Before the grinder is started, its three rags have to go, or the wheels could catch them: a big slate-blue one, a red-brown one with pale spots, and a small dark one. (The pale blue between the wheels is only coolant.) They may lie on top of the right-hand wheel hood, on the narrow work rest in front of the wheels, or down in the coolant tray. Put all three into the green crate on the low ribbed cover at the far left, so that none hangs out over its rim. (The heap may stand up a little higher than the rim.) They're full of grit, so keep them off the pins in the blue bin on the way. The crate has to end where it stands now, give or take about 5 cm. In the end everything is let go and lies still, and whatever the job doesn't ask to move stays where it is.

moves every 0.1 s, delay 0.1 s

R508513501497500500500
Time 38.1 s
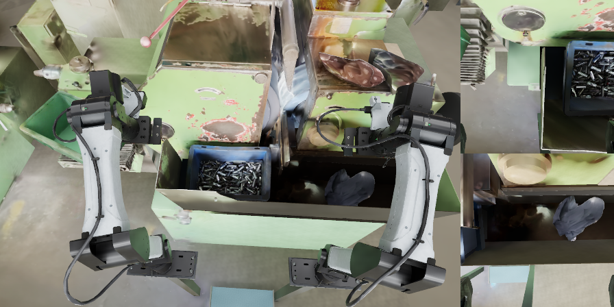C558 R588650349501588548600500497098 L441652358501588547600500499098

R516526502494500501500
R521534503492500501500
R522536504491499501500
R521536504492498502500
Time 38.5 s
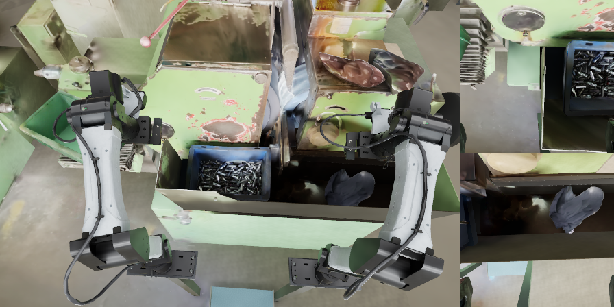C558 R594660349502592540600500495098 L441652358501588547600500499098

R521536504492497502500
R521536504492497502500
R521536505492497502500
R521536504493497502500
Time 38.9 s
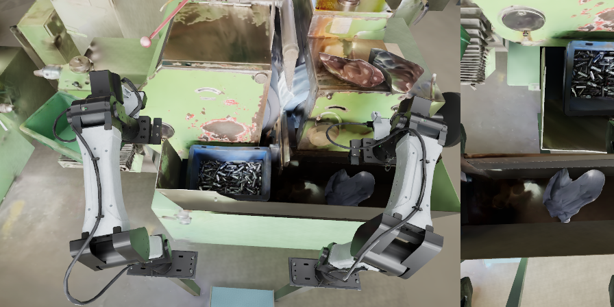C558 R601673351501595530600501495098 L441652358501588547600500499098

R521536503493498502500
R520537503492498502500
R520537503492498501500
R520539502492498501500
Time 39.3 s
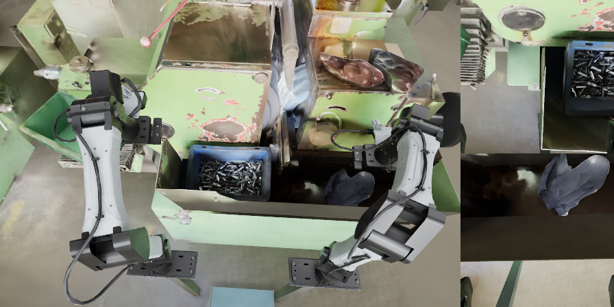C558 R608685352498598522600503496098 L441652358501588547600500499098

R521540500492499500500
R521540500492499500500
R519541500493499500500
R518541500493499500500
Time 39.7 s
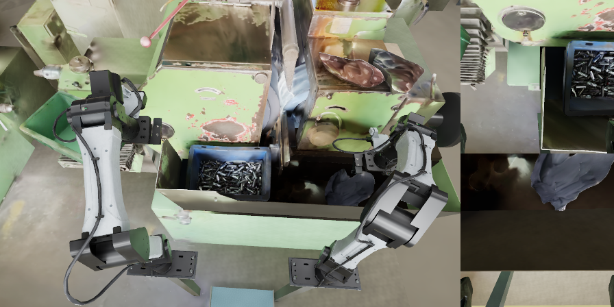C558 R614699354498599514600503496098 L441652358501588547600500499098

R516541499493500500500
R515542499494500500500
R514543498494500500500
R513543497494500500500
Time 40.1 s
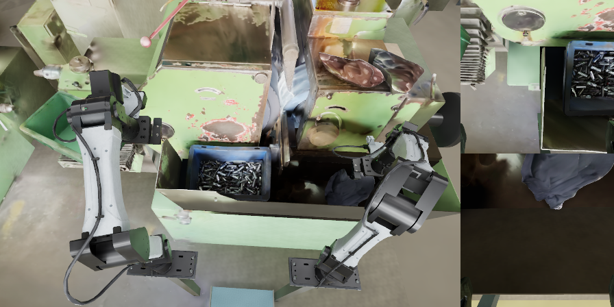C558 R618713355498600509600503496098 L441652358501588547600500499098

R511544497495500500500
R510544497495500501500
R509544497495500501500
R509545498496500501500
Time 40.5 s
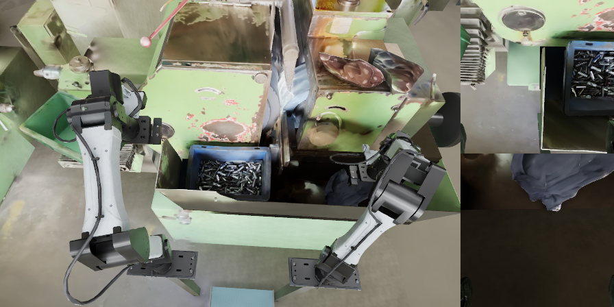C558 R621727356497600505600503496098 L441652358501588547600500499098

R508545498496500500500
R507544497496500501500
R505544497496500501500
R505545497497500500500
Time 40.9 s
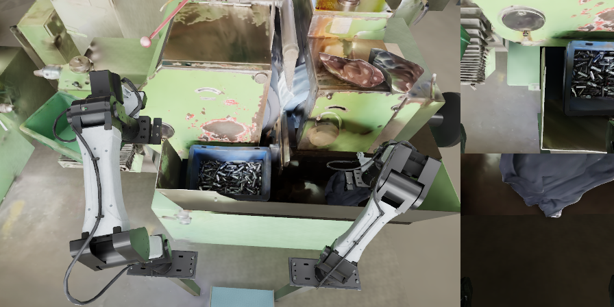C558 R623742357497600502600503497098 L441652358501588547600500499098

R504545497
R502545496497500501500
R501543496497500501500
R501539498
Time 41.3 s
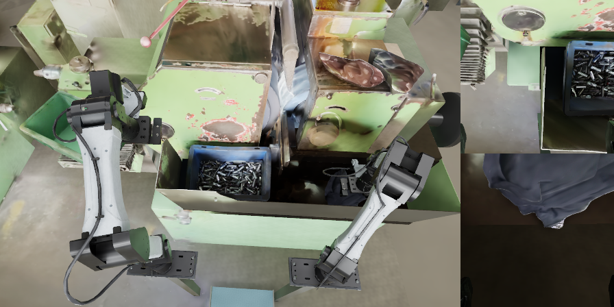C558 R623756357497600501600503497098 L441652358501588547600500499098

R502530500
R503523502
R505518504
R506516506
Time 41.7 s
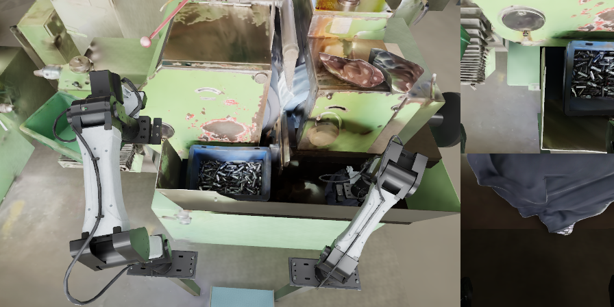C558 R623766356496600499600504496098 L441652358501588547600500499098

R506513507
R507510508
R507509507
R507509508
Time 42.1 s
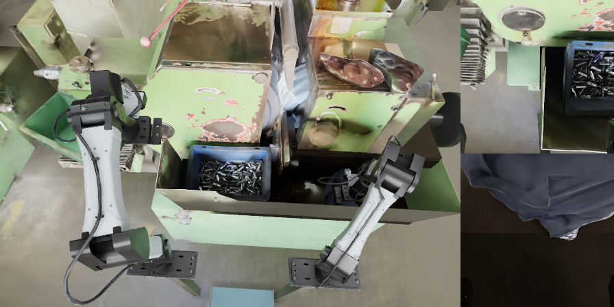C558 R623770356496600499600504496098 L441652358501588547600500499098

R506509507
R506508507
R506505507
R506503507
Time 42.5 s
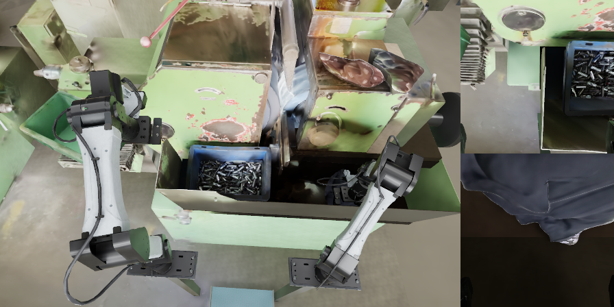C558 R623772356495600498600505496098 L441652358501588547600500499098

R506502507
R506501507
R506501507
R506501507
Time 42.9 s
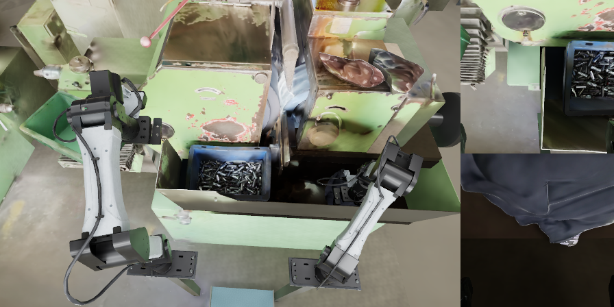C558 R623772356496600499600504496098 L441652358501588547600500499098

R504501505
R502501503
hold
hold
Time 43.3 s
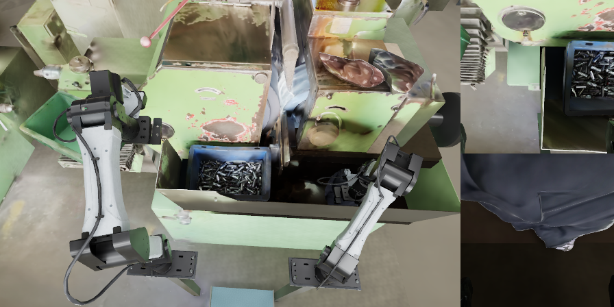C558 R624772357497600500600503496098 L441652358501588547600500499098

hold
hold
R502515502499503500500
R503529504497506500500
R502540504495509501500
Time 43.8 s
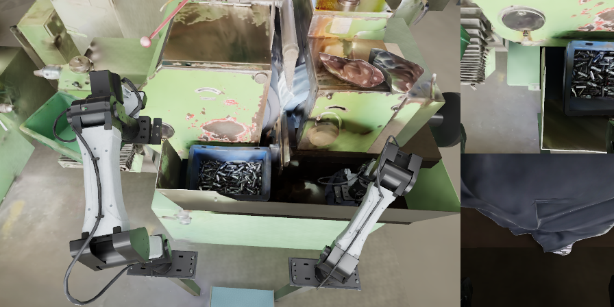C558 R625776359497600499600503495098 L441652358501588547600500499098

R500540501495509501500
R501533502497508500500
R499525502498506500500
R496519497498505501500
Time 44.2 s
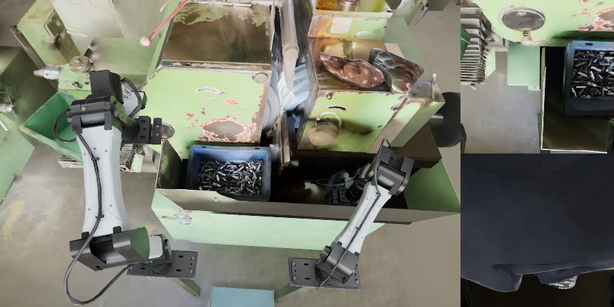C558 R627788361497600497599503488098 L441652358501588547600500499098

R494518494497503501500
R493520492497502501500
R492522492497502502500
R491522490496502502500
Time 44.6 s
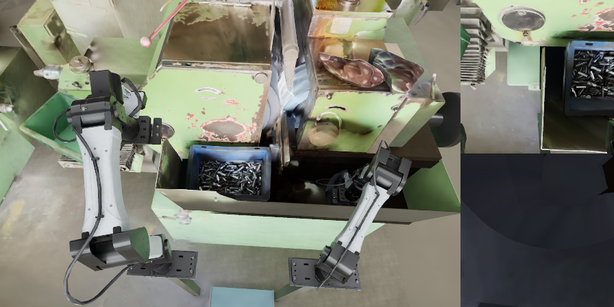C558 R628790362498600498599502486098 L441652358501588547600500499098

R490523489496501502500
R489523489496501502500
R489524488496500502500
R489527488496500502500
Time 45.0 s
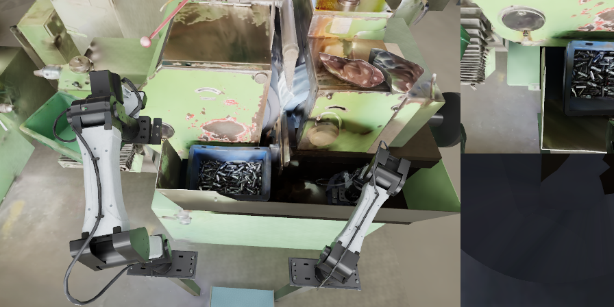C558 R628791363498600498599502486098 L441652358501588547600500499098

R489528488496500502500
R489527488497500502500
R489527487497500502500
R488527487497500502460
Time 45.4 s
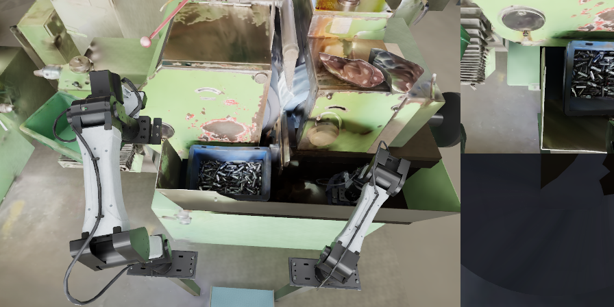C558 R628791363497600497599502486098 L441652358501588547600500499098

R488527487497500502460
R489527490499499500460
R486528493500499502460
R484528492501499504460
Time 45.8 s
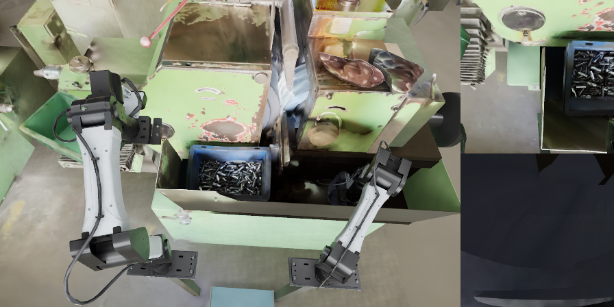C558 R630790361500600493599499485060 L441652358501588547600500499098

R483528493501499504460
R482528495503499504460
R482526493502499504460
R481526493501499505460
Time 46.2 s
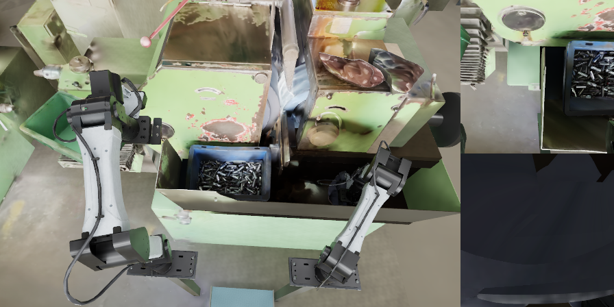C558 R630790361501600493599498485057 L441652358501588547600500499098

R481526493501499505490
R481526493501499505490
R481526493501499505490
R481526493501499506490
R481526493501499506490
R481526493501499506490
R481526493501499506490
R481526493501499506490
R481526493501499506490
R481526493501499506490
R481526493501499506490
R481526493501499506490
R481526493501499506490
R481526493501499506490
R481526493501499506490
R481526493501499506490
R481526493501499506490
R481526493501499506490
R486513494502499505490
R490499495504499505490
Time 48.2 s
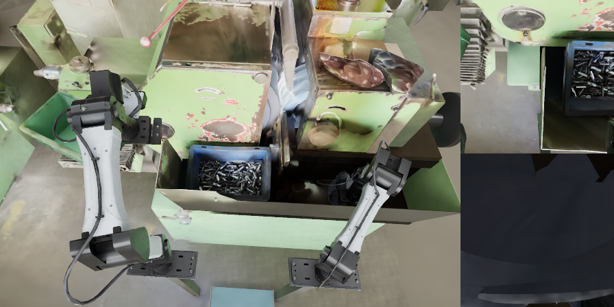C558 R630790361501600493599497485057 L441652358501588547600500499098

R492486495505499505490
R492473496505499505490
R492461497504499506490
R496452500504499504460
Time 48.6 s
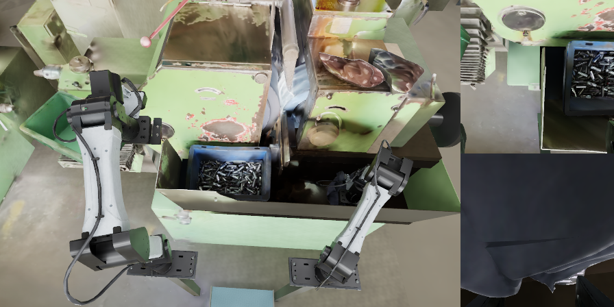C558 R628786359500600496599500486019 L441652358501588547600500499098

R499452502505500502481
R501455503505500501486
R500463501504500501500
R498469499503500502500
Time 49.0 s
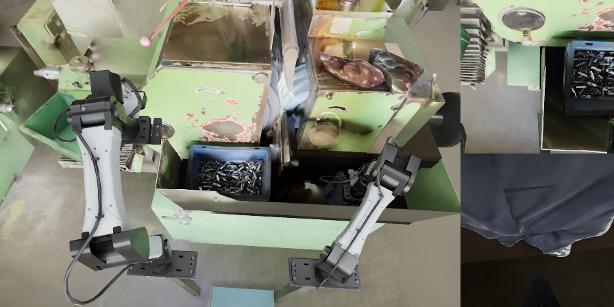C558 R629775360500600498599500486000 L441652358501588547600500499098

R498477499503500502500
R498482500503500502500
R498485500503500502500
R498486499503500502500
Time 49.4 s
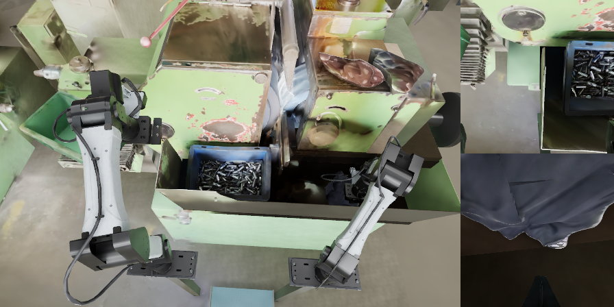C558 R628773359499600498599501486000 L441652358501588547600500499098

R498486500503500502500
R499485501503500501500
R501487503
R500493501
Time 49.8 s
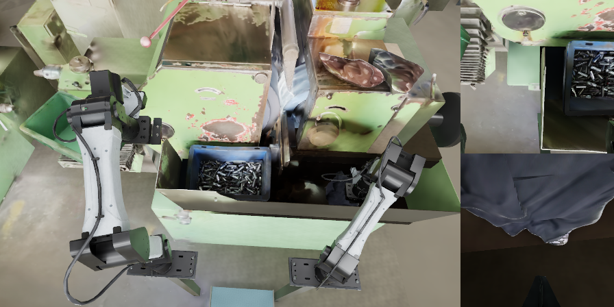C558 R628770360499600500599501486000 L441652358501588547600500499098

R498499498
R498502497
hold
hold
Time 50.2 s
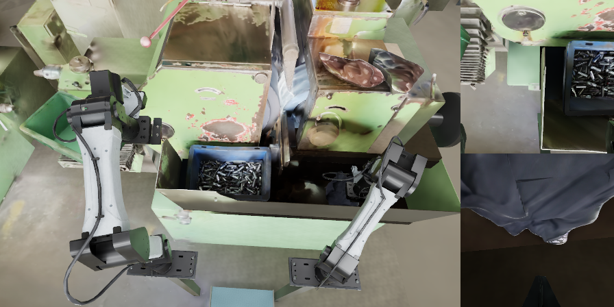C558 R628769359498600501599502486000 L441652358501588547600500499098

hold
R502503501500499500540
R504504502501498500540
R506506503501497500540
R507508504502497500540
R508510505502496500533
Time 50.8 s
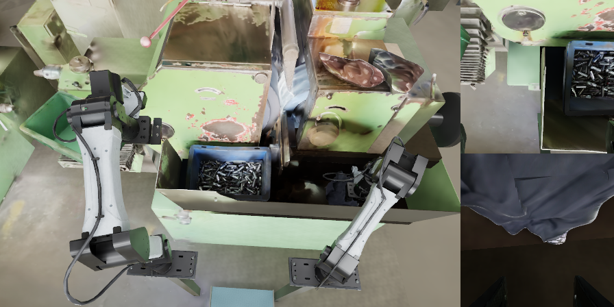C558 R629769359497600501599503488068 L441652358501588547600500499098

R508512506502496500514
R509514507502496500500
R507517505501496500500
R506518504501496500500
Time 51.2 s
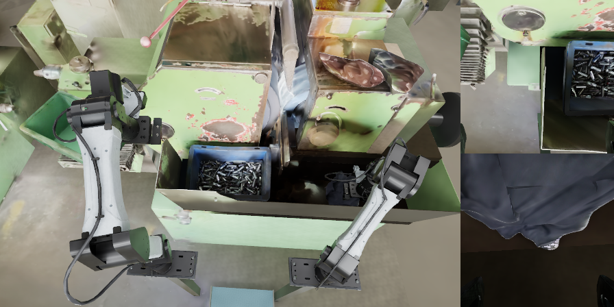C558 R631770360498600503600502492081 L441652358501588547600500499098

R505517503501497500500
R505517503501497501500
R505517503501497501500
R506518504501497500500
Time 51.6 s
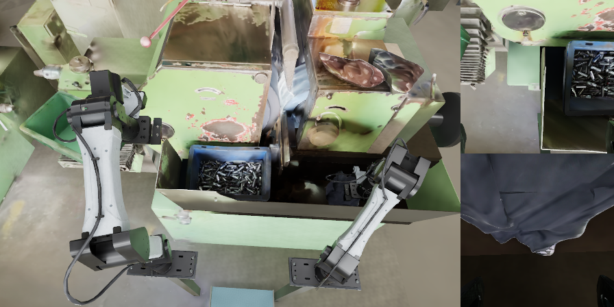C558 R633772361498600505600503495081 L441652358501588547600500499098

R505519504501496500500
R505519504501496500500
R505519503501497501500
R505519503501497501500
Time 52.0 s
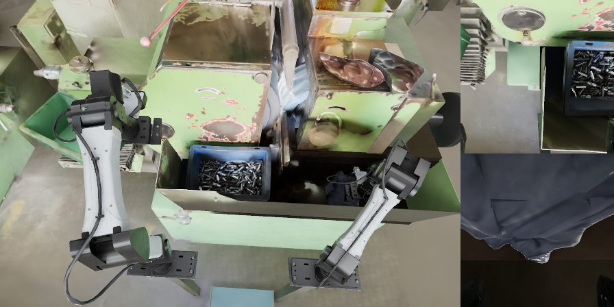C558 R634774362498600506600502498081 L441652358501588547600500499098

R505520504501497501500
R505519504501497500500
R503520503
R501520502
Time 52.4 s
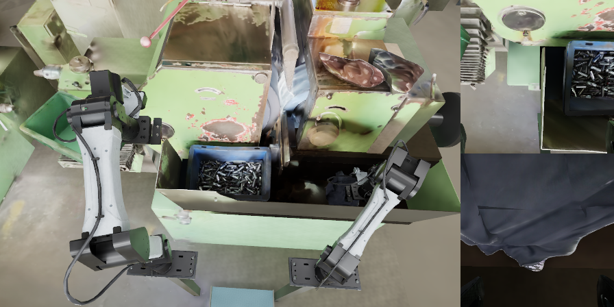C558 R636776363498600508600502501081 L441652358501588547600500499098

R500521501
R500522501
R500522501
R500521501500499501500
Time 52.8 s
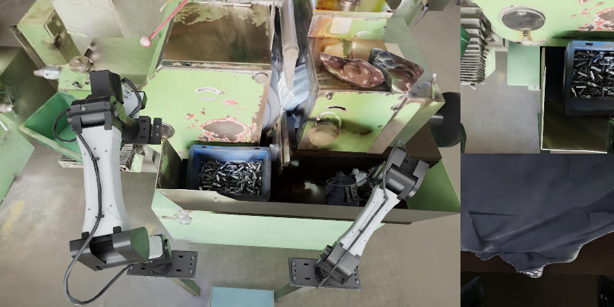C558 R636779363498600508600502501081 L441652358501588547600500499098

R500521501
R501521501
R500522501
R500522501
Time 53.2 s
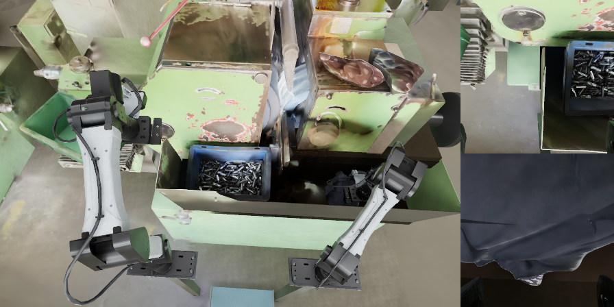C558 R637782363498600508600502502081 L441652358501588547600500499098

R499522500
R499522501
R499521501
R499522500
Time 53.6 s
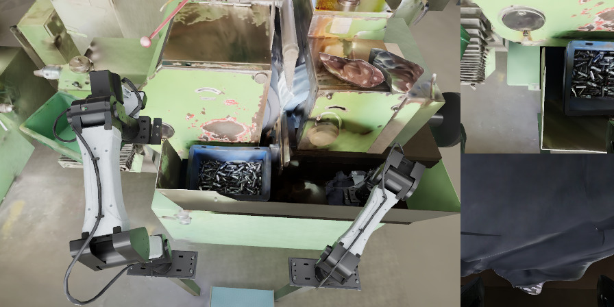C558 R637785363497600508600502502081 L441652358501588547600500499098

R499522500
R499522500
R498519500
R499520500
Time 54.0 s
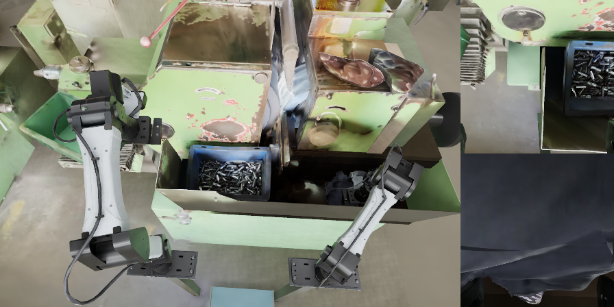C558 R637788363497600508600502502081 L441652358501588547600500499098

R499521500
R498523500
R498523499
R497524498
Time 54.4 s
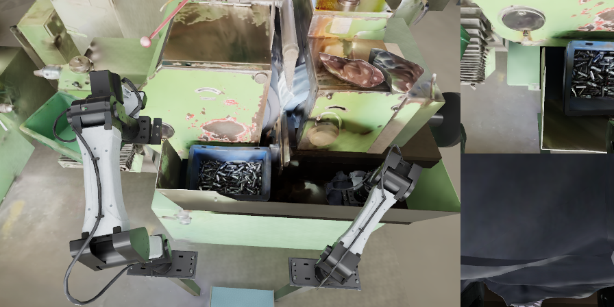C558 R637789364498600509600502502081 L441652358501588547600500499098

R496525497
R496524496
R496521496
R500500500500500500500
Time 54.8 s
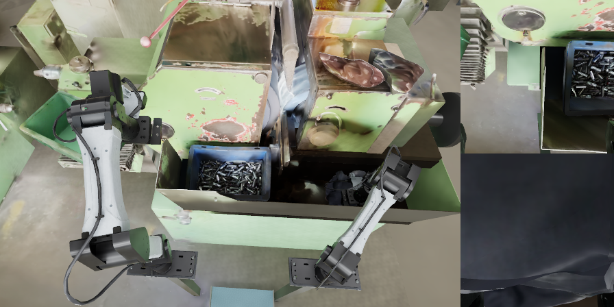C558 R637791365497600509600502502081 L441652358501588547600500499098

hold
hold
hold
hold
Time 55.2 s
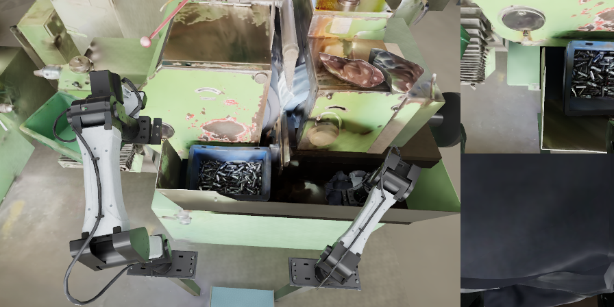C558 R637791365497600509600503502081 L441652358501588547600500499098

hold
R500503500500500500488
R500504500500500500488
R500504500500500499460
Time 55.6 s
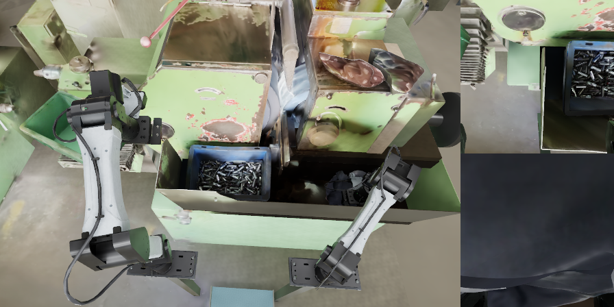C558 R637791365496599510600503502071 L441652358501588547600500499098

R501504499499500499460
R500504501500500499460
R500504501500500499460
R500504501500500500460
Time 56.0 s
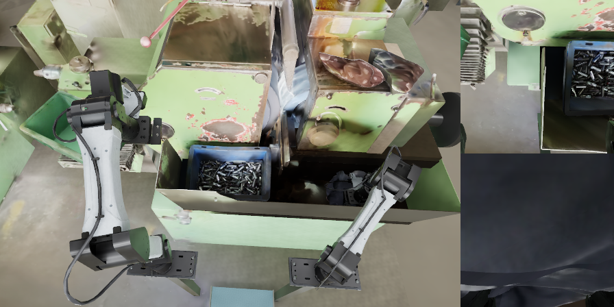C558 R637791364497600509600503502065 L441652358501588547600500499098

R499504500
R500504501
R499504500
R500503500
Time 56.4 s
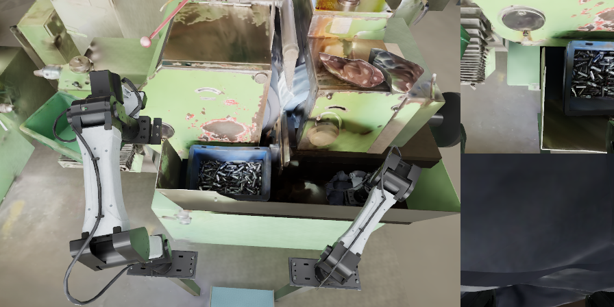C558 R637791364497600509600503502064 L441652358501588547600500499098

R500503500
R500503500
R500503500
R500502500
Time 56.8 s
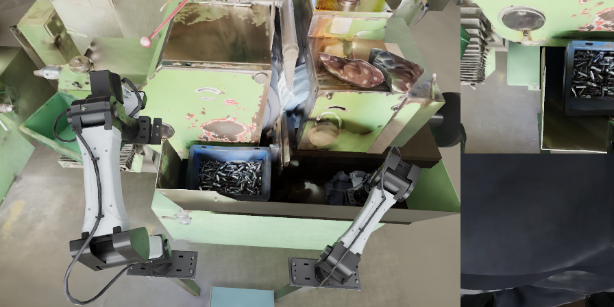C558 R638791364497600509600503502064 L441652358501588547600500499098

R499502500
R499502500
hold
hold
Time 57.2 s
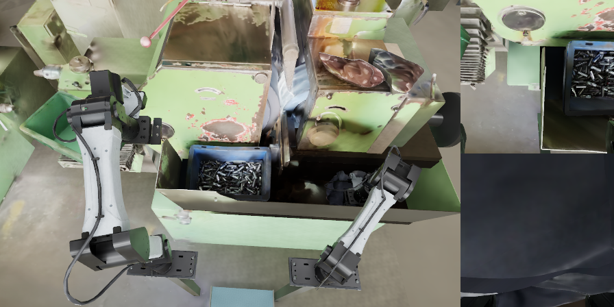C558 R638791364497600510600503502064 L441652358501588547600500499098

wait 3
R500492500
R500483500
R500475501
R500466502
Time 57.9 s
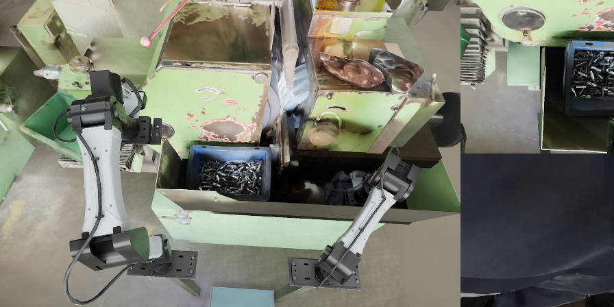C558 R637791364497600509600503502064 L441652358501588547600500499098

R500455501500500499490
R502446502500500498490
R503441502500500498490
R503439500499500497490
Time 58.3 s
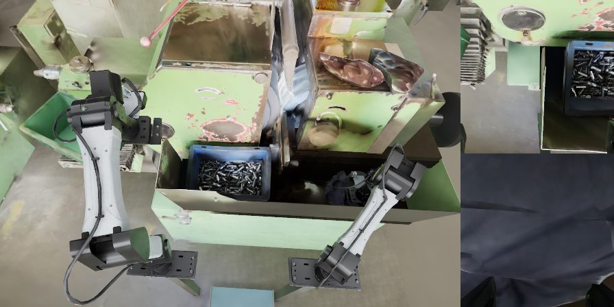C558 R636781363495600507600505502064 L441652358501588547600500499098

R502443499499500497490
R501447497498500497490
R501461498499500497490
R501473499
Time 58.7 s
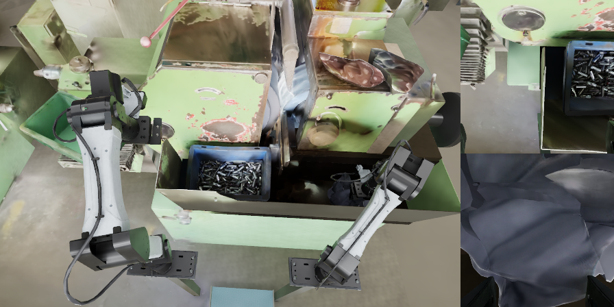C558 R637769363495600505600505502064 L441652358501588547600500499098

R500480499
R498482498
R499482499
R499481500
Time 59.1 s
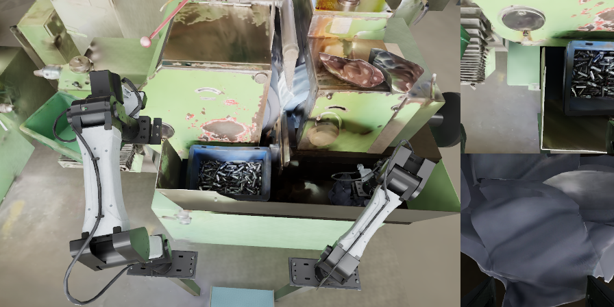C558 R636768362495600504600505502064 L441652358501588547600500499098

R502483503
R503487504
R502493501
R499499498
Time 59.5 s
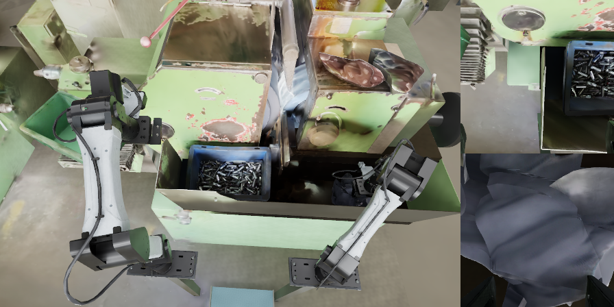C558 R637764363498600505600502502064 L441652358501588547600500499098

R498501498
hold
hold
hold
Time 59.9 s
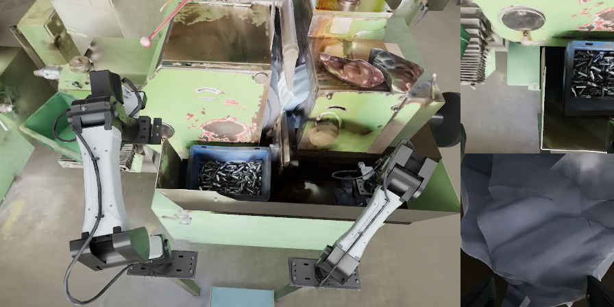C558 R637764362498600505600502502064 L441652358501588547600500499098

hold
R499485499 L514501501504504497500
R498470497 L528503502507508494500
R499461498501501499490 L536503500509511492500
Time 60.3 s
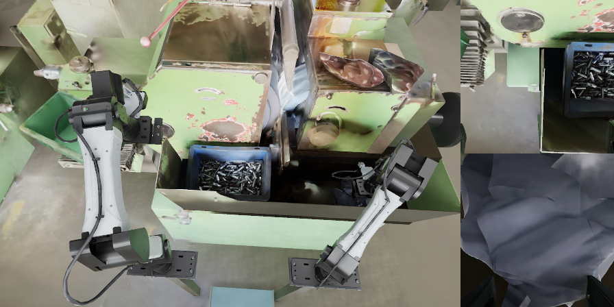C558 R635761360496600503600504502064 L443653359503587550600499495098

R501456500503501498490 L538500497509511491500
R499458499503501499490 L537499497509511491500
R497463496 L535500498508510491500
R495463496502501500490 L535501498508510491500
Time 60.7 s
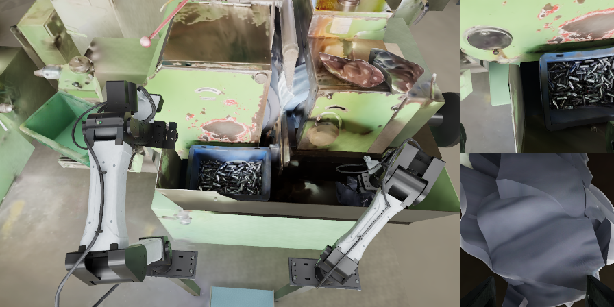C558 R635746360498600505600502501064 L455654360515580557598493483098

R494462497503501500490 L535501498508510490500
R494463498504502500490 L534501497507510490500
R493462500505501500490 L534501496508511490500
R490462499505501501490 L535501496508512490500
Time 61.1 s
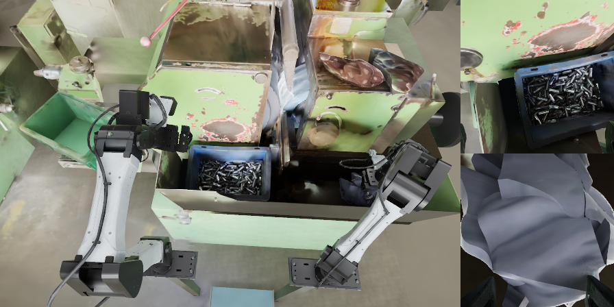C558 R634732358499600507600501500064 L465655361528572563595488472098

R488465500505501501490 L534501495507511491500
R487464502507501501490 L534501496507511491500
R485463502508501502490 L534502496508512491500
R484465501507501502490 L532502495507511491500
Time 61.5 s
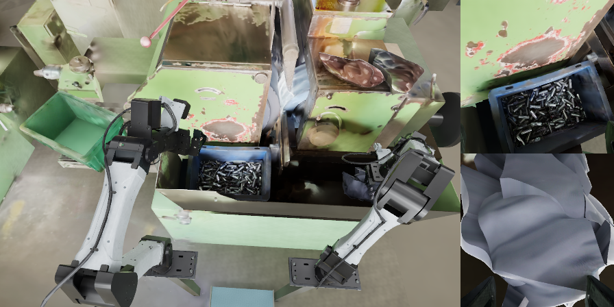C558 R630719357500599511600500499064 L475655362541563566590484460098

R484464503508501502490 L533502495507512491500
R483464503508501502490 L534501495508512491500
R484466503508501503490 L532502494507512491500
R483464504508500503490 L532503494506512492500
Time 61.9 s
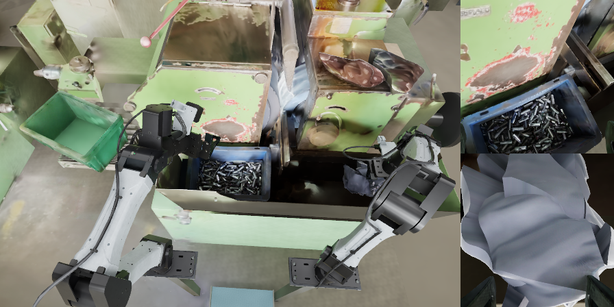C558 R626706356501599517600499497064 L486656363553552567583482448098

R483463505509500502490 L533502494507513491500
R485462508510500501490 L532503494507512492500
R485458510511500501490 L531505493506512492500
R485456511511501501490 L532504494507513492500
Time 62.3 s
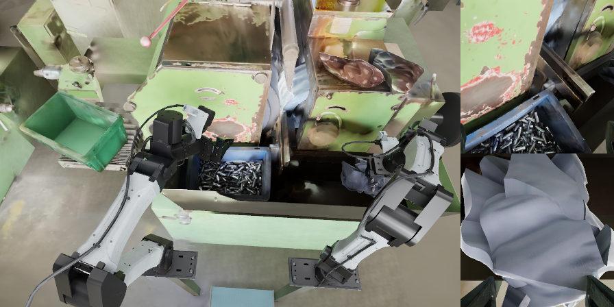C558 R619696353499598521600501497064 L496656363565540565575482437098

R486457512512500500490 L531505495506512493500
R485455513513500500490 L532508495505513493500
R483455512512500501490 L533509495505513493500
R483457512512500501490 L531509495505512494500
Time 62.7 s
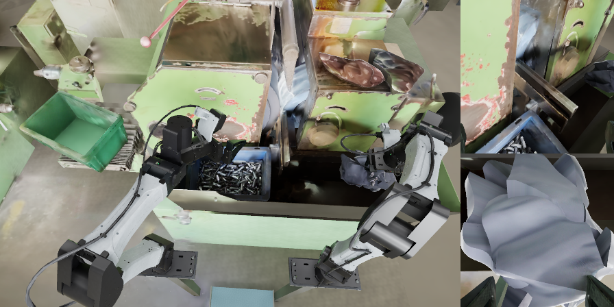C558 R613683353500596528600501497064 L506656364575525561565484426098

R482456512512500501490 L531510494504512494500
R481455511512500501490 L531510495505512494500
R482457512512500501490 L530510495504512495500
R481456512512500501490 L531512495504512495500
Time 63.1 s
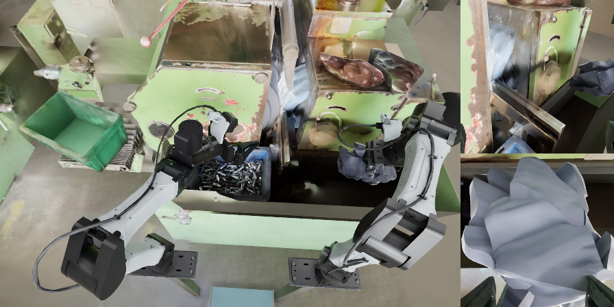C558 R607671353501593537600500497064 L516657364583514554555486418098

R480456511512500501490 L532510495505512494500
R480458511511500501490 L530511495505512495500
R481459510511501501490 L531512495504512496500
R483462510510501501490 L531510495505512496500
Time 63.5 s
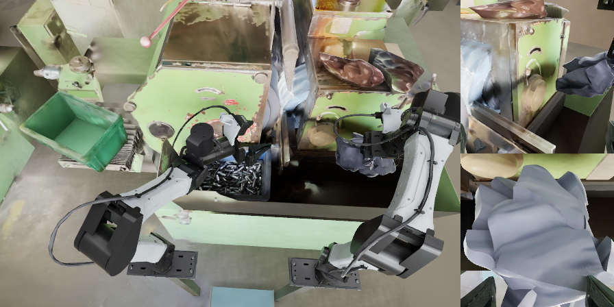C558 R600660354501590544600500498064 L526658365589503545545491411098

R486467509509501501490 L530509494505512496500
R489471509508501501490 L525505495505510496500
R494479508507501501490 L517500496503507497500
R495482508506500501490 L515496497503506497500
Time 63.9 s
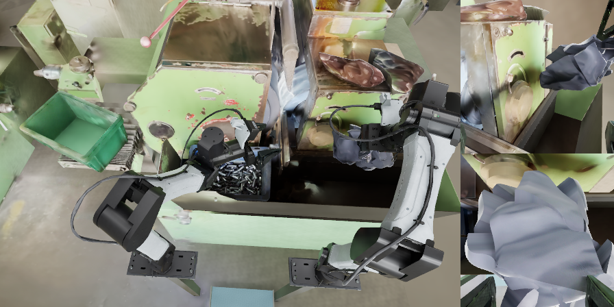C558 R595652354501587549600501497064 L534663364593498537536493407098

R496483507505500500490 L514491499504505496500
R495482508505500500490 L514491499504505497500
R496483508505500500490 L513492499504505497500
R497484508505500500490 L512491499505505497500
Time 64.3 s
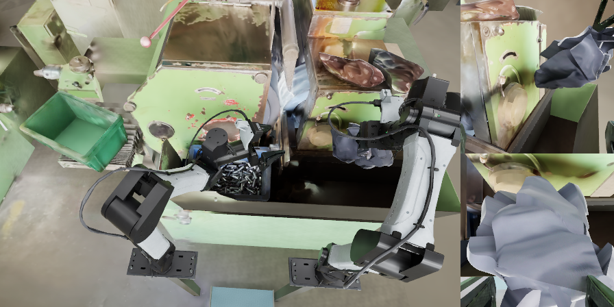C558 R593649354500586551600502497064 L537663364594496533533495406098

R498485507505500500490 L512491499504505497500
R498484507505500499490 L512492499504504497500
R498486507504500499490 L510491499504504497500
R500488507504500499490 L508491499503503498500
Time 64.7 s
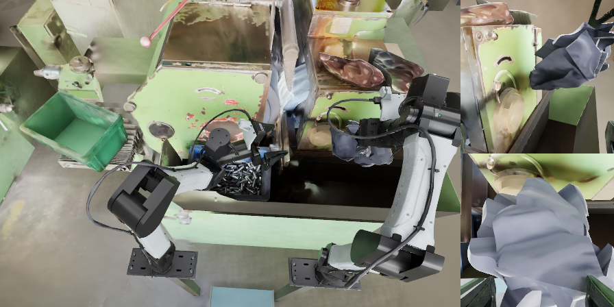C558 R592647354500585553600502497064 L539663364595493531530497405098

R502491506503500499490 L506491500502502498500
R503492506 L505490499502502498500
R503492506 L505491499502502498500
R503492507503500499490 L505491500503502498500
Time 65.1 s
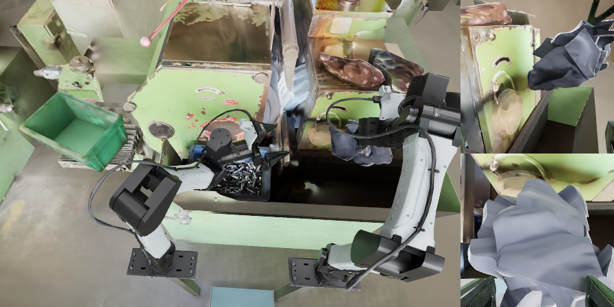C558 R592646354500584554600502497064 L540663364595493530530497405098

R503495506 L503493500
R502499505 L502497499
R502501505 L501498499
R502502504
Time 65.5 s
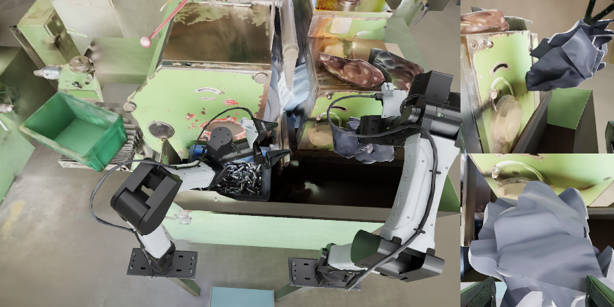C558 R592644355501583555600501497064 L541661364595491528528498404098

R501502504
R501501502
hold
hold
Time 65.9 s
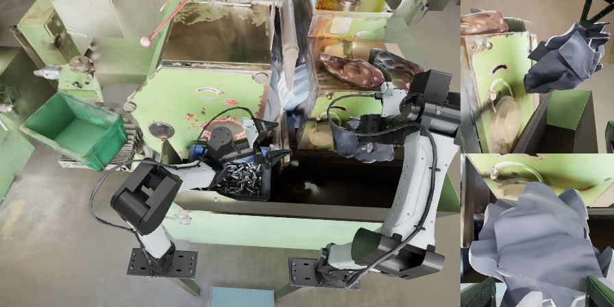C558 R592644356501583555600501497064 L541661364596491528528498404098

hold
L509501501508501502500
L519502501516502503500
L526504501523503504500
L527505500527503505500
L526504501529503506500
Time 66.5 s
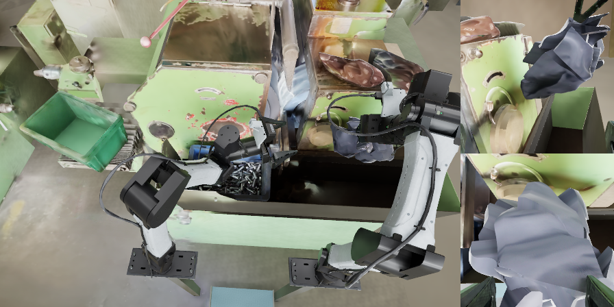C558 R592644356501583555600501497064 L548662364597490523524515404098

L525502500530503506500
L526503500530503506500
L526505500530503506500
L530507500530503506500
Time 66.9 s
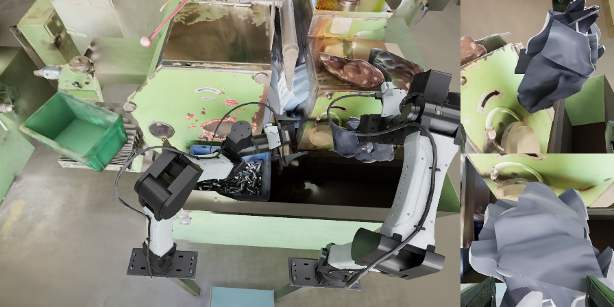C558 R592644356501583555600501497064 L558662365598490515518543411098

L532506500530503506500
L536505500527503505500
L538504500524502504500
L538503501518501503500
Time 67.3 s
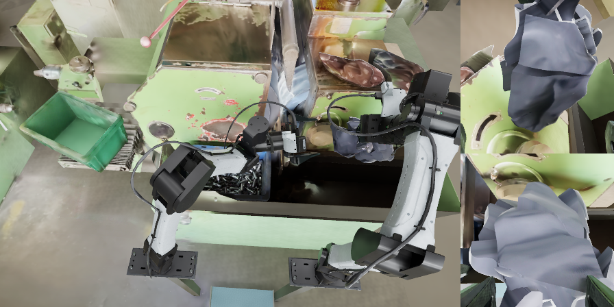C558 R592644356501583555600501497064 L570663365599492508511565425098

L535503502512500503500
L523503503507499502500
L518502506504497501500
L517503507502496501500
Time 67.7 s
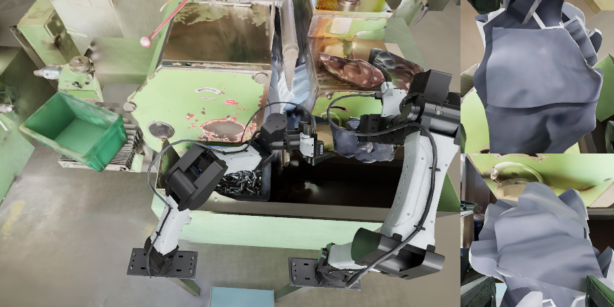C558 R592644356501583555600501497064 L580663364600493503507572431098

L517504507501496501500
L515505506500497501500
L512505507500497501500
L510505507500496502500
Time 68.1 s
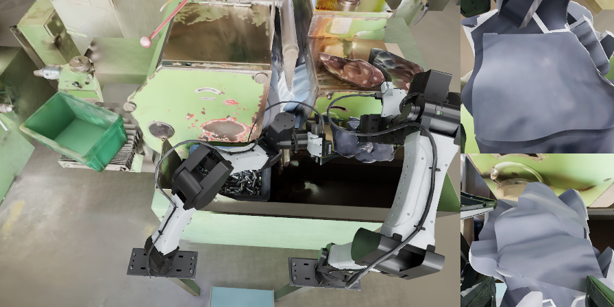C558 R592644356501583555600501497064 L585662365600492503508573432098

L509505506500496502500
L509505505500497501500
L509505506500497501500
L507507506499497502500
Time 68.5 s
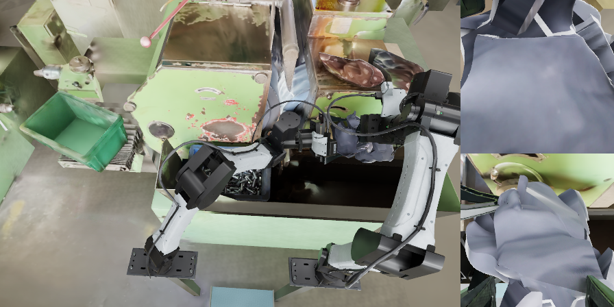C558 R592644356501583555600501497064 L588662365600492504508573432098

L505506505499497502500
L503505503500497502500
L502505503500497501460
L502506503500497501460
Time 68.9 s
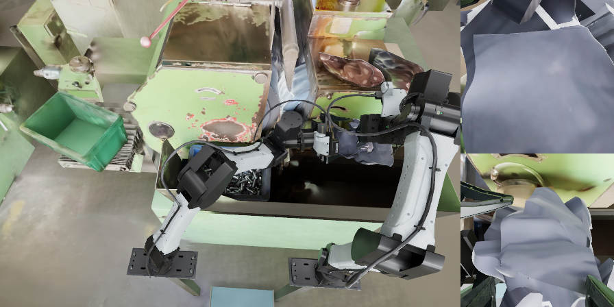C558 R592644356501583556600501497064 L589663366600493504508573432078

R499501499 L502504503500498501460
R499502498 L500502503500498501460
R500502498 L500502503500498501460
R500502499 L500501503500499500460
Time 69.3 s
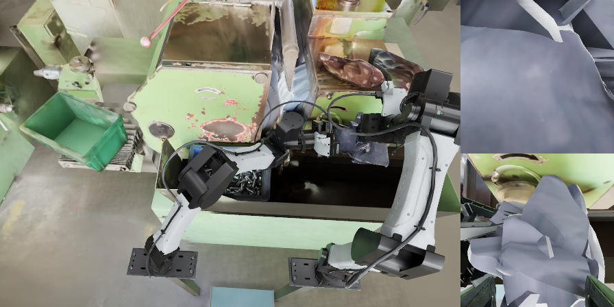C558 R592644356500583556600501497064 L589663366600494506508573432058

L499501502500499500460
L499501502
L499501502
hold
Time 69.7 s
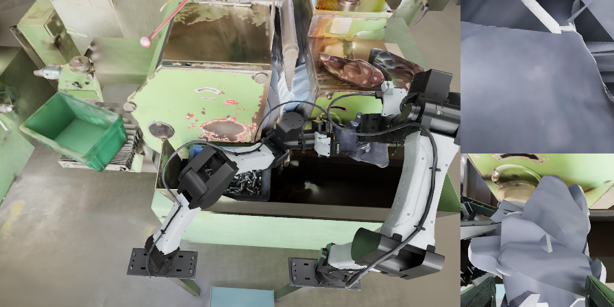C558 R592644356500583556600501497064 L589663366600494506509573432058

hold
hold
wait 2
R501501499499500500526
R501501499499500500526
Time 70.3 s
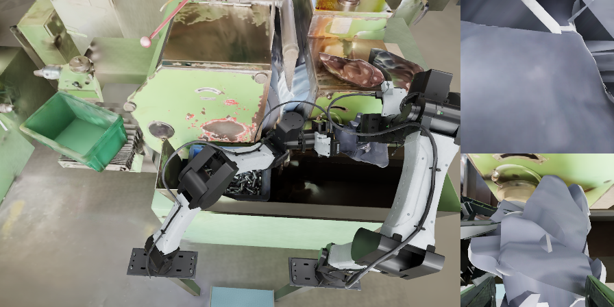C558 R592644356500583556600501497067 L589663366600494506509573432058

R500501500500500500521
hold
L500496498
L499496498
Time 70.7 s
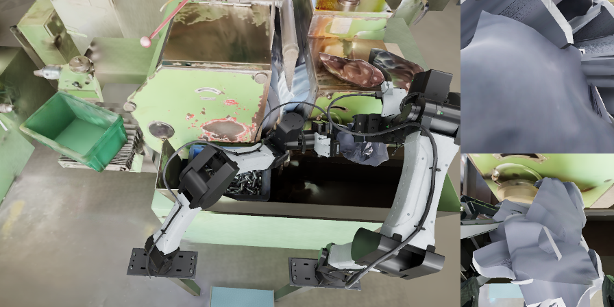C558 R592644356500583555600501497089 L589665367600495507508573432058

R500494496508500499505 L499496499
R500488493517500499505 L499497499
R500482491520500499507 L485492498498497501490
R500480492519500500505 L471488498496494503490
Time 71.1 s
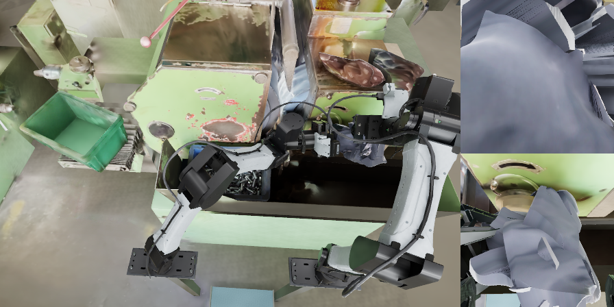C558 R593642356503575566600500496095 L589666366600496507508573432058

R501484497517499500500 L460481496494492504490
R502493502510499501500 L453464498496490501490
R502498503505499502500 L450458500497488500490
R503498505503500502500 L451463501496488501490
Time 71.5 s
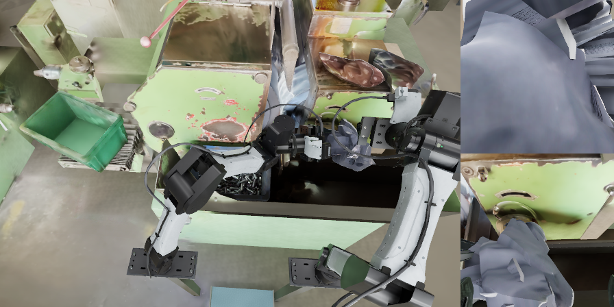C558 R594638356504564576600500495097 L577663364599504515508568427058

R504498505503500501500 L452471500494488502490
R505499506 L452476500494488502490
R506500507502501501500 L452477500494488502490
R506501508 L452476500494488502490
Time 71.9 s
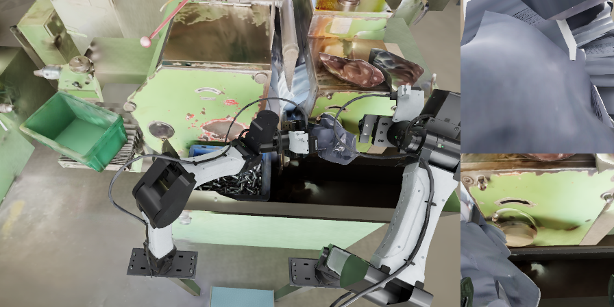C558 R596637357504562578600499495097 L562658363596512526513563424058

R506501508502501501500 L452476500494488501490
R507501507 L452477500495488501490
R508501507501502502500 L452479499494488501490
R507501508501502502500 L453481499494488501490
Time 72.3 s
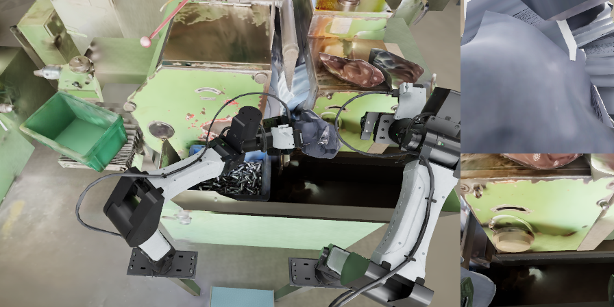C558 R597637359505561579600499494097 L548652363591519537520559422058

R507499508502502502500 L453481499494488501490
R507498507503502502500 L453483499494488500490
R508498507503502502500 L453484499494487500490
R507500507502502502500 L453486498494487500490
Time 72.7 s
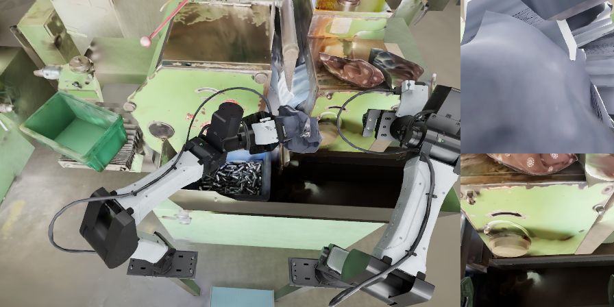C558 R599636362507559581600498493097 L533648362585525547528554421058

R507502508501502503500 L453487498493487500490
R507501508501502503500 L453487499493487500490
R508501508501502502500 L454487499494487499490
R508499508502502502500 L455483499495486498490
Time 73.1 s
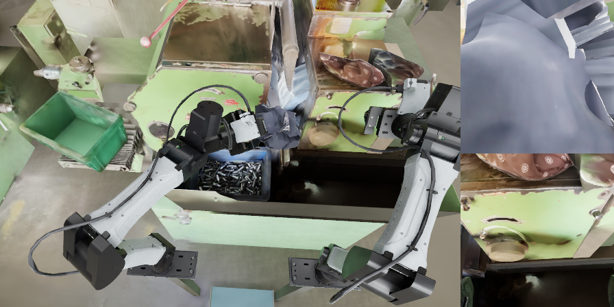C558 R601636364507558581600499492097 L518647362576534556538548421058

R508497507502502502500 L455480499495486497490
R508497507502502502500 L455478499495486497490
R507496508502502502500 L455474500496486497490
R507494508503502501500 L456472499497486496490
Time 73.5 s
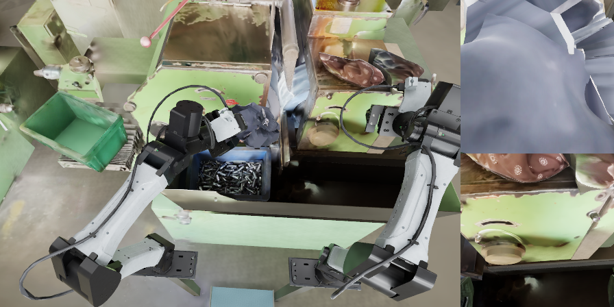C558 R603637366508559581600499491097 L502646362565542564550540423058

R508492508504503501500 L456473498498486496490
R508491508504503501500 L457475498498486496490
R509492507503503501500 L457476498498486497490
R509493507503503501500 L458476498498487497490
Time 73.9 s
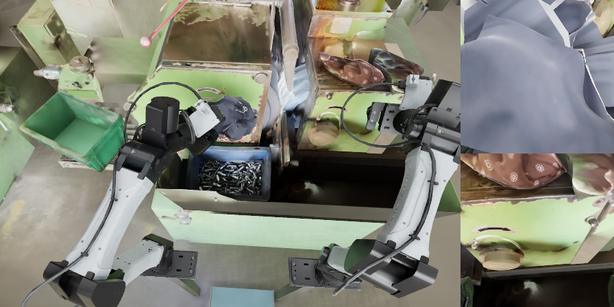C558 R604638368508558581600500490097 L487643362552547571563535431058

R510490508503503501500 L459477498498487496490
R510489507504503500500 L460478498498488496490
R510489508504503500500 L462479498498488495490
R510490507504503500500 L463479499499489495490
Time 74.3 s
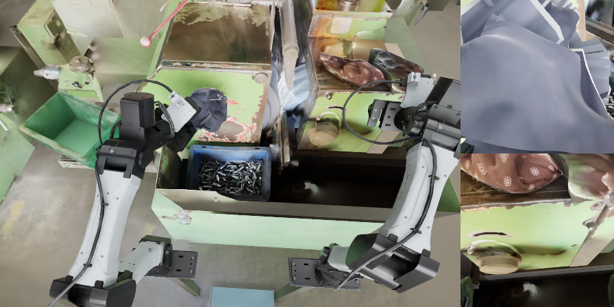C558 R606637371509557582599500490097 L470640362538552577576530442058

R510490507503503500500 L464482502499489495490
R510489507503504500500 L464485503498489496490
R511488507504504500500 L464487505498489496490
R511489508504504500500 L464487506499488496490
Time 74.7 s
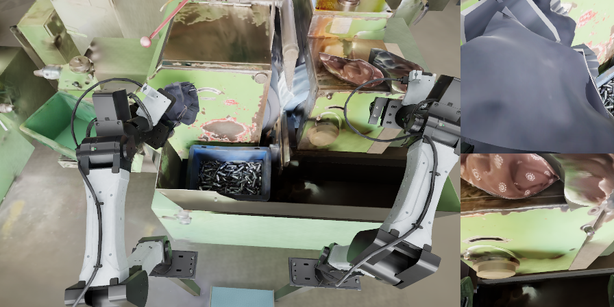C558 R607637373509556582599500489097 L455638363524555580586525456058

R512489507504504500500 L466486506500489496490
R512490507503504500500 L466487507500488496490
R512489507503504500500 L465488508501487496490
R512488507504504499500 L467489508501487495490
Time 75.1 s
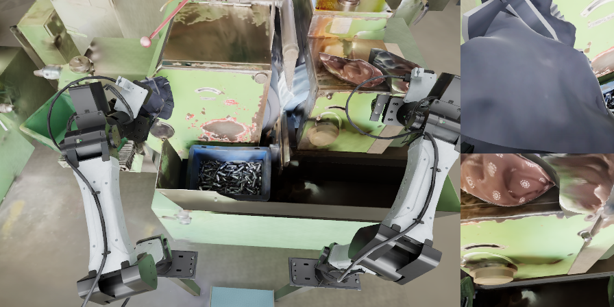C558 R609637375510556583599501488097 L441636366512557581593523471058

R513489507504504499500 L465490509500486495490
R513489507503505500500 L462490511501484495490
R513490507503505500500 L465491510501485496490
R513490507503505500500 L463492511501483496490
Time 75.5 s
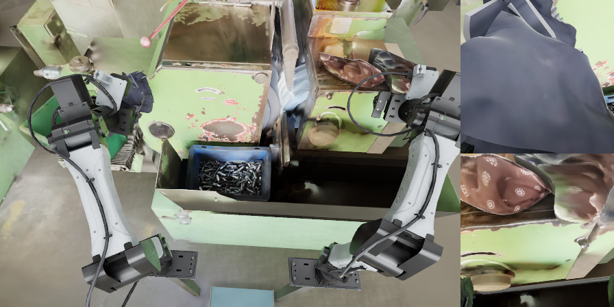C558 R611637377511554583599501487097 L429636368500559581597518487058

R513490507503505499500 L460489513502482496490
R513489507504504499500 L464489512502483497490
R513489507504504499500 L462491513503482496490
R513489507503505499500 L460490514503480496490
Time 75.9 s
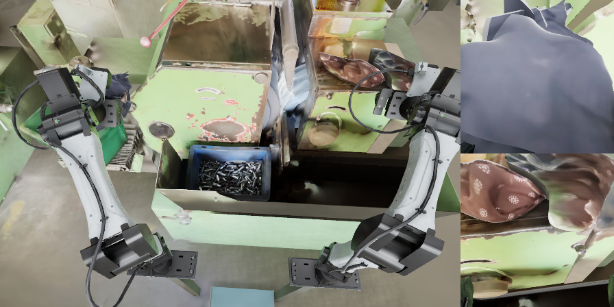C558 R613637380512553584599500485097 L417636373488560579599515504058

R512489506503504500500 L465490512503482497490
R513489507503505500500 L464491512503481497490
R513489508504505499500 L460491513504479497490
R514489509504505499500 L455490515504477497490
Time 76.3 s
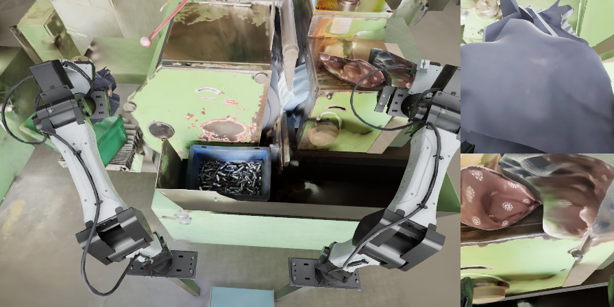C558 R614636382513552584599501484097 L406636378475560576597512522058

R514490509504505500500 L453492514503476496490
R514490509503505500500 L452493514503475496490
R514490508503505500500 L452492514504475496490
R513490506503504499500 L461492510504479497490
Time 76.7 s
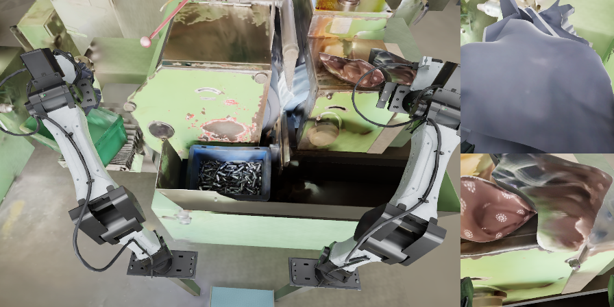C558 R616636385514552584598501483097 L392636384461561569589508544058

R513490505503504499500 L461493509503479497490
R513489506504504499500 L462492508503480497490
R513489506504504499500 L461492508503481498490
R511490504503504500500 L472494503503486499490
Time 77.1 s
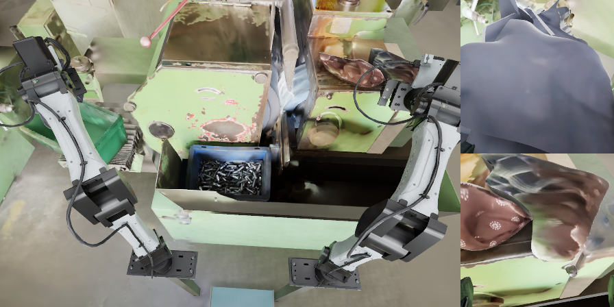C558 R618636387515550585598501482097 L380636388451562561580505560058

R510490503503504500500 L476494502503487499490
R510490503503504499500 L479492502503489499490
R510490503503504499500 L479492503503489500490
R510491503502504499500 L480495502502490500490
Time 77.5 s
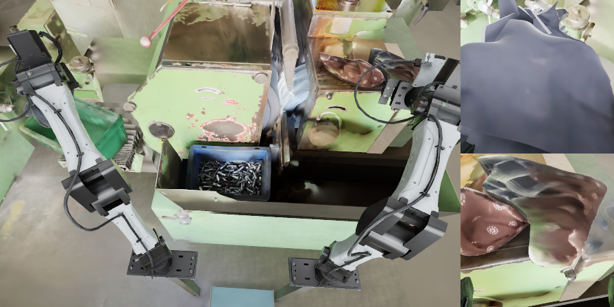C558 R619635387516550585598501481097 L374635390446562556573503568058

R510491503502504500500 L483496501501492500490
R509491502503504500500 L484495501502493500490
R509492502502504500500 L485494500502493500490
R509492502502504500500 L486495500502493500490
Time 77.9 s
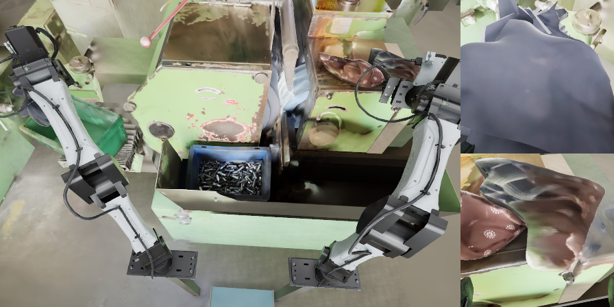C558 R619635388516550585598501481097 L371635391443563553569502572058

R509492502502504500500 L486496500502493500490
R508492501502503500500 L488497499501495501490
R508492501502503500500 L490497498501496501490
R507492501502503499500 L493496497501497501490
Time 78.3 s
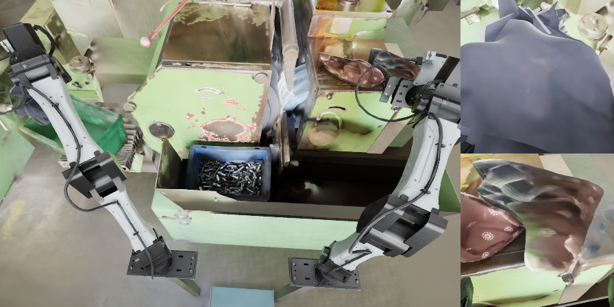C558 R620635389517550585598501480097 L369635392441563551567502574058

R508492500502503499500 L494496497501497501490
R506494500502503500500 L494497497
R504495500 L494498497
R502498501 L495499498
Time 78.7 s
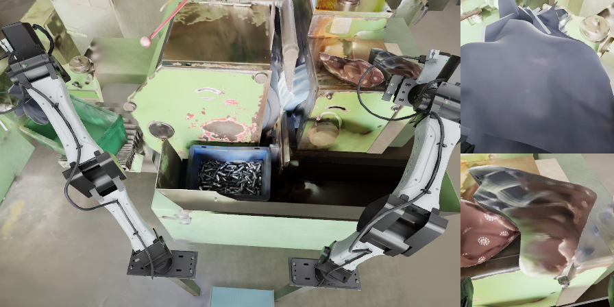C558 R621633389519548586598501478097 L368634391440562551566502575058

L497499499
hold
hold
hold
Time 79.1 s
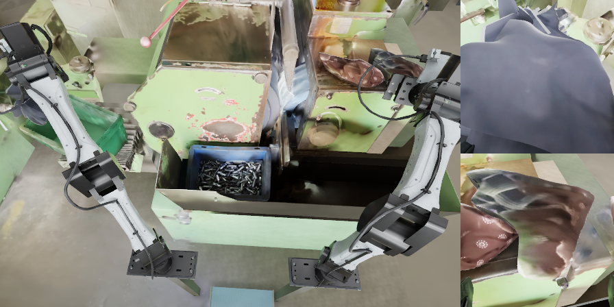C558 R622633389519548586597501477097 L367634391439562550565502576058

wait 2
L500515503498499497490
L499530506495497494490
L499544508492495491490
R505506510496504501489 L499551509491495490490
R510513521492508503489 L500555509491495489490
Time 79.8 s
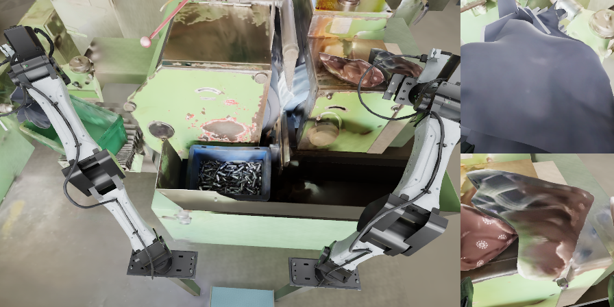C558 R622633389520548585597501477092 L365643392441568544561501579058

R514520528489511504494 L501554509492495490490
R513528530488511504493 L501552508492496491490
R513529529489511504493 L502552508493497491490
R509527521492508503500 L502554507493498491490
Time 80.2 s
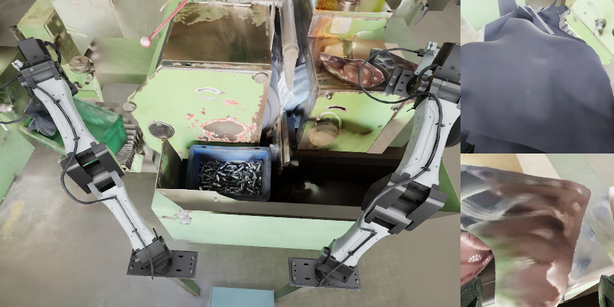C558 R628641399526560576594502466080 L364658393446576536557502582058

R505526515494505502500 L503554506493499491490
R501520508496502501500 L503553505493500492490
R498515506497501501500 L504553505494501492490
R496510505 L505551504494501492490
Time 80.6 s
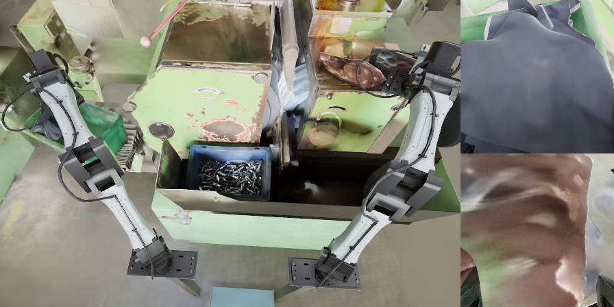C558 R631647403529563572592501462080 L364671395450581532556502583058

R495510504 L506549502494501491490
R494510504498499501460 L505536500495500493540
R494507503498499500460 L505528499496500494540
R494507503498499500460 L505525498496500495532
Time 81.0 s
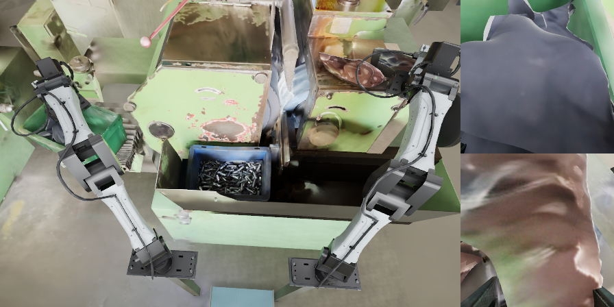C558 R631648403529564571592501461041 L364677397453583531557501582095

R495507502498499501460 L504525496495500495500
R497507501498499501470 L504522497495500496500
R499507500498500501494 L504521497496500496500
R499506500 L503518497496500497500
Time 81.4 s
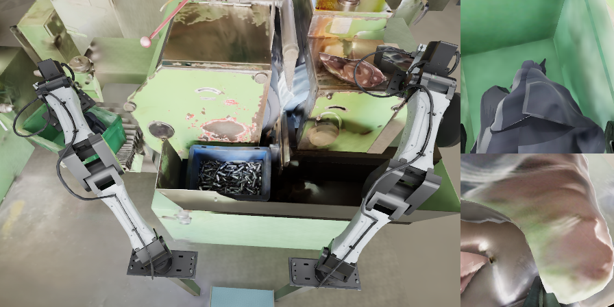C558 R630648404529564571592501462000 L365680396455584529556502583098

R499505500 L502511499498501498500
R499505500 L501503500
R499505500 L508487496
R499505500 L514473492502501501500
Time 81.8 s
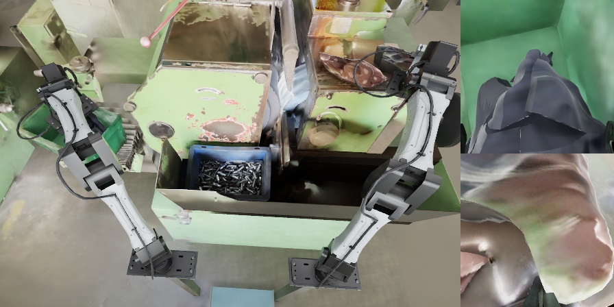C558 R630648404529564571592501462000 L365683395457586527556503583098

R499505499 L519460488503501502500
R499505500 L517456490504501504500
R499505500 L517446489506501505500
R499505500 L519442489507502506500
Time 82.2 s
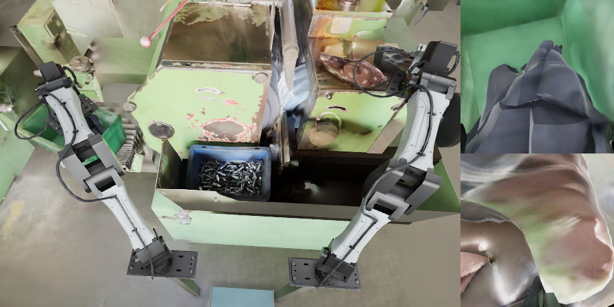C558 R630648404529564571592501461000 L369679391458587525556503583098

R499505500 L519436488508503508500
R499505500 L515439491508502508500
R499505500 L514439491508503509500
R499505500 L513444492508503508500
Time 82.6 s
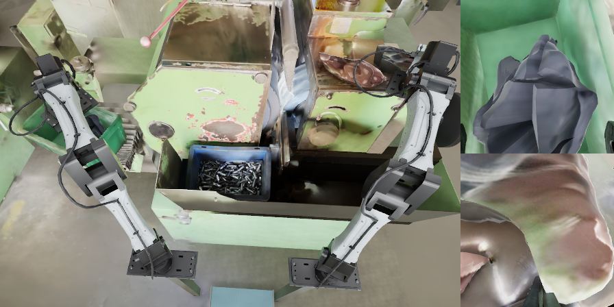C558 R630648404529564571592501461000 L373668388456585528557503582098

R499505500 L513446491507504508500
R499505500 L512447492507504508500
R499505500 L510454495507504508500
R499505500 L509458495507503508500
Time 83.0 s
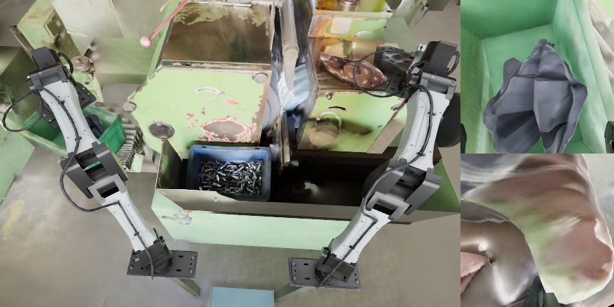C558 R630648404529564571592501461000 L375661387455584531559502581098

R499505500 L509460494506503507500
R499504500 L509461494505503507500
R499504500 L509461494505503507500
R499504500 L509461495506503507500
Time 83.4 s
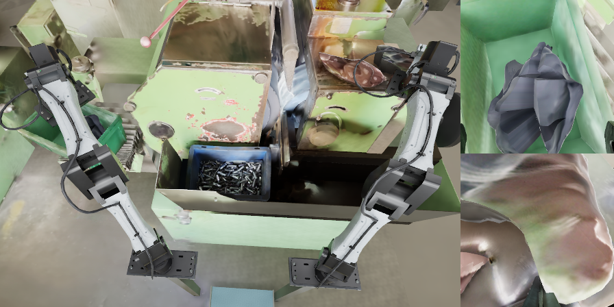C558 R630648404529564571592501461000 L376658386454583532559502580098

R499504500 L509463494506503507500
R499504500 L509462493506503507500
R499504500 L509463493505503506500
R499504500 L508467495505503506500
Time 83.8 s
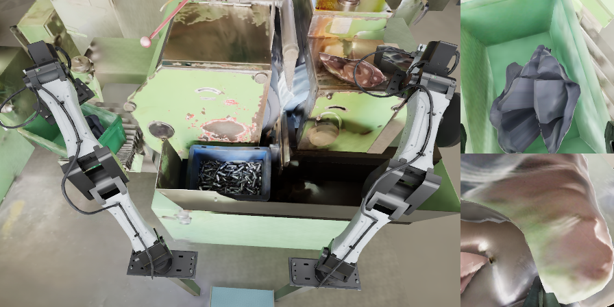C558 R630648404529564571592501461000 L376655385453582533560502580098

R499504500 L507470497505502506500
R499504500 L507474497504502505500
R499504500 L507474497505502505500
R499504500 L506474497505502505500
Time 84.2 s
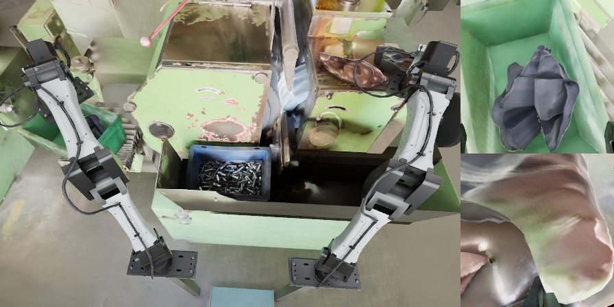C558 R630648404529564571592501461000 L377653385453581534561502580098

R499504500 L505477497504502505500
R499504500 L503483498503501504500
R499504500 L501491499
R499504500 L500498500
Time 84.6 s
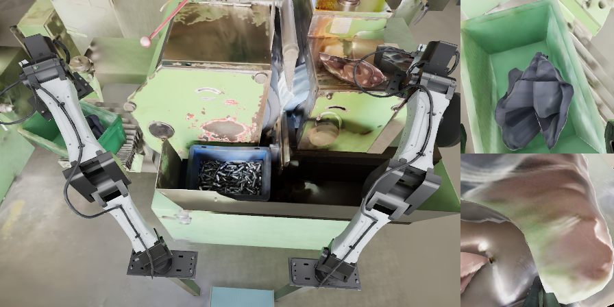C558 R630648404529564571592501461000 L378647384450578537562502579098

R499504500
R499504500
R499504500
R499504500
R499504500
R499504500
R499504500
R499504500
R499504500
R499504500
R500503500
R499504500
R489492500502494499500 L513501497502506500500
R479481500505489498500 L527501494504512501500
R473474499506485498500 L536501489504515500500
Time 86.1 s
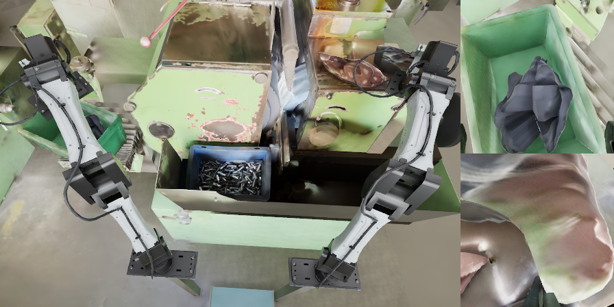C558 R629648404529564571592500462000 L380648384449576541564502577098

R464467509509480497500 L542498488505518500500
R461460518512477497500 L544501489505520500500
R465457519513479496500 L540507492502519499500
R468459524515479496500 L541508493503521499500
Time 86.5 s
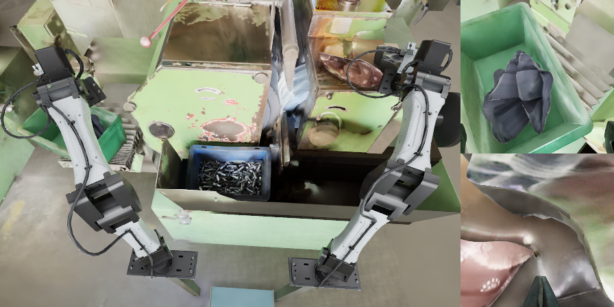C558 R619645407515562577598503478000 L393645380454570554576499565098

R469467528514478496500 L543508494504522499500
R474484526509479497500 L548508492504524499500
R479496520504480497500 L550505491505524500500
R487497511502485497500 L550506491505525500500
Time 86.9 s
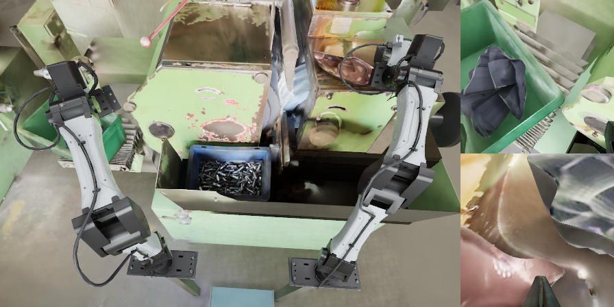C558 R612648415501560580600504496000 L406645377465565568587497548098

R492493506502489496500 L550507492505525500500
R494488503504492497500 L550508493505525500500
R495488503504494497500 L551509493505525499500
R496488503504495498500 L543509494503521499500
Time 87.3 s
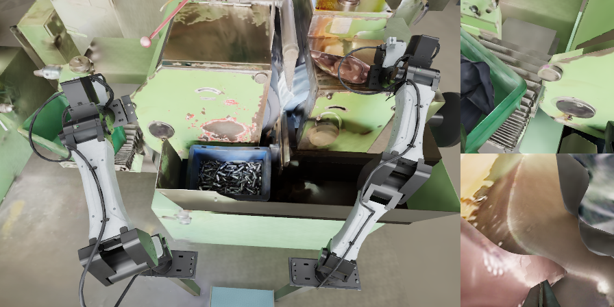C558 R611649416497561579600503501000 L421644374480558579596496527098

R488488499503495498500 L543509494503520499500
R480488495503495499500 L545509495504521498500
R476488493502495499500 L543510495503519498500
R471488490501496499500 L544510494504520497500
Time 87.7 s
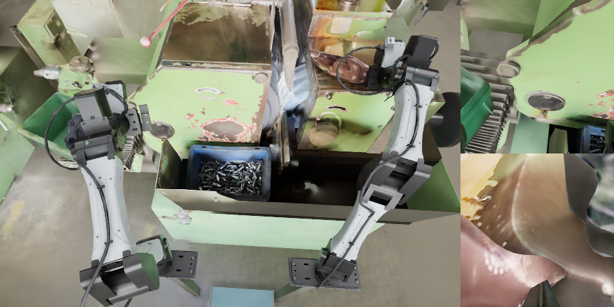C558 R608649415496561579600502503000 L434644372495552585600496508098

R471488488501497499500 L546511494504520497500
R474488487 L544512494503519497500
R476488487500499499500 L546511494503519497500
R478488487 L546512494503519496500
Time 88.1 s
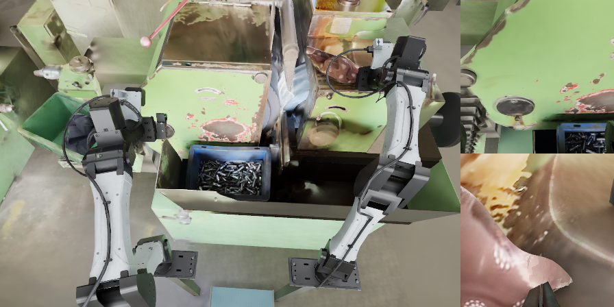C558 R600649413495563578600501506000 L448645370511545588599496490098

R479487487 L545513494503518496500
R485487488 L545513494503518496500
R492488492 L547514494502518495500
R497487494 L545515494501518495500
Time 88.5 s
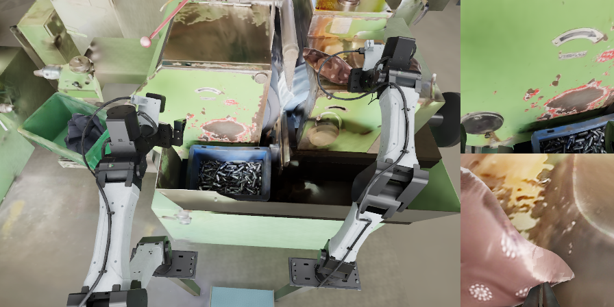C558 R595648411495564577600501506000 L462645369528537588596497471098

R499475492505495500514 L545516494501517494500
R499463490507490501510 L546516495501517494500
R500451490510486501506 L546517494501517494500
R503452495514483500540 L545518494500517493500
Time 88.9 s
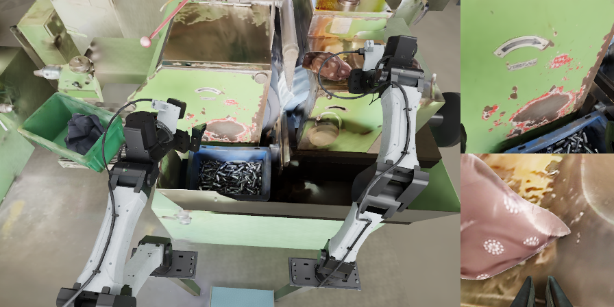C558 R594646408489566575599504511010 L477646368545529584589497454098

R504458494514481499540 L546519494500517493500
R501465492513479498540 L545520495499517494500
R499469496512483498540 L545523496498517495500
R498471498511488497530 L546525496498517495500
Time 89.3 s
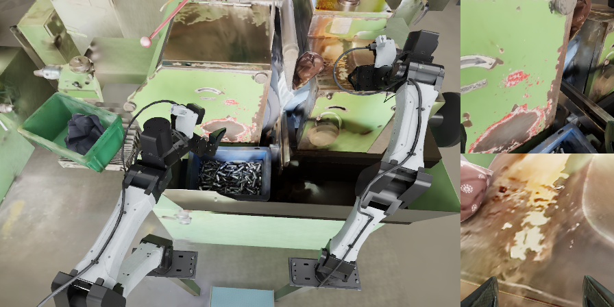C558 R596642406476562575597506525080 L491647367560518578579496439098

R497472498510492497511 L545525496498517495500
R499473498510495497500 L545526495497517495500
R501473498510497497500 L545526496497518495500
R502474497509497497500 L545526495497518496500
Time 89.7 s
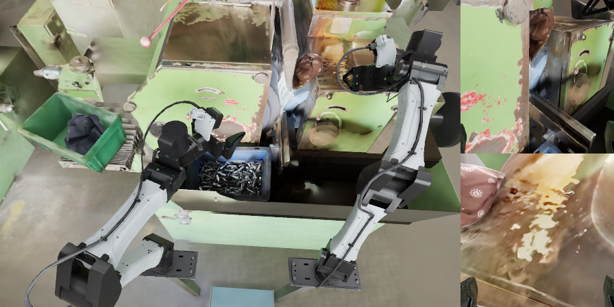C558 R595641407473560575595506530091 L506648366574508567568496426098

R501477496507498498500 L545527494497518497500
R501481496506499498500 L546527493498518497500
R499489497503499499500 L545527493498518497500
R499493497 L545529494497518498500
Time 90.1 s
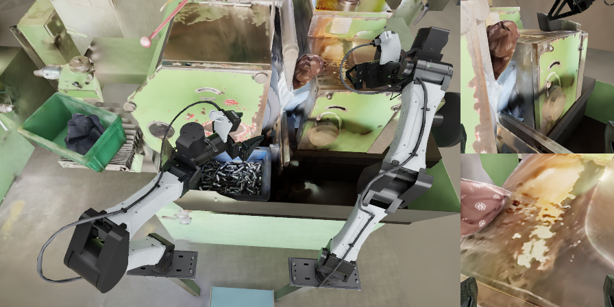C558 R595637407472556578595503532091 L521650366584498554554498416098

R500493497 L542528494497517498500
R500494497 L538523494498516498500
R500495497 L532516495499514499500
R499496498 L522508497499510499500
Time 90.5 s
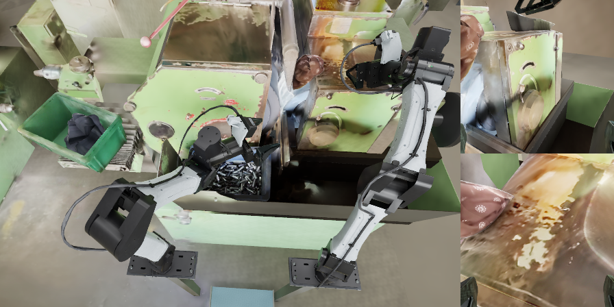C558 R596636407472556578595502533091 L532657365591496542542497409098

R499497498 L519504497499508499500
L518503498500508499500
L519505499499508499500
L516507499499507499500
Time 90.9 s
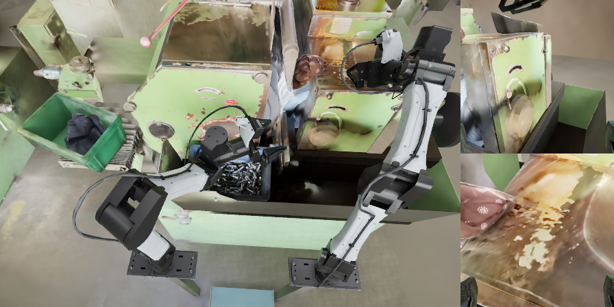C558 R595635406472555578595502533091 L537657364593493537537499407098

L515506498499507499500
L514506499499507500500
L514506500499507500500
L514506499499506500500
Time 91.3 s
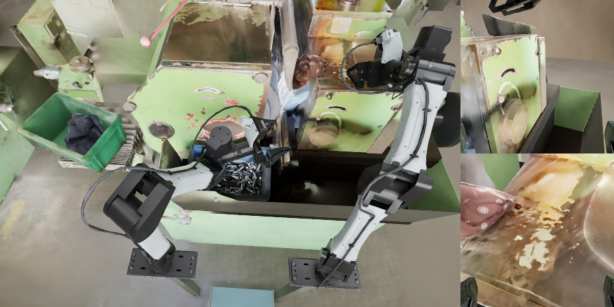C558 R595635406472555578595502533091 L540658364594491533533499406098

L512506499498506500500
L509505499498505500500
L506504500498504500500
L505505500498503501500
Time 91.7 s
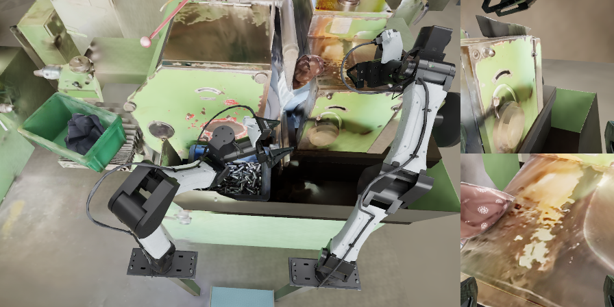C558 R595635406472555578595502533091 L542658364595490531531500405098

L506505500498503501500
L505505500498503501500
L504505500498503501500
L503504500
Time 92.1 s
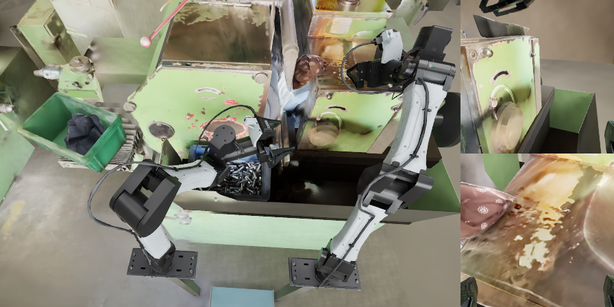C558 R595635406472555578595502533091 L543659364595491529529499404098

L501502500
hold
hold
hold
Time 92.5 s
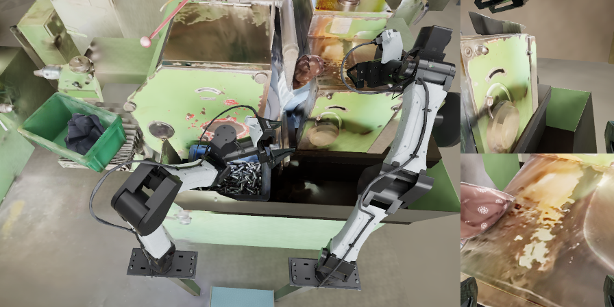C558 R595635406472555578595502533091 L543659363596491528528498404098

hold
R486502504500505500500
R472503507501509500500
R462506508499513501500
R459511509497516503495
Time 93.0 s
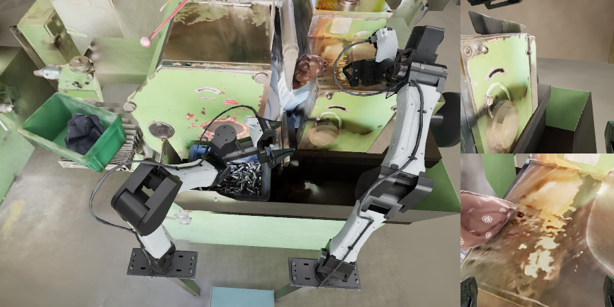C558 R587632407476552582596498529091 L543659363596491528528498404098

R467516511496518503495
R476520512495519503500
R484519510496517503500
R489516508497515502500
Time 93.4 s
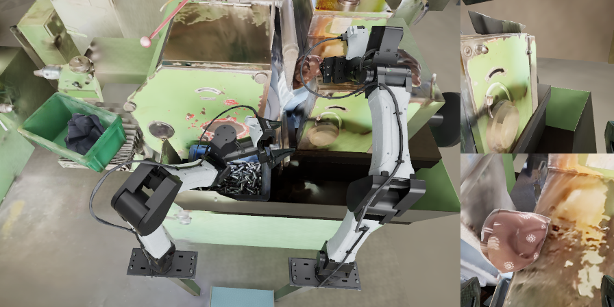C558 R574634410485553584598500518087 L543659363596491528528498404098

R492513506497513502500
R492510505498511501500
R493509506499510501500
R494509506499508501500
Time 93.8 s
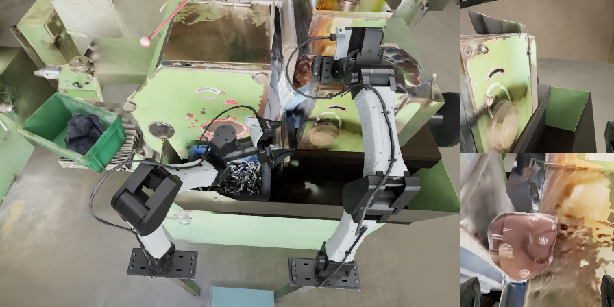C558 R570635411492553584600500509087 L543659363596491528528498404098

R494511505498507501500
R494512506498506501500
R493512506498506501500
R494512507498505500500
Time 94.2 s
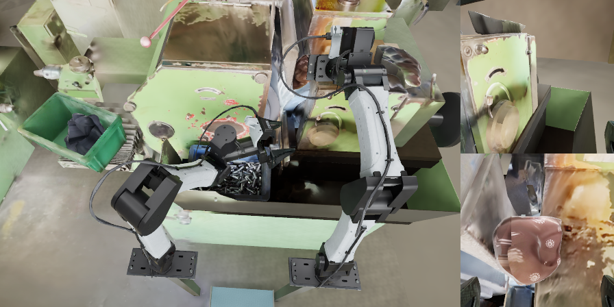C558 R567635411496553585600500505087 L543659363596491528528498404098

R497512507498505500500
R499512507498504500500
R500512507498503501500
R500512507498502501500
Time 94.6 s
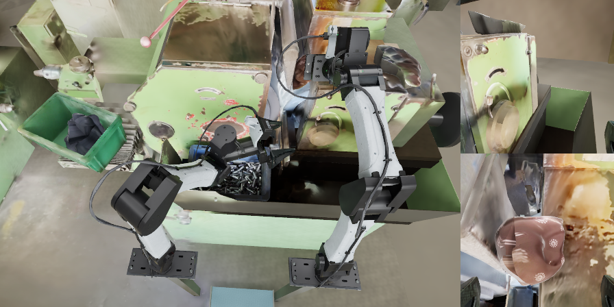C558 R567635411498553585600500503087 L543659363596491528528498404098

R499512507
R499512506
R499513506
R499512505
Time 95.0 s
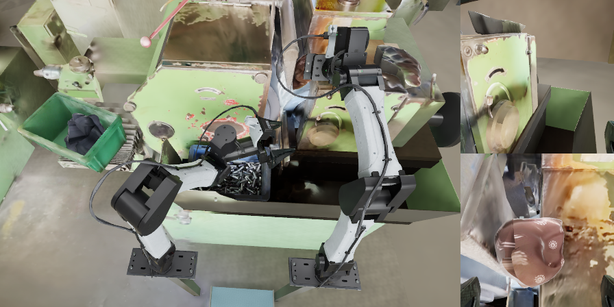C558 R567635412498552585600501501087 L543659363596491528528498404098

R500510503
R500506501
R500503500
hold
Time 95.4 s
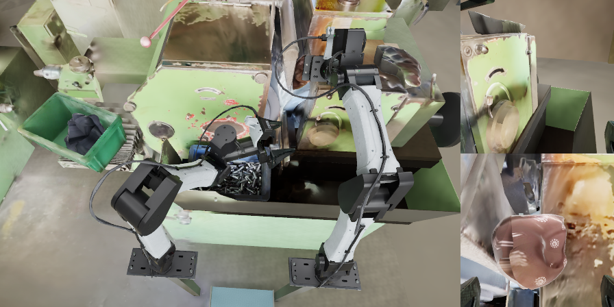C558 R567637413499554584600501501087 L543659363596491528528498404098

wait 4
R498511508496499500500
R496521514493499500500
R496519514494499500500
R496511514496499500500
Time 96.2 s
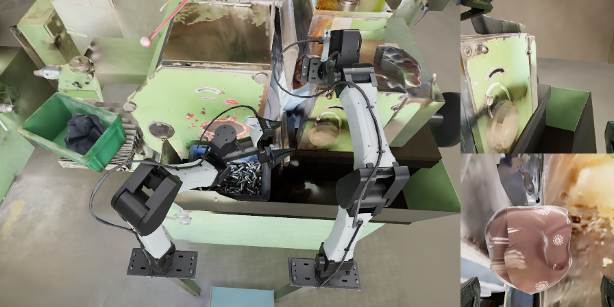C558 R566646416499561579600500501087 L543659363596491528528498404098

R496499512499499500500
R496495513501498501500
R497495509
R498496508
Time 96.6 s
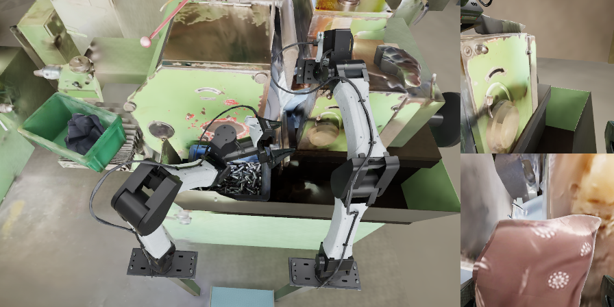C558 R565649420498563577600500502087 L543659363596491528528498404098

R499495508
R500495509
R500495508
R500496508
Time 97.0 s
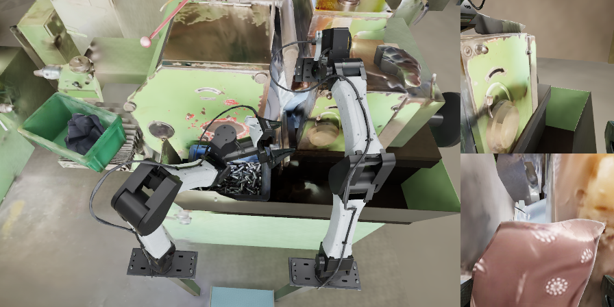C558 R565649422498563578600501503087 L543659363596491528528498404098

R501497509
R501498511
R501498511
R500498510
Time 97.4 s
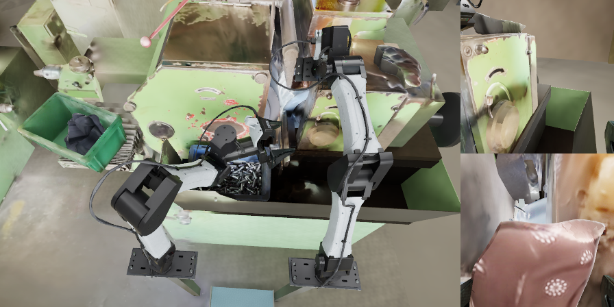C558 R565649422498564577600500504086 L543659363596491528528498404098

R500499510502501501460
R500499510502501501460
R503499507501502501460
R506497504501502500460
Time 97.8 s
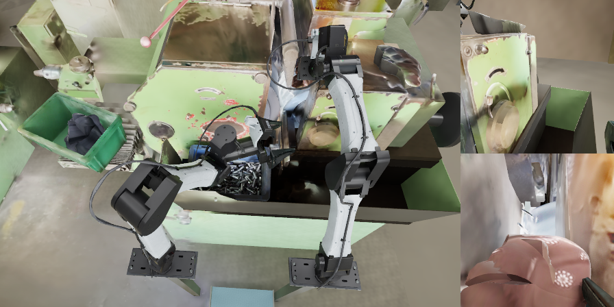C558 R562649424495563577600501505054 L543659363596491528528498404098

R506498502501502500460
R505498500501501499460
R505498499500501499460
R505498498
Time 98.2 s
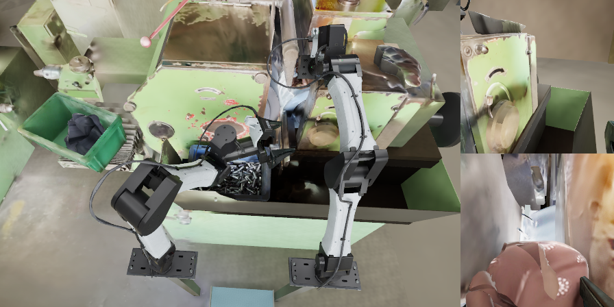C558 R562649426495563578600502504053 L543659363596491528528498404098

R505498498
R505497498
R505498498
R504498498
R504498498
R504498498
R504497498
R504498498
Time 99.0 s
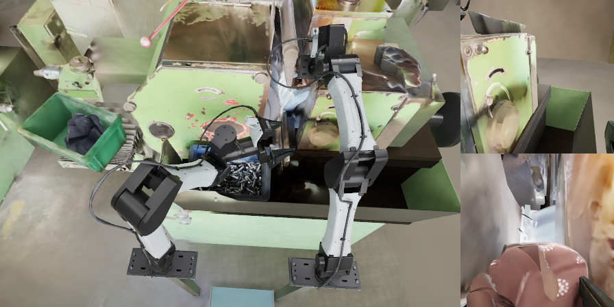C558 R562649425495563578600502504052 L543659363596491528528498404098

R504498499
R503498499
R503498499
R503498499
R503498499
R502498499
R502498499
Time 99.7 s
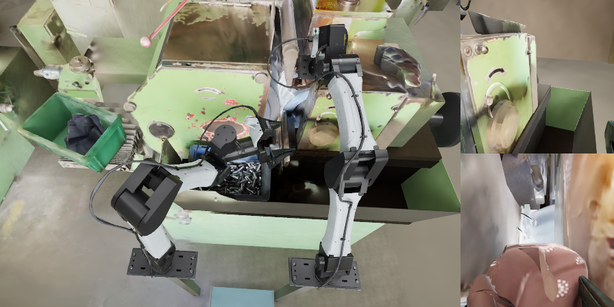C558 R563649425495563578600502504052 L543659363596491528528498404098

R502498499
R502498499500500499460
R501498499500500499460
R500498500501500499460
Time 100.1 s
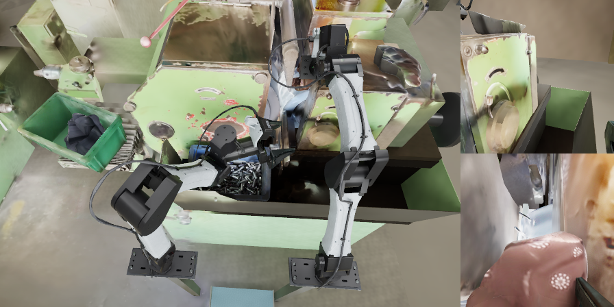C558 R563649425496563577600501504047 L543659363596491528528498404098

R499498501501500500460
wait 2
R498499500
R498499500
R497489498503500500490
R495478495504500501490
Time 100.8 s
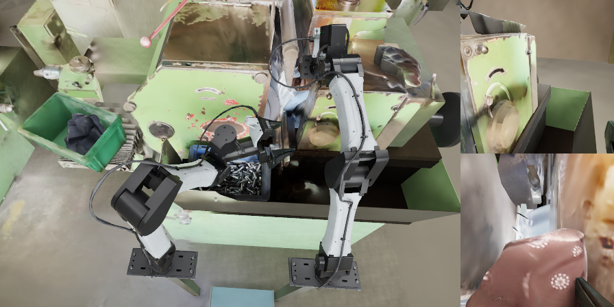C558 R564649425497563578600500504047 L543659363596491528528498404098

R494468490506500501490
R492458486508499501490
R488451471508498501490
R484437455508498502490
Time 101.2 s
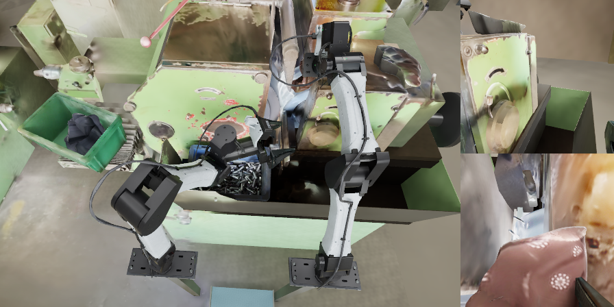C558 R565645423500562578600499502047 L543659363596491528528498404098

R483443461509497502490
R484454477510497502490
R485477491506497503490
R483499500500496503490
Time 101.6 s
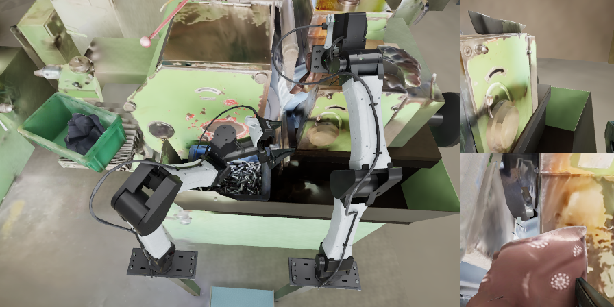C558 R567628412503555584600497499047 L543659363596491528528498404098

R479505503499494504490
R478505503499494505490
R480505503499494505490
R483505503499495504490
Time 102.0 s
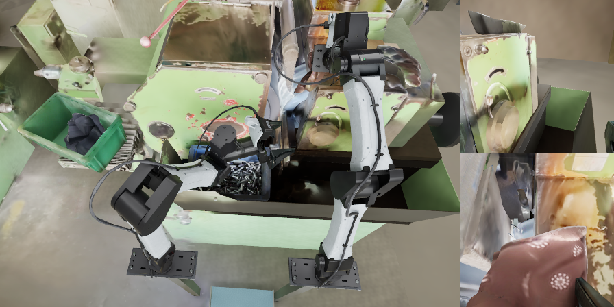C558 R566628412503555584600497499047 L543659363596491528528498404098

R486505503499496503490
R491504503499497502490
R496503503
R499501501
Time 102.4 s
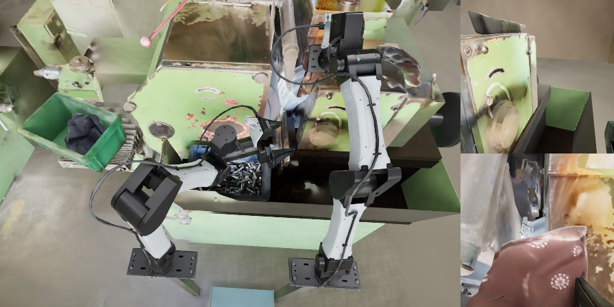C558 R563630413498556583600500502047 L543659363596491528528498404098

hold
R501498499
R501498499
R501498499
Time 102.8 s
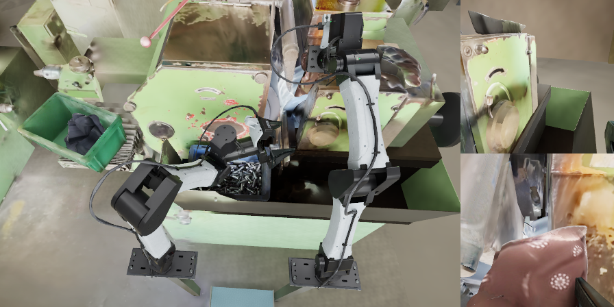C558 R562630413498556583600500503047 L543659363596491528528498404098

hold
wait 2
R500500484
R499500469499500500490
R499498455498500500490
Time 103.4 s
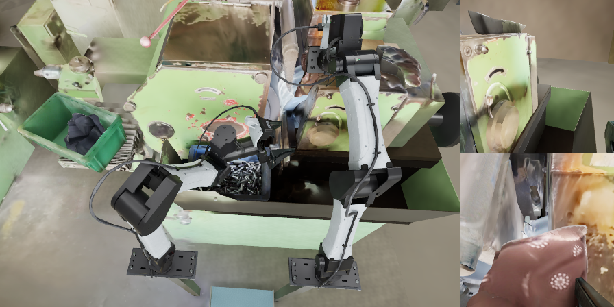C558 R562633411498558581600500503047 L543659363596491528528498404098

R499488449500501500490
R499487449
R499493451500501500490
R505501453498502500490
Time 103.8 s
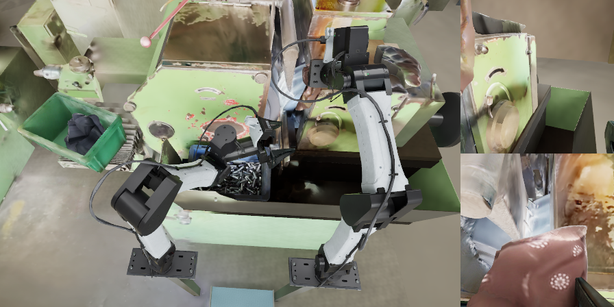C558 R561630395496558581600501504047 L543659363596491528528498404098

R511506455497503500490
R514509455496503499490
R519510457496503499490
R524512459496504499490
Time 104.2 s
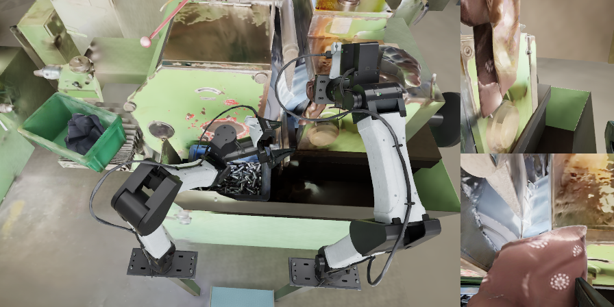C558 R563631381496561579600501504047 L543659363596491528528498404098

R527513463496504499490
R519511474496502499490
R514511479496500499490
R513513481496499499490
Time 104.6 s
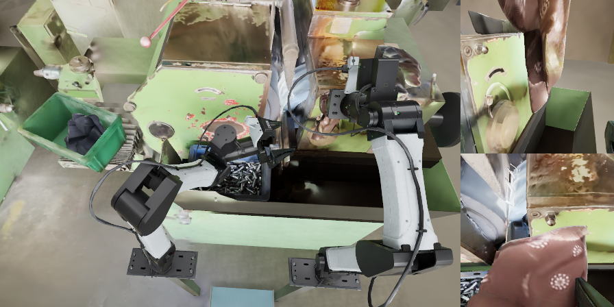C558 R571632372501563577600501498047 L543659363596491528528498404098

R513514481496499499490
R511510482497499499490
R509508485
R507509487
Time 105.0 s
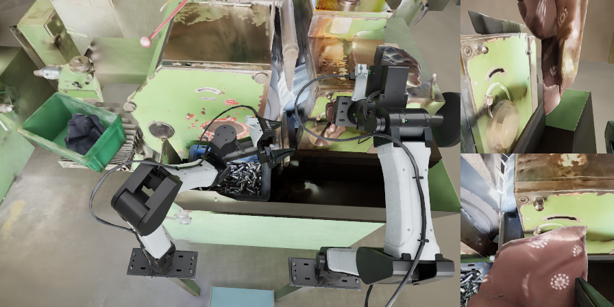C558 R575634367501565576600501497047 L543659363596491528528498404098

R507509488497499499490
R506509488497499499490
R507508489
R506508489
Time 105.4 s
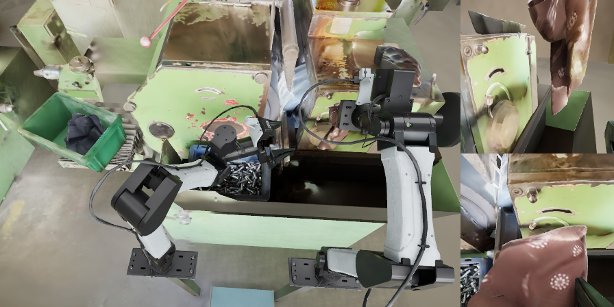C558 R577636365502566575600501496047 L543659363596491528528498404098

R505507491
R502507493
R502507494
R502507495
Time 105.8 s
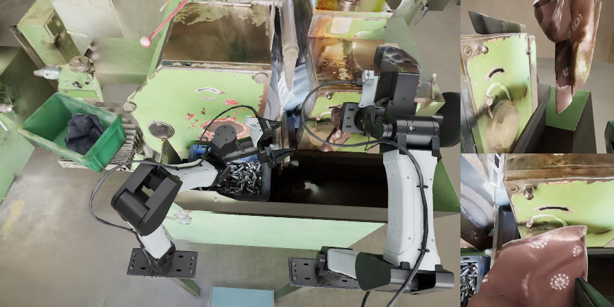C558 R578636364502566575600501497047 L543659363596491528528498404098

R502506495
R502506495
R501504496
R500503497
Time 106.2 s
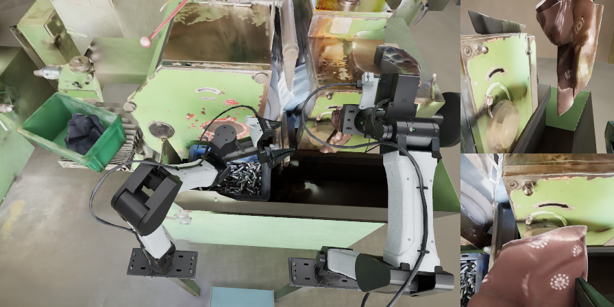C558 R578637363501567574600501497047 L543659363596491528528498404098

R500502499
hold
hold
hold
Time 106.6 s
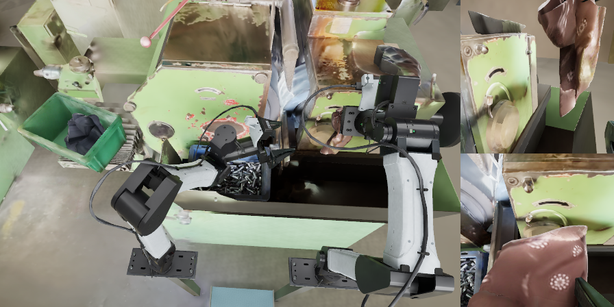C558 R578637363501567574600500498047 L543659363596491528528498404098

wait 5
L515500495500504498491
L529500490501509496491
L540501487501513494500
L544501487500514495491
L544500486499514495491
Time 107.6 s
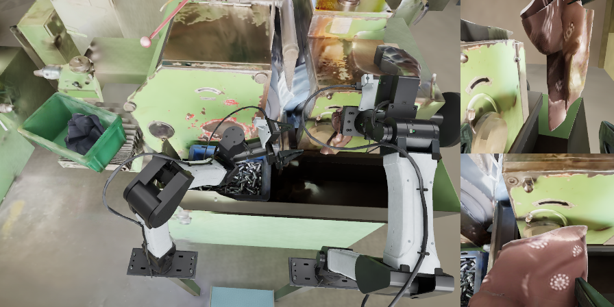C558 R578637363501567574600500498047 L554659361597486518518498402085

L544497486500513495495
L542497489500510496500
L537497492499508498500
L526497495500505499500
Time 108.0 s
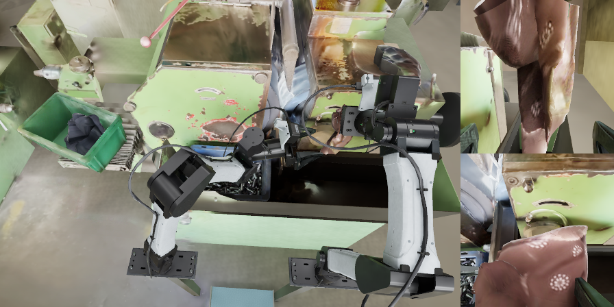C558 R578637363501567574600500498047 L568658357598481507507498400081

L522497498
L521498500
L521499500
L518500500
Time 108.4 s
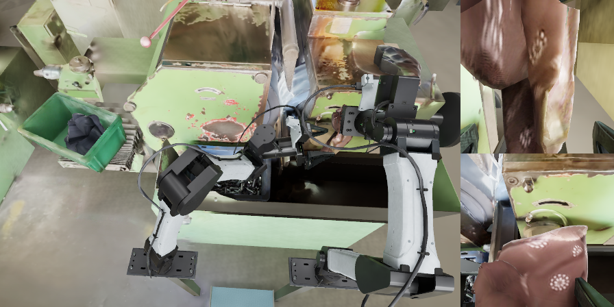C558 R578637363501567574600500498047 L574656356598481503503498400081

L515501502
L511502503
L511502503
L511502503
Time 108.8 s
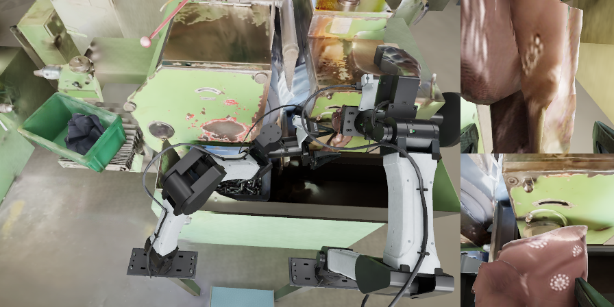C558 R578637363501567574600500498047 L577656356598481503502498400081

L513501503
L513501503
L510502503
L507503503
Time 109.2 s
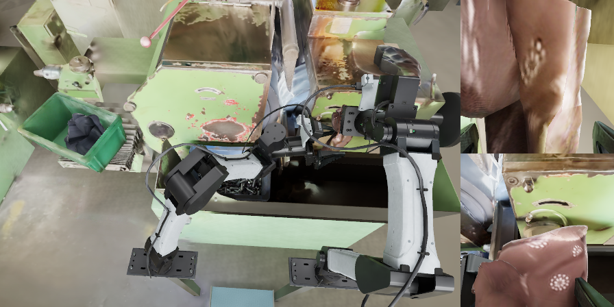C558 R578637363501567574600500498047 L579655356598481502502497400081

L505503504
L505504504501498500460
L505504503501498500460
L505504503501498500460
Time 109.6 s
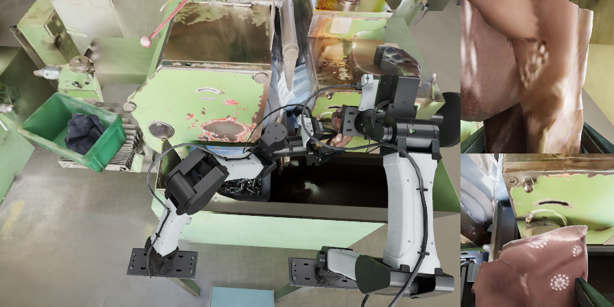C558 R578637363501567574600500498047 L580655356598481503502497400042

L504504503500499500460
L503503500500500500470
L502503498500501500473
L501503498500501500473
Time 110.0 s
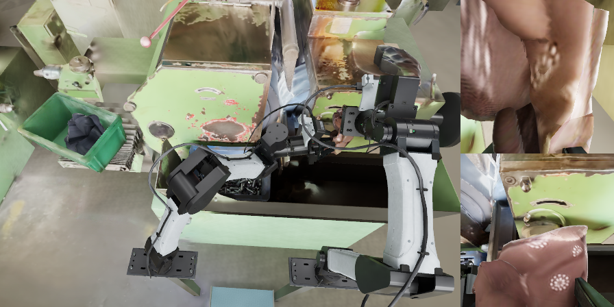C558 R579638363502567574600500497047 L580655357598480505505498400028

L501503498500501500473
L501503498
L501503498
L500503498
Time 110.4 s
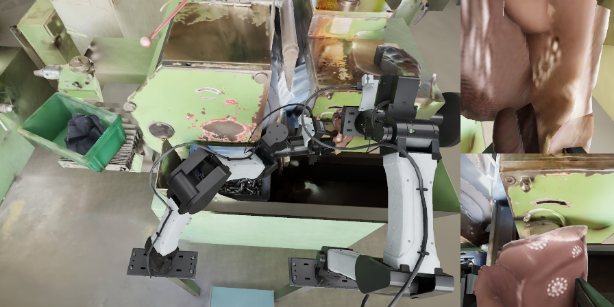C558 R579638363502568574600500497047 L580655357598480505505498400028

L500502499
L500502499
L500502499
L500502499
L500502499
L500502499
L500502499
L500502499
L500502499
L500502499
L500502499
L500502499
L500502499
L500502499
L500502499
L500502499
L500502499
L500502499
L500502499
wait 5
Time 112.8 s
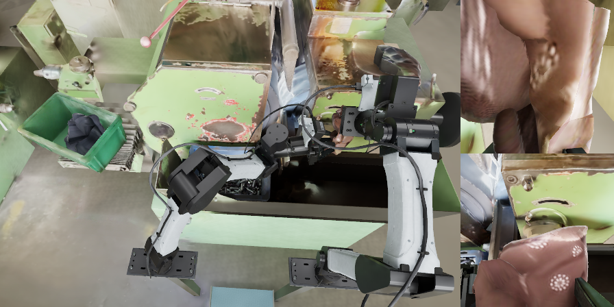C558 R578638363501568574600501498047 L581656357598480505505498400028

hold
hold
hold
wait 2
R501499500500500500526
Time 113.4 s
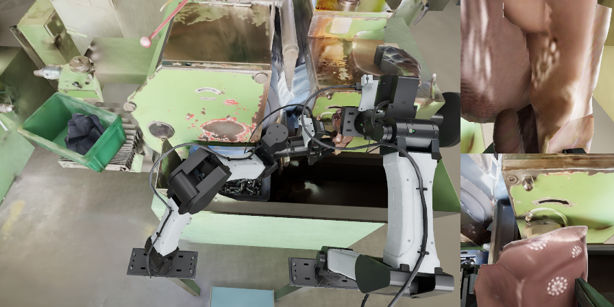C558 R578638363501568573600501498047 L581656357598480505505498400028

R501499500500500500526
R500498500500500500521
L499491501
L498487502502499498490
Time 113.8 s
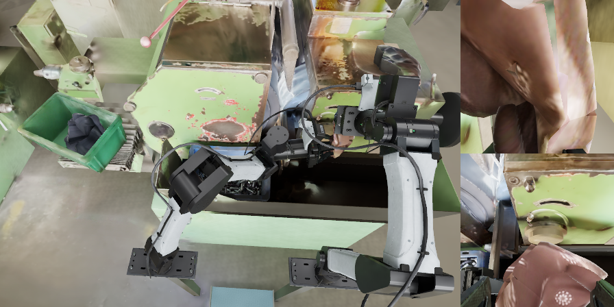C558 R578637363500567574600501498071 L581659356598483503503496400027

R502503499 L497487504502498498490
R505492490501501499510 L497486504502498498490
R509481480504502499510 L497486504502498497490
R511470473508502499505 L497486504502498497490
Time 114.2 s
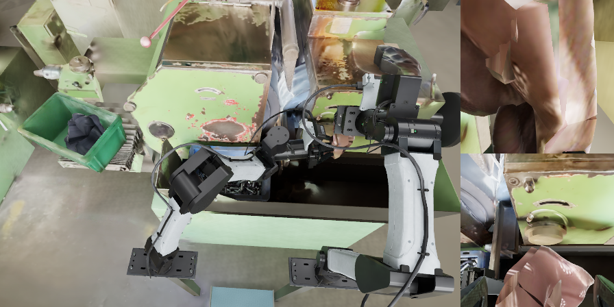C558 R579636361501567574600501497081 L581660356599483503503495400026

R521472483509502498496 L483482505501494501490
R530480495508501498495 L469479506501491505476
R536491507504501498500 L458475505501488507477
R526499510 L452474511502485506478
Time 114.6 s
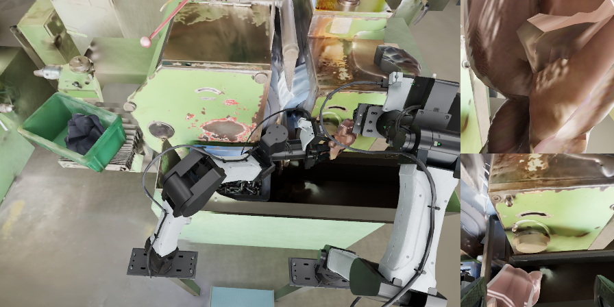C558 R589627358507559580600501491077 L575657355599491507507494400024

R515500510501497499500 L452482513501484508478
R508499506501497499500 L453490513500484509490
R508497505 L454491513500484510490
R509498505501499499500 L453490513500484510490
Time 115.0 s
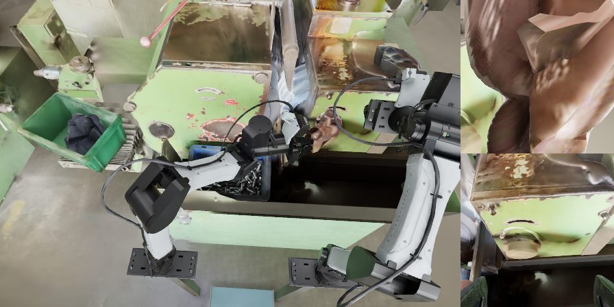C558 R594627361505559581600501492077 L561651356598502520521493402024

R510500505 L453489513500484509490
R511500505501500500500 L453490512500484508490
R511499505 L453493511500485509490
R511499505 L453496511499485509490
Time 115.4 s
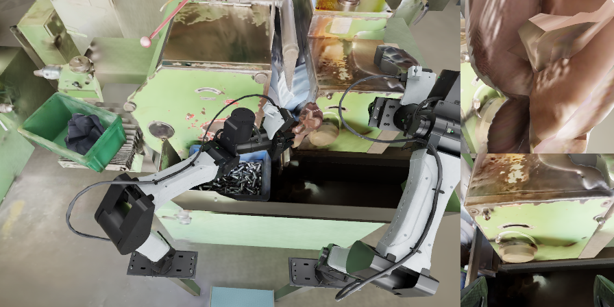C558 R597627362505558581600502492077 L546647358593514533535494406024

R511499506501500499500 L453496511499485508490
R511499506 L453496510499485508490
R511500505 L453497509498485508490
R511500506501500499493 L453497509498485507490
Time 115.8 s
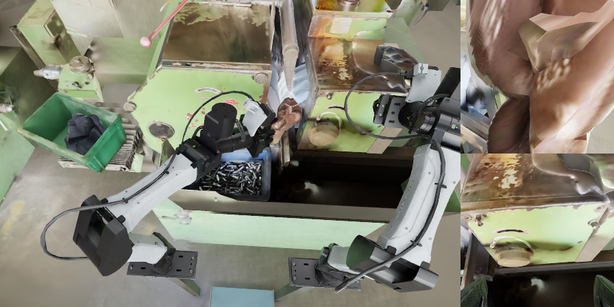C558 R600627364506557582600502492077 L531646359586525545548494412024

R510500507501500499493 L453494509499485506490
R509501508 L454492508499485506490
R510501508 L454491508499485506490
R510501508501500499500 L454487508500485505490
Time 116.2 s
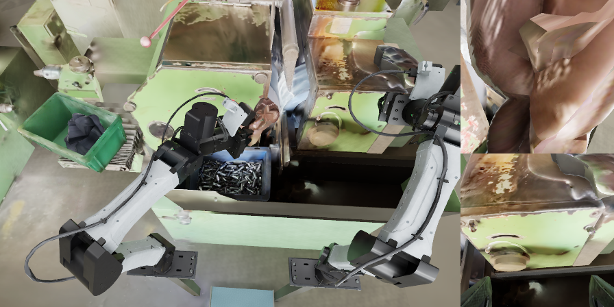C558 R603627367506557582600502492070 L516647359576536554560494420023

R510501508 L453484508500486504490
R510501507501500500493 L453484506500486503490
R511503507500500500493 L454486505500486503490
R511502508 L455488504500487503490
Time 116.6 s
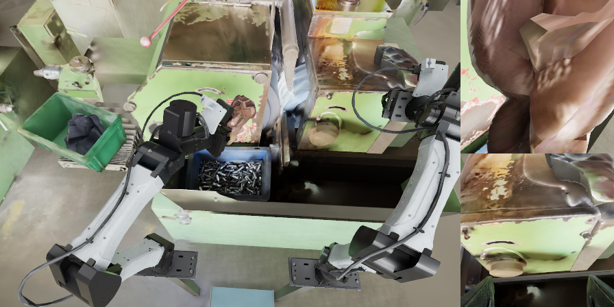C558 R606627369506555583600502491064 L500645360565542563571494430023

R510501508 L455489505499487504490
R510500508501500499500 L455489505499487504490
R510500508 L456489504500487504490
R509502508501500499491 L456489504500488503490
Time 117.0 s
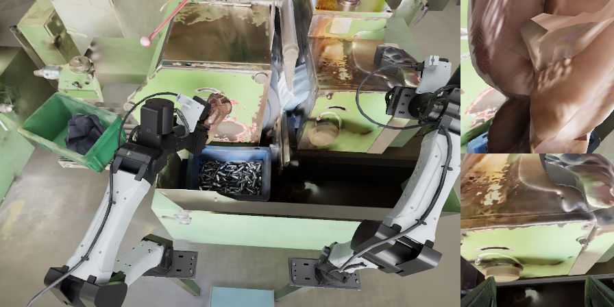C558 R608627372506555583600502491064 L484645361552549570582494443023

R509502509500500499491 L456489504499488503490
R508503509500500500495 L458490504499489503490
R508504510500500500494 L459491505499490502490
R508503510500500500494 L459493506499490502490
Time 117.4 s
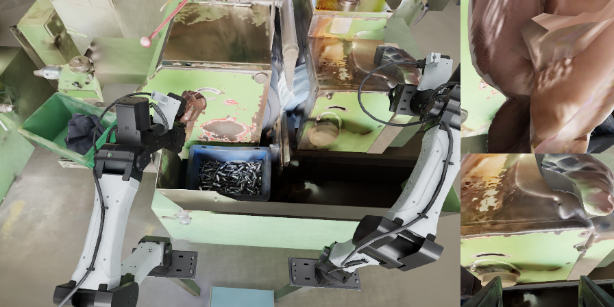C558 R610627375506554584600502492052 L468643361538553576591496458023

R508502509 L460494508499490502490
R508502510501500500494 L461496509498490502490
R509502510501500500494 L460497510498489502490
R508503509 L459497511498489501490
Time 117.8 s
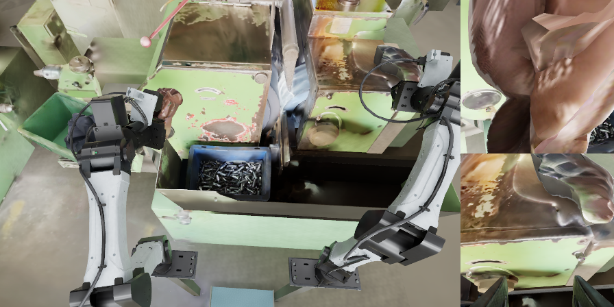C558 R612627378506553585600501492045 L453642363525556579596497472023

R509504510500500500494 L459497512498488501490
R509503510500500500494 L459497512498488501490
R508503510 L458498512498488501490
R508503510500500500494 L456498513498487501490
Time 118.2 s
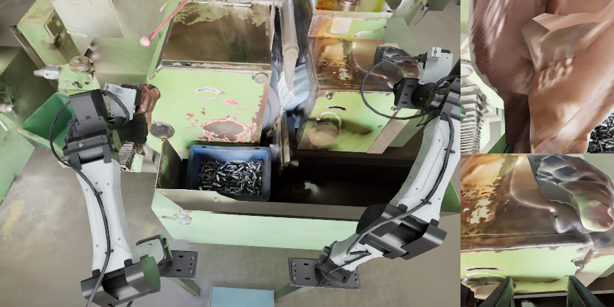C558 R613628382505553585600502493039 L439642366512558581599498487023

R508503510501499499494 L456499514498486501490
R507503510 L455500514497485501490
R507503510500499500494 L453500515498484501490
R507504511500499500494 L451499517498483501490
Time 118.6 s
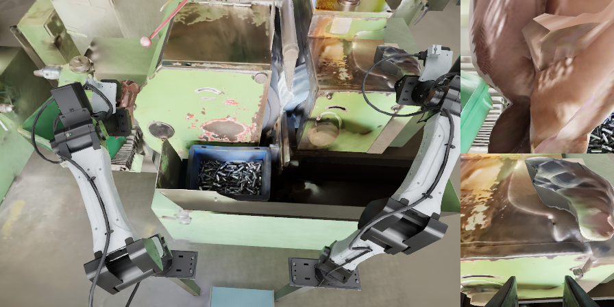C558 R615628385505552585600502494031 L426642369500560580600499501023

R507504511 L451500517499482500490
R507504511500500500494 L451500517499481500490
R507503511500499500494 L451500516499480499490
R507503511 L450499517499480499490
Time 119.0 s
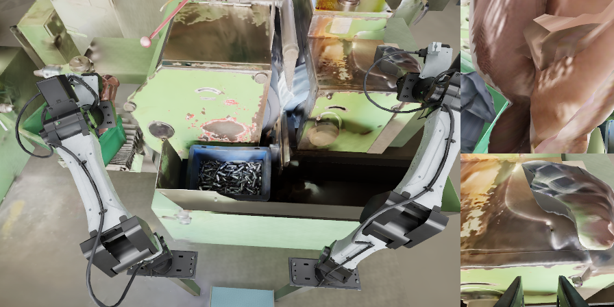C558 R616629388504551586600502494023 L412642375487561578599500517023

R506504511500499500494 L449500517499479499490
R506505511500499499494 L449501517499479499490
R506504511 L449501517500478499490
R505504511500499499495 L448501516500478500490
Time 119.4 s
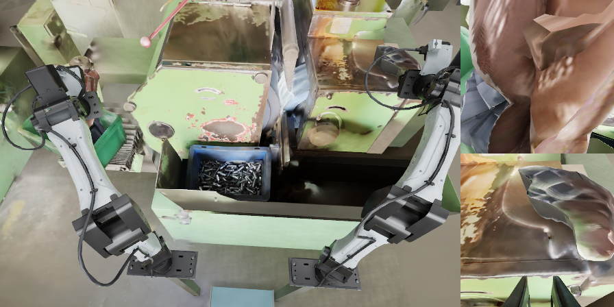C558 R618629391503551586600502495018 L398643381474562574594500533023

R505504511500499500495 L448501516500478500490
R504504511 L447502515500478500490
R504504511500499500495 L447502515500478500490
R504505511500499500495 L447502514500478499490
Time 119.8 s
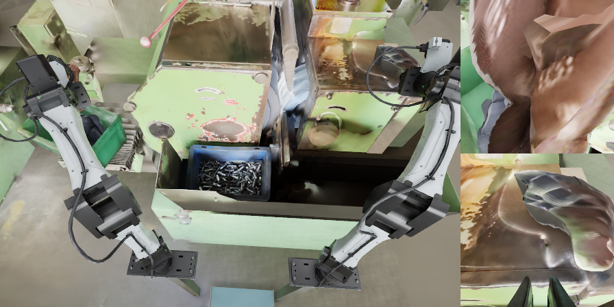C558 R620630394503550586600502495011 L384643386461563567587501550023

R504504511 L448502513500478499490
R502504508 L462503507499483499490
R502504508 L466504505499485499490
R503504508 L468503505500486500490
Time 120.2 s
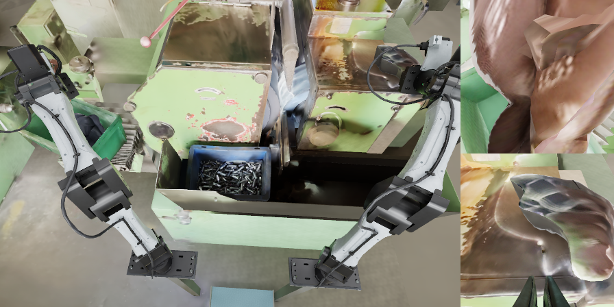C558 R621630396503550587600502496009 L373643390452563560578501562023

R503505509500499500500 L467503506500486500490
R503506509 L470507504499487499490
R502505507 L477507502499490499490
R502504506500499500491 L480505501500491500490
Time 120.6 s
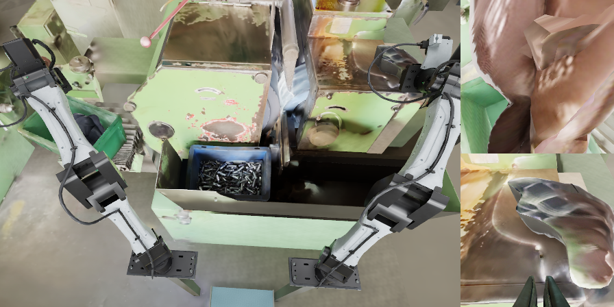C558 R622630398503549587600501496009 L366643393446563556573501569023

R501504506500499500491 L481504501500492500490
R501504507 L481504501500492500490
R502505507 L481507501499492499490
R503506507 L481509501499492499490
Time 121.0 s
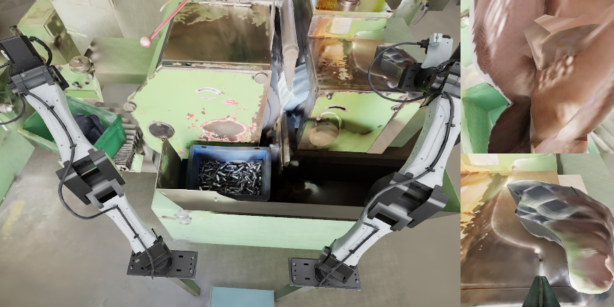C558 R622630399503549587600501496000 L364642394444563554570501571023

R502505507 L480508502499492499490
R501505506 L483508500499493499490
R501505505 L485507499499494500490
R501505503 L488507498499495500490
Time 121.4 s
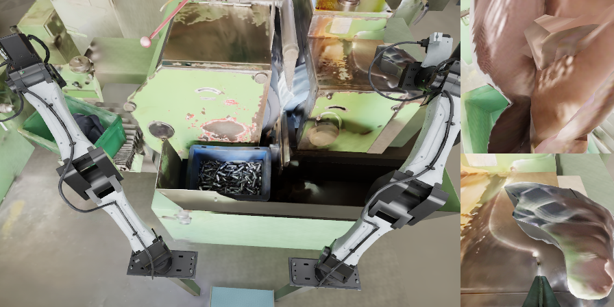C558 R623630400503549587600501496000 L361643395443563552568501573023

R500505503 L489506498499495500490
R500504503 L489507498499495499490
R500505503 L490507498499496499490
R500504503 L491507498499496499490
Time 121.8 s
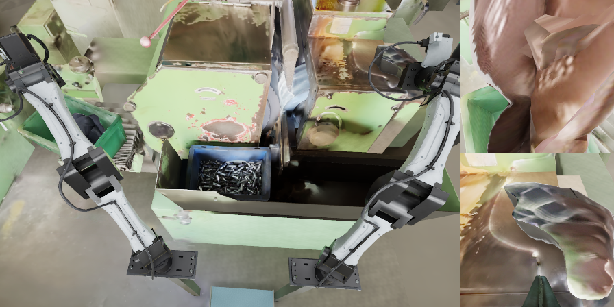C558 R623631401503549587600501496000 L360643395441563551566501575023

R500503502 L495505499
R499502502 L498501500
R499500501
hold
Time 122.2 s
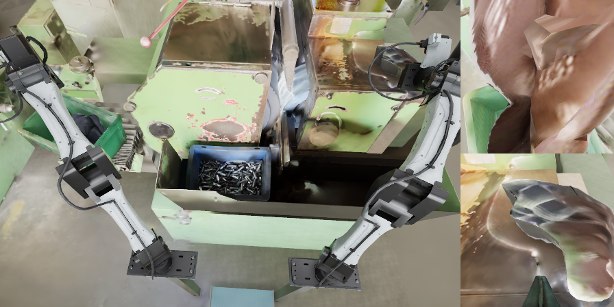C558 R623632401502550587600502496000 L358644394440563549564501576023

hold
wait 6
L502508501503496494490
L502517502505491488490
L503524502507486482490
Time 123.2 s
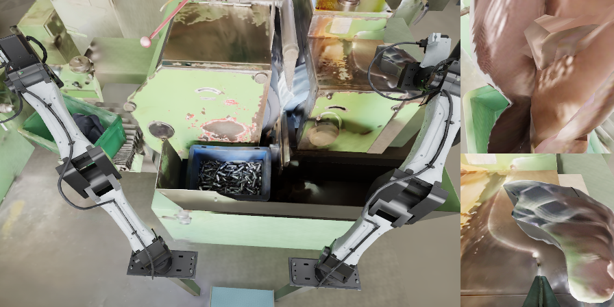C558 R623632401502549587600502497000 L358645394441565548562498579023

L503529504508484480490
L504526506510483479490
L505522505511483479490
L506520506512483479490
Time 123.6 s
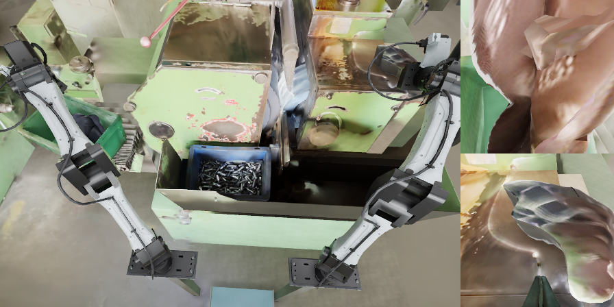C558 R623632401502549587600502497000 L359655394447574541545483588023

L506521506512483479490
L505524506511483478490
L505527506511483478490
L503532506510482478490
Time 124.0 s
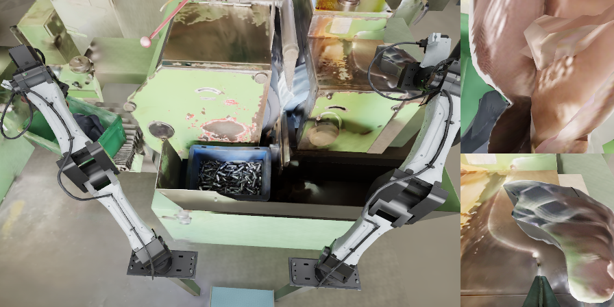C558 R623632401502549587600502497000 L360662395455580540523467592023

L504538505508483478490
L504547506504485480490
L503554506501487482490
L503551506500490484490
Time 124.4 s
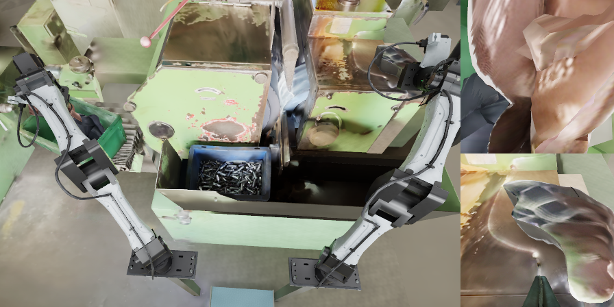C558 R623632401502549587600502497000 L360672397461584538502459591023

L504546504499491486490
L505542503499493488490
L504537503499494490490
L505529500498497492532
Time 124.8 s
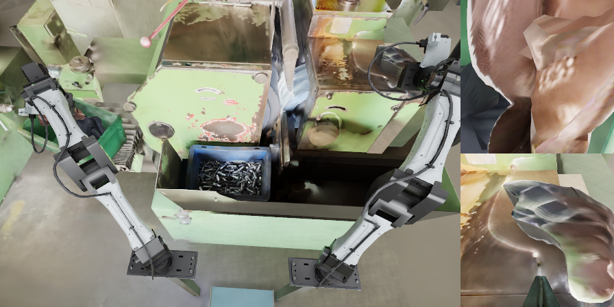C558 R623632401502549587600502497000 L359681398465586536490458590023

L505525499497499493532
L505524499497500494524
L505524498496501494500
L505523498496501494500
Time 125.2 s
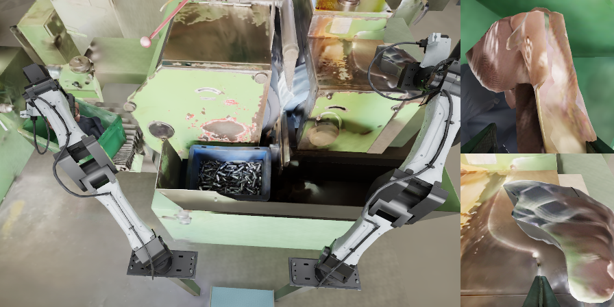C558 R623632401502549587600502497000 L359681398465586536488457590053

L505522498496501495500
L509497493496505498500
L513472487496509502500
L515452486497515508500
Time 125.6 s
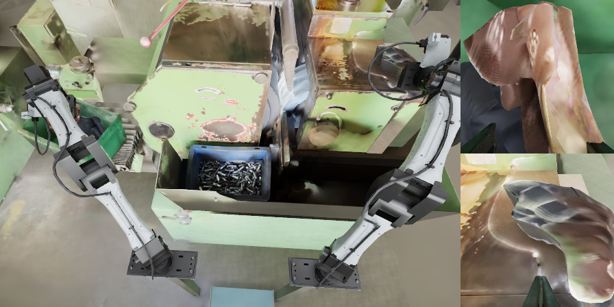C558 R623632401502549587600502497000 L362683395471590532488463592053

L512436490500520515500
L513434491500523519500
L515433491500524522500
L516434489499524524500
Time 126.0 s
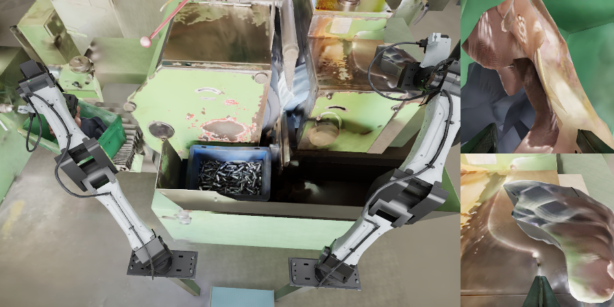C558 R623632401502549587600502497000 L365675392471590532508469595054

L519436486498525524500
L519442486497525524500
L517447486496524524500
L517450486495524524505
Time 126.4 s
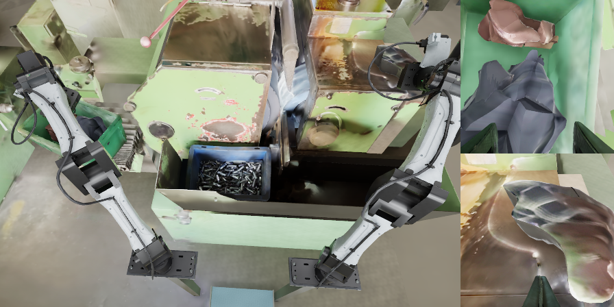C558 R623632401502549587600502497000 L371664389465587536535477591054

L517449486495524524505
L517448485495524524500
L518447484496524524500
L515453485497520521500
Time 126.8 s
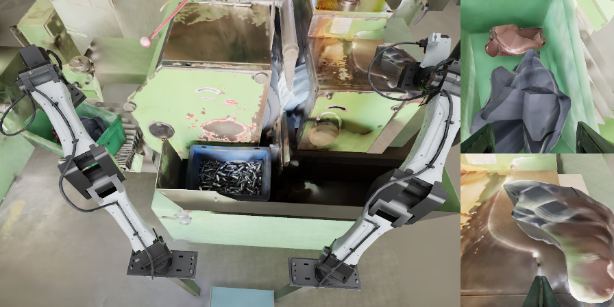C558 R623632401502549587600502497000 L376657387461584538558491581058

L512459487499515518500
L508466491500509513500
L506471493501505510500
L505472494503503508500
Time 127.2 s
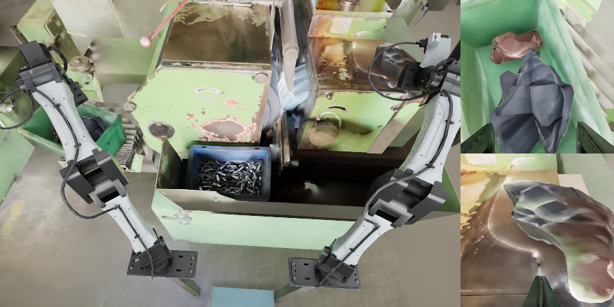C558 R623632401502549587600502497000 L378654385459583539568499573058

L503471496505502508500
L503471496505502508500
L503471495505502508500
L503473495505501507500
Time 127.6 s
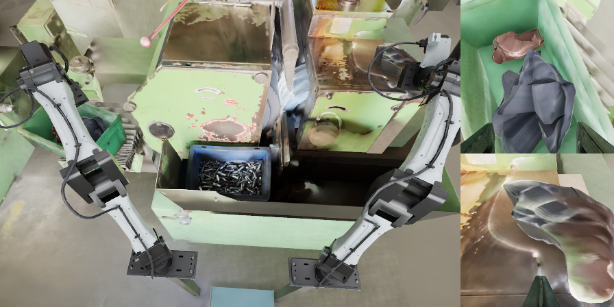C558 R623632401502549587600502497000 L379652385458581540569501572058

L503478496504500505500
L501489498502500502500
L500497501
hold
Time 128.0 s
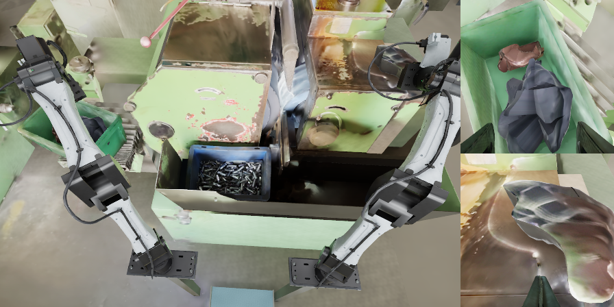C558 R623632401502549587600502497000 L379646383454578543570502572058

L499502501
L499503501
L500504501
L499504501
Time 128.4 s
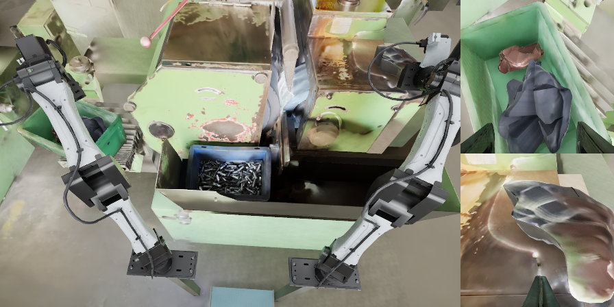C558 R623632401502549587600502497000 L379645383454577543570502572058

L499504501
L499504501
L499504502
L499505502
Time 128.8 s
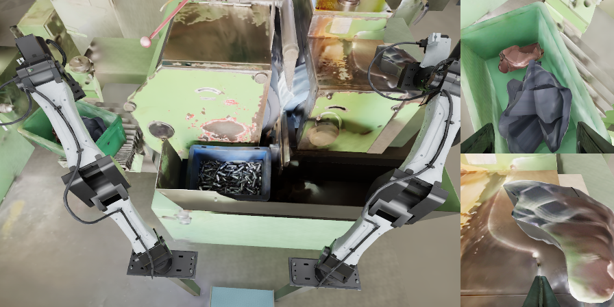C558 R623632401502549587600502497000 L379645383454577543570502572058

L499504502
L500503501
hold
hold
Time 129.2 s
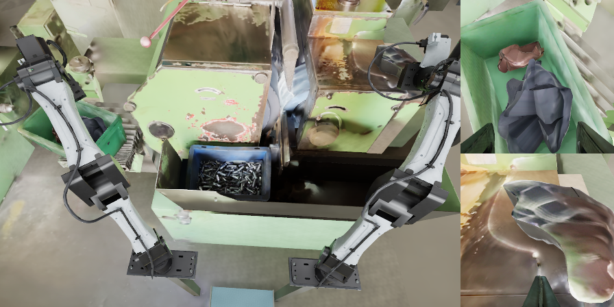C558 R623632401502549587600502497000 L379646384454578543570502572058

hold
L514500496502508503500
L528499492503515506500
L542496485503522508500
L549486483505526510500
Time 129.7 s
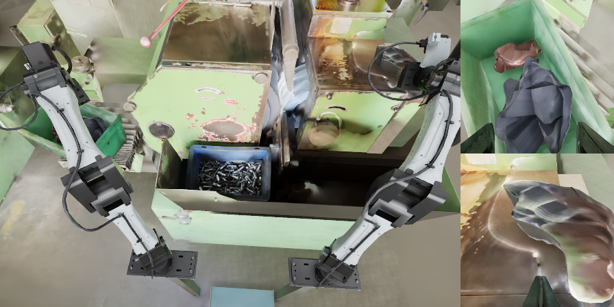C558 R623632401502549587600502497000 L384649383455576548576504565058

L548486483505527511500
L547492485503528511500
R503500514503498500500 L546498487502528511500
R505499528507497500500 L545499488503528511500
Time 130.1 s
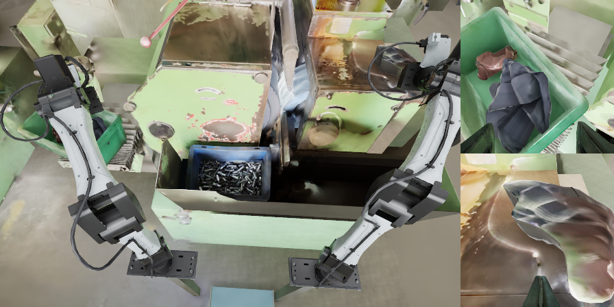C558 R623631402502549587600501497000 L398645379462568563589510544058

R506500538509496500500 L545498488503528511500
R503503540509495502500 L545497488504529510500
R501500540509495503500 L546497488504529511500
R500498539510495504500 L546498488504529511500
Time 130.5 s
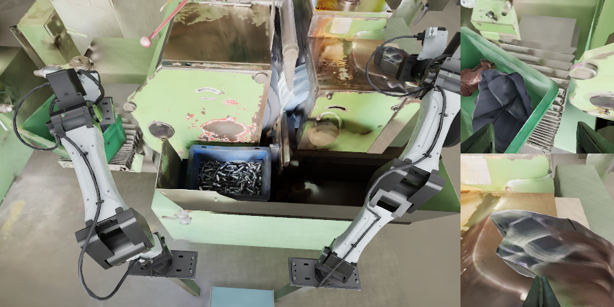C558 R627632416501539592600498500000 L410645375473562574596518519058

R499503533507495504500 L548498489505529511500
R499511527504496504500 L548498489505528511500
R498519516499497503500 L550499489506528511500
R497525508496498503500 L551499489506527512500
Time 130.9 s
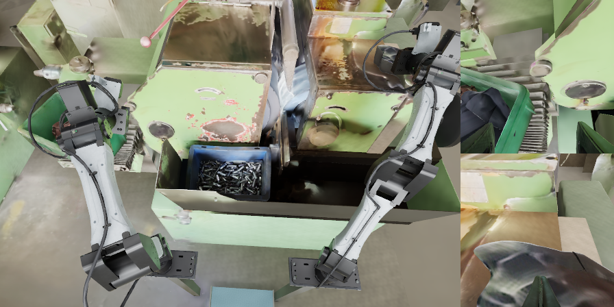C558 R628636426498535594600499502000 L424644372488556582596528494058

R496523502495498503500 L551500489507526512500
R496526501494498502500 L550500489507525511500
R497521500495498502500 L549502490507523511500
R497519500495498502500 L549502491507522511500
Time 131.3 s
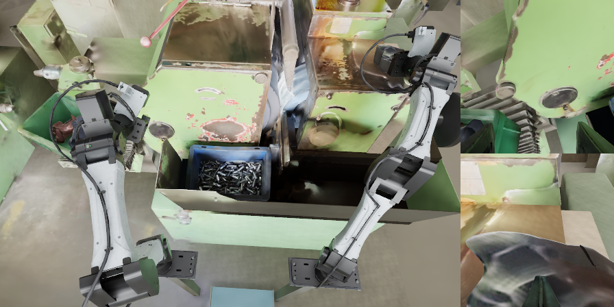C558 R627638426498536593600499503000 L440642370504550587587541472058

R497517499495499502500 L548504491507520510500
R497517499496499502500 L545504491508518510500
R497517500496499502500 L537504492507514509500
R490517499494500503500 L535505493507511509500
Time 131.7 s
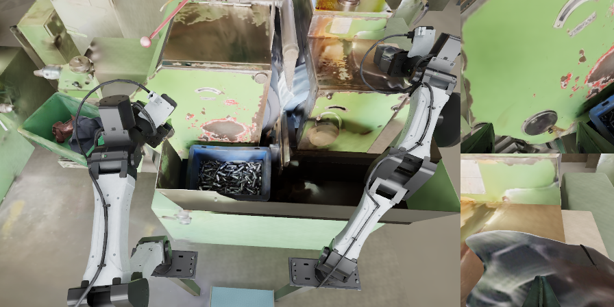C558 R627639427498536593600499503000 L457642369521543588574551457058

R483516498493501503500 L536506495507511510500
R479513499493502502500 L535507495507510509500
R476513499493503502500 L534507496508509509500
R476512499493504503500 L535506496509508509500
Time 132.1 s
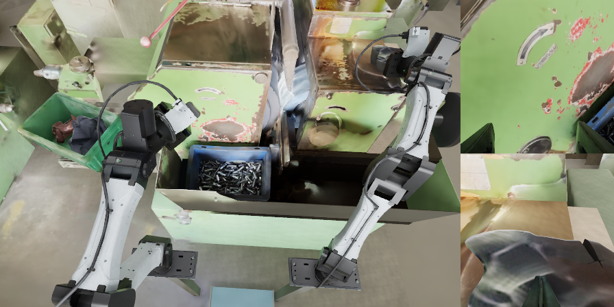C558 R622639426499539592600498502000 L472642369531538587563561451058

R479512498493505503500 L535506496509508510500
R479511498493506504500 L535507498510507510500
R479511497494506504500 L535508500510507510500
R479511497494506504500 L535512501509507510500
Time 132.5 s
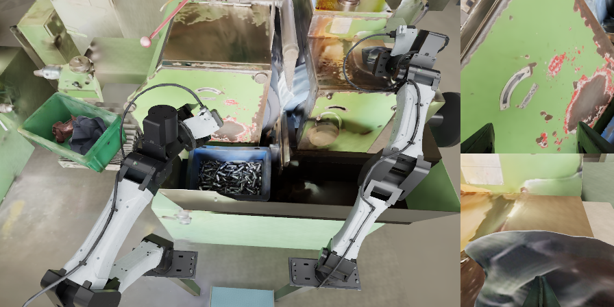C558 R615640426502543590600497499000 L487640368541529587551572452058

R479511497494506504500 L536513502509506510500
R481510497494507504500 L537513502509506510500
R484508495494508503500 L536513503509506510500
R489495495499509501500 L536513503510506510500
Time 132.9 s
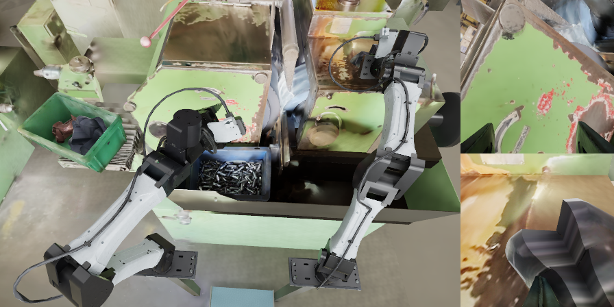C558 R606646425502552585600501497000 L501641369548522585540580456058

R489489494501509501500 L537513502511506510500
R487486492501509501500 L538513502511506510500
R486479490502509501500 L538514502510506511500
R485476488503509500500 L538514502511507511500
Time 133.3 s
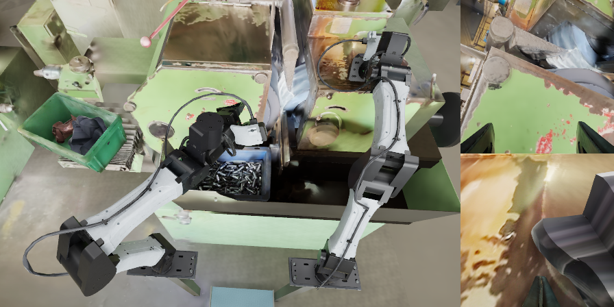C558 R600649425506557582600500492000 L516642371555515582530588463058

R485476489504509500500 L538511502511507510500
R486476489504509500500 L539507501512507509500
R487476488503509501500 L540503501513508508500
R488476488503509501500 L540496501514508507500
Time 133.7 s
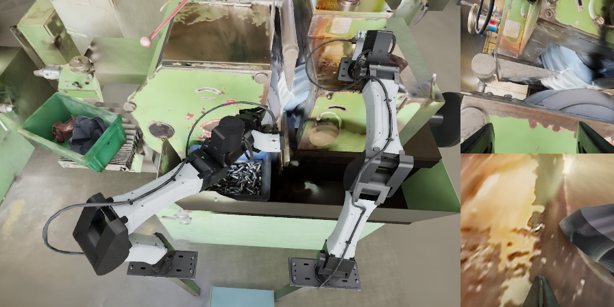C558 R593649424510559580599499488000 L530647372562513578518594471058

R487475489504509501500 L541492501514508506500
R485475490504509501500 L543492500514509506500
R483475491504509501500 L543494500513509506500
R485475491505508501500 L541495498513509506500
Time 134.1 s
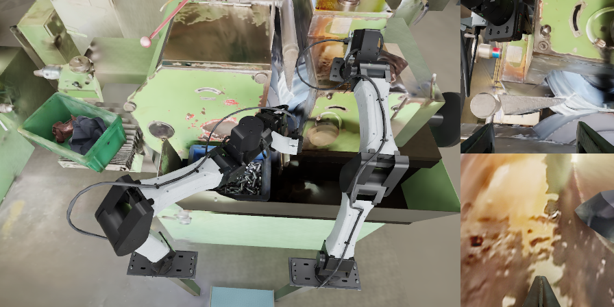C558 R587649422515562577598498482000 L544648374567508574509598482058

R488475494506508501500 L537493497512509505500
R493476494506508501500 L532492497510508504500
R496475494506507501500 L527491497509507503500
R498475495506507501500 L522491496508507502500
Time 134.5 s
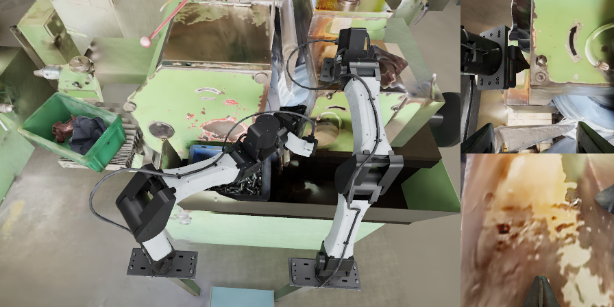C558 R582649420518563575598498479000 L555648375572506569501600490058

R500475497507506501500 L517492496506506501500
R500477499507506501500 L515493496505505500500
R499481499506505501500 L514492495505504500500
R499481499506505501500 L514492495504504500500
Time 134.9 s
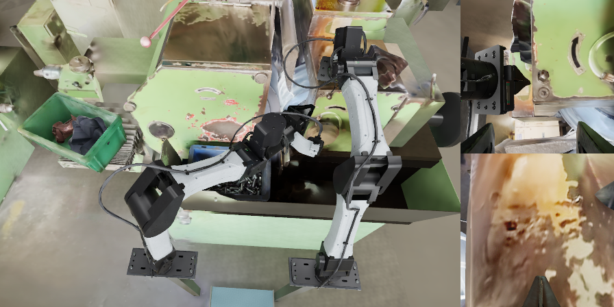C558 R580647419519563575597498477000 L559648375574505567498600494058

R498482499505505501500 L513492496504504500500
R499482499505505501500 L512493497504504499500
R499482501506505501500 L511495496503504499500
R501487502505505501500 L509495496502503499500
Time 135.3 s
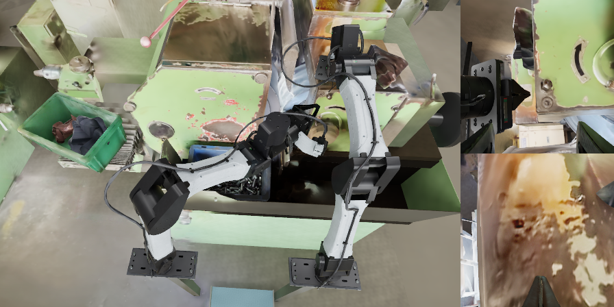C558 R578645418520562575597498476000 L562648376576504565497600497058

R503489502504504500500 L506493495502503499500
R504488502504504500500 L504492496502502499500
R504488502505504500500 L504492496502502499500
R504488503505503501500 L504492496
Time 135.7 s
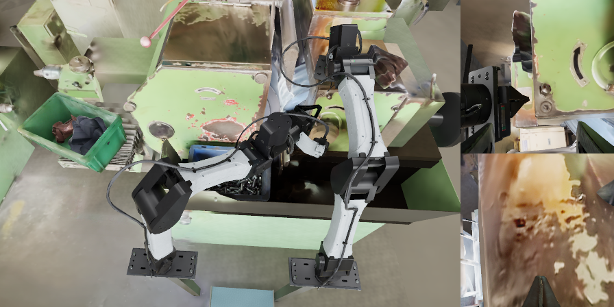C558 R578646418521563575597498475000 L563648375576504565497600498058

R504488502505503501500 L504493496
R503489502504503501500 L503496497
R503491501503502501500 L502497498
R502494501 L501498499
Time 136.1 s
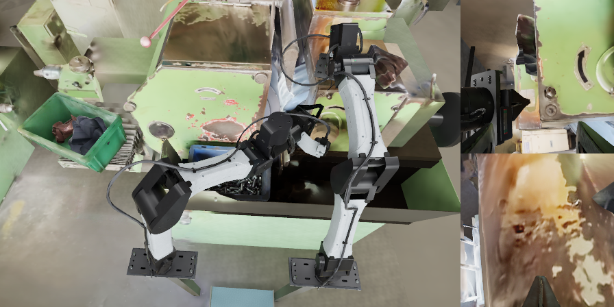C558 R579643419522560577596500472000 L564647375577503564497600499058

hold
R501502501
R501502500
R501502500
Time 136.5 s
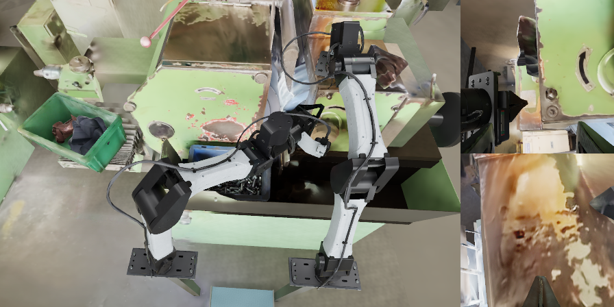C558 R579642419522560577596500472000 L564647375577503563498600499058

hold
hold
R512483488502494499518
R524465476504488499518
R531459470505483498530
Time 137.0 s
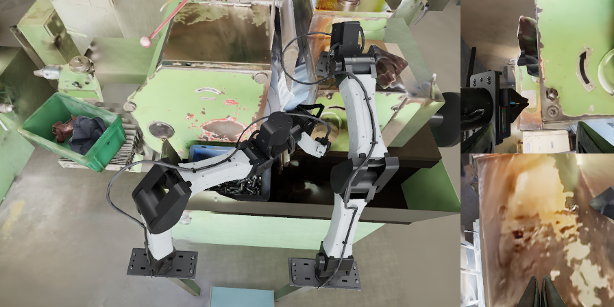C558 R582642419521560577597500474017 L564647375577502563498600499058

R531454465507481498519
R522458467508478498509
R519474472507476499520
R521487476506475499520
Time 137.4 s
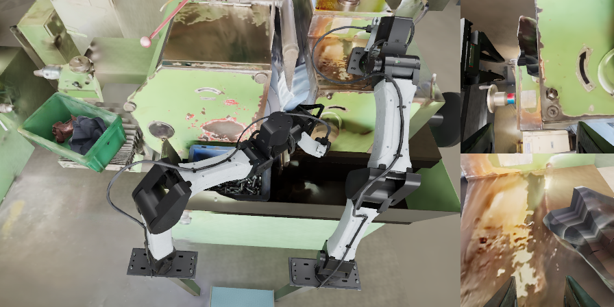C558 R597629410511554583599501486045 L564647375577502563498600499058

R522493477506475500510
R520493477507474500520
R517490477509473499519
R512487478510474499509
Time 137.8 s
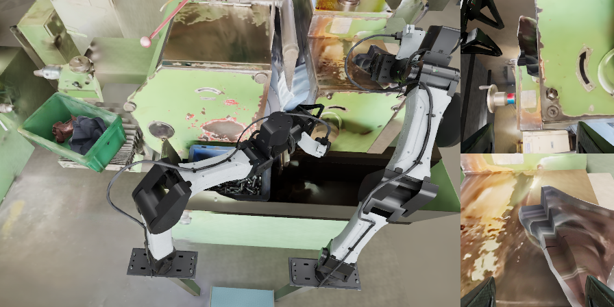C558 R612630404497551586600504502073 L564647375577502563498600499058

R504488483509478499500
R500491487508480499516
R500494490506482499516
R504496492505485499508
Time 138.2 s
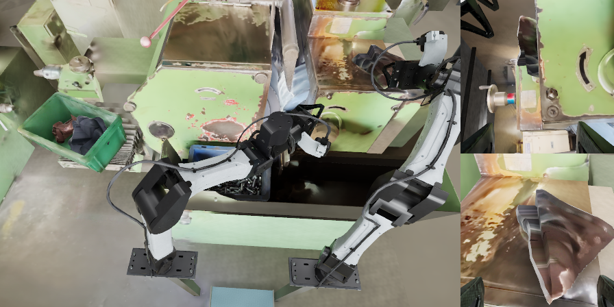C558 R617628399484545588599504516088 L564647375577502563498600499058

R504496494505487499500
R502496494505489499500
R501494494505490499500
R501494494505490500500
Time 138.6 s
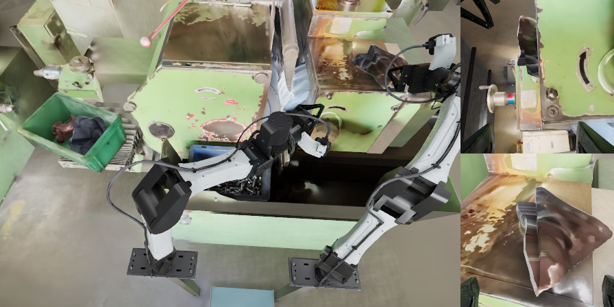C558 R620628398478543587597503523088 L564647375577502563498600499058

R502495495505491500500
R503497495504491500500
R500497496503493500500
R498495497504494499500
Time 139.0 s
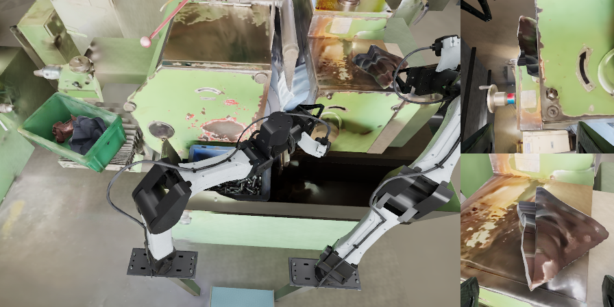C558 R623628397474542587596503528088 L564647375577502563498600499058

R496495498503495499500
R496495497503495500500
R496496497503496500500
R497498498502496500500
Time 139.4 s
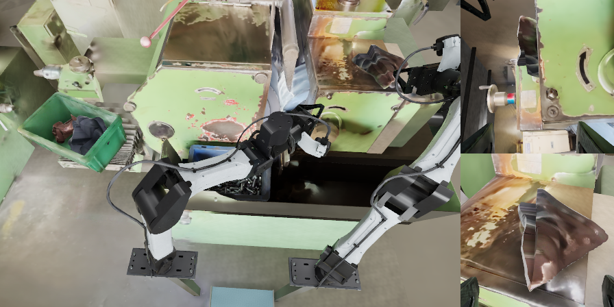C558 R622627397472541587596502529088 L564647375577502563498600499058

R497499498502497500500
R497500498
R498501499
R498497497
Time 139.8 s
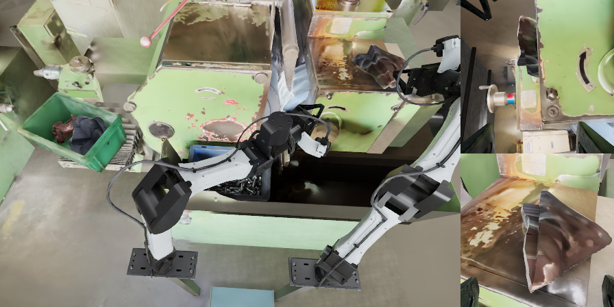C558 R622629397469540586595503532088 L564647375577502563498600499058

R498493497
R498494497
R498494497
R498495497
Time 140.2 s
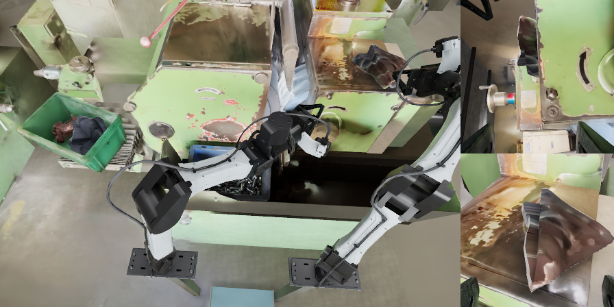C558 R622628397469540587595503532088 L564647375577502563498600499058

R499496498
hold
hold
hold
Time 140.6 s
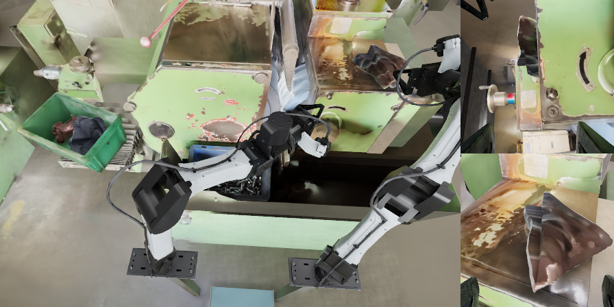C558 R622627396470539587595502532088 L564647375577502563498600499058

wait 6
R501503516500505500460
R502505531501510500460
R503511540500514503476
R499517544498516506460
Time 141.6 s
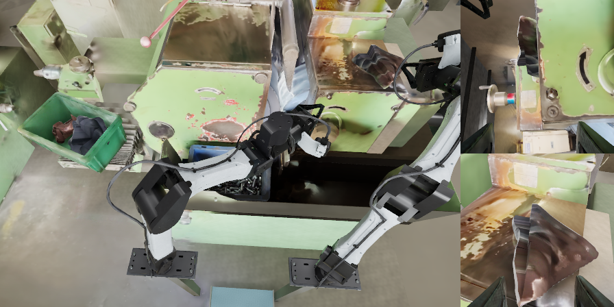C558 R623626404476535591596496527047 L564647375577502563498600499058

R502516544498518506460
R505519545497520507474
R509529549496520507492
R512532550495520506500
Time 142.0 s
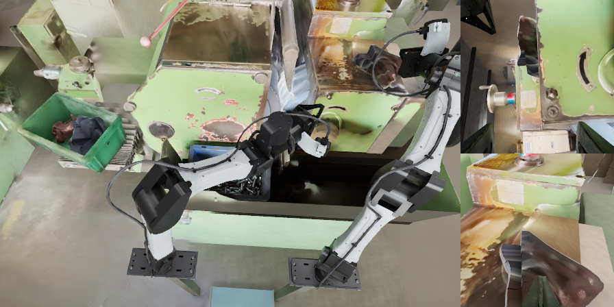C558 R620626417488532594599497513000 L564647375577502563498600499058

R512528545496519505500
R510527529495514503500
R507527515493510502500
R506526508493507502500
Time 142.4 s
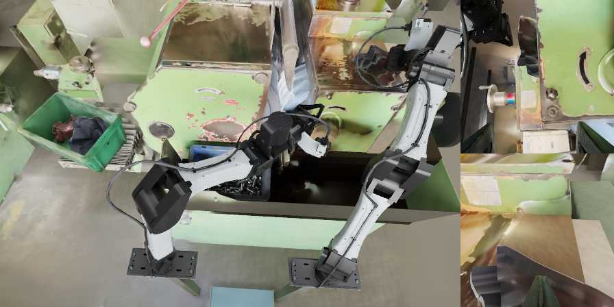C558 R622634426499537593600500501000 L564647375577502563498600499058

R503524508494504501500
R501525509494503501500
R500528509493502502500
R499528509493502502500
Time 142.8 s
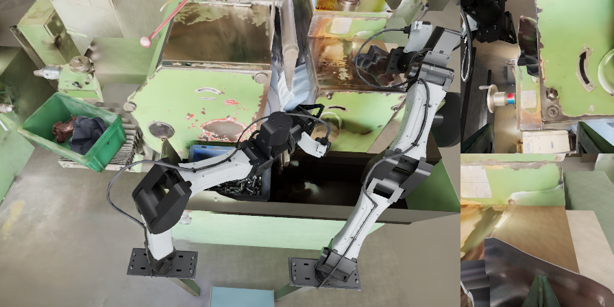C558 R623636426501540592600501499000 L564647375577502563498600499058

R499527510494501501500
R498524509495501500500
R498525509494501500500
R498525509494501501500
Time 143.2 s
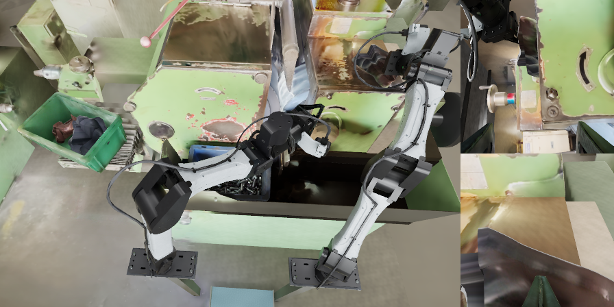C558 R623639426502542591600501498000 L564647375577502563498600499058

R498523509495501501500
R499520509496501500500
R499518509497501500500
R498518509497500500500
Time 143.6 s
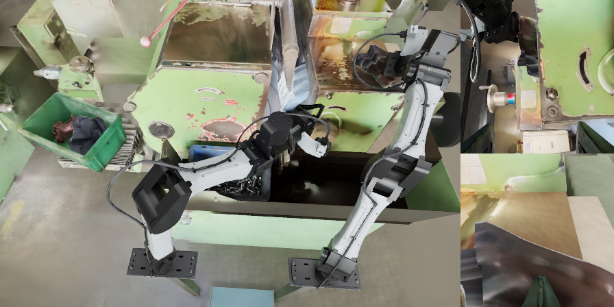C558 R623640426501544590600502498000 L564647375577502563498600499058

R498518509497500500500
R499518508496500500500
R500517505496500501500
R500514504497500501500
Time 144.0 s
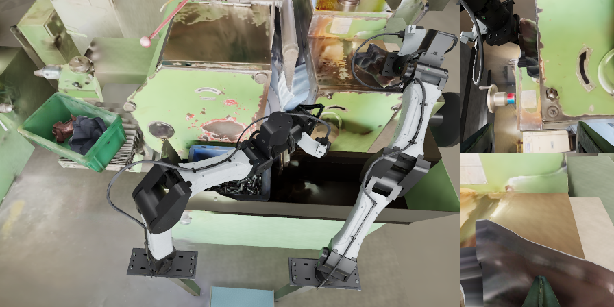C558 R623641427502544590600501498000 L564647375577502563498600499058

R500513503497500501500
R500513502497500501500
R501512502
R501512502
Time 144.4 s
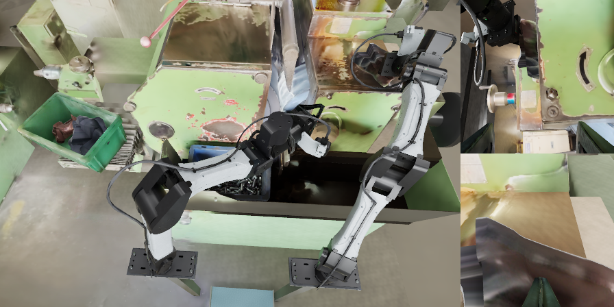C558 R623641427502544590600501498000 L564647375577502563498600499058

R501511502
R501510502
R501510501
R501510501
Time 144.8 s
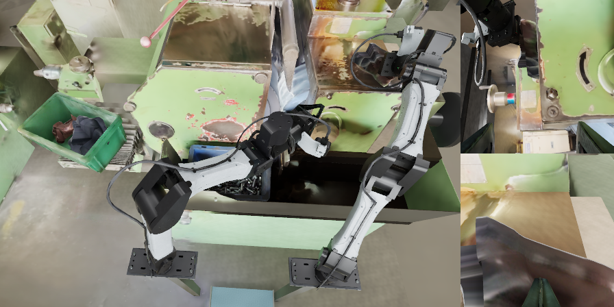C558 R622641428502544590600501498000 L564647375577502563498600499058

R501510501
R501510501
R501510501
R501510501
R501510501
R492510496495504501500
R483511492492508502500
R476511488490511503500
R471509484489513504500
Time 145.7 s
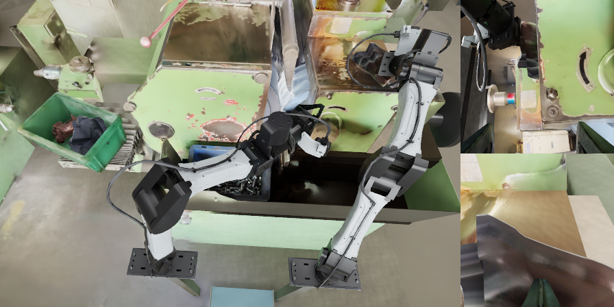C558 R620642427508547588600498492000 L564647375577502563498600499058

R470508481489513505500
R471507480490513506500
R473506478491513506500
R474505477492513506500
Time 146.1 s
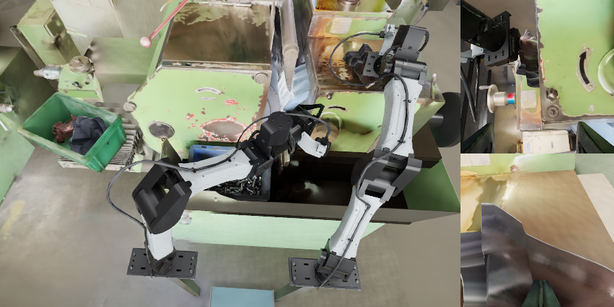C558 R611643423518555582598497480000 L564647375577502563498600499058

R473504476492513506500
R473504476493513506500
R481503482496509506500
R483502482496508506500
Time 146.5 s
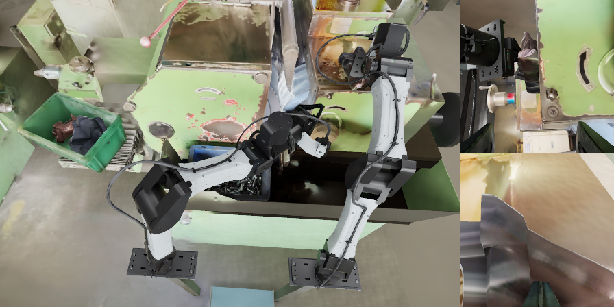C558 R603643418526560576595497469000 L564647375577502563498600499058

R484502481496508506500
R481501481496507506500
R483500486498505505500
R485499487498504505500
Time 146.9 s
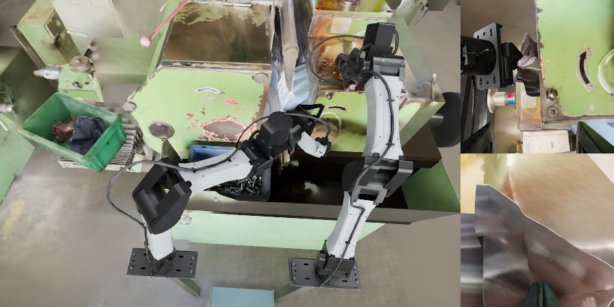C558 R600644415532563571592496462000 L564647375577502563498600499058

R485499487498503506500
R484499487499502506500
R485498489499502506500
R484498488499502506500
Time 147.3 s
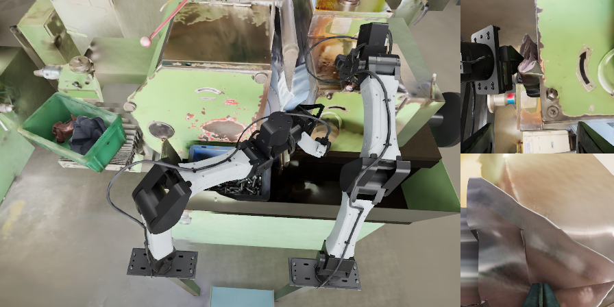C558 R598644413535564568591496458000 L564647375577502563498600499058

R483497488499501506500
R486497491500501505500
R488497492500500505500
R489497493500499505500
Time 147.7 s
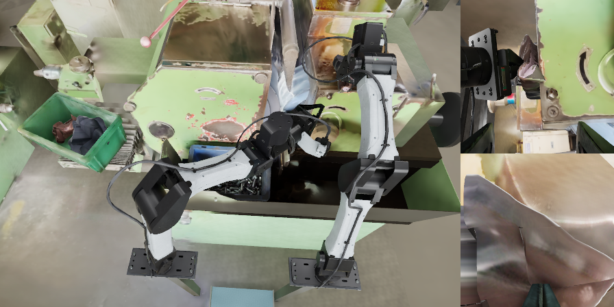C558 R596644411536565566589496455000 L564647375577502563498600499058

R490497494501498505500
R491497494501498505500
R491497494501498505500
R491497494501498505500
R491497494501498505500
R491497494501498505500
R491497494501498505500
R491497494501498505500
R491497494501498505500
R493478500506493503500
R495459506511487500500
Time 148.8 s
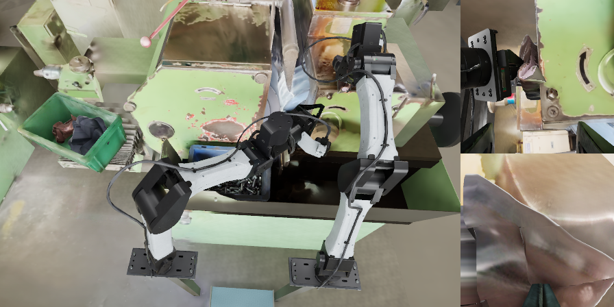C558 R596644411536566566589496455000 L564647375577502563498600499058

R495458509514480500500
R496461510515475500500
R499468505514473501500
R497465499514471501500
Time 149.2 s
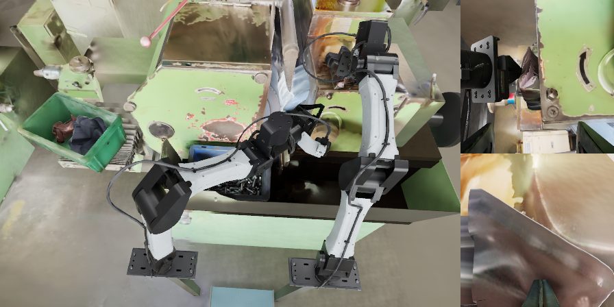C558 R595642418521561576597499474000 L564647375577502563498600499058

R493463496515470501500
R490463496515469501500
R489462496516468501500
R488461497516468501500
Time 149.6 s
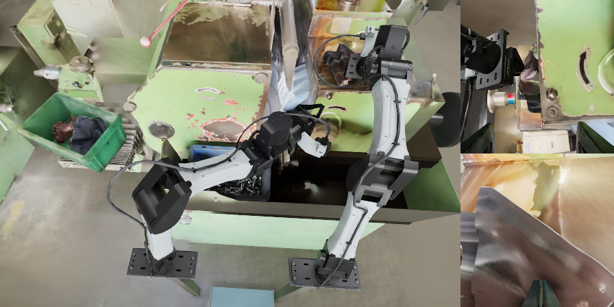C558 R596642421498555583600503500000 L564647375577502563498600499058

R488464499516468501500
R489467503516468501500
R489475502514470500500
R490480498512474499500
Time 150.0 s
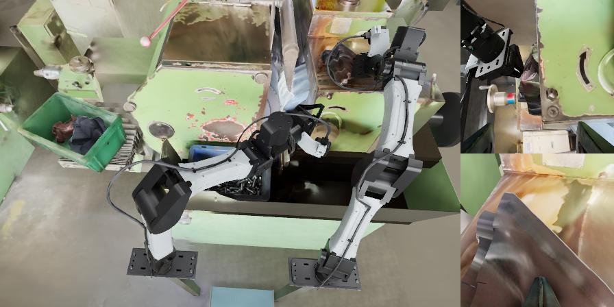C558 R595642425474549583596506527000 L564647375577502563498600499058

R491487493508480498500
R492496492504486497500
R495498493502491497500
R497502494501493498500
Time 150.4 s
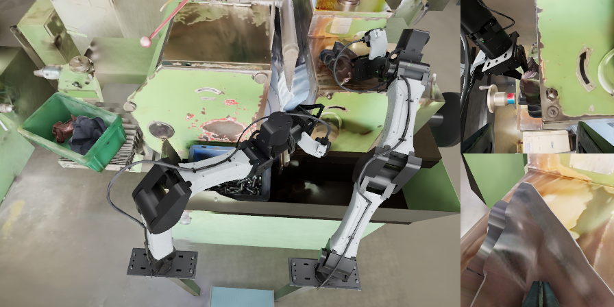C558 R594644424463547580591502541000 L564647375577502563498600499058

R498499495501495499500
R499499495500497501500
R497498486498498501500
R495498478496498501500
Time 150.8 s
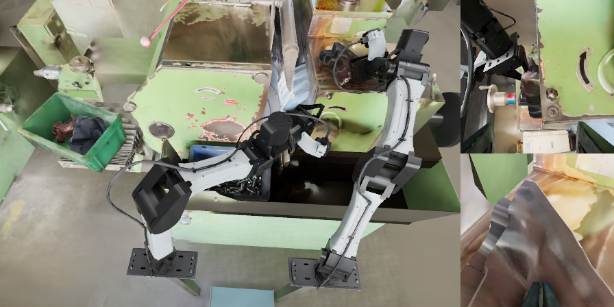C558 R594644424462547579590499543000 L564647375577502563498600499058

R493498470495498500500
R492496467494499499500
R495494473496499499500
R497491476
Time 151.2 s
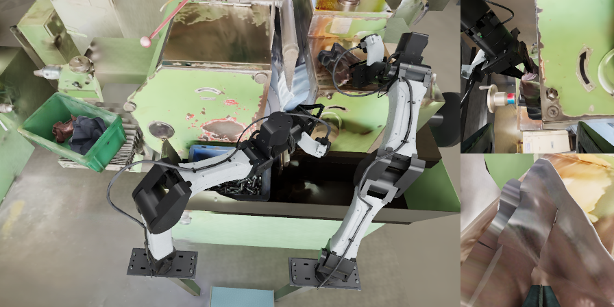C558 R591646418461553575589502545000 L564647375577502563498600499058

R498490477499501498500
R498490476498501499500
R499490478
R500489482499501499500
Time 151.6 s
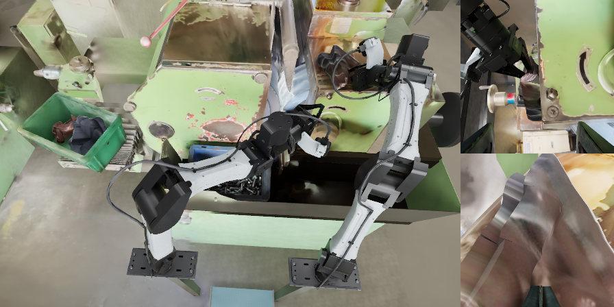C558 R590646414460555574589503546000 L564647375577502563498600499058

R500489482
R500489482499502498500
R500489480
R501489480499502498500
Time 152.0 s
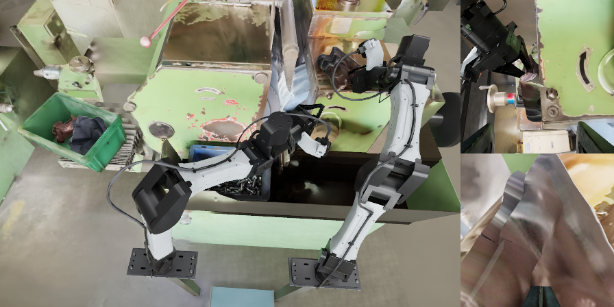C558 R589646411460556573589503546000 L564647375577502563498600499058

R502489483
R502490486
R502489487
R503489488
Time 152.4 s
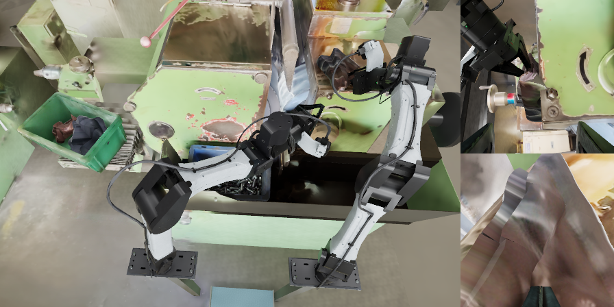C558 R589646410460557572589503546000 L564647375577502563498600499058

R503489488
R503489488
R501490490
R501490491
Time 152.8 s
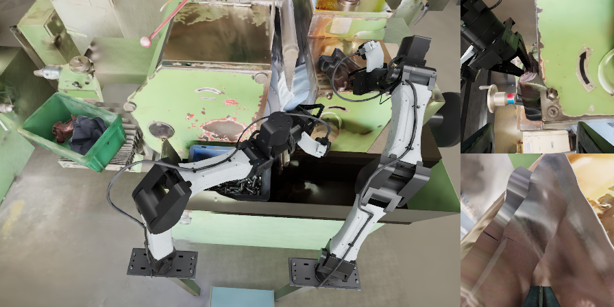C558 R589646409461558572589503546000 L564647375577502563498600499058

R501491493
R502491497
R502492498
R502493499
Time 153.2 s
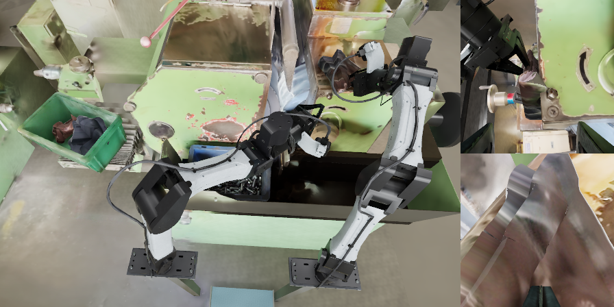C558 R589645407462559571589503545000 L564647375577502563498600499058

R501493499
R501494499
R501494500
R500494500
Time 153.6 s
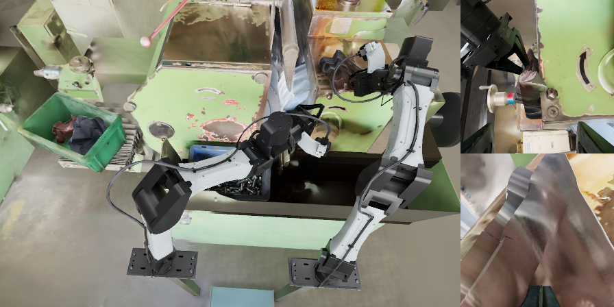C558 R590645407462559572589503545000 L564647375577502563498600499058

R499495500
R499495500
R499496500
R499496500
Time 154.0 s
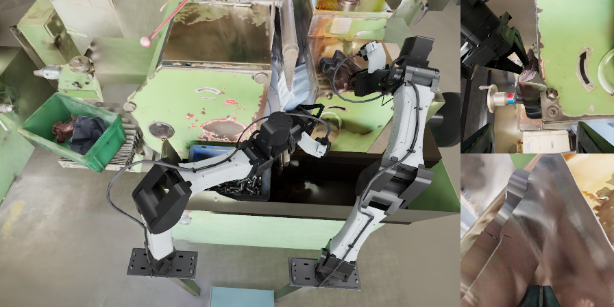C558 R590645407462559572590503544000 L564647375577502563498600499058

R499496500
R499497501
R499497501
R499497501
R499497500
R500482517506502502500
R501467533510504504500
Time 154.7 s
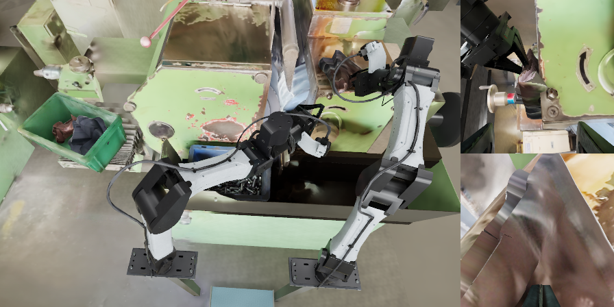C558 R590642407463557573590501544000 L564647375577502563498600499058

R501486535506505504500
R502526530496504505500
R499553522488503504500
R499560517486502502500
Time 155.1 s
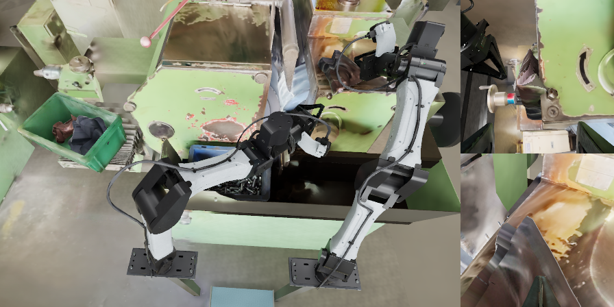C558 R591634414466549581591496541000 L564647375577502563498600499058

R498554513487501501500
R498544510489501501500
R498535509492500501500
R498532509493500501500
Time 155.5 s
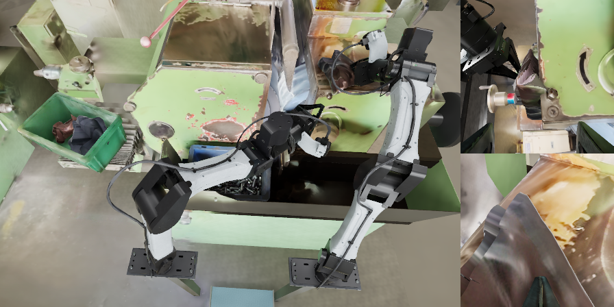C558 R591641415467554578592499539000 L564647375577502563498600499058

R498530501492500501500
R497529492491500500500
R497527485490500500500
R498525482490500499500
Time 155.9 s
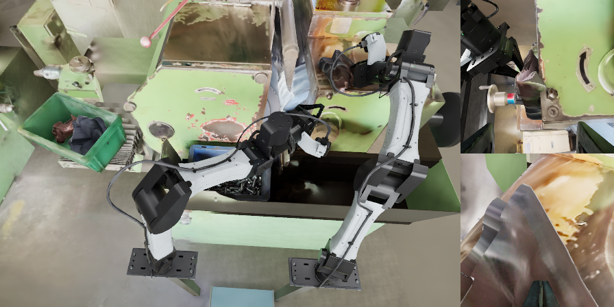C558 R591642413467555577592499540000 L564647375577502563498600499058

R498524485491500500500
R497523488492500500500
R498521489492500500500
R499519490492500500500
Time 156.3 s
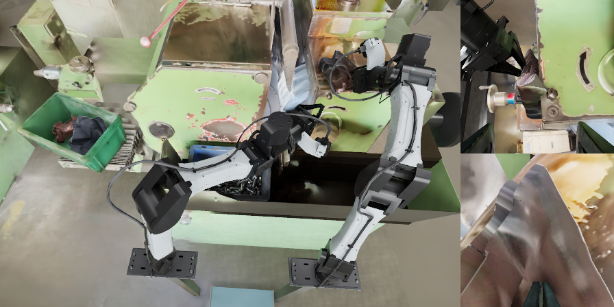C558 R590644409467558574592500540000 L564647375577502563498600499058

R500517491493500500500
R501517491494500500500
R501517490494501500500
R501517490494501500500
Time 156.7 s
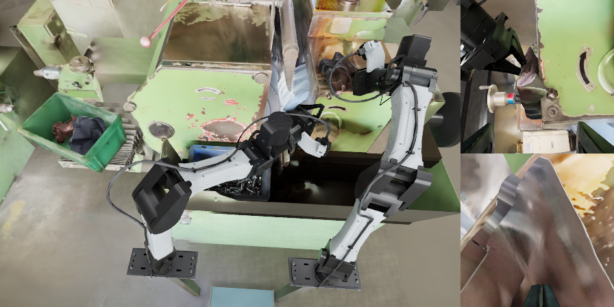C558 R589644406467560573591501541000 L564647375577502563498600499058

R502517493494501500500
R503517496494501500500
R503518498495501500500
R503517498495501500500
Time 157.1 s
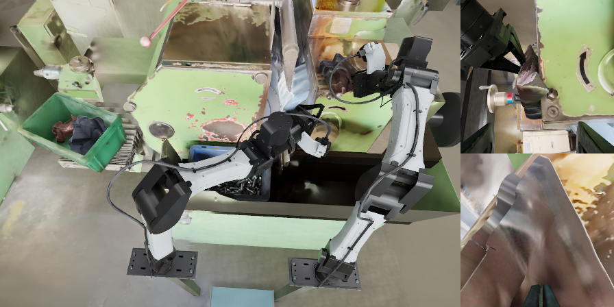C558 R589644405467560573591501541000 L564647375577502563498600499058

R503517498495501500500
R503517499495501500500
R503516499495501500500
R503515500495501500500
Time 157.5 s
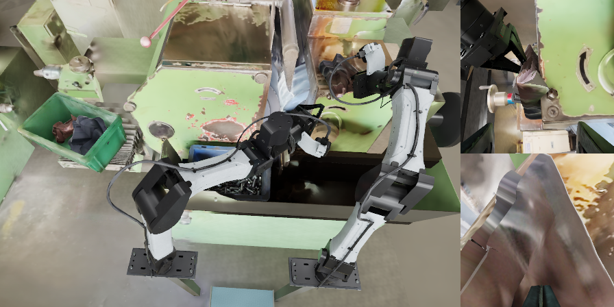C558 R589645404467561572591501541000 L564647375577502563498600499058

R502513501496500500500
R502511502497500500500
R502510502
R502510502
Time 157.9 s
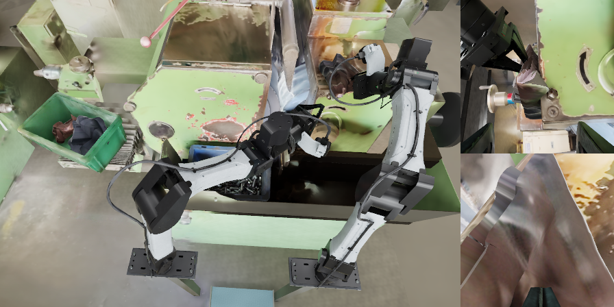C558 R589645404467561572591500541000 L564647375577502563498600499058

R502509502
R501509502
R502493501499501502500 L507500504500495500510
R503479500501501502500 L514500508500490500510
R504463501504501502500 L520499512500485499505
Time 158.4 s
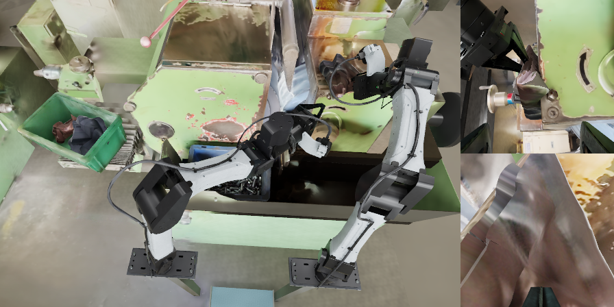C558 R590645402467564569592503540000 L566647375576502565498600499067

R503461504508500501500 L513499513500486500500
R504452497512501501540 L510498517500484500508
R505448486514501503540 L511496519500482500508
R507443480515501504540 L515496519500481499500
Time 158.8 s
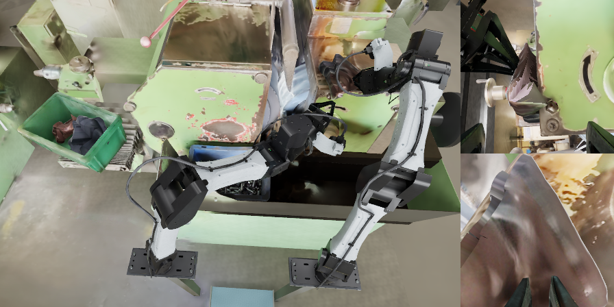C558 R594640402470564571593503537038 L573647378567502574497600499075

R501446481515500504523 L511499514500484500500
R496438477517499503540 L512500522500484500505
R492436475518498503539 L514497527500484499505
R491440478517498503522 L512497523500487499500
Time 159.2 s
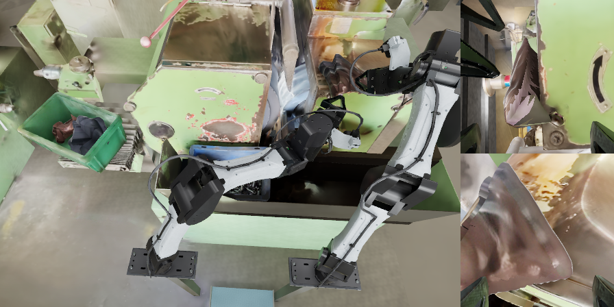C558 R600634397472560575594504533092 L579647384556502583497600500079

R487448483515497502505 L509500521500491500500
R484457489513496502500 L508499520500494499500
R484462491511496501500 L507497520500496499500
R485463491511496501500 L505500515500497499500
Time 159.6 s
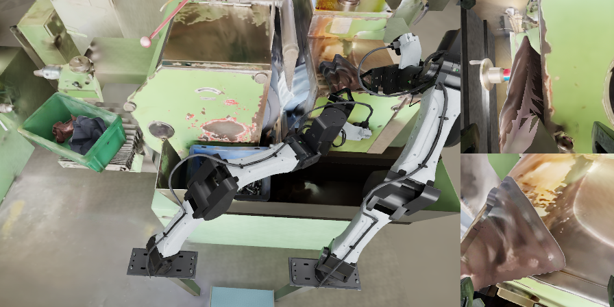C558 R600631395471557577595504532097 L584647389551502586497600499079

R486463492511496500500 L503500514
R486464492511496500500 L501500516
R488468492509497500500 L500500517
R491478494506498501500 L499501517
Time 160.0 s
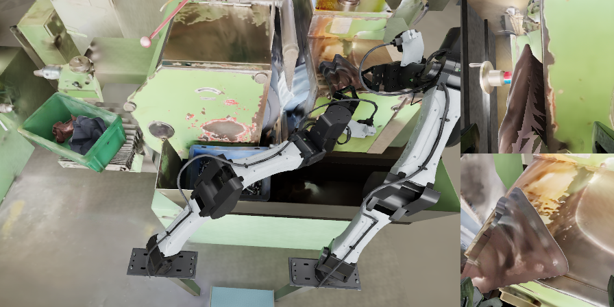C558 R598624394470552580594502534097 L586647392551501586498600500079

R495489498503499501500 L500502516
L501502515
R501503502 L501502514
R501504502 L499502512
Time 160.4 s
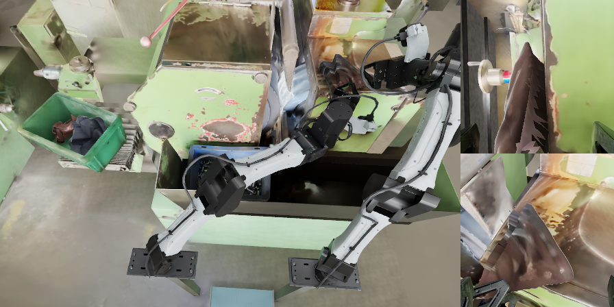C558 R597620393468549581594502535097 L587647394550501587498600500079

R501504502 L497501509
R501504502 L497501508499499500460
R501504502 L497501507499499500460
R501504502 L497501507500499500460
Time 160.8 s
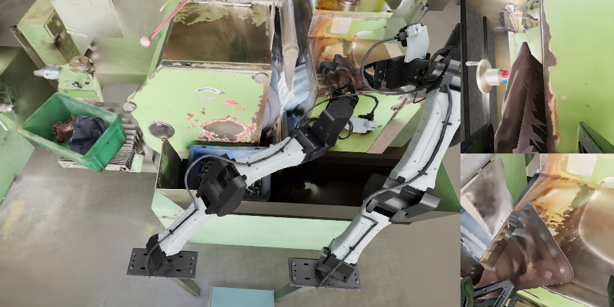C558 R597620393468549581594502535097 L587647395550502587497600500040

R501503502 L497502507500499500460
R501504501 L498502506500499500472
R501504501 L499501504
R501504501
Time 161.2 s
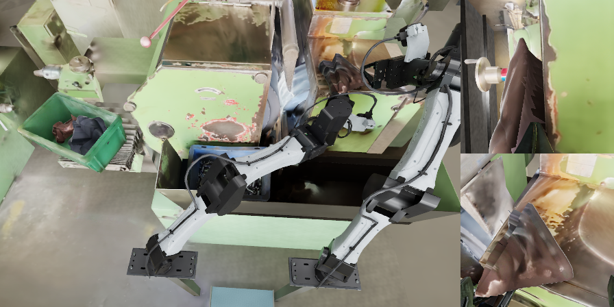C558 R597621393468549581594502535097 L587647397549502587497600499000

R501503501
R501502501
R501502501
R501502501
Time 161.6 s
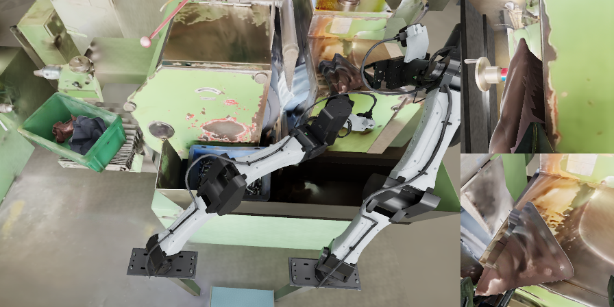C558 R597621393468549581594502535097 L587647397549502587497600500000

R501502501
R501502501
hold
hold
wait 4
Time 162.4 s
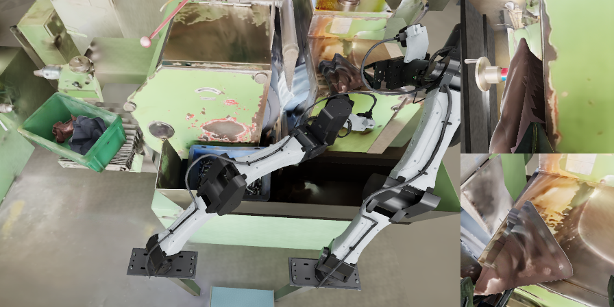C558 R597621393469549581594502535097 L587647397549502587497600500000

hold
R500500500500500500460 L500500500500500500540
R500500500500500500460 L500500500500500500540
R500500500500500500460 L500500500500500500540
R500500500500500500460 L500500500500500500540
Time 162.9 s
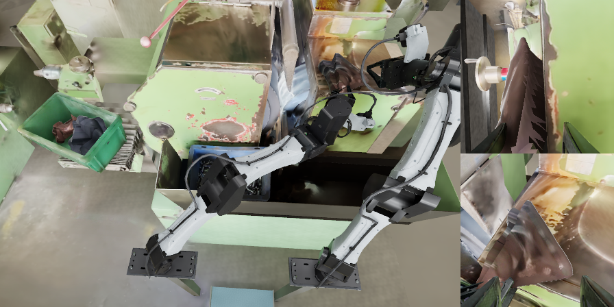C558 R597621393469549581594502535046 L587647397549502587497600500049

R500500500500500500460 L500500500500500500531
R500500500500500500473 L500500500500500500512
R500500500500500500489
hold
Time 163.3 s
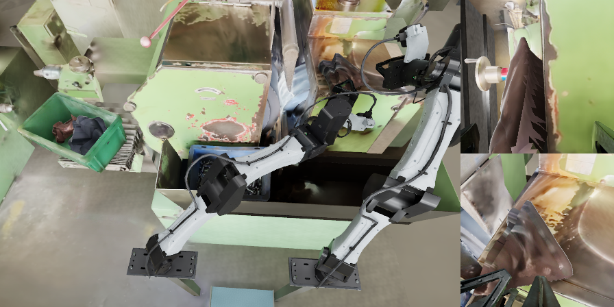C558 R597621393469549581594502535000 L587647397549502587497600500080

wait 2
R497508512501497500500 L496500491500502500500
R494516525501493500500 L492500483500504500500
R491523531500491501500 L488501475499506501500
R487525536501489502500 L486486472500506499500
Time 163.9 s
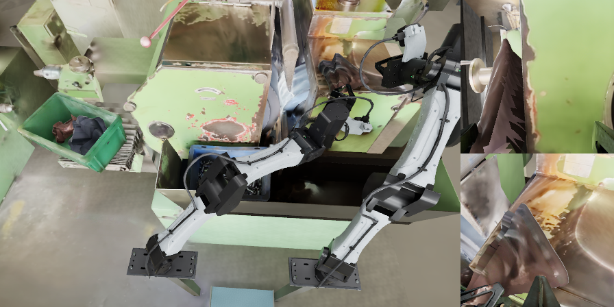C558 R597625399467549581593502537000 L586655395550506586493600497080

R485523537502488501500 L485472471502506496500
R483522534502487502500 L486469473502506495500
R485525530500488500500 L488477473501506497500
R486524524500489498500 L490483472501506498500
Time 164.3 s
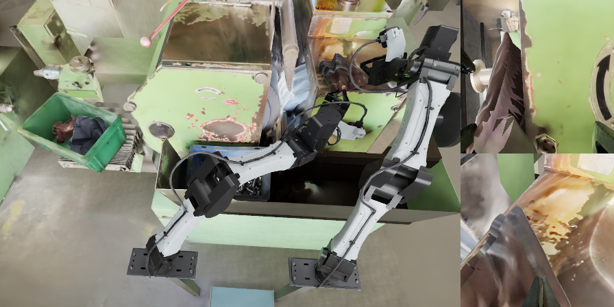C558 R595636411459550576589504545000 L581651391553504584495600498080

R488522513499491497500 L494486476501505498500
R490522505497493496500 L496485481501503497500
R492521501496495495500 L496484486501502497500
R493527501494496496500 L495484487501502497500
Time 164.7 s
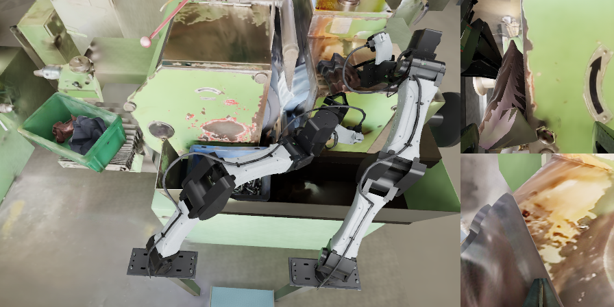C558 R593642414456552573587502550000 L581651388556504583495600498080

R494528501493497496500 L495485488501502498500
R494529500492498496500 L495484488501502498500
R494520500495498497500 L496483490501501497500
R497511500498499498500 L498489493
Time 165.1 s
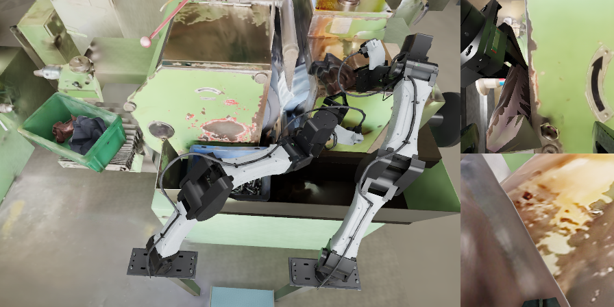C558 R592649415457557570586503551000 L580648386557503582496600499080

R499509493497499498500 L499498497
R500509486495499498500 L500505500
R500508481494499497500 L500505501
R501507480495499497500 L500503501
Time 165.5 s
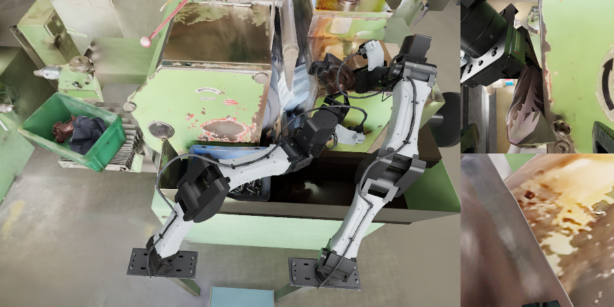C558 R592649413457557569585501552000 L580646385557502582497600499080

R501507483495499498500 L500502501
R502507484495499498500 L500502501
R504507485496499498500 L500502501
R505507484495500498500 L500502501
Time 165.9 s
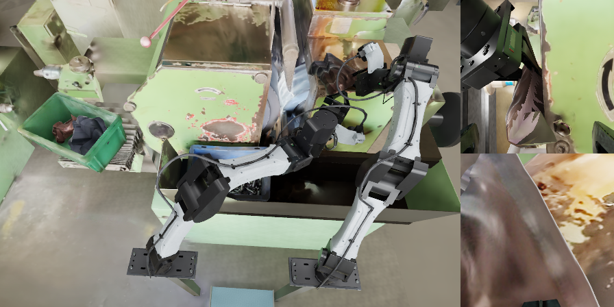C558 R591648410456559568584501554000 L580646385557502582498600499080

R505507484495500498500 L500502501
R506507485496500498500 L501502501
R506507485496500498500 L501502501
R506507487496501499500 L501502501
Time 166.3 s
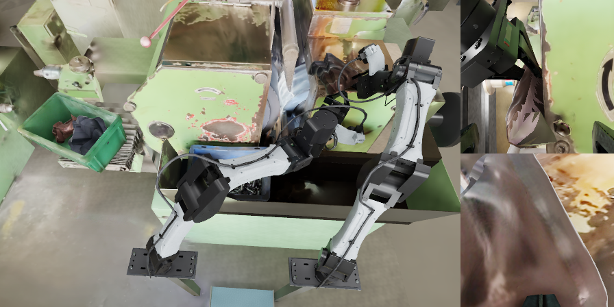C558 R591648407456560567584501555000 L580646385557502582498600499080

R506508491496501499500 L501502500
R505508492496501499500
R505508493496501499500 L501502501
R506508493496501499500 L501502501
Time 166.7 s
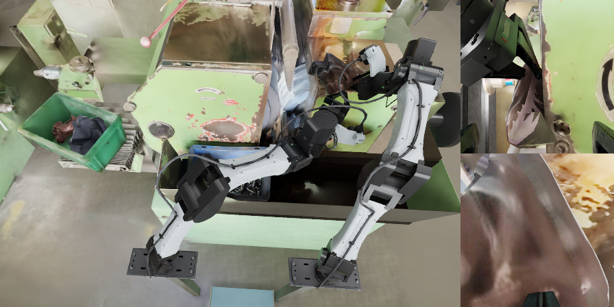C558 R591648406456560567584501555000 L580646385557502582498600499080

R506508493496501499500
R505507494496501499500
R504507497497501499500
R504507498497501499500
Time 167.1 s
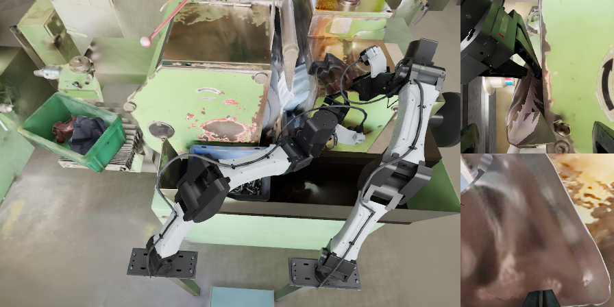C558 R591648405455561566583501555000 L580646385557502582498600499080

R504507498497501499500
R504507498497501499500
R504491497501504501500 L494501497500506500500
R503476495504507503500 L487500494500511500500
R503462493507509505500 L482499489500515501500
R502461493508508505500 L481484492501513498500
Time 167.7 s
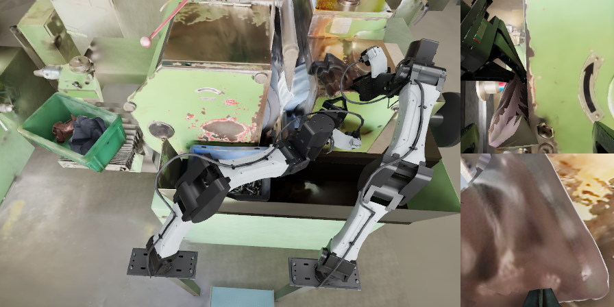C558 R593647404457561567586503552000 L579653383563506578494600497080

R491457497508513503530 L475473488502517496500
R480458500506519503530 L470474483502523496500
R474464503503524502540 L466480480501527497495
R468471505500526502534 L466481478502530497495
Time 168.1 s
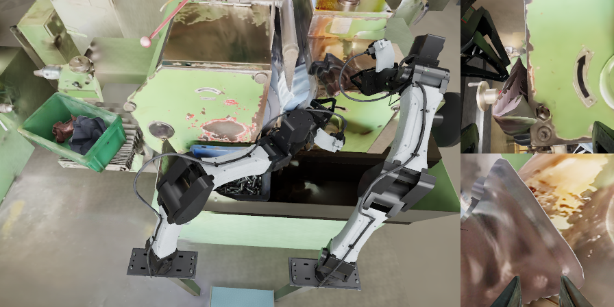C558 R590639405468557576592501538041 L570650381575505566496600497078

R476479506499526502540 L469484474501532498495
R486483506500524501527 L472486472501532498500
R495482504502519501512 L480488474501525498500
R498478503504515500516 L483489474501523498500
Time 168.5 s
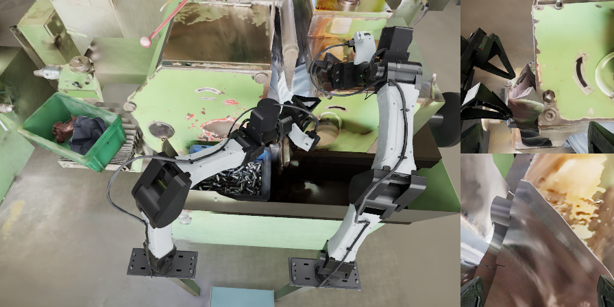C558 R582639407485563576598501518083 L560647378589504545497600497074

R497476502505511500514 L484490476501520499500
R494476503506508500507 L482490480501517499500
R493479504505506501500 L482489482502515499500
R492482504505505501500 L484491484502513499500
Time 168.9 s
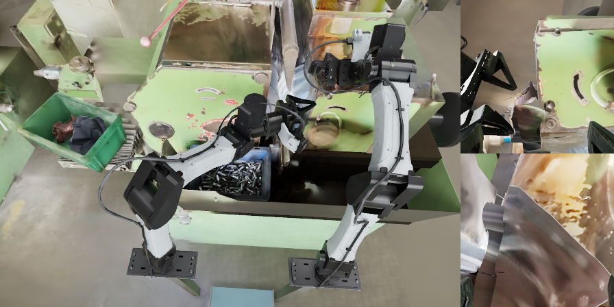C558 R582637406493563577600500509097 L557646373595503530498600497074

R493482505505503501500 L486493486501511499500
R494485505505502501500 L486493487501510499500
R494485506505501501500 L486492487501509499500
R494486506505500502500 L485491488502509499500
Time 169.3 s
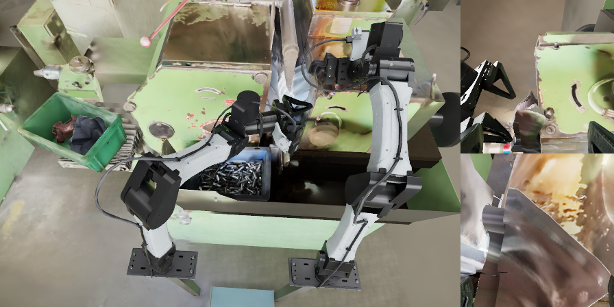C558 R582636406495563577600500506097 L555646372598503521498600496074

R493486506505500502500 L487491489502507499500
R494489504504500502500 L490492491502505499500
R496493503503500501500 L492493492501503499500
R498496502 L492493493
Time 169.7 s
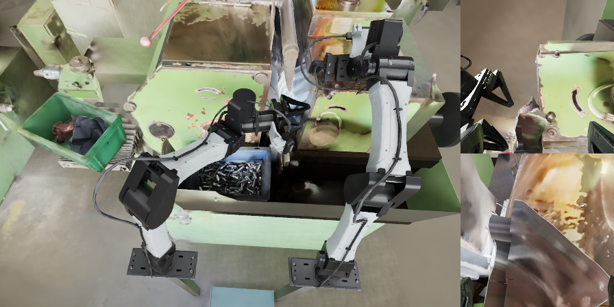C558 R580634407495560579600501506097 L554646370599502516498600496074

R499498501 L492493494
L492492495
L494492496
L496496498
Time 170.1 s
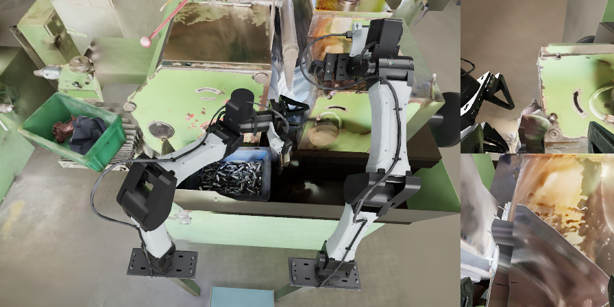C558 R580633408495560580600501506097 L552643369599501515499600498074

hold
L499502501
hold
hold
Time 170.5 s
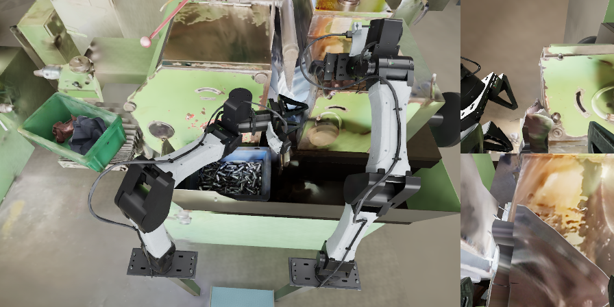C558 R580633408495560580600501506097 L551643369599501515499600498074

hold
R499512507
R498522513499501500500
R497529509495501500500
R498530505495502500500
R501527505496502500500
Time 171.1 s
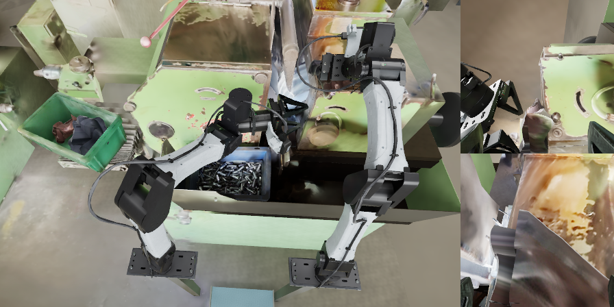C558 R578637413495558581600500506097 L551643369599501515499600498074

R501529502495502500500
R502517498497502500500
R501515496
R501513495
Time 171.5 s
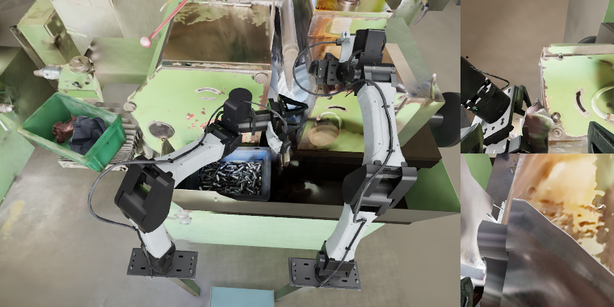C558 R579644415496560580600501505097 L551643369599501515499600498074

R501511494
R501506492
R501502492
R501502490
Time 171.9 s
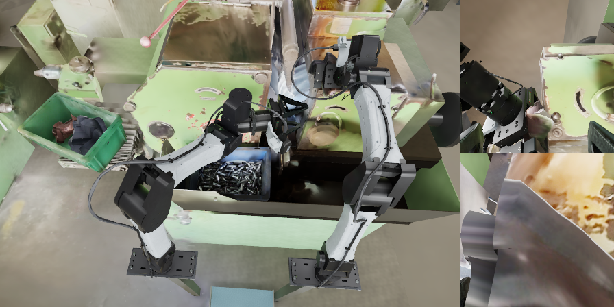C558 R579649416496561579600501505097 L551643369599501515499600498074

R501505490
R501505490
R501504490
R501504490498500501460
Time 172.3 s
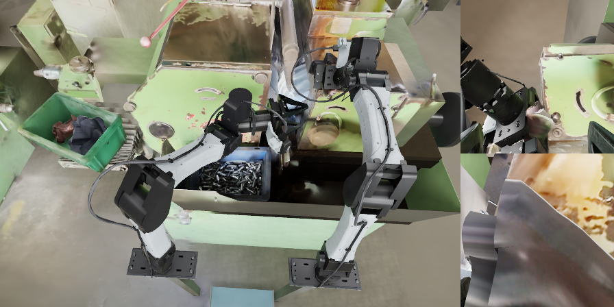C558 R579649416496560580600500505097 L551643369599501515499600498074

R501504491498500501460
R501505490497501501460
R501505490497501500460
R501504492498501500460
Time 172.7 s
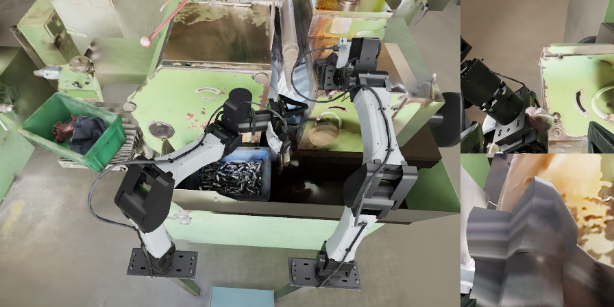C558 R579649415496560580600501505064 L551643369599501515499600498074

R501504494498500500460
R501504497
R500504499
R500504499
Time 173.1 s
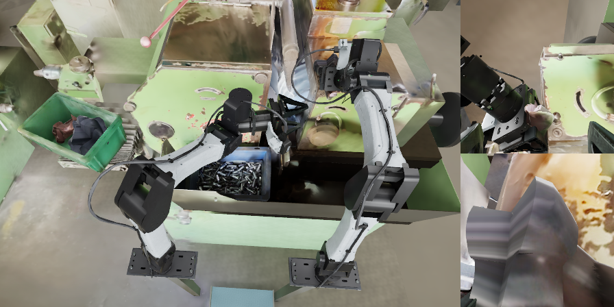C558 R579649414496560580600501505064 L551643369599501515499600498074

R500504499
R500504499
R500504500
R500503501
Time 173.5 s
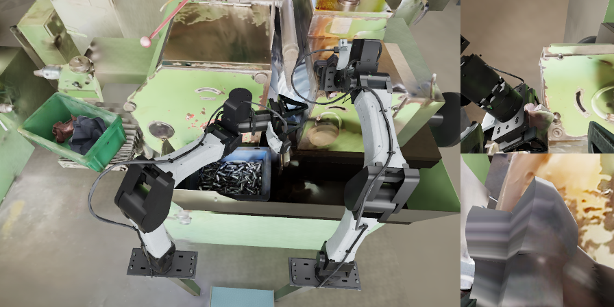C558 R579649413496560580600501505064 L551643369599501515499600497074

R500503501
R500502501
R500502501
R500502501
R500502501
R500502501
R501502501
R501502501
R500502501
R500502501
R500502501
R500502501
R500502501
R500502501
R500502501
R500502501
R500502501
R500502501
R503490500
R506478500
R509471500
R512465500504500500490
R514462499507500500490
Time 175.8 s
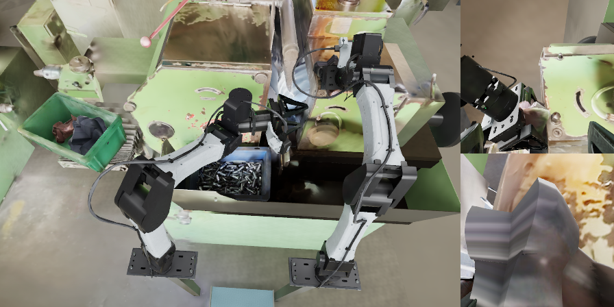C558 R580648412496567574600501504064 L551643369599501515499600497074

R513458499509500500490
R507460500510499499490
R502463502510498499490
R500468502510498500490
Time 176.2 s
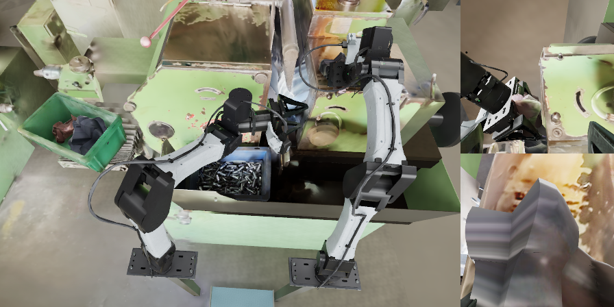C558 R583645411497568574600501503064 L551643369599501515499600497074

R500471502509498500490
R500472501509499500490
R500471501510499500490
R500474501509499500490
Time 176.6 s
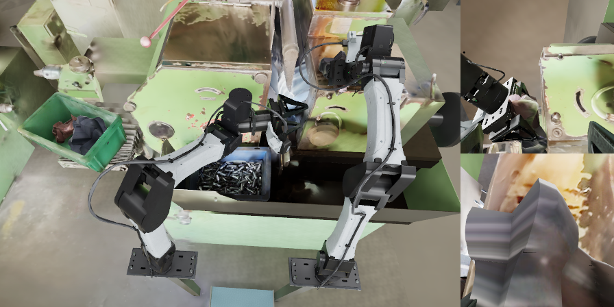C558 R583643412496566575600501504063 L551643369599501515499600497074

R500479498506499500490
R500483496505500500490
R499488496503500500490
R500493496
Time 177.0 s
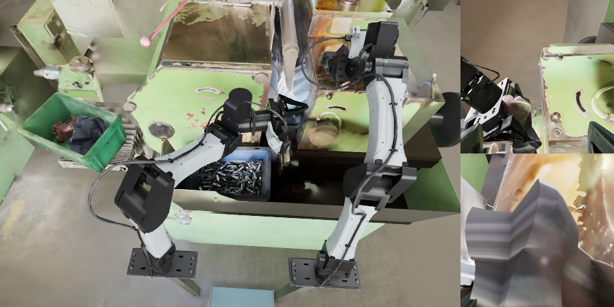C558 R583639413496562578600501505063 L551643369599501515499600497074

R500495496
R500496497
R500498498
hold
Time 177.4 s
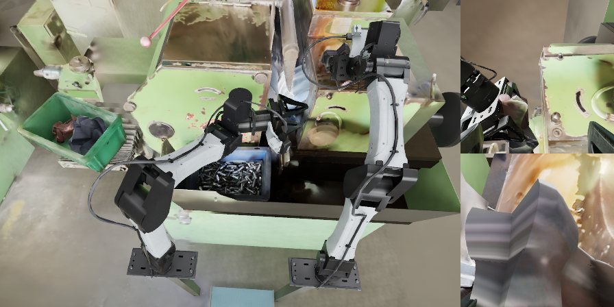C558 R583638412496561579600501505063 L551643369599501515499600497074

hold
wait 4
R499500492503495494490
R499499485506490488490
R498498477507485483490
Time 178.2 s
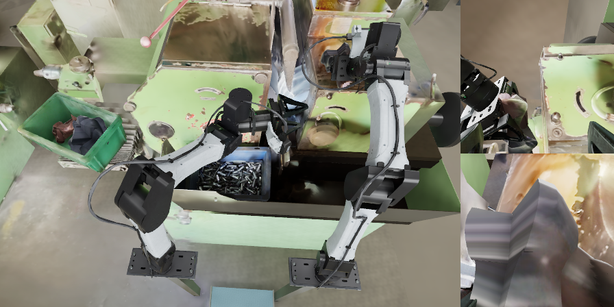C558 R583638411496558581600497508063 L551643369599501515499600497074

R497498476507483480490
R496502478506482479490
R495508480505481479490
R496510481505481479490
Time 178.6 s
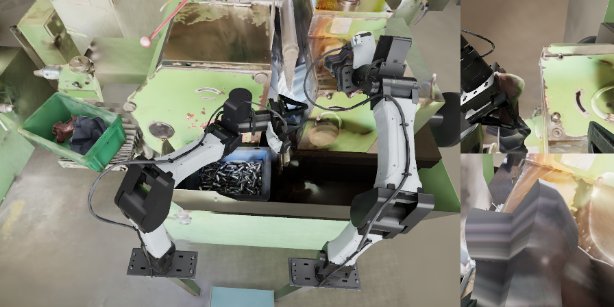C558 R584634402493549587595476521063 L551643369599501515499600497074

R495509481506481479490
R494508481507481479490
R494508481508481479490
R494509482508482479490
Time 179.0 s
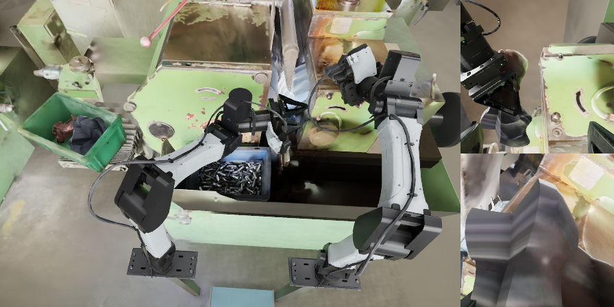C558 R584633395488541590583454532063 L551643369599501515499600497074

R493510482507482479490
R493511483508482478490
R494511484509482478490
R494512484509483479490
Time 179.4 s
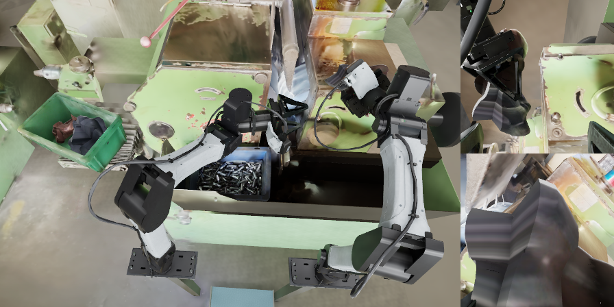C558 R584632388482533593565434537063 L551643369599501515499600497074

R493513485509483479490
R493513485509483479490
R493513485510483479490
R493514486510483480490
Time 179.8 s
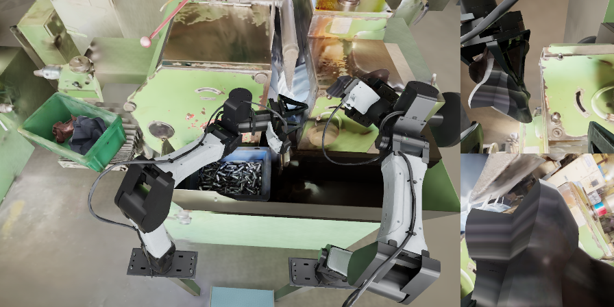C558 R585632382475525594544417534063 L551643369599501515499600497074

R492514486510483480490
R492515486510483480490
R492515486511484480490
R493514487510485482490 L501495502500504500509
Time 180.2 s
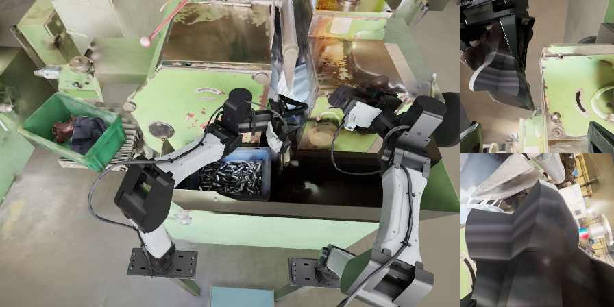C558 R584632377466517593521405524063 L551643369599501515499600497074

R493514490507487485490 L501491502500507500509
R494514493505488489490 L502488503501509500500
R495514495504490491490 L503491501501510500500
R497514495503492493490 L504494500501511500508
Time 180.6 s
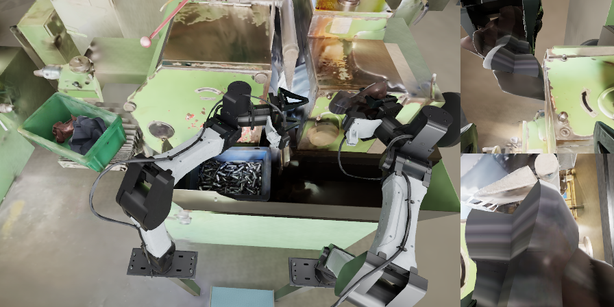C558 R584632373459513590505401516063 L551639370599501510499600497082

R497513495503493493490 L503495499500510500508
R497512496503493494490 L503495499500510500500
R498513497502494495490 L503496499500509500500
R499514500500495497490 L502498499500507500500
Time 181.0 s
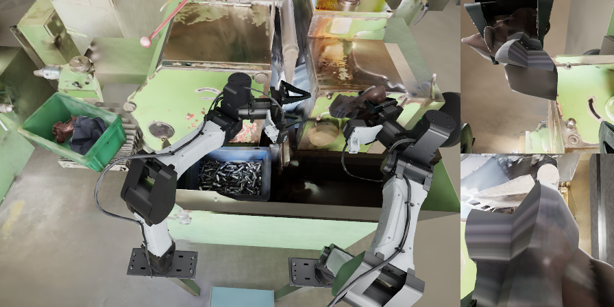C558 R583632371455511589497401510063 L552637371600500502500600498089

R499514501499497499490 L502502498500505501500
R500513503 L502503499500504501500
R501513503498499501490 L502503500
R501513503497499502490 L502503501
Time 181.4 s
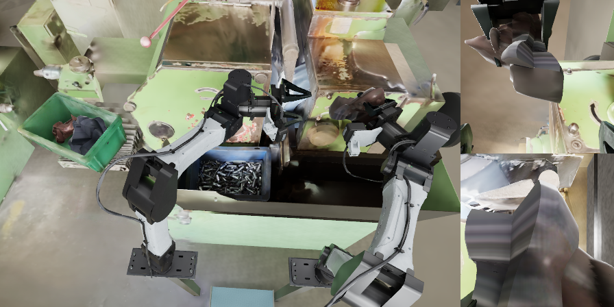C558 R583632370453510588494401509063 L552636370600501499499600497089

R501513503497499502490 L502503500
R502511503497499502490
R502508503
R502506503
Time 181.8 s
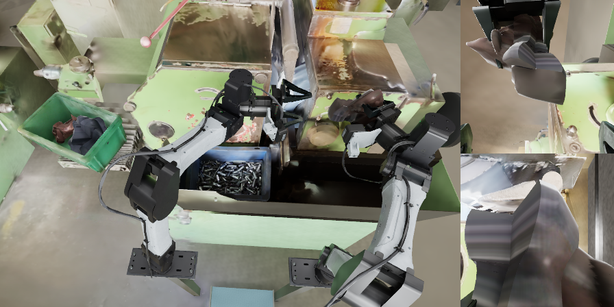C558 R582634371453511587495401510063 L552637370600501498499600498089

R501505503
R501503502
hold
hold
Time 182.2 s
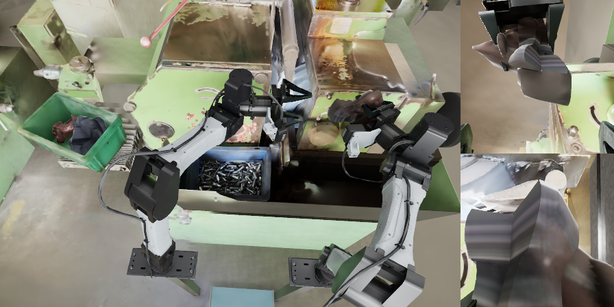C558 R583635371452512587496401511063 L552637370600501498499600498089

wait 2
L515500500500500500508
L530501500500500500508
L540502500
L544503497
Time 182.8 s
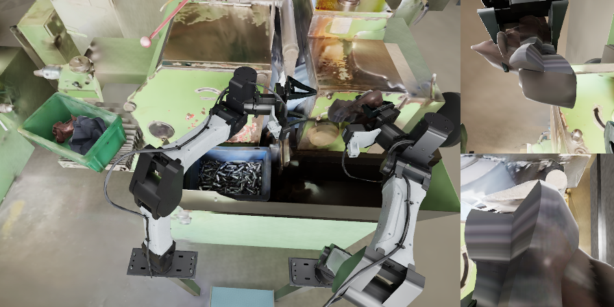C558 R583636371452512587496401511063 L559637371600501496499600498097

L539501499
L530499502500496499500
L524499503500496499500
L521500502500496500500
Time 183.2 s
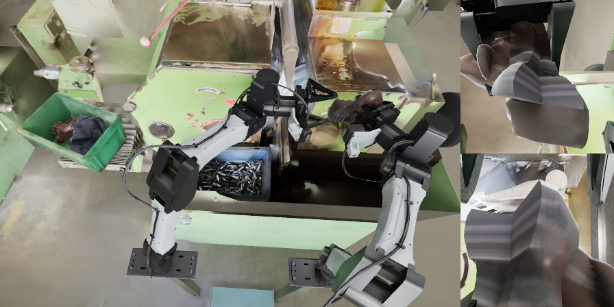C558 R583636371452512587496401511063 L570638371600501496499600499097

L519500501499497500500
L517500500
L514500500
L512501500
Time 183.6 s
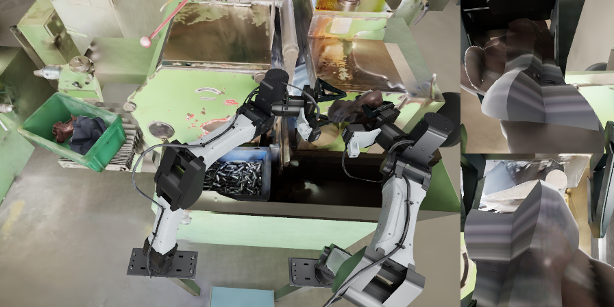C558 R583636371452512587496401511063 L575638371600501496499600499097

L512501500
L512501499
L513501499
L510501499
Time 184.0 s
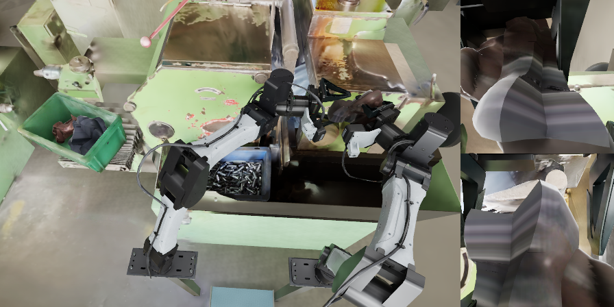C558 R583636371452512587496401511063 L577638371600501497499600499097

L507500499
L504501499499498500460
L504501499499498500460
L504501499499499500460
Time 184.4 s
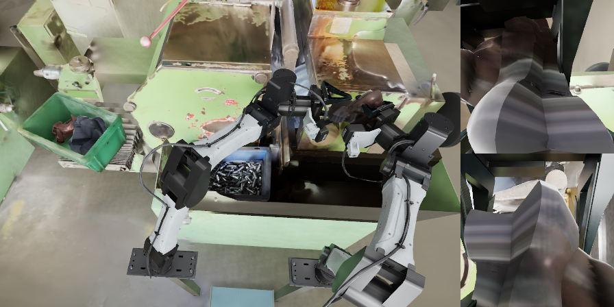C558 R583635371453512587496401511063 L578638372600501498499600498058

L503500498499499500460
L503499497500500500460
R497500499 L503498497502500500460
R497499499 L502498497502500499460
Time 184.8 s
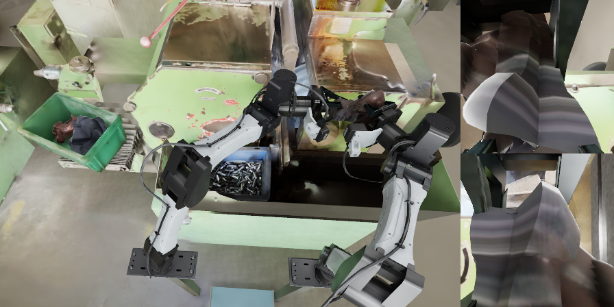C558 R584635371454512588497401512063 L578639372600502499498600496043

R496499499 L502498496502500499460
R496499499 L502498496
R496499499 L502498496
R496499499 L501498497
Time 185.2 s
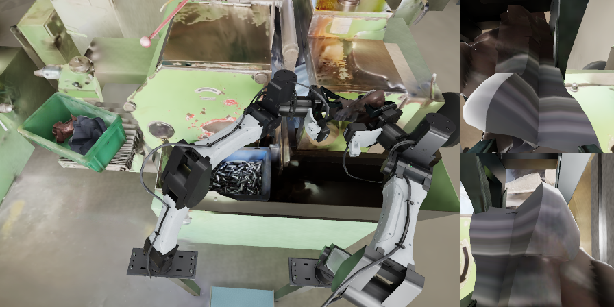C558 R585635372455512588497401512063 L579639372600502500498600496043

R496499499 L501498497
R496499499 L501498496
R495499499 L501499497
R495499499 L500499497
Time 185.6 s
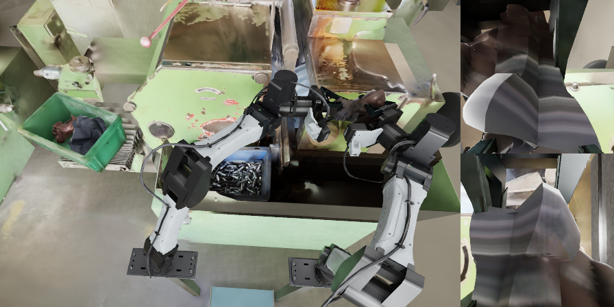C558 R585635372455512589497401512063 L579639372600502500498600497042

R495500499 L500499497
R495500499 L500499497
R495500499 L500500498
R495500499 L500499497
R495500499 L500500497
R495500498 L500500498
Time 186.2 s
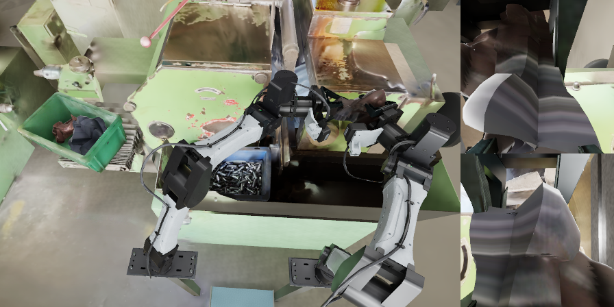C558 R585635372455512589497401512063 L579638372600501500499600497042

R495500498 L500500498
R494500499 L500499497
R494500499 L500500498
R494500498 L500500498
R495500499 L500500498
R494500498 L500500498
R494500499 L500500498
R494500499 L500500498
R495500499 L499500498
R495500499 L500500498
R495500499 L500500498
R495500499 L500499498
R495500499 L499499498
R495500499
R495500499 L500499498
R495500499501497500536 L500499498
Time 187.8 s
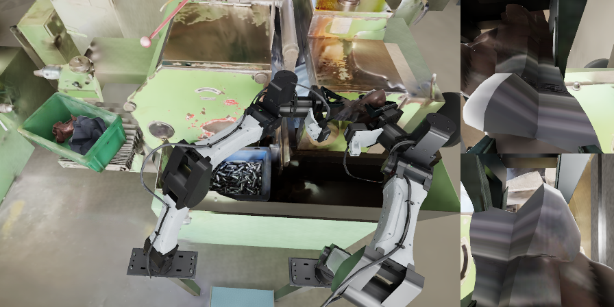C558 R585635372455512589496401511063 L579639372600501500499600498042

R495500499501497500536
R494500499500497500527
R497499500 L499501498
R503499501 L495501507
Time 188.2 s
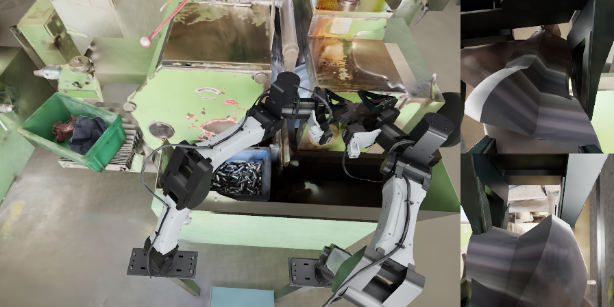C558 R582636371451512586495401511097 L581638368600500496500600500042

R505499501500503500500 L492501513498497501490
R512497488498506502500 L493501511498498501490
R519496475495508504500 L495499508
R522492464494509505500 L496498507
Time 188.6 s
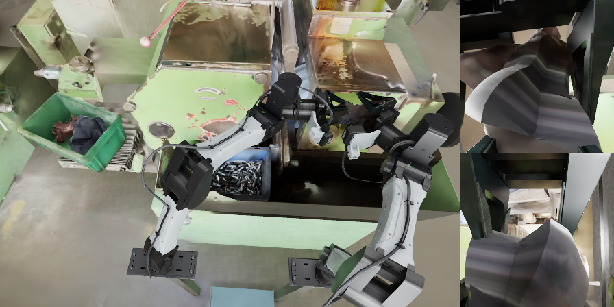C558 R584638368453515587500401517097 L581639369600502496498600498042

R522488464494511506500 L482498506493494502490
R521484469494513506500 L468498505486490504490
R520486476492515506500 L460496501481487505490
R520489482491516506500 L460490499480484504490
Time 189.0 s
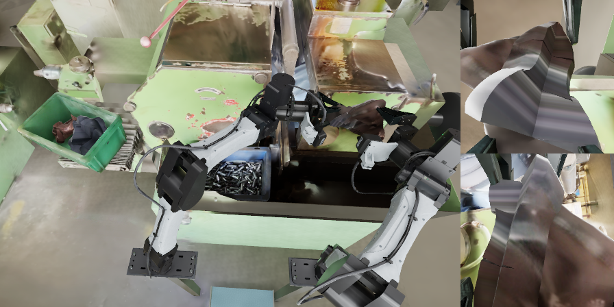C558 R591638357462522590514406529097 L573641368600507500494599486042

R516490490494513502500 L475492500486487502490
R518493493493514503500 L479498502486486502490
R519495493492516505500 L481507503484486503490
R520496494492516505500 L482509503485486504490
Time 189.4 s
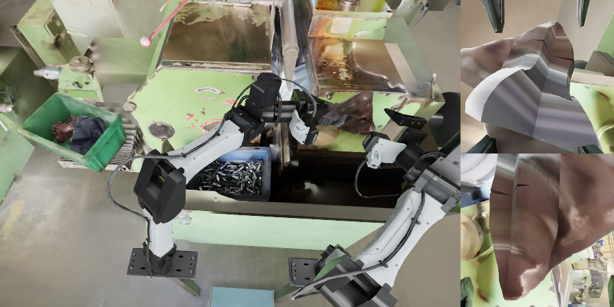C558 R594637354470529591523409536097 L564638366599510510493595471042

R520498495492515506500 L483503503487487502490
R519498495492514505500 L484500503489488501490
R519498496493513505500 L486502503490489502490
R517497496494512504500 L488503503491490502490
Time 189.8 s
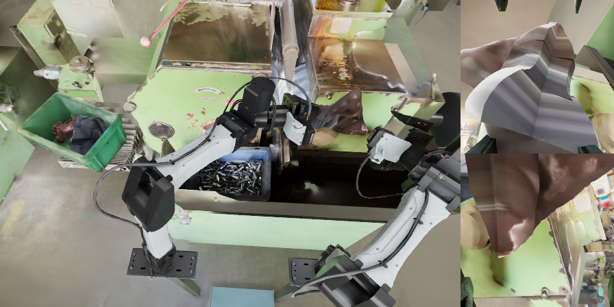C558 R597637353477535591531414541097 L559638365597514518494591459042

R516497496495512504500 L489503503493491501490
R514497496496510503500 L491504503494492501490
R515498495495511504500 L494504503496494501490
R516498494493512505500 L497504504498495501490
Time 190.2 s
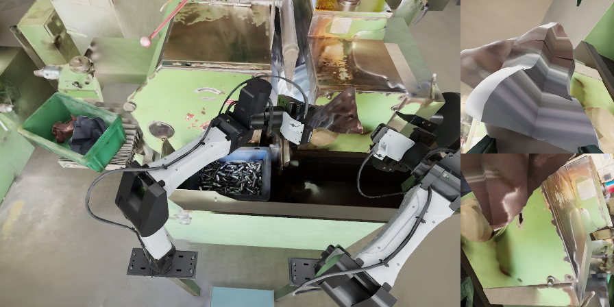C558 R599638352481539590537418543097 L557638364596516522496588454042

R514497495495511503500 L498504504499496501490
R512496497497509501500 L498505503499497501490
R510497497499507500500 L498504502499497501490
R508496497499506500500 L499503502
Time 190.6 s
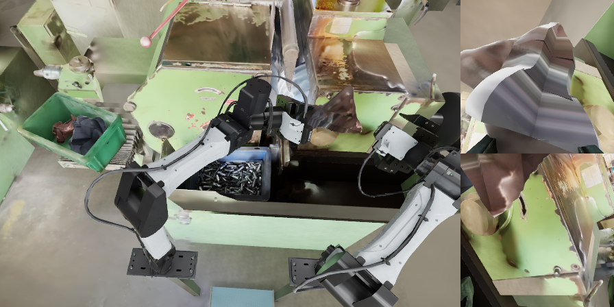C558 R601638352485542589541421545097 L557639365596517524496588453042

R507496497500505500500
R507495497500505500500
R506495498500504500500
R504496498
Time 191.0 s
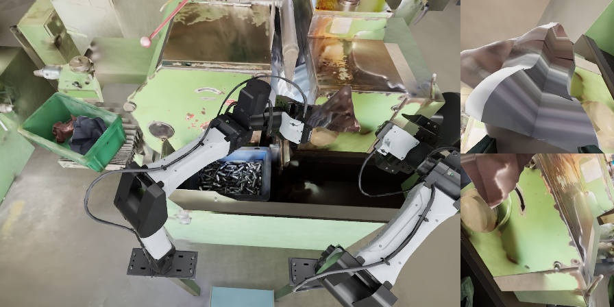C558 R602638352488543590543421544097 L556639366595517526497588452042

R502498499
hold
hold
hold
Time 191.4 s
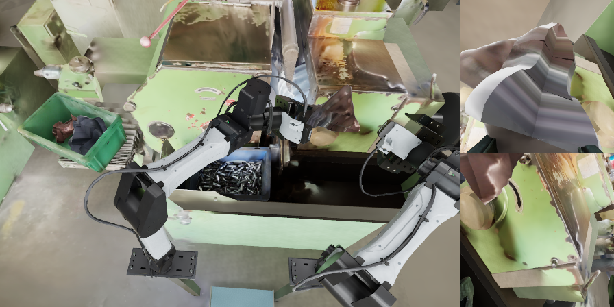C558 R603637351489543590544421543097 L556639366595517526497588452042

L485500498497495500490
L470501496493490500490
L463498495492487500490
L459495499492484499490
L457498502491483499490
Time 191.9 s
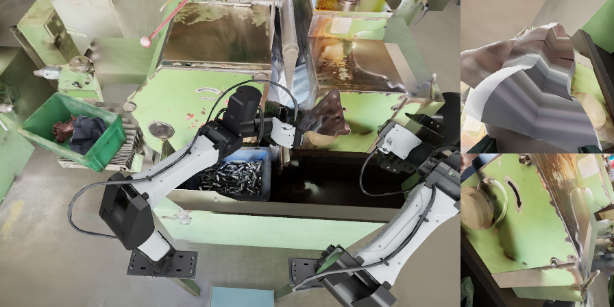C558 R603637351489543590544421543097 L546638361592519533502584447042

L460503504490483500490
L459504505490482500490
L458504505490482499490
L460503505491483499490
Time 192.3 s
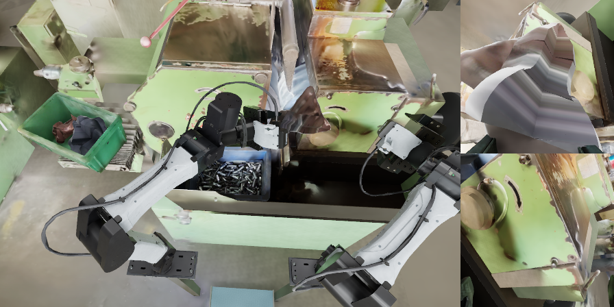C558 R603637351489543590544421543097 L532639360585524546511579439042

L459502505491482498490
L458503505491481498490
L461503506491483497490
L460502507492482497490
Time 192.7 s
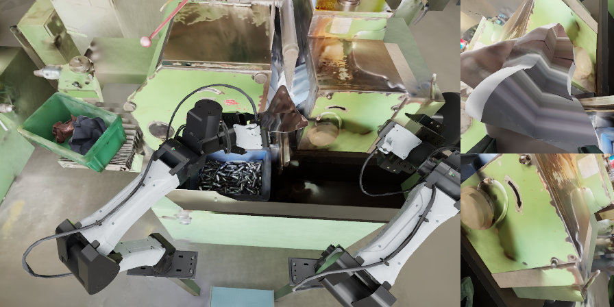C558 R603637351489543590544421543097 L518638358576527559524573436042

L459504507491481497490
L464505507492483497490
L462503507492482496490
L459505507491481496490
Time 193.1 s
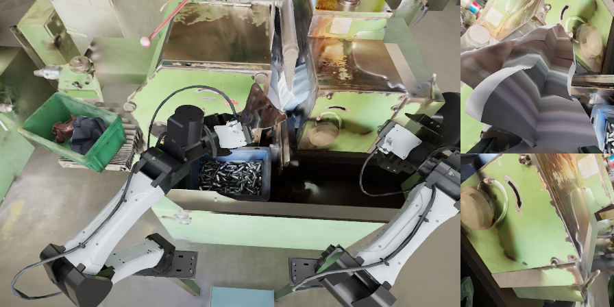C558 R603637351489543590544421543097 L506638358566529569537567436042

L465504507492483496490
L464502507493483496490
L461504507491481496490
L456504507491479495490
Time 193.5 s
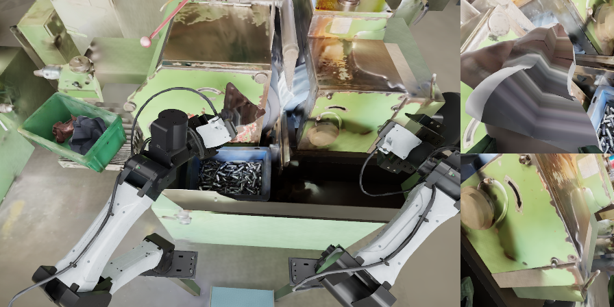C558 R603637351489543590544421543097 L493640358553534577551560438042

L456500507492479494490
L455498507493479493490
L455496507493479493490
L456494508494479493490
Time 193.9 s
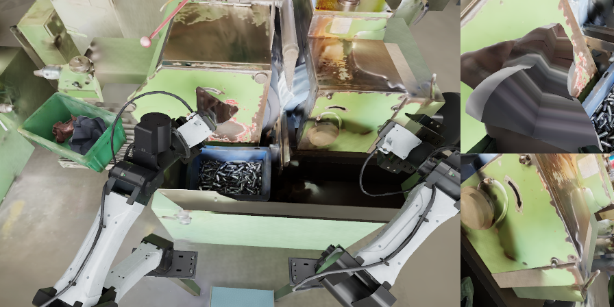C558 R603637351489543590544421543097 L477643358536540584568551447042

L456490508496480493490
L456488509497480493490
L457488509497481493490
L458489510498481493490
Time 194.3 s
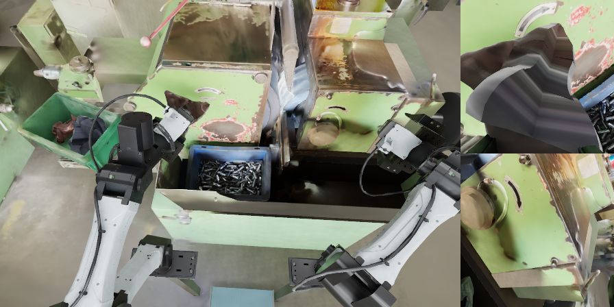C558 R603637351489543590544421543097 L461643360517545588582543462042

L459491512498482493490
L468493511498486493490
L469493512498487493490
L467495513497486493490
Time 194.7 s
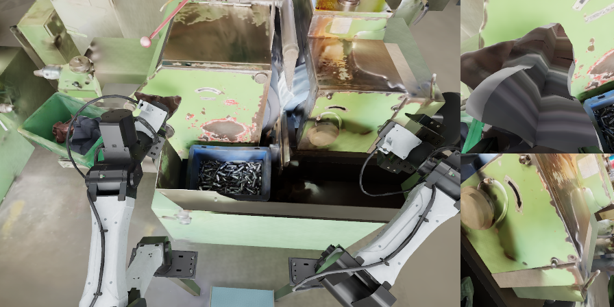C558 R603637351489543590544421543097 L448643361501547588591537480042

L462494515498484492490
L461495516498483492490
L460496518498482492490
L459494518499481492490
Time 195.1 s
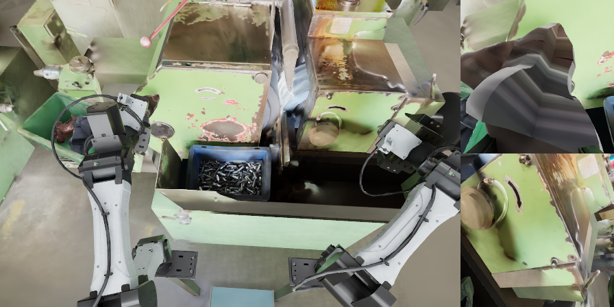C558 R603637351489543590544421543097 L434645365487552585596529497042

L457495519500480493490
L455496519500479493490
L454495520501478493490
L453494521501477494490
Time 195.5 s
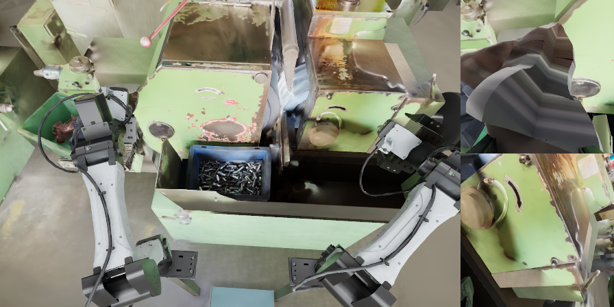C558 R603637351489543590543421543097 L421647369475556579596521516042

L452495522501477494490
L451496522502476494490
L451496522502476494490
L451496521502475494490
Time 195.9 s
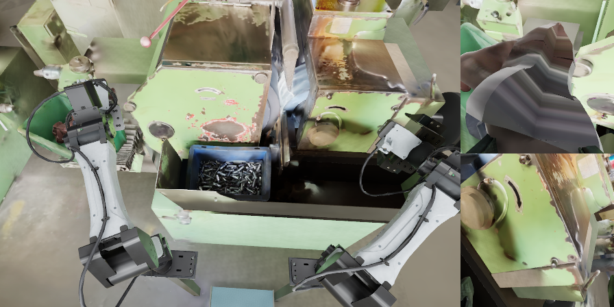C558 R603637351489543590543421543097 L408648375461559571591514538042

L451496521502475494490
L451499520501475494490
L450501519500475494490
L450501519501476494490
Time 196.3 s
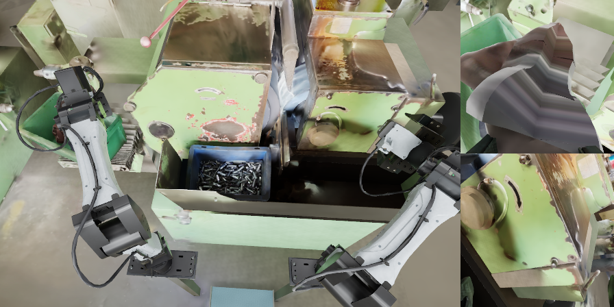C558 R603637351489543590543421543097 L394649381450563559581508559042

L463499514501482497490
L467499512501484498490
L469498511501485498490
L466499513501485498490
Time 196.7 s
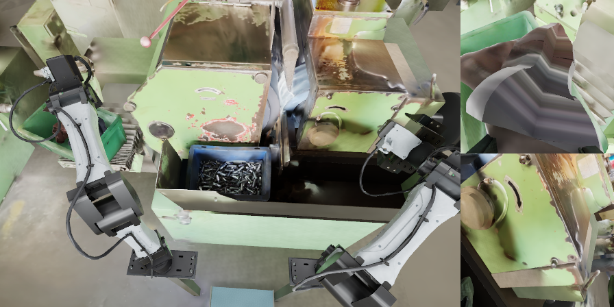C558 R603637351489543590543421543097 L385649385444565551570505571042

L469503511500486498490
L475502509500489499490
L478501508500491499490
L480500507501492500490
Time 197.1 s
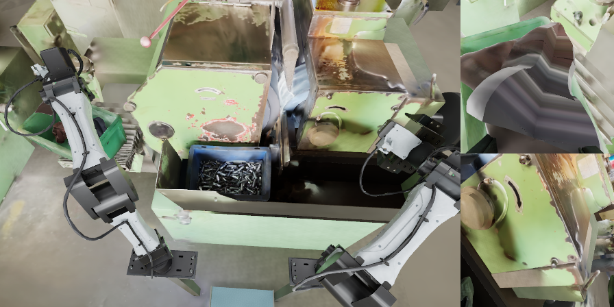C558 R603637351489543590543421543097 L379650387441568544562503578042

L480501507500493500490
L482503507499493500490
L482503507499494500490
L482503507500494500490
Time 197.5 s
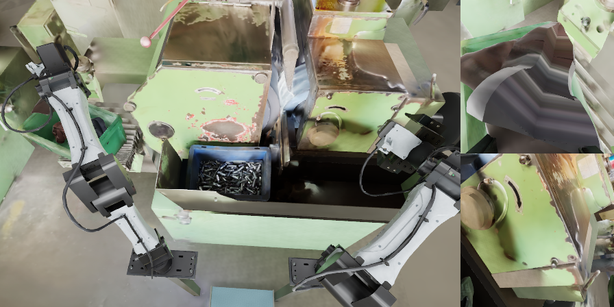C558 R603637351489543590543421543097 L376650389440568541558502581042

L483503506500494501490
L485503505499495501490
L488503503499497501490
L489503503
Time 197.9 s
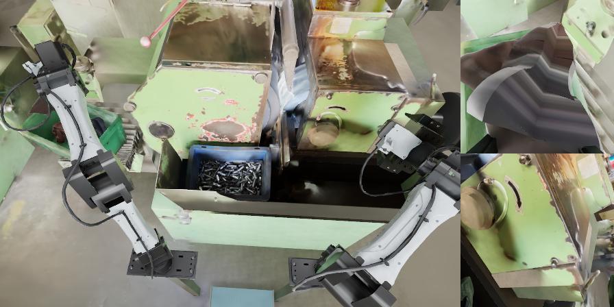C558 R603637351489543590543421543097 L374650389439569540555501583042

L490503503
L491503503
L491503504
L491502503
L494501502
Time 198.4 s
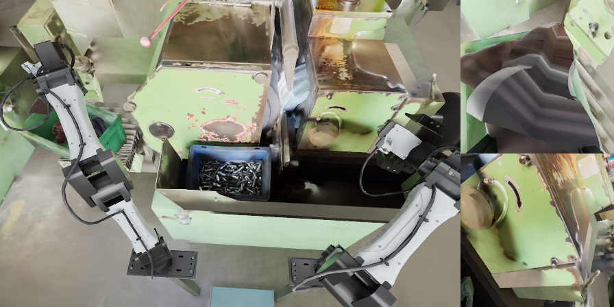C558 R603637351489543590543421543097 L372651390438569539554501584042

L497499501
L499498501
hold
hold
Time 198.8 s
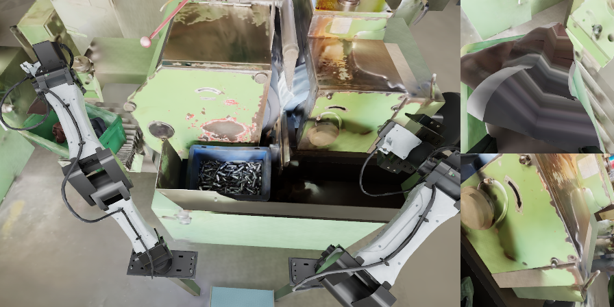C558 R603637351489543590543421543097 L371651390438568538554502584042

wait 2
L498515503498499498490
L496529506497497496490
L495543507495496494490
L496553505494496493490
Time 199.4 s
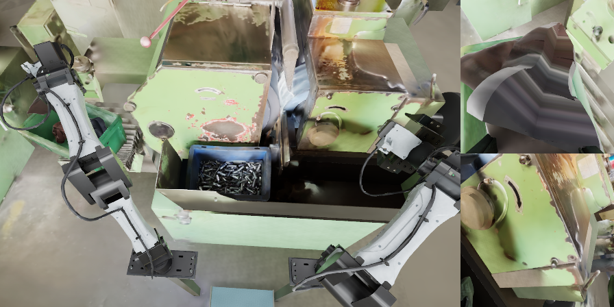C558 R603637351489543590543421543097 L370655392438569537553502585042

L498556502495496493490
L500543499496497494490
L501537496496497495490
L501533496497498496490
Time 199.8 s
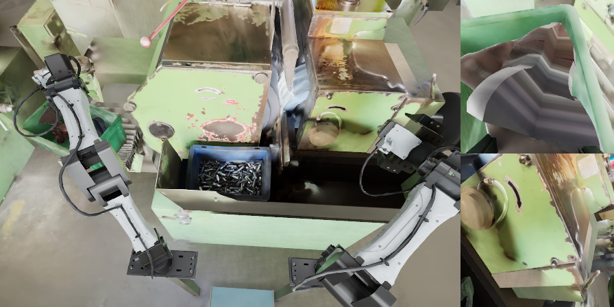C558 R603637351489543590543421543097 L369667394440572534551502586042

L502534495497498496490
L502530494497498496490
L502525494498499497490
L502522494498499497490
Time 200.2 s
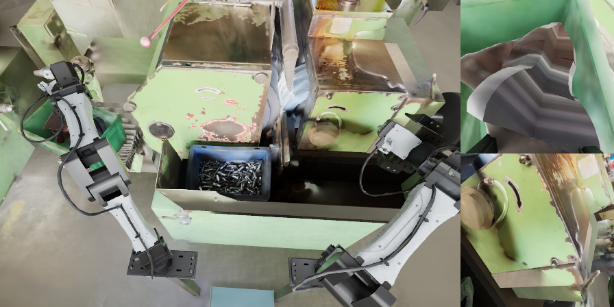C558 R603637351489543590543421543097 L368674394440573533550502586042

L504521493498499497490
L504518494499499497490
L504517494498499497490
L504516494498499497490
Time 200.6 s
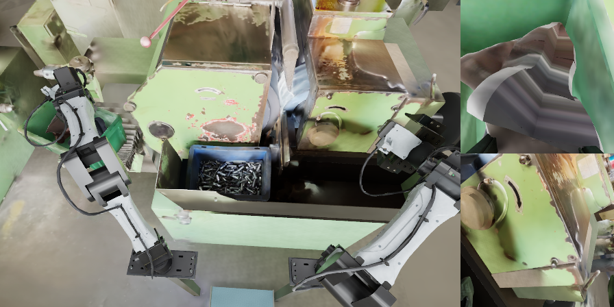C558 R603637351489543590543421543097 L368678394441574532550503587042

L504515494499499497490
L504514494499499497490
L505512494498499497490
L504510494499500497490
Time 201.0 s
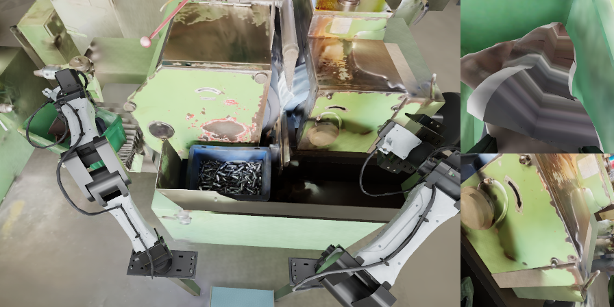C558 R603637351489543590543421543097 L368679394440574532550503587042

L504509494499500497490
L504509494499499497490
L505506495
L505505495
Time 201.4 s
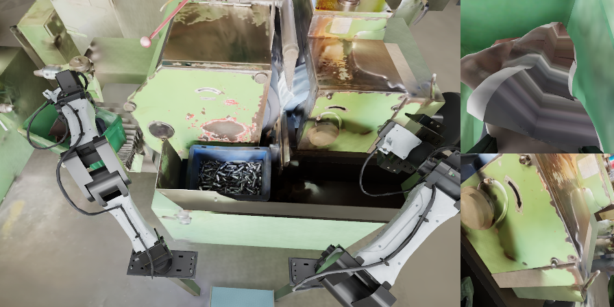C558 R603637351489543590543421543097 L368681393441574531549502587042

L504504496
L503503497
L502501499
hold
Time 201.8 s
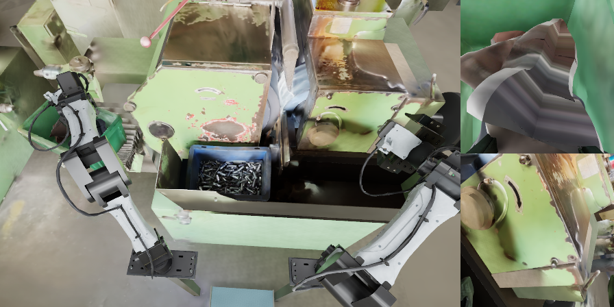C558 R603637351489543590543421543097 L369682393442575531549502587042

hold
hold
hold
hold
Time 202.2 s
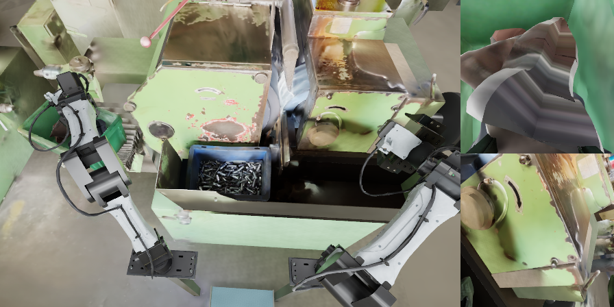C558 R603637351489543590543421543097 L369682392442576531549502587042

hold
hold
hold
hold
hold
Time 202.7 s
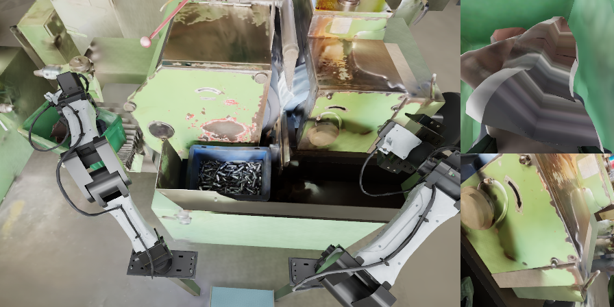C558 R603637351489543590543421543097 L369682392442576531549502587042

hold
hold
hold
hold
hold
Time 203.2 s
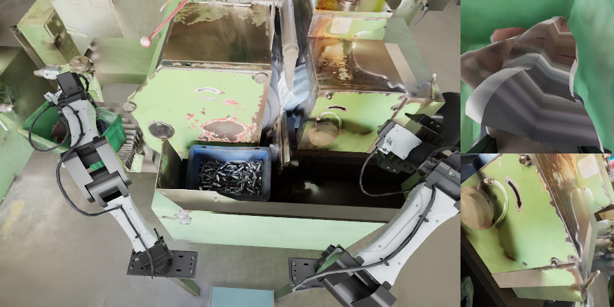C558 R603637351489543590543421543097 L369682392442576531549502587042

hold
hold
hold
hold
hold
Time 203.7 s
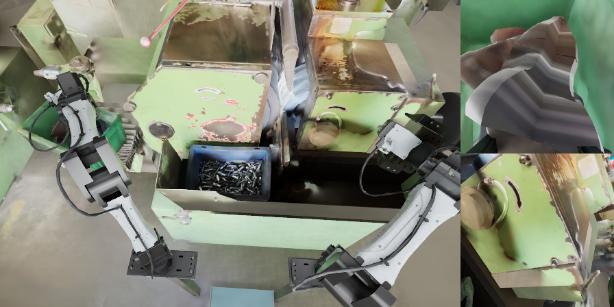C558 R603637351489543590543421543097 L369682392442576531549502587042

hold
hold
hold
hold
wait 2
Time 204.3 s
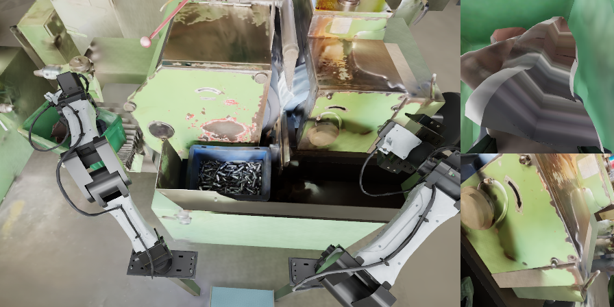C558 R603637351489543590543421543097 L369682392442576531549502587042

hold
hold
hold
hold
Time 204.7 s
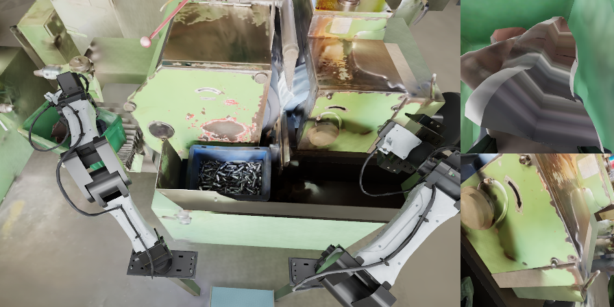C558 R603637351489543590543421543097 L369682392442576531549502587042

hold
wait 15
L497504500
L494508500
L494508500500501500533
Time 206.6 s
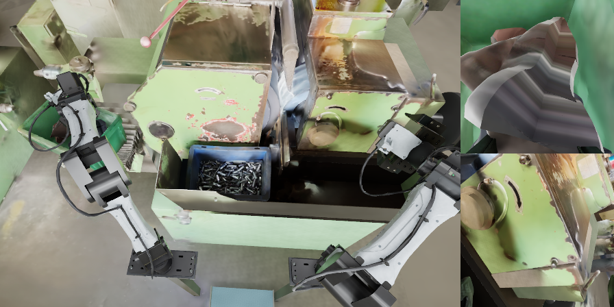C558 R603637351489543590543421543097 L369682393442575531549502587042

L495510498499501500533
L497510498498501499526
L499510499497501499500
L500509499
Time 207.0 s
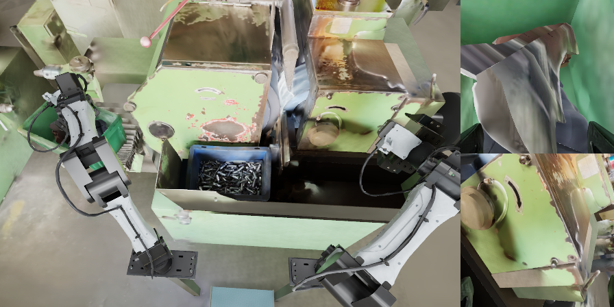C558 R603637351489543590543421543097 L367682393441574532548501588073

L500508499
L510487493
L520466487
L525440485501503500508
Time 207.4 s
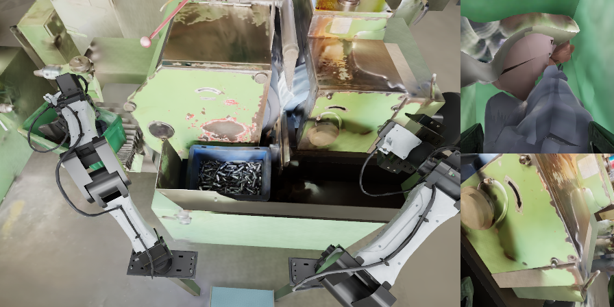C558 R603637351489543590543421543097 L370682388444579526549505587073

L525420488505505502508
L524413491507509502516
L524416491506512501512
L520435495505513500511
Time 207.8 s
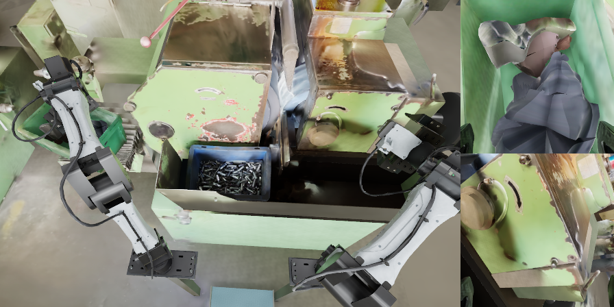C558 R603637351489543590543421543097 L378658381446579529554506584092

L516452500504512500506
L510475504503508499500
L505491509502505499500
L502506510500504498500
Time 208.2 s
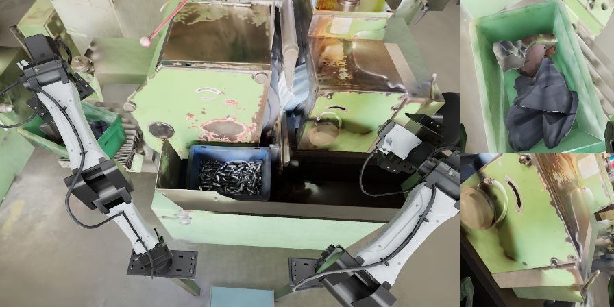C558 R603637351489543590543421543097 L381644380447576537560503580098

L502508510499503498500
L502508509499502498500
L501507509
L500506507
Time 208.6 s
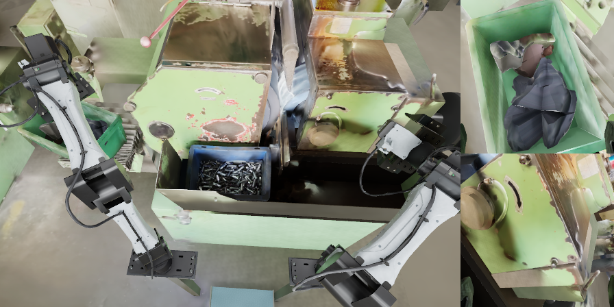C558 R603637351489543590543421543097 L381645381448577537561503579098

L501502505
L501499502
L501498501
hold
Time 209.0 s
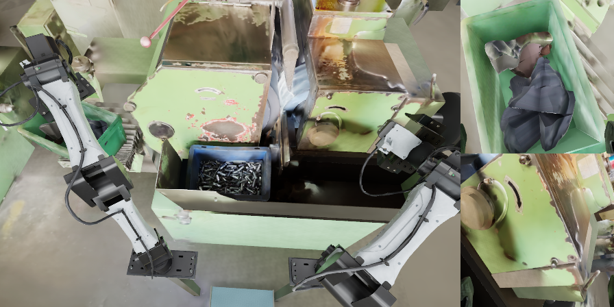C558 R603637351489543590543421543097 L381646382449578537561502579098

hold
hold
hold
hold
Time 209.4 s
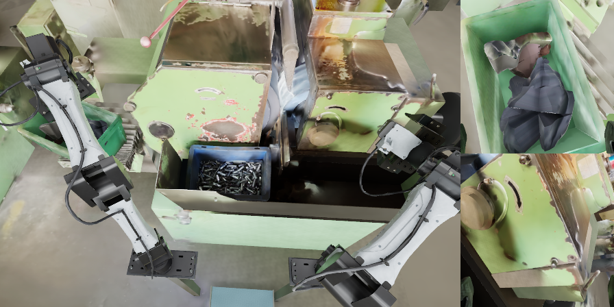C558 R603637351489543590543421543097 L381646382449578537562502579098

hold
hold
hold
hold
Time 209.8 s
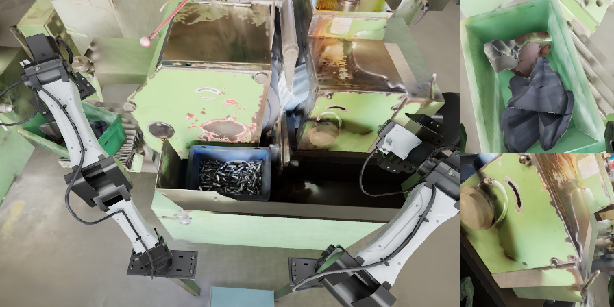C558 R603637351489543590543421543097 L382646382449578537562502579098

hold
hold
hold
hold
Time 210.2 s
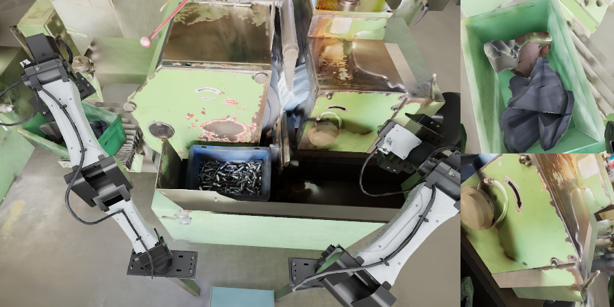C558 R603637351489543590543421543097 L382646382449578537562502579098

done
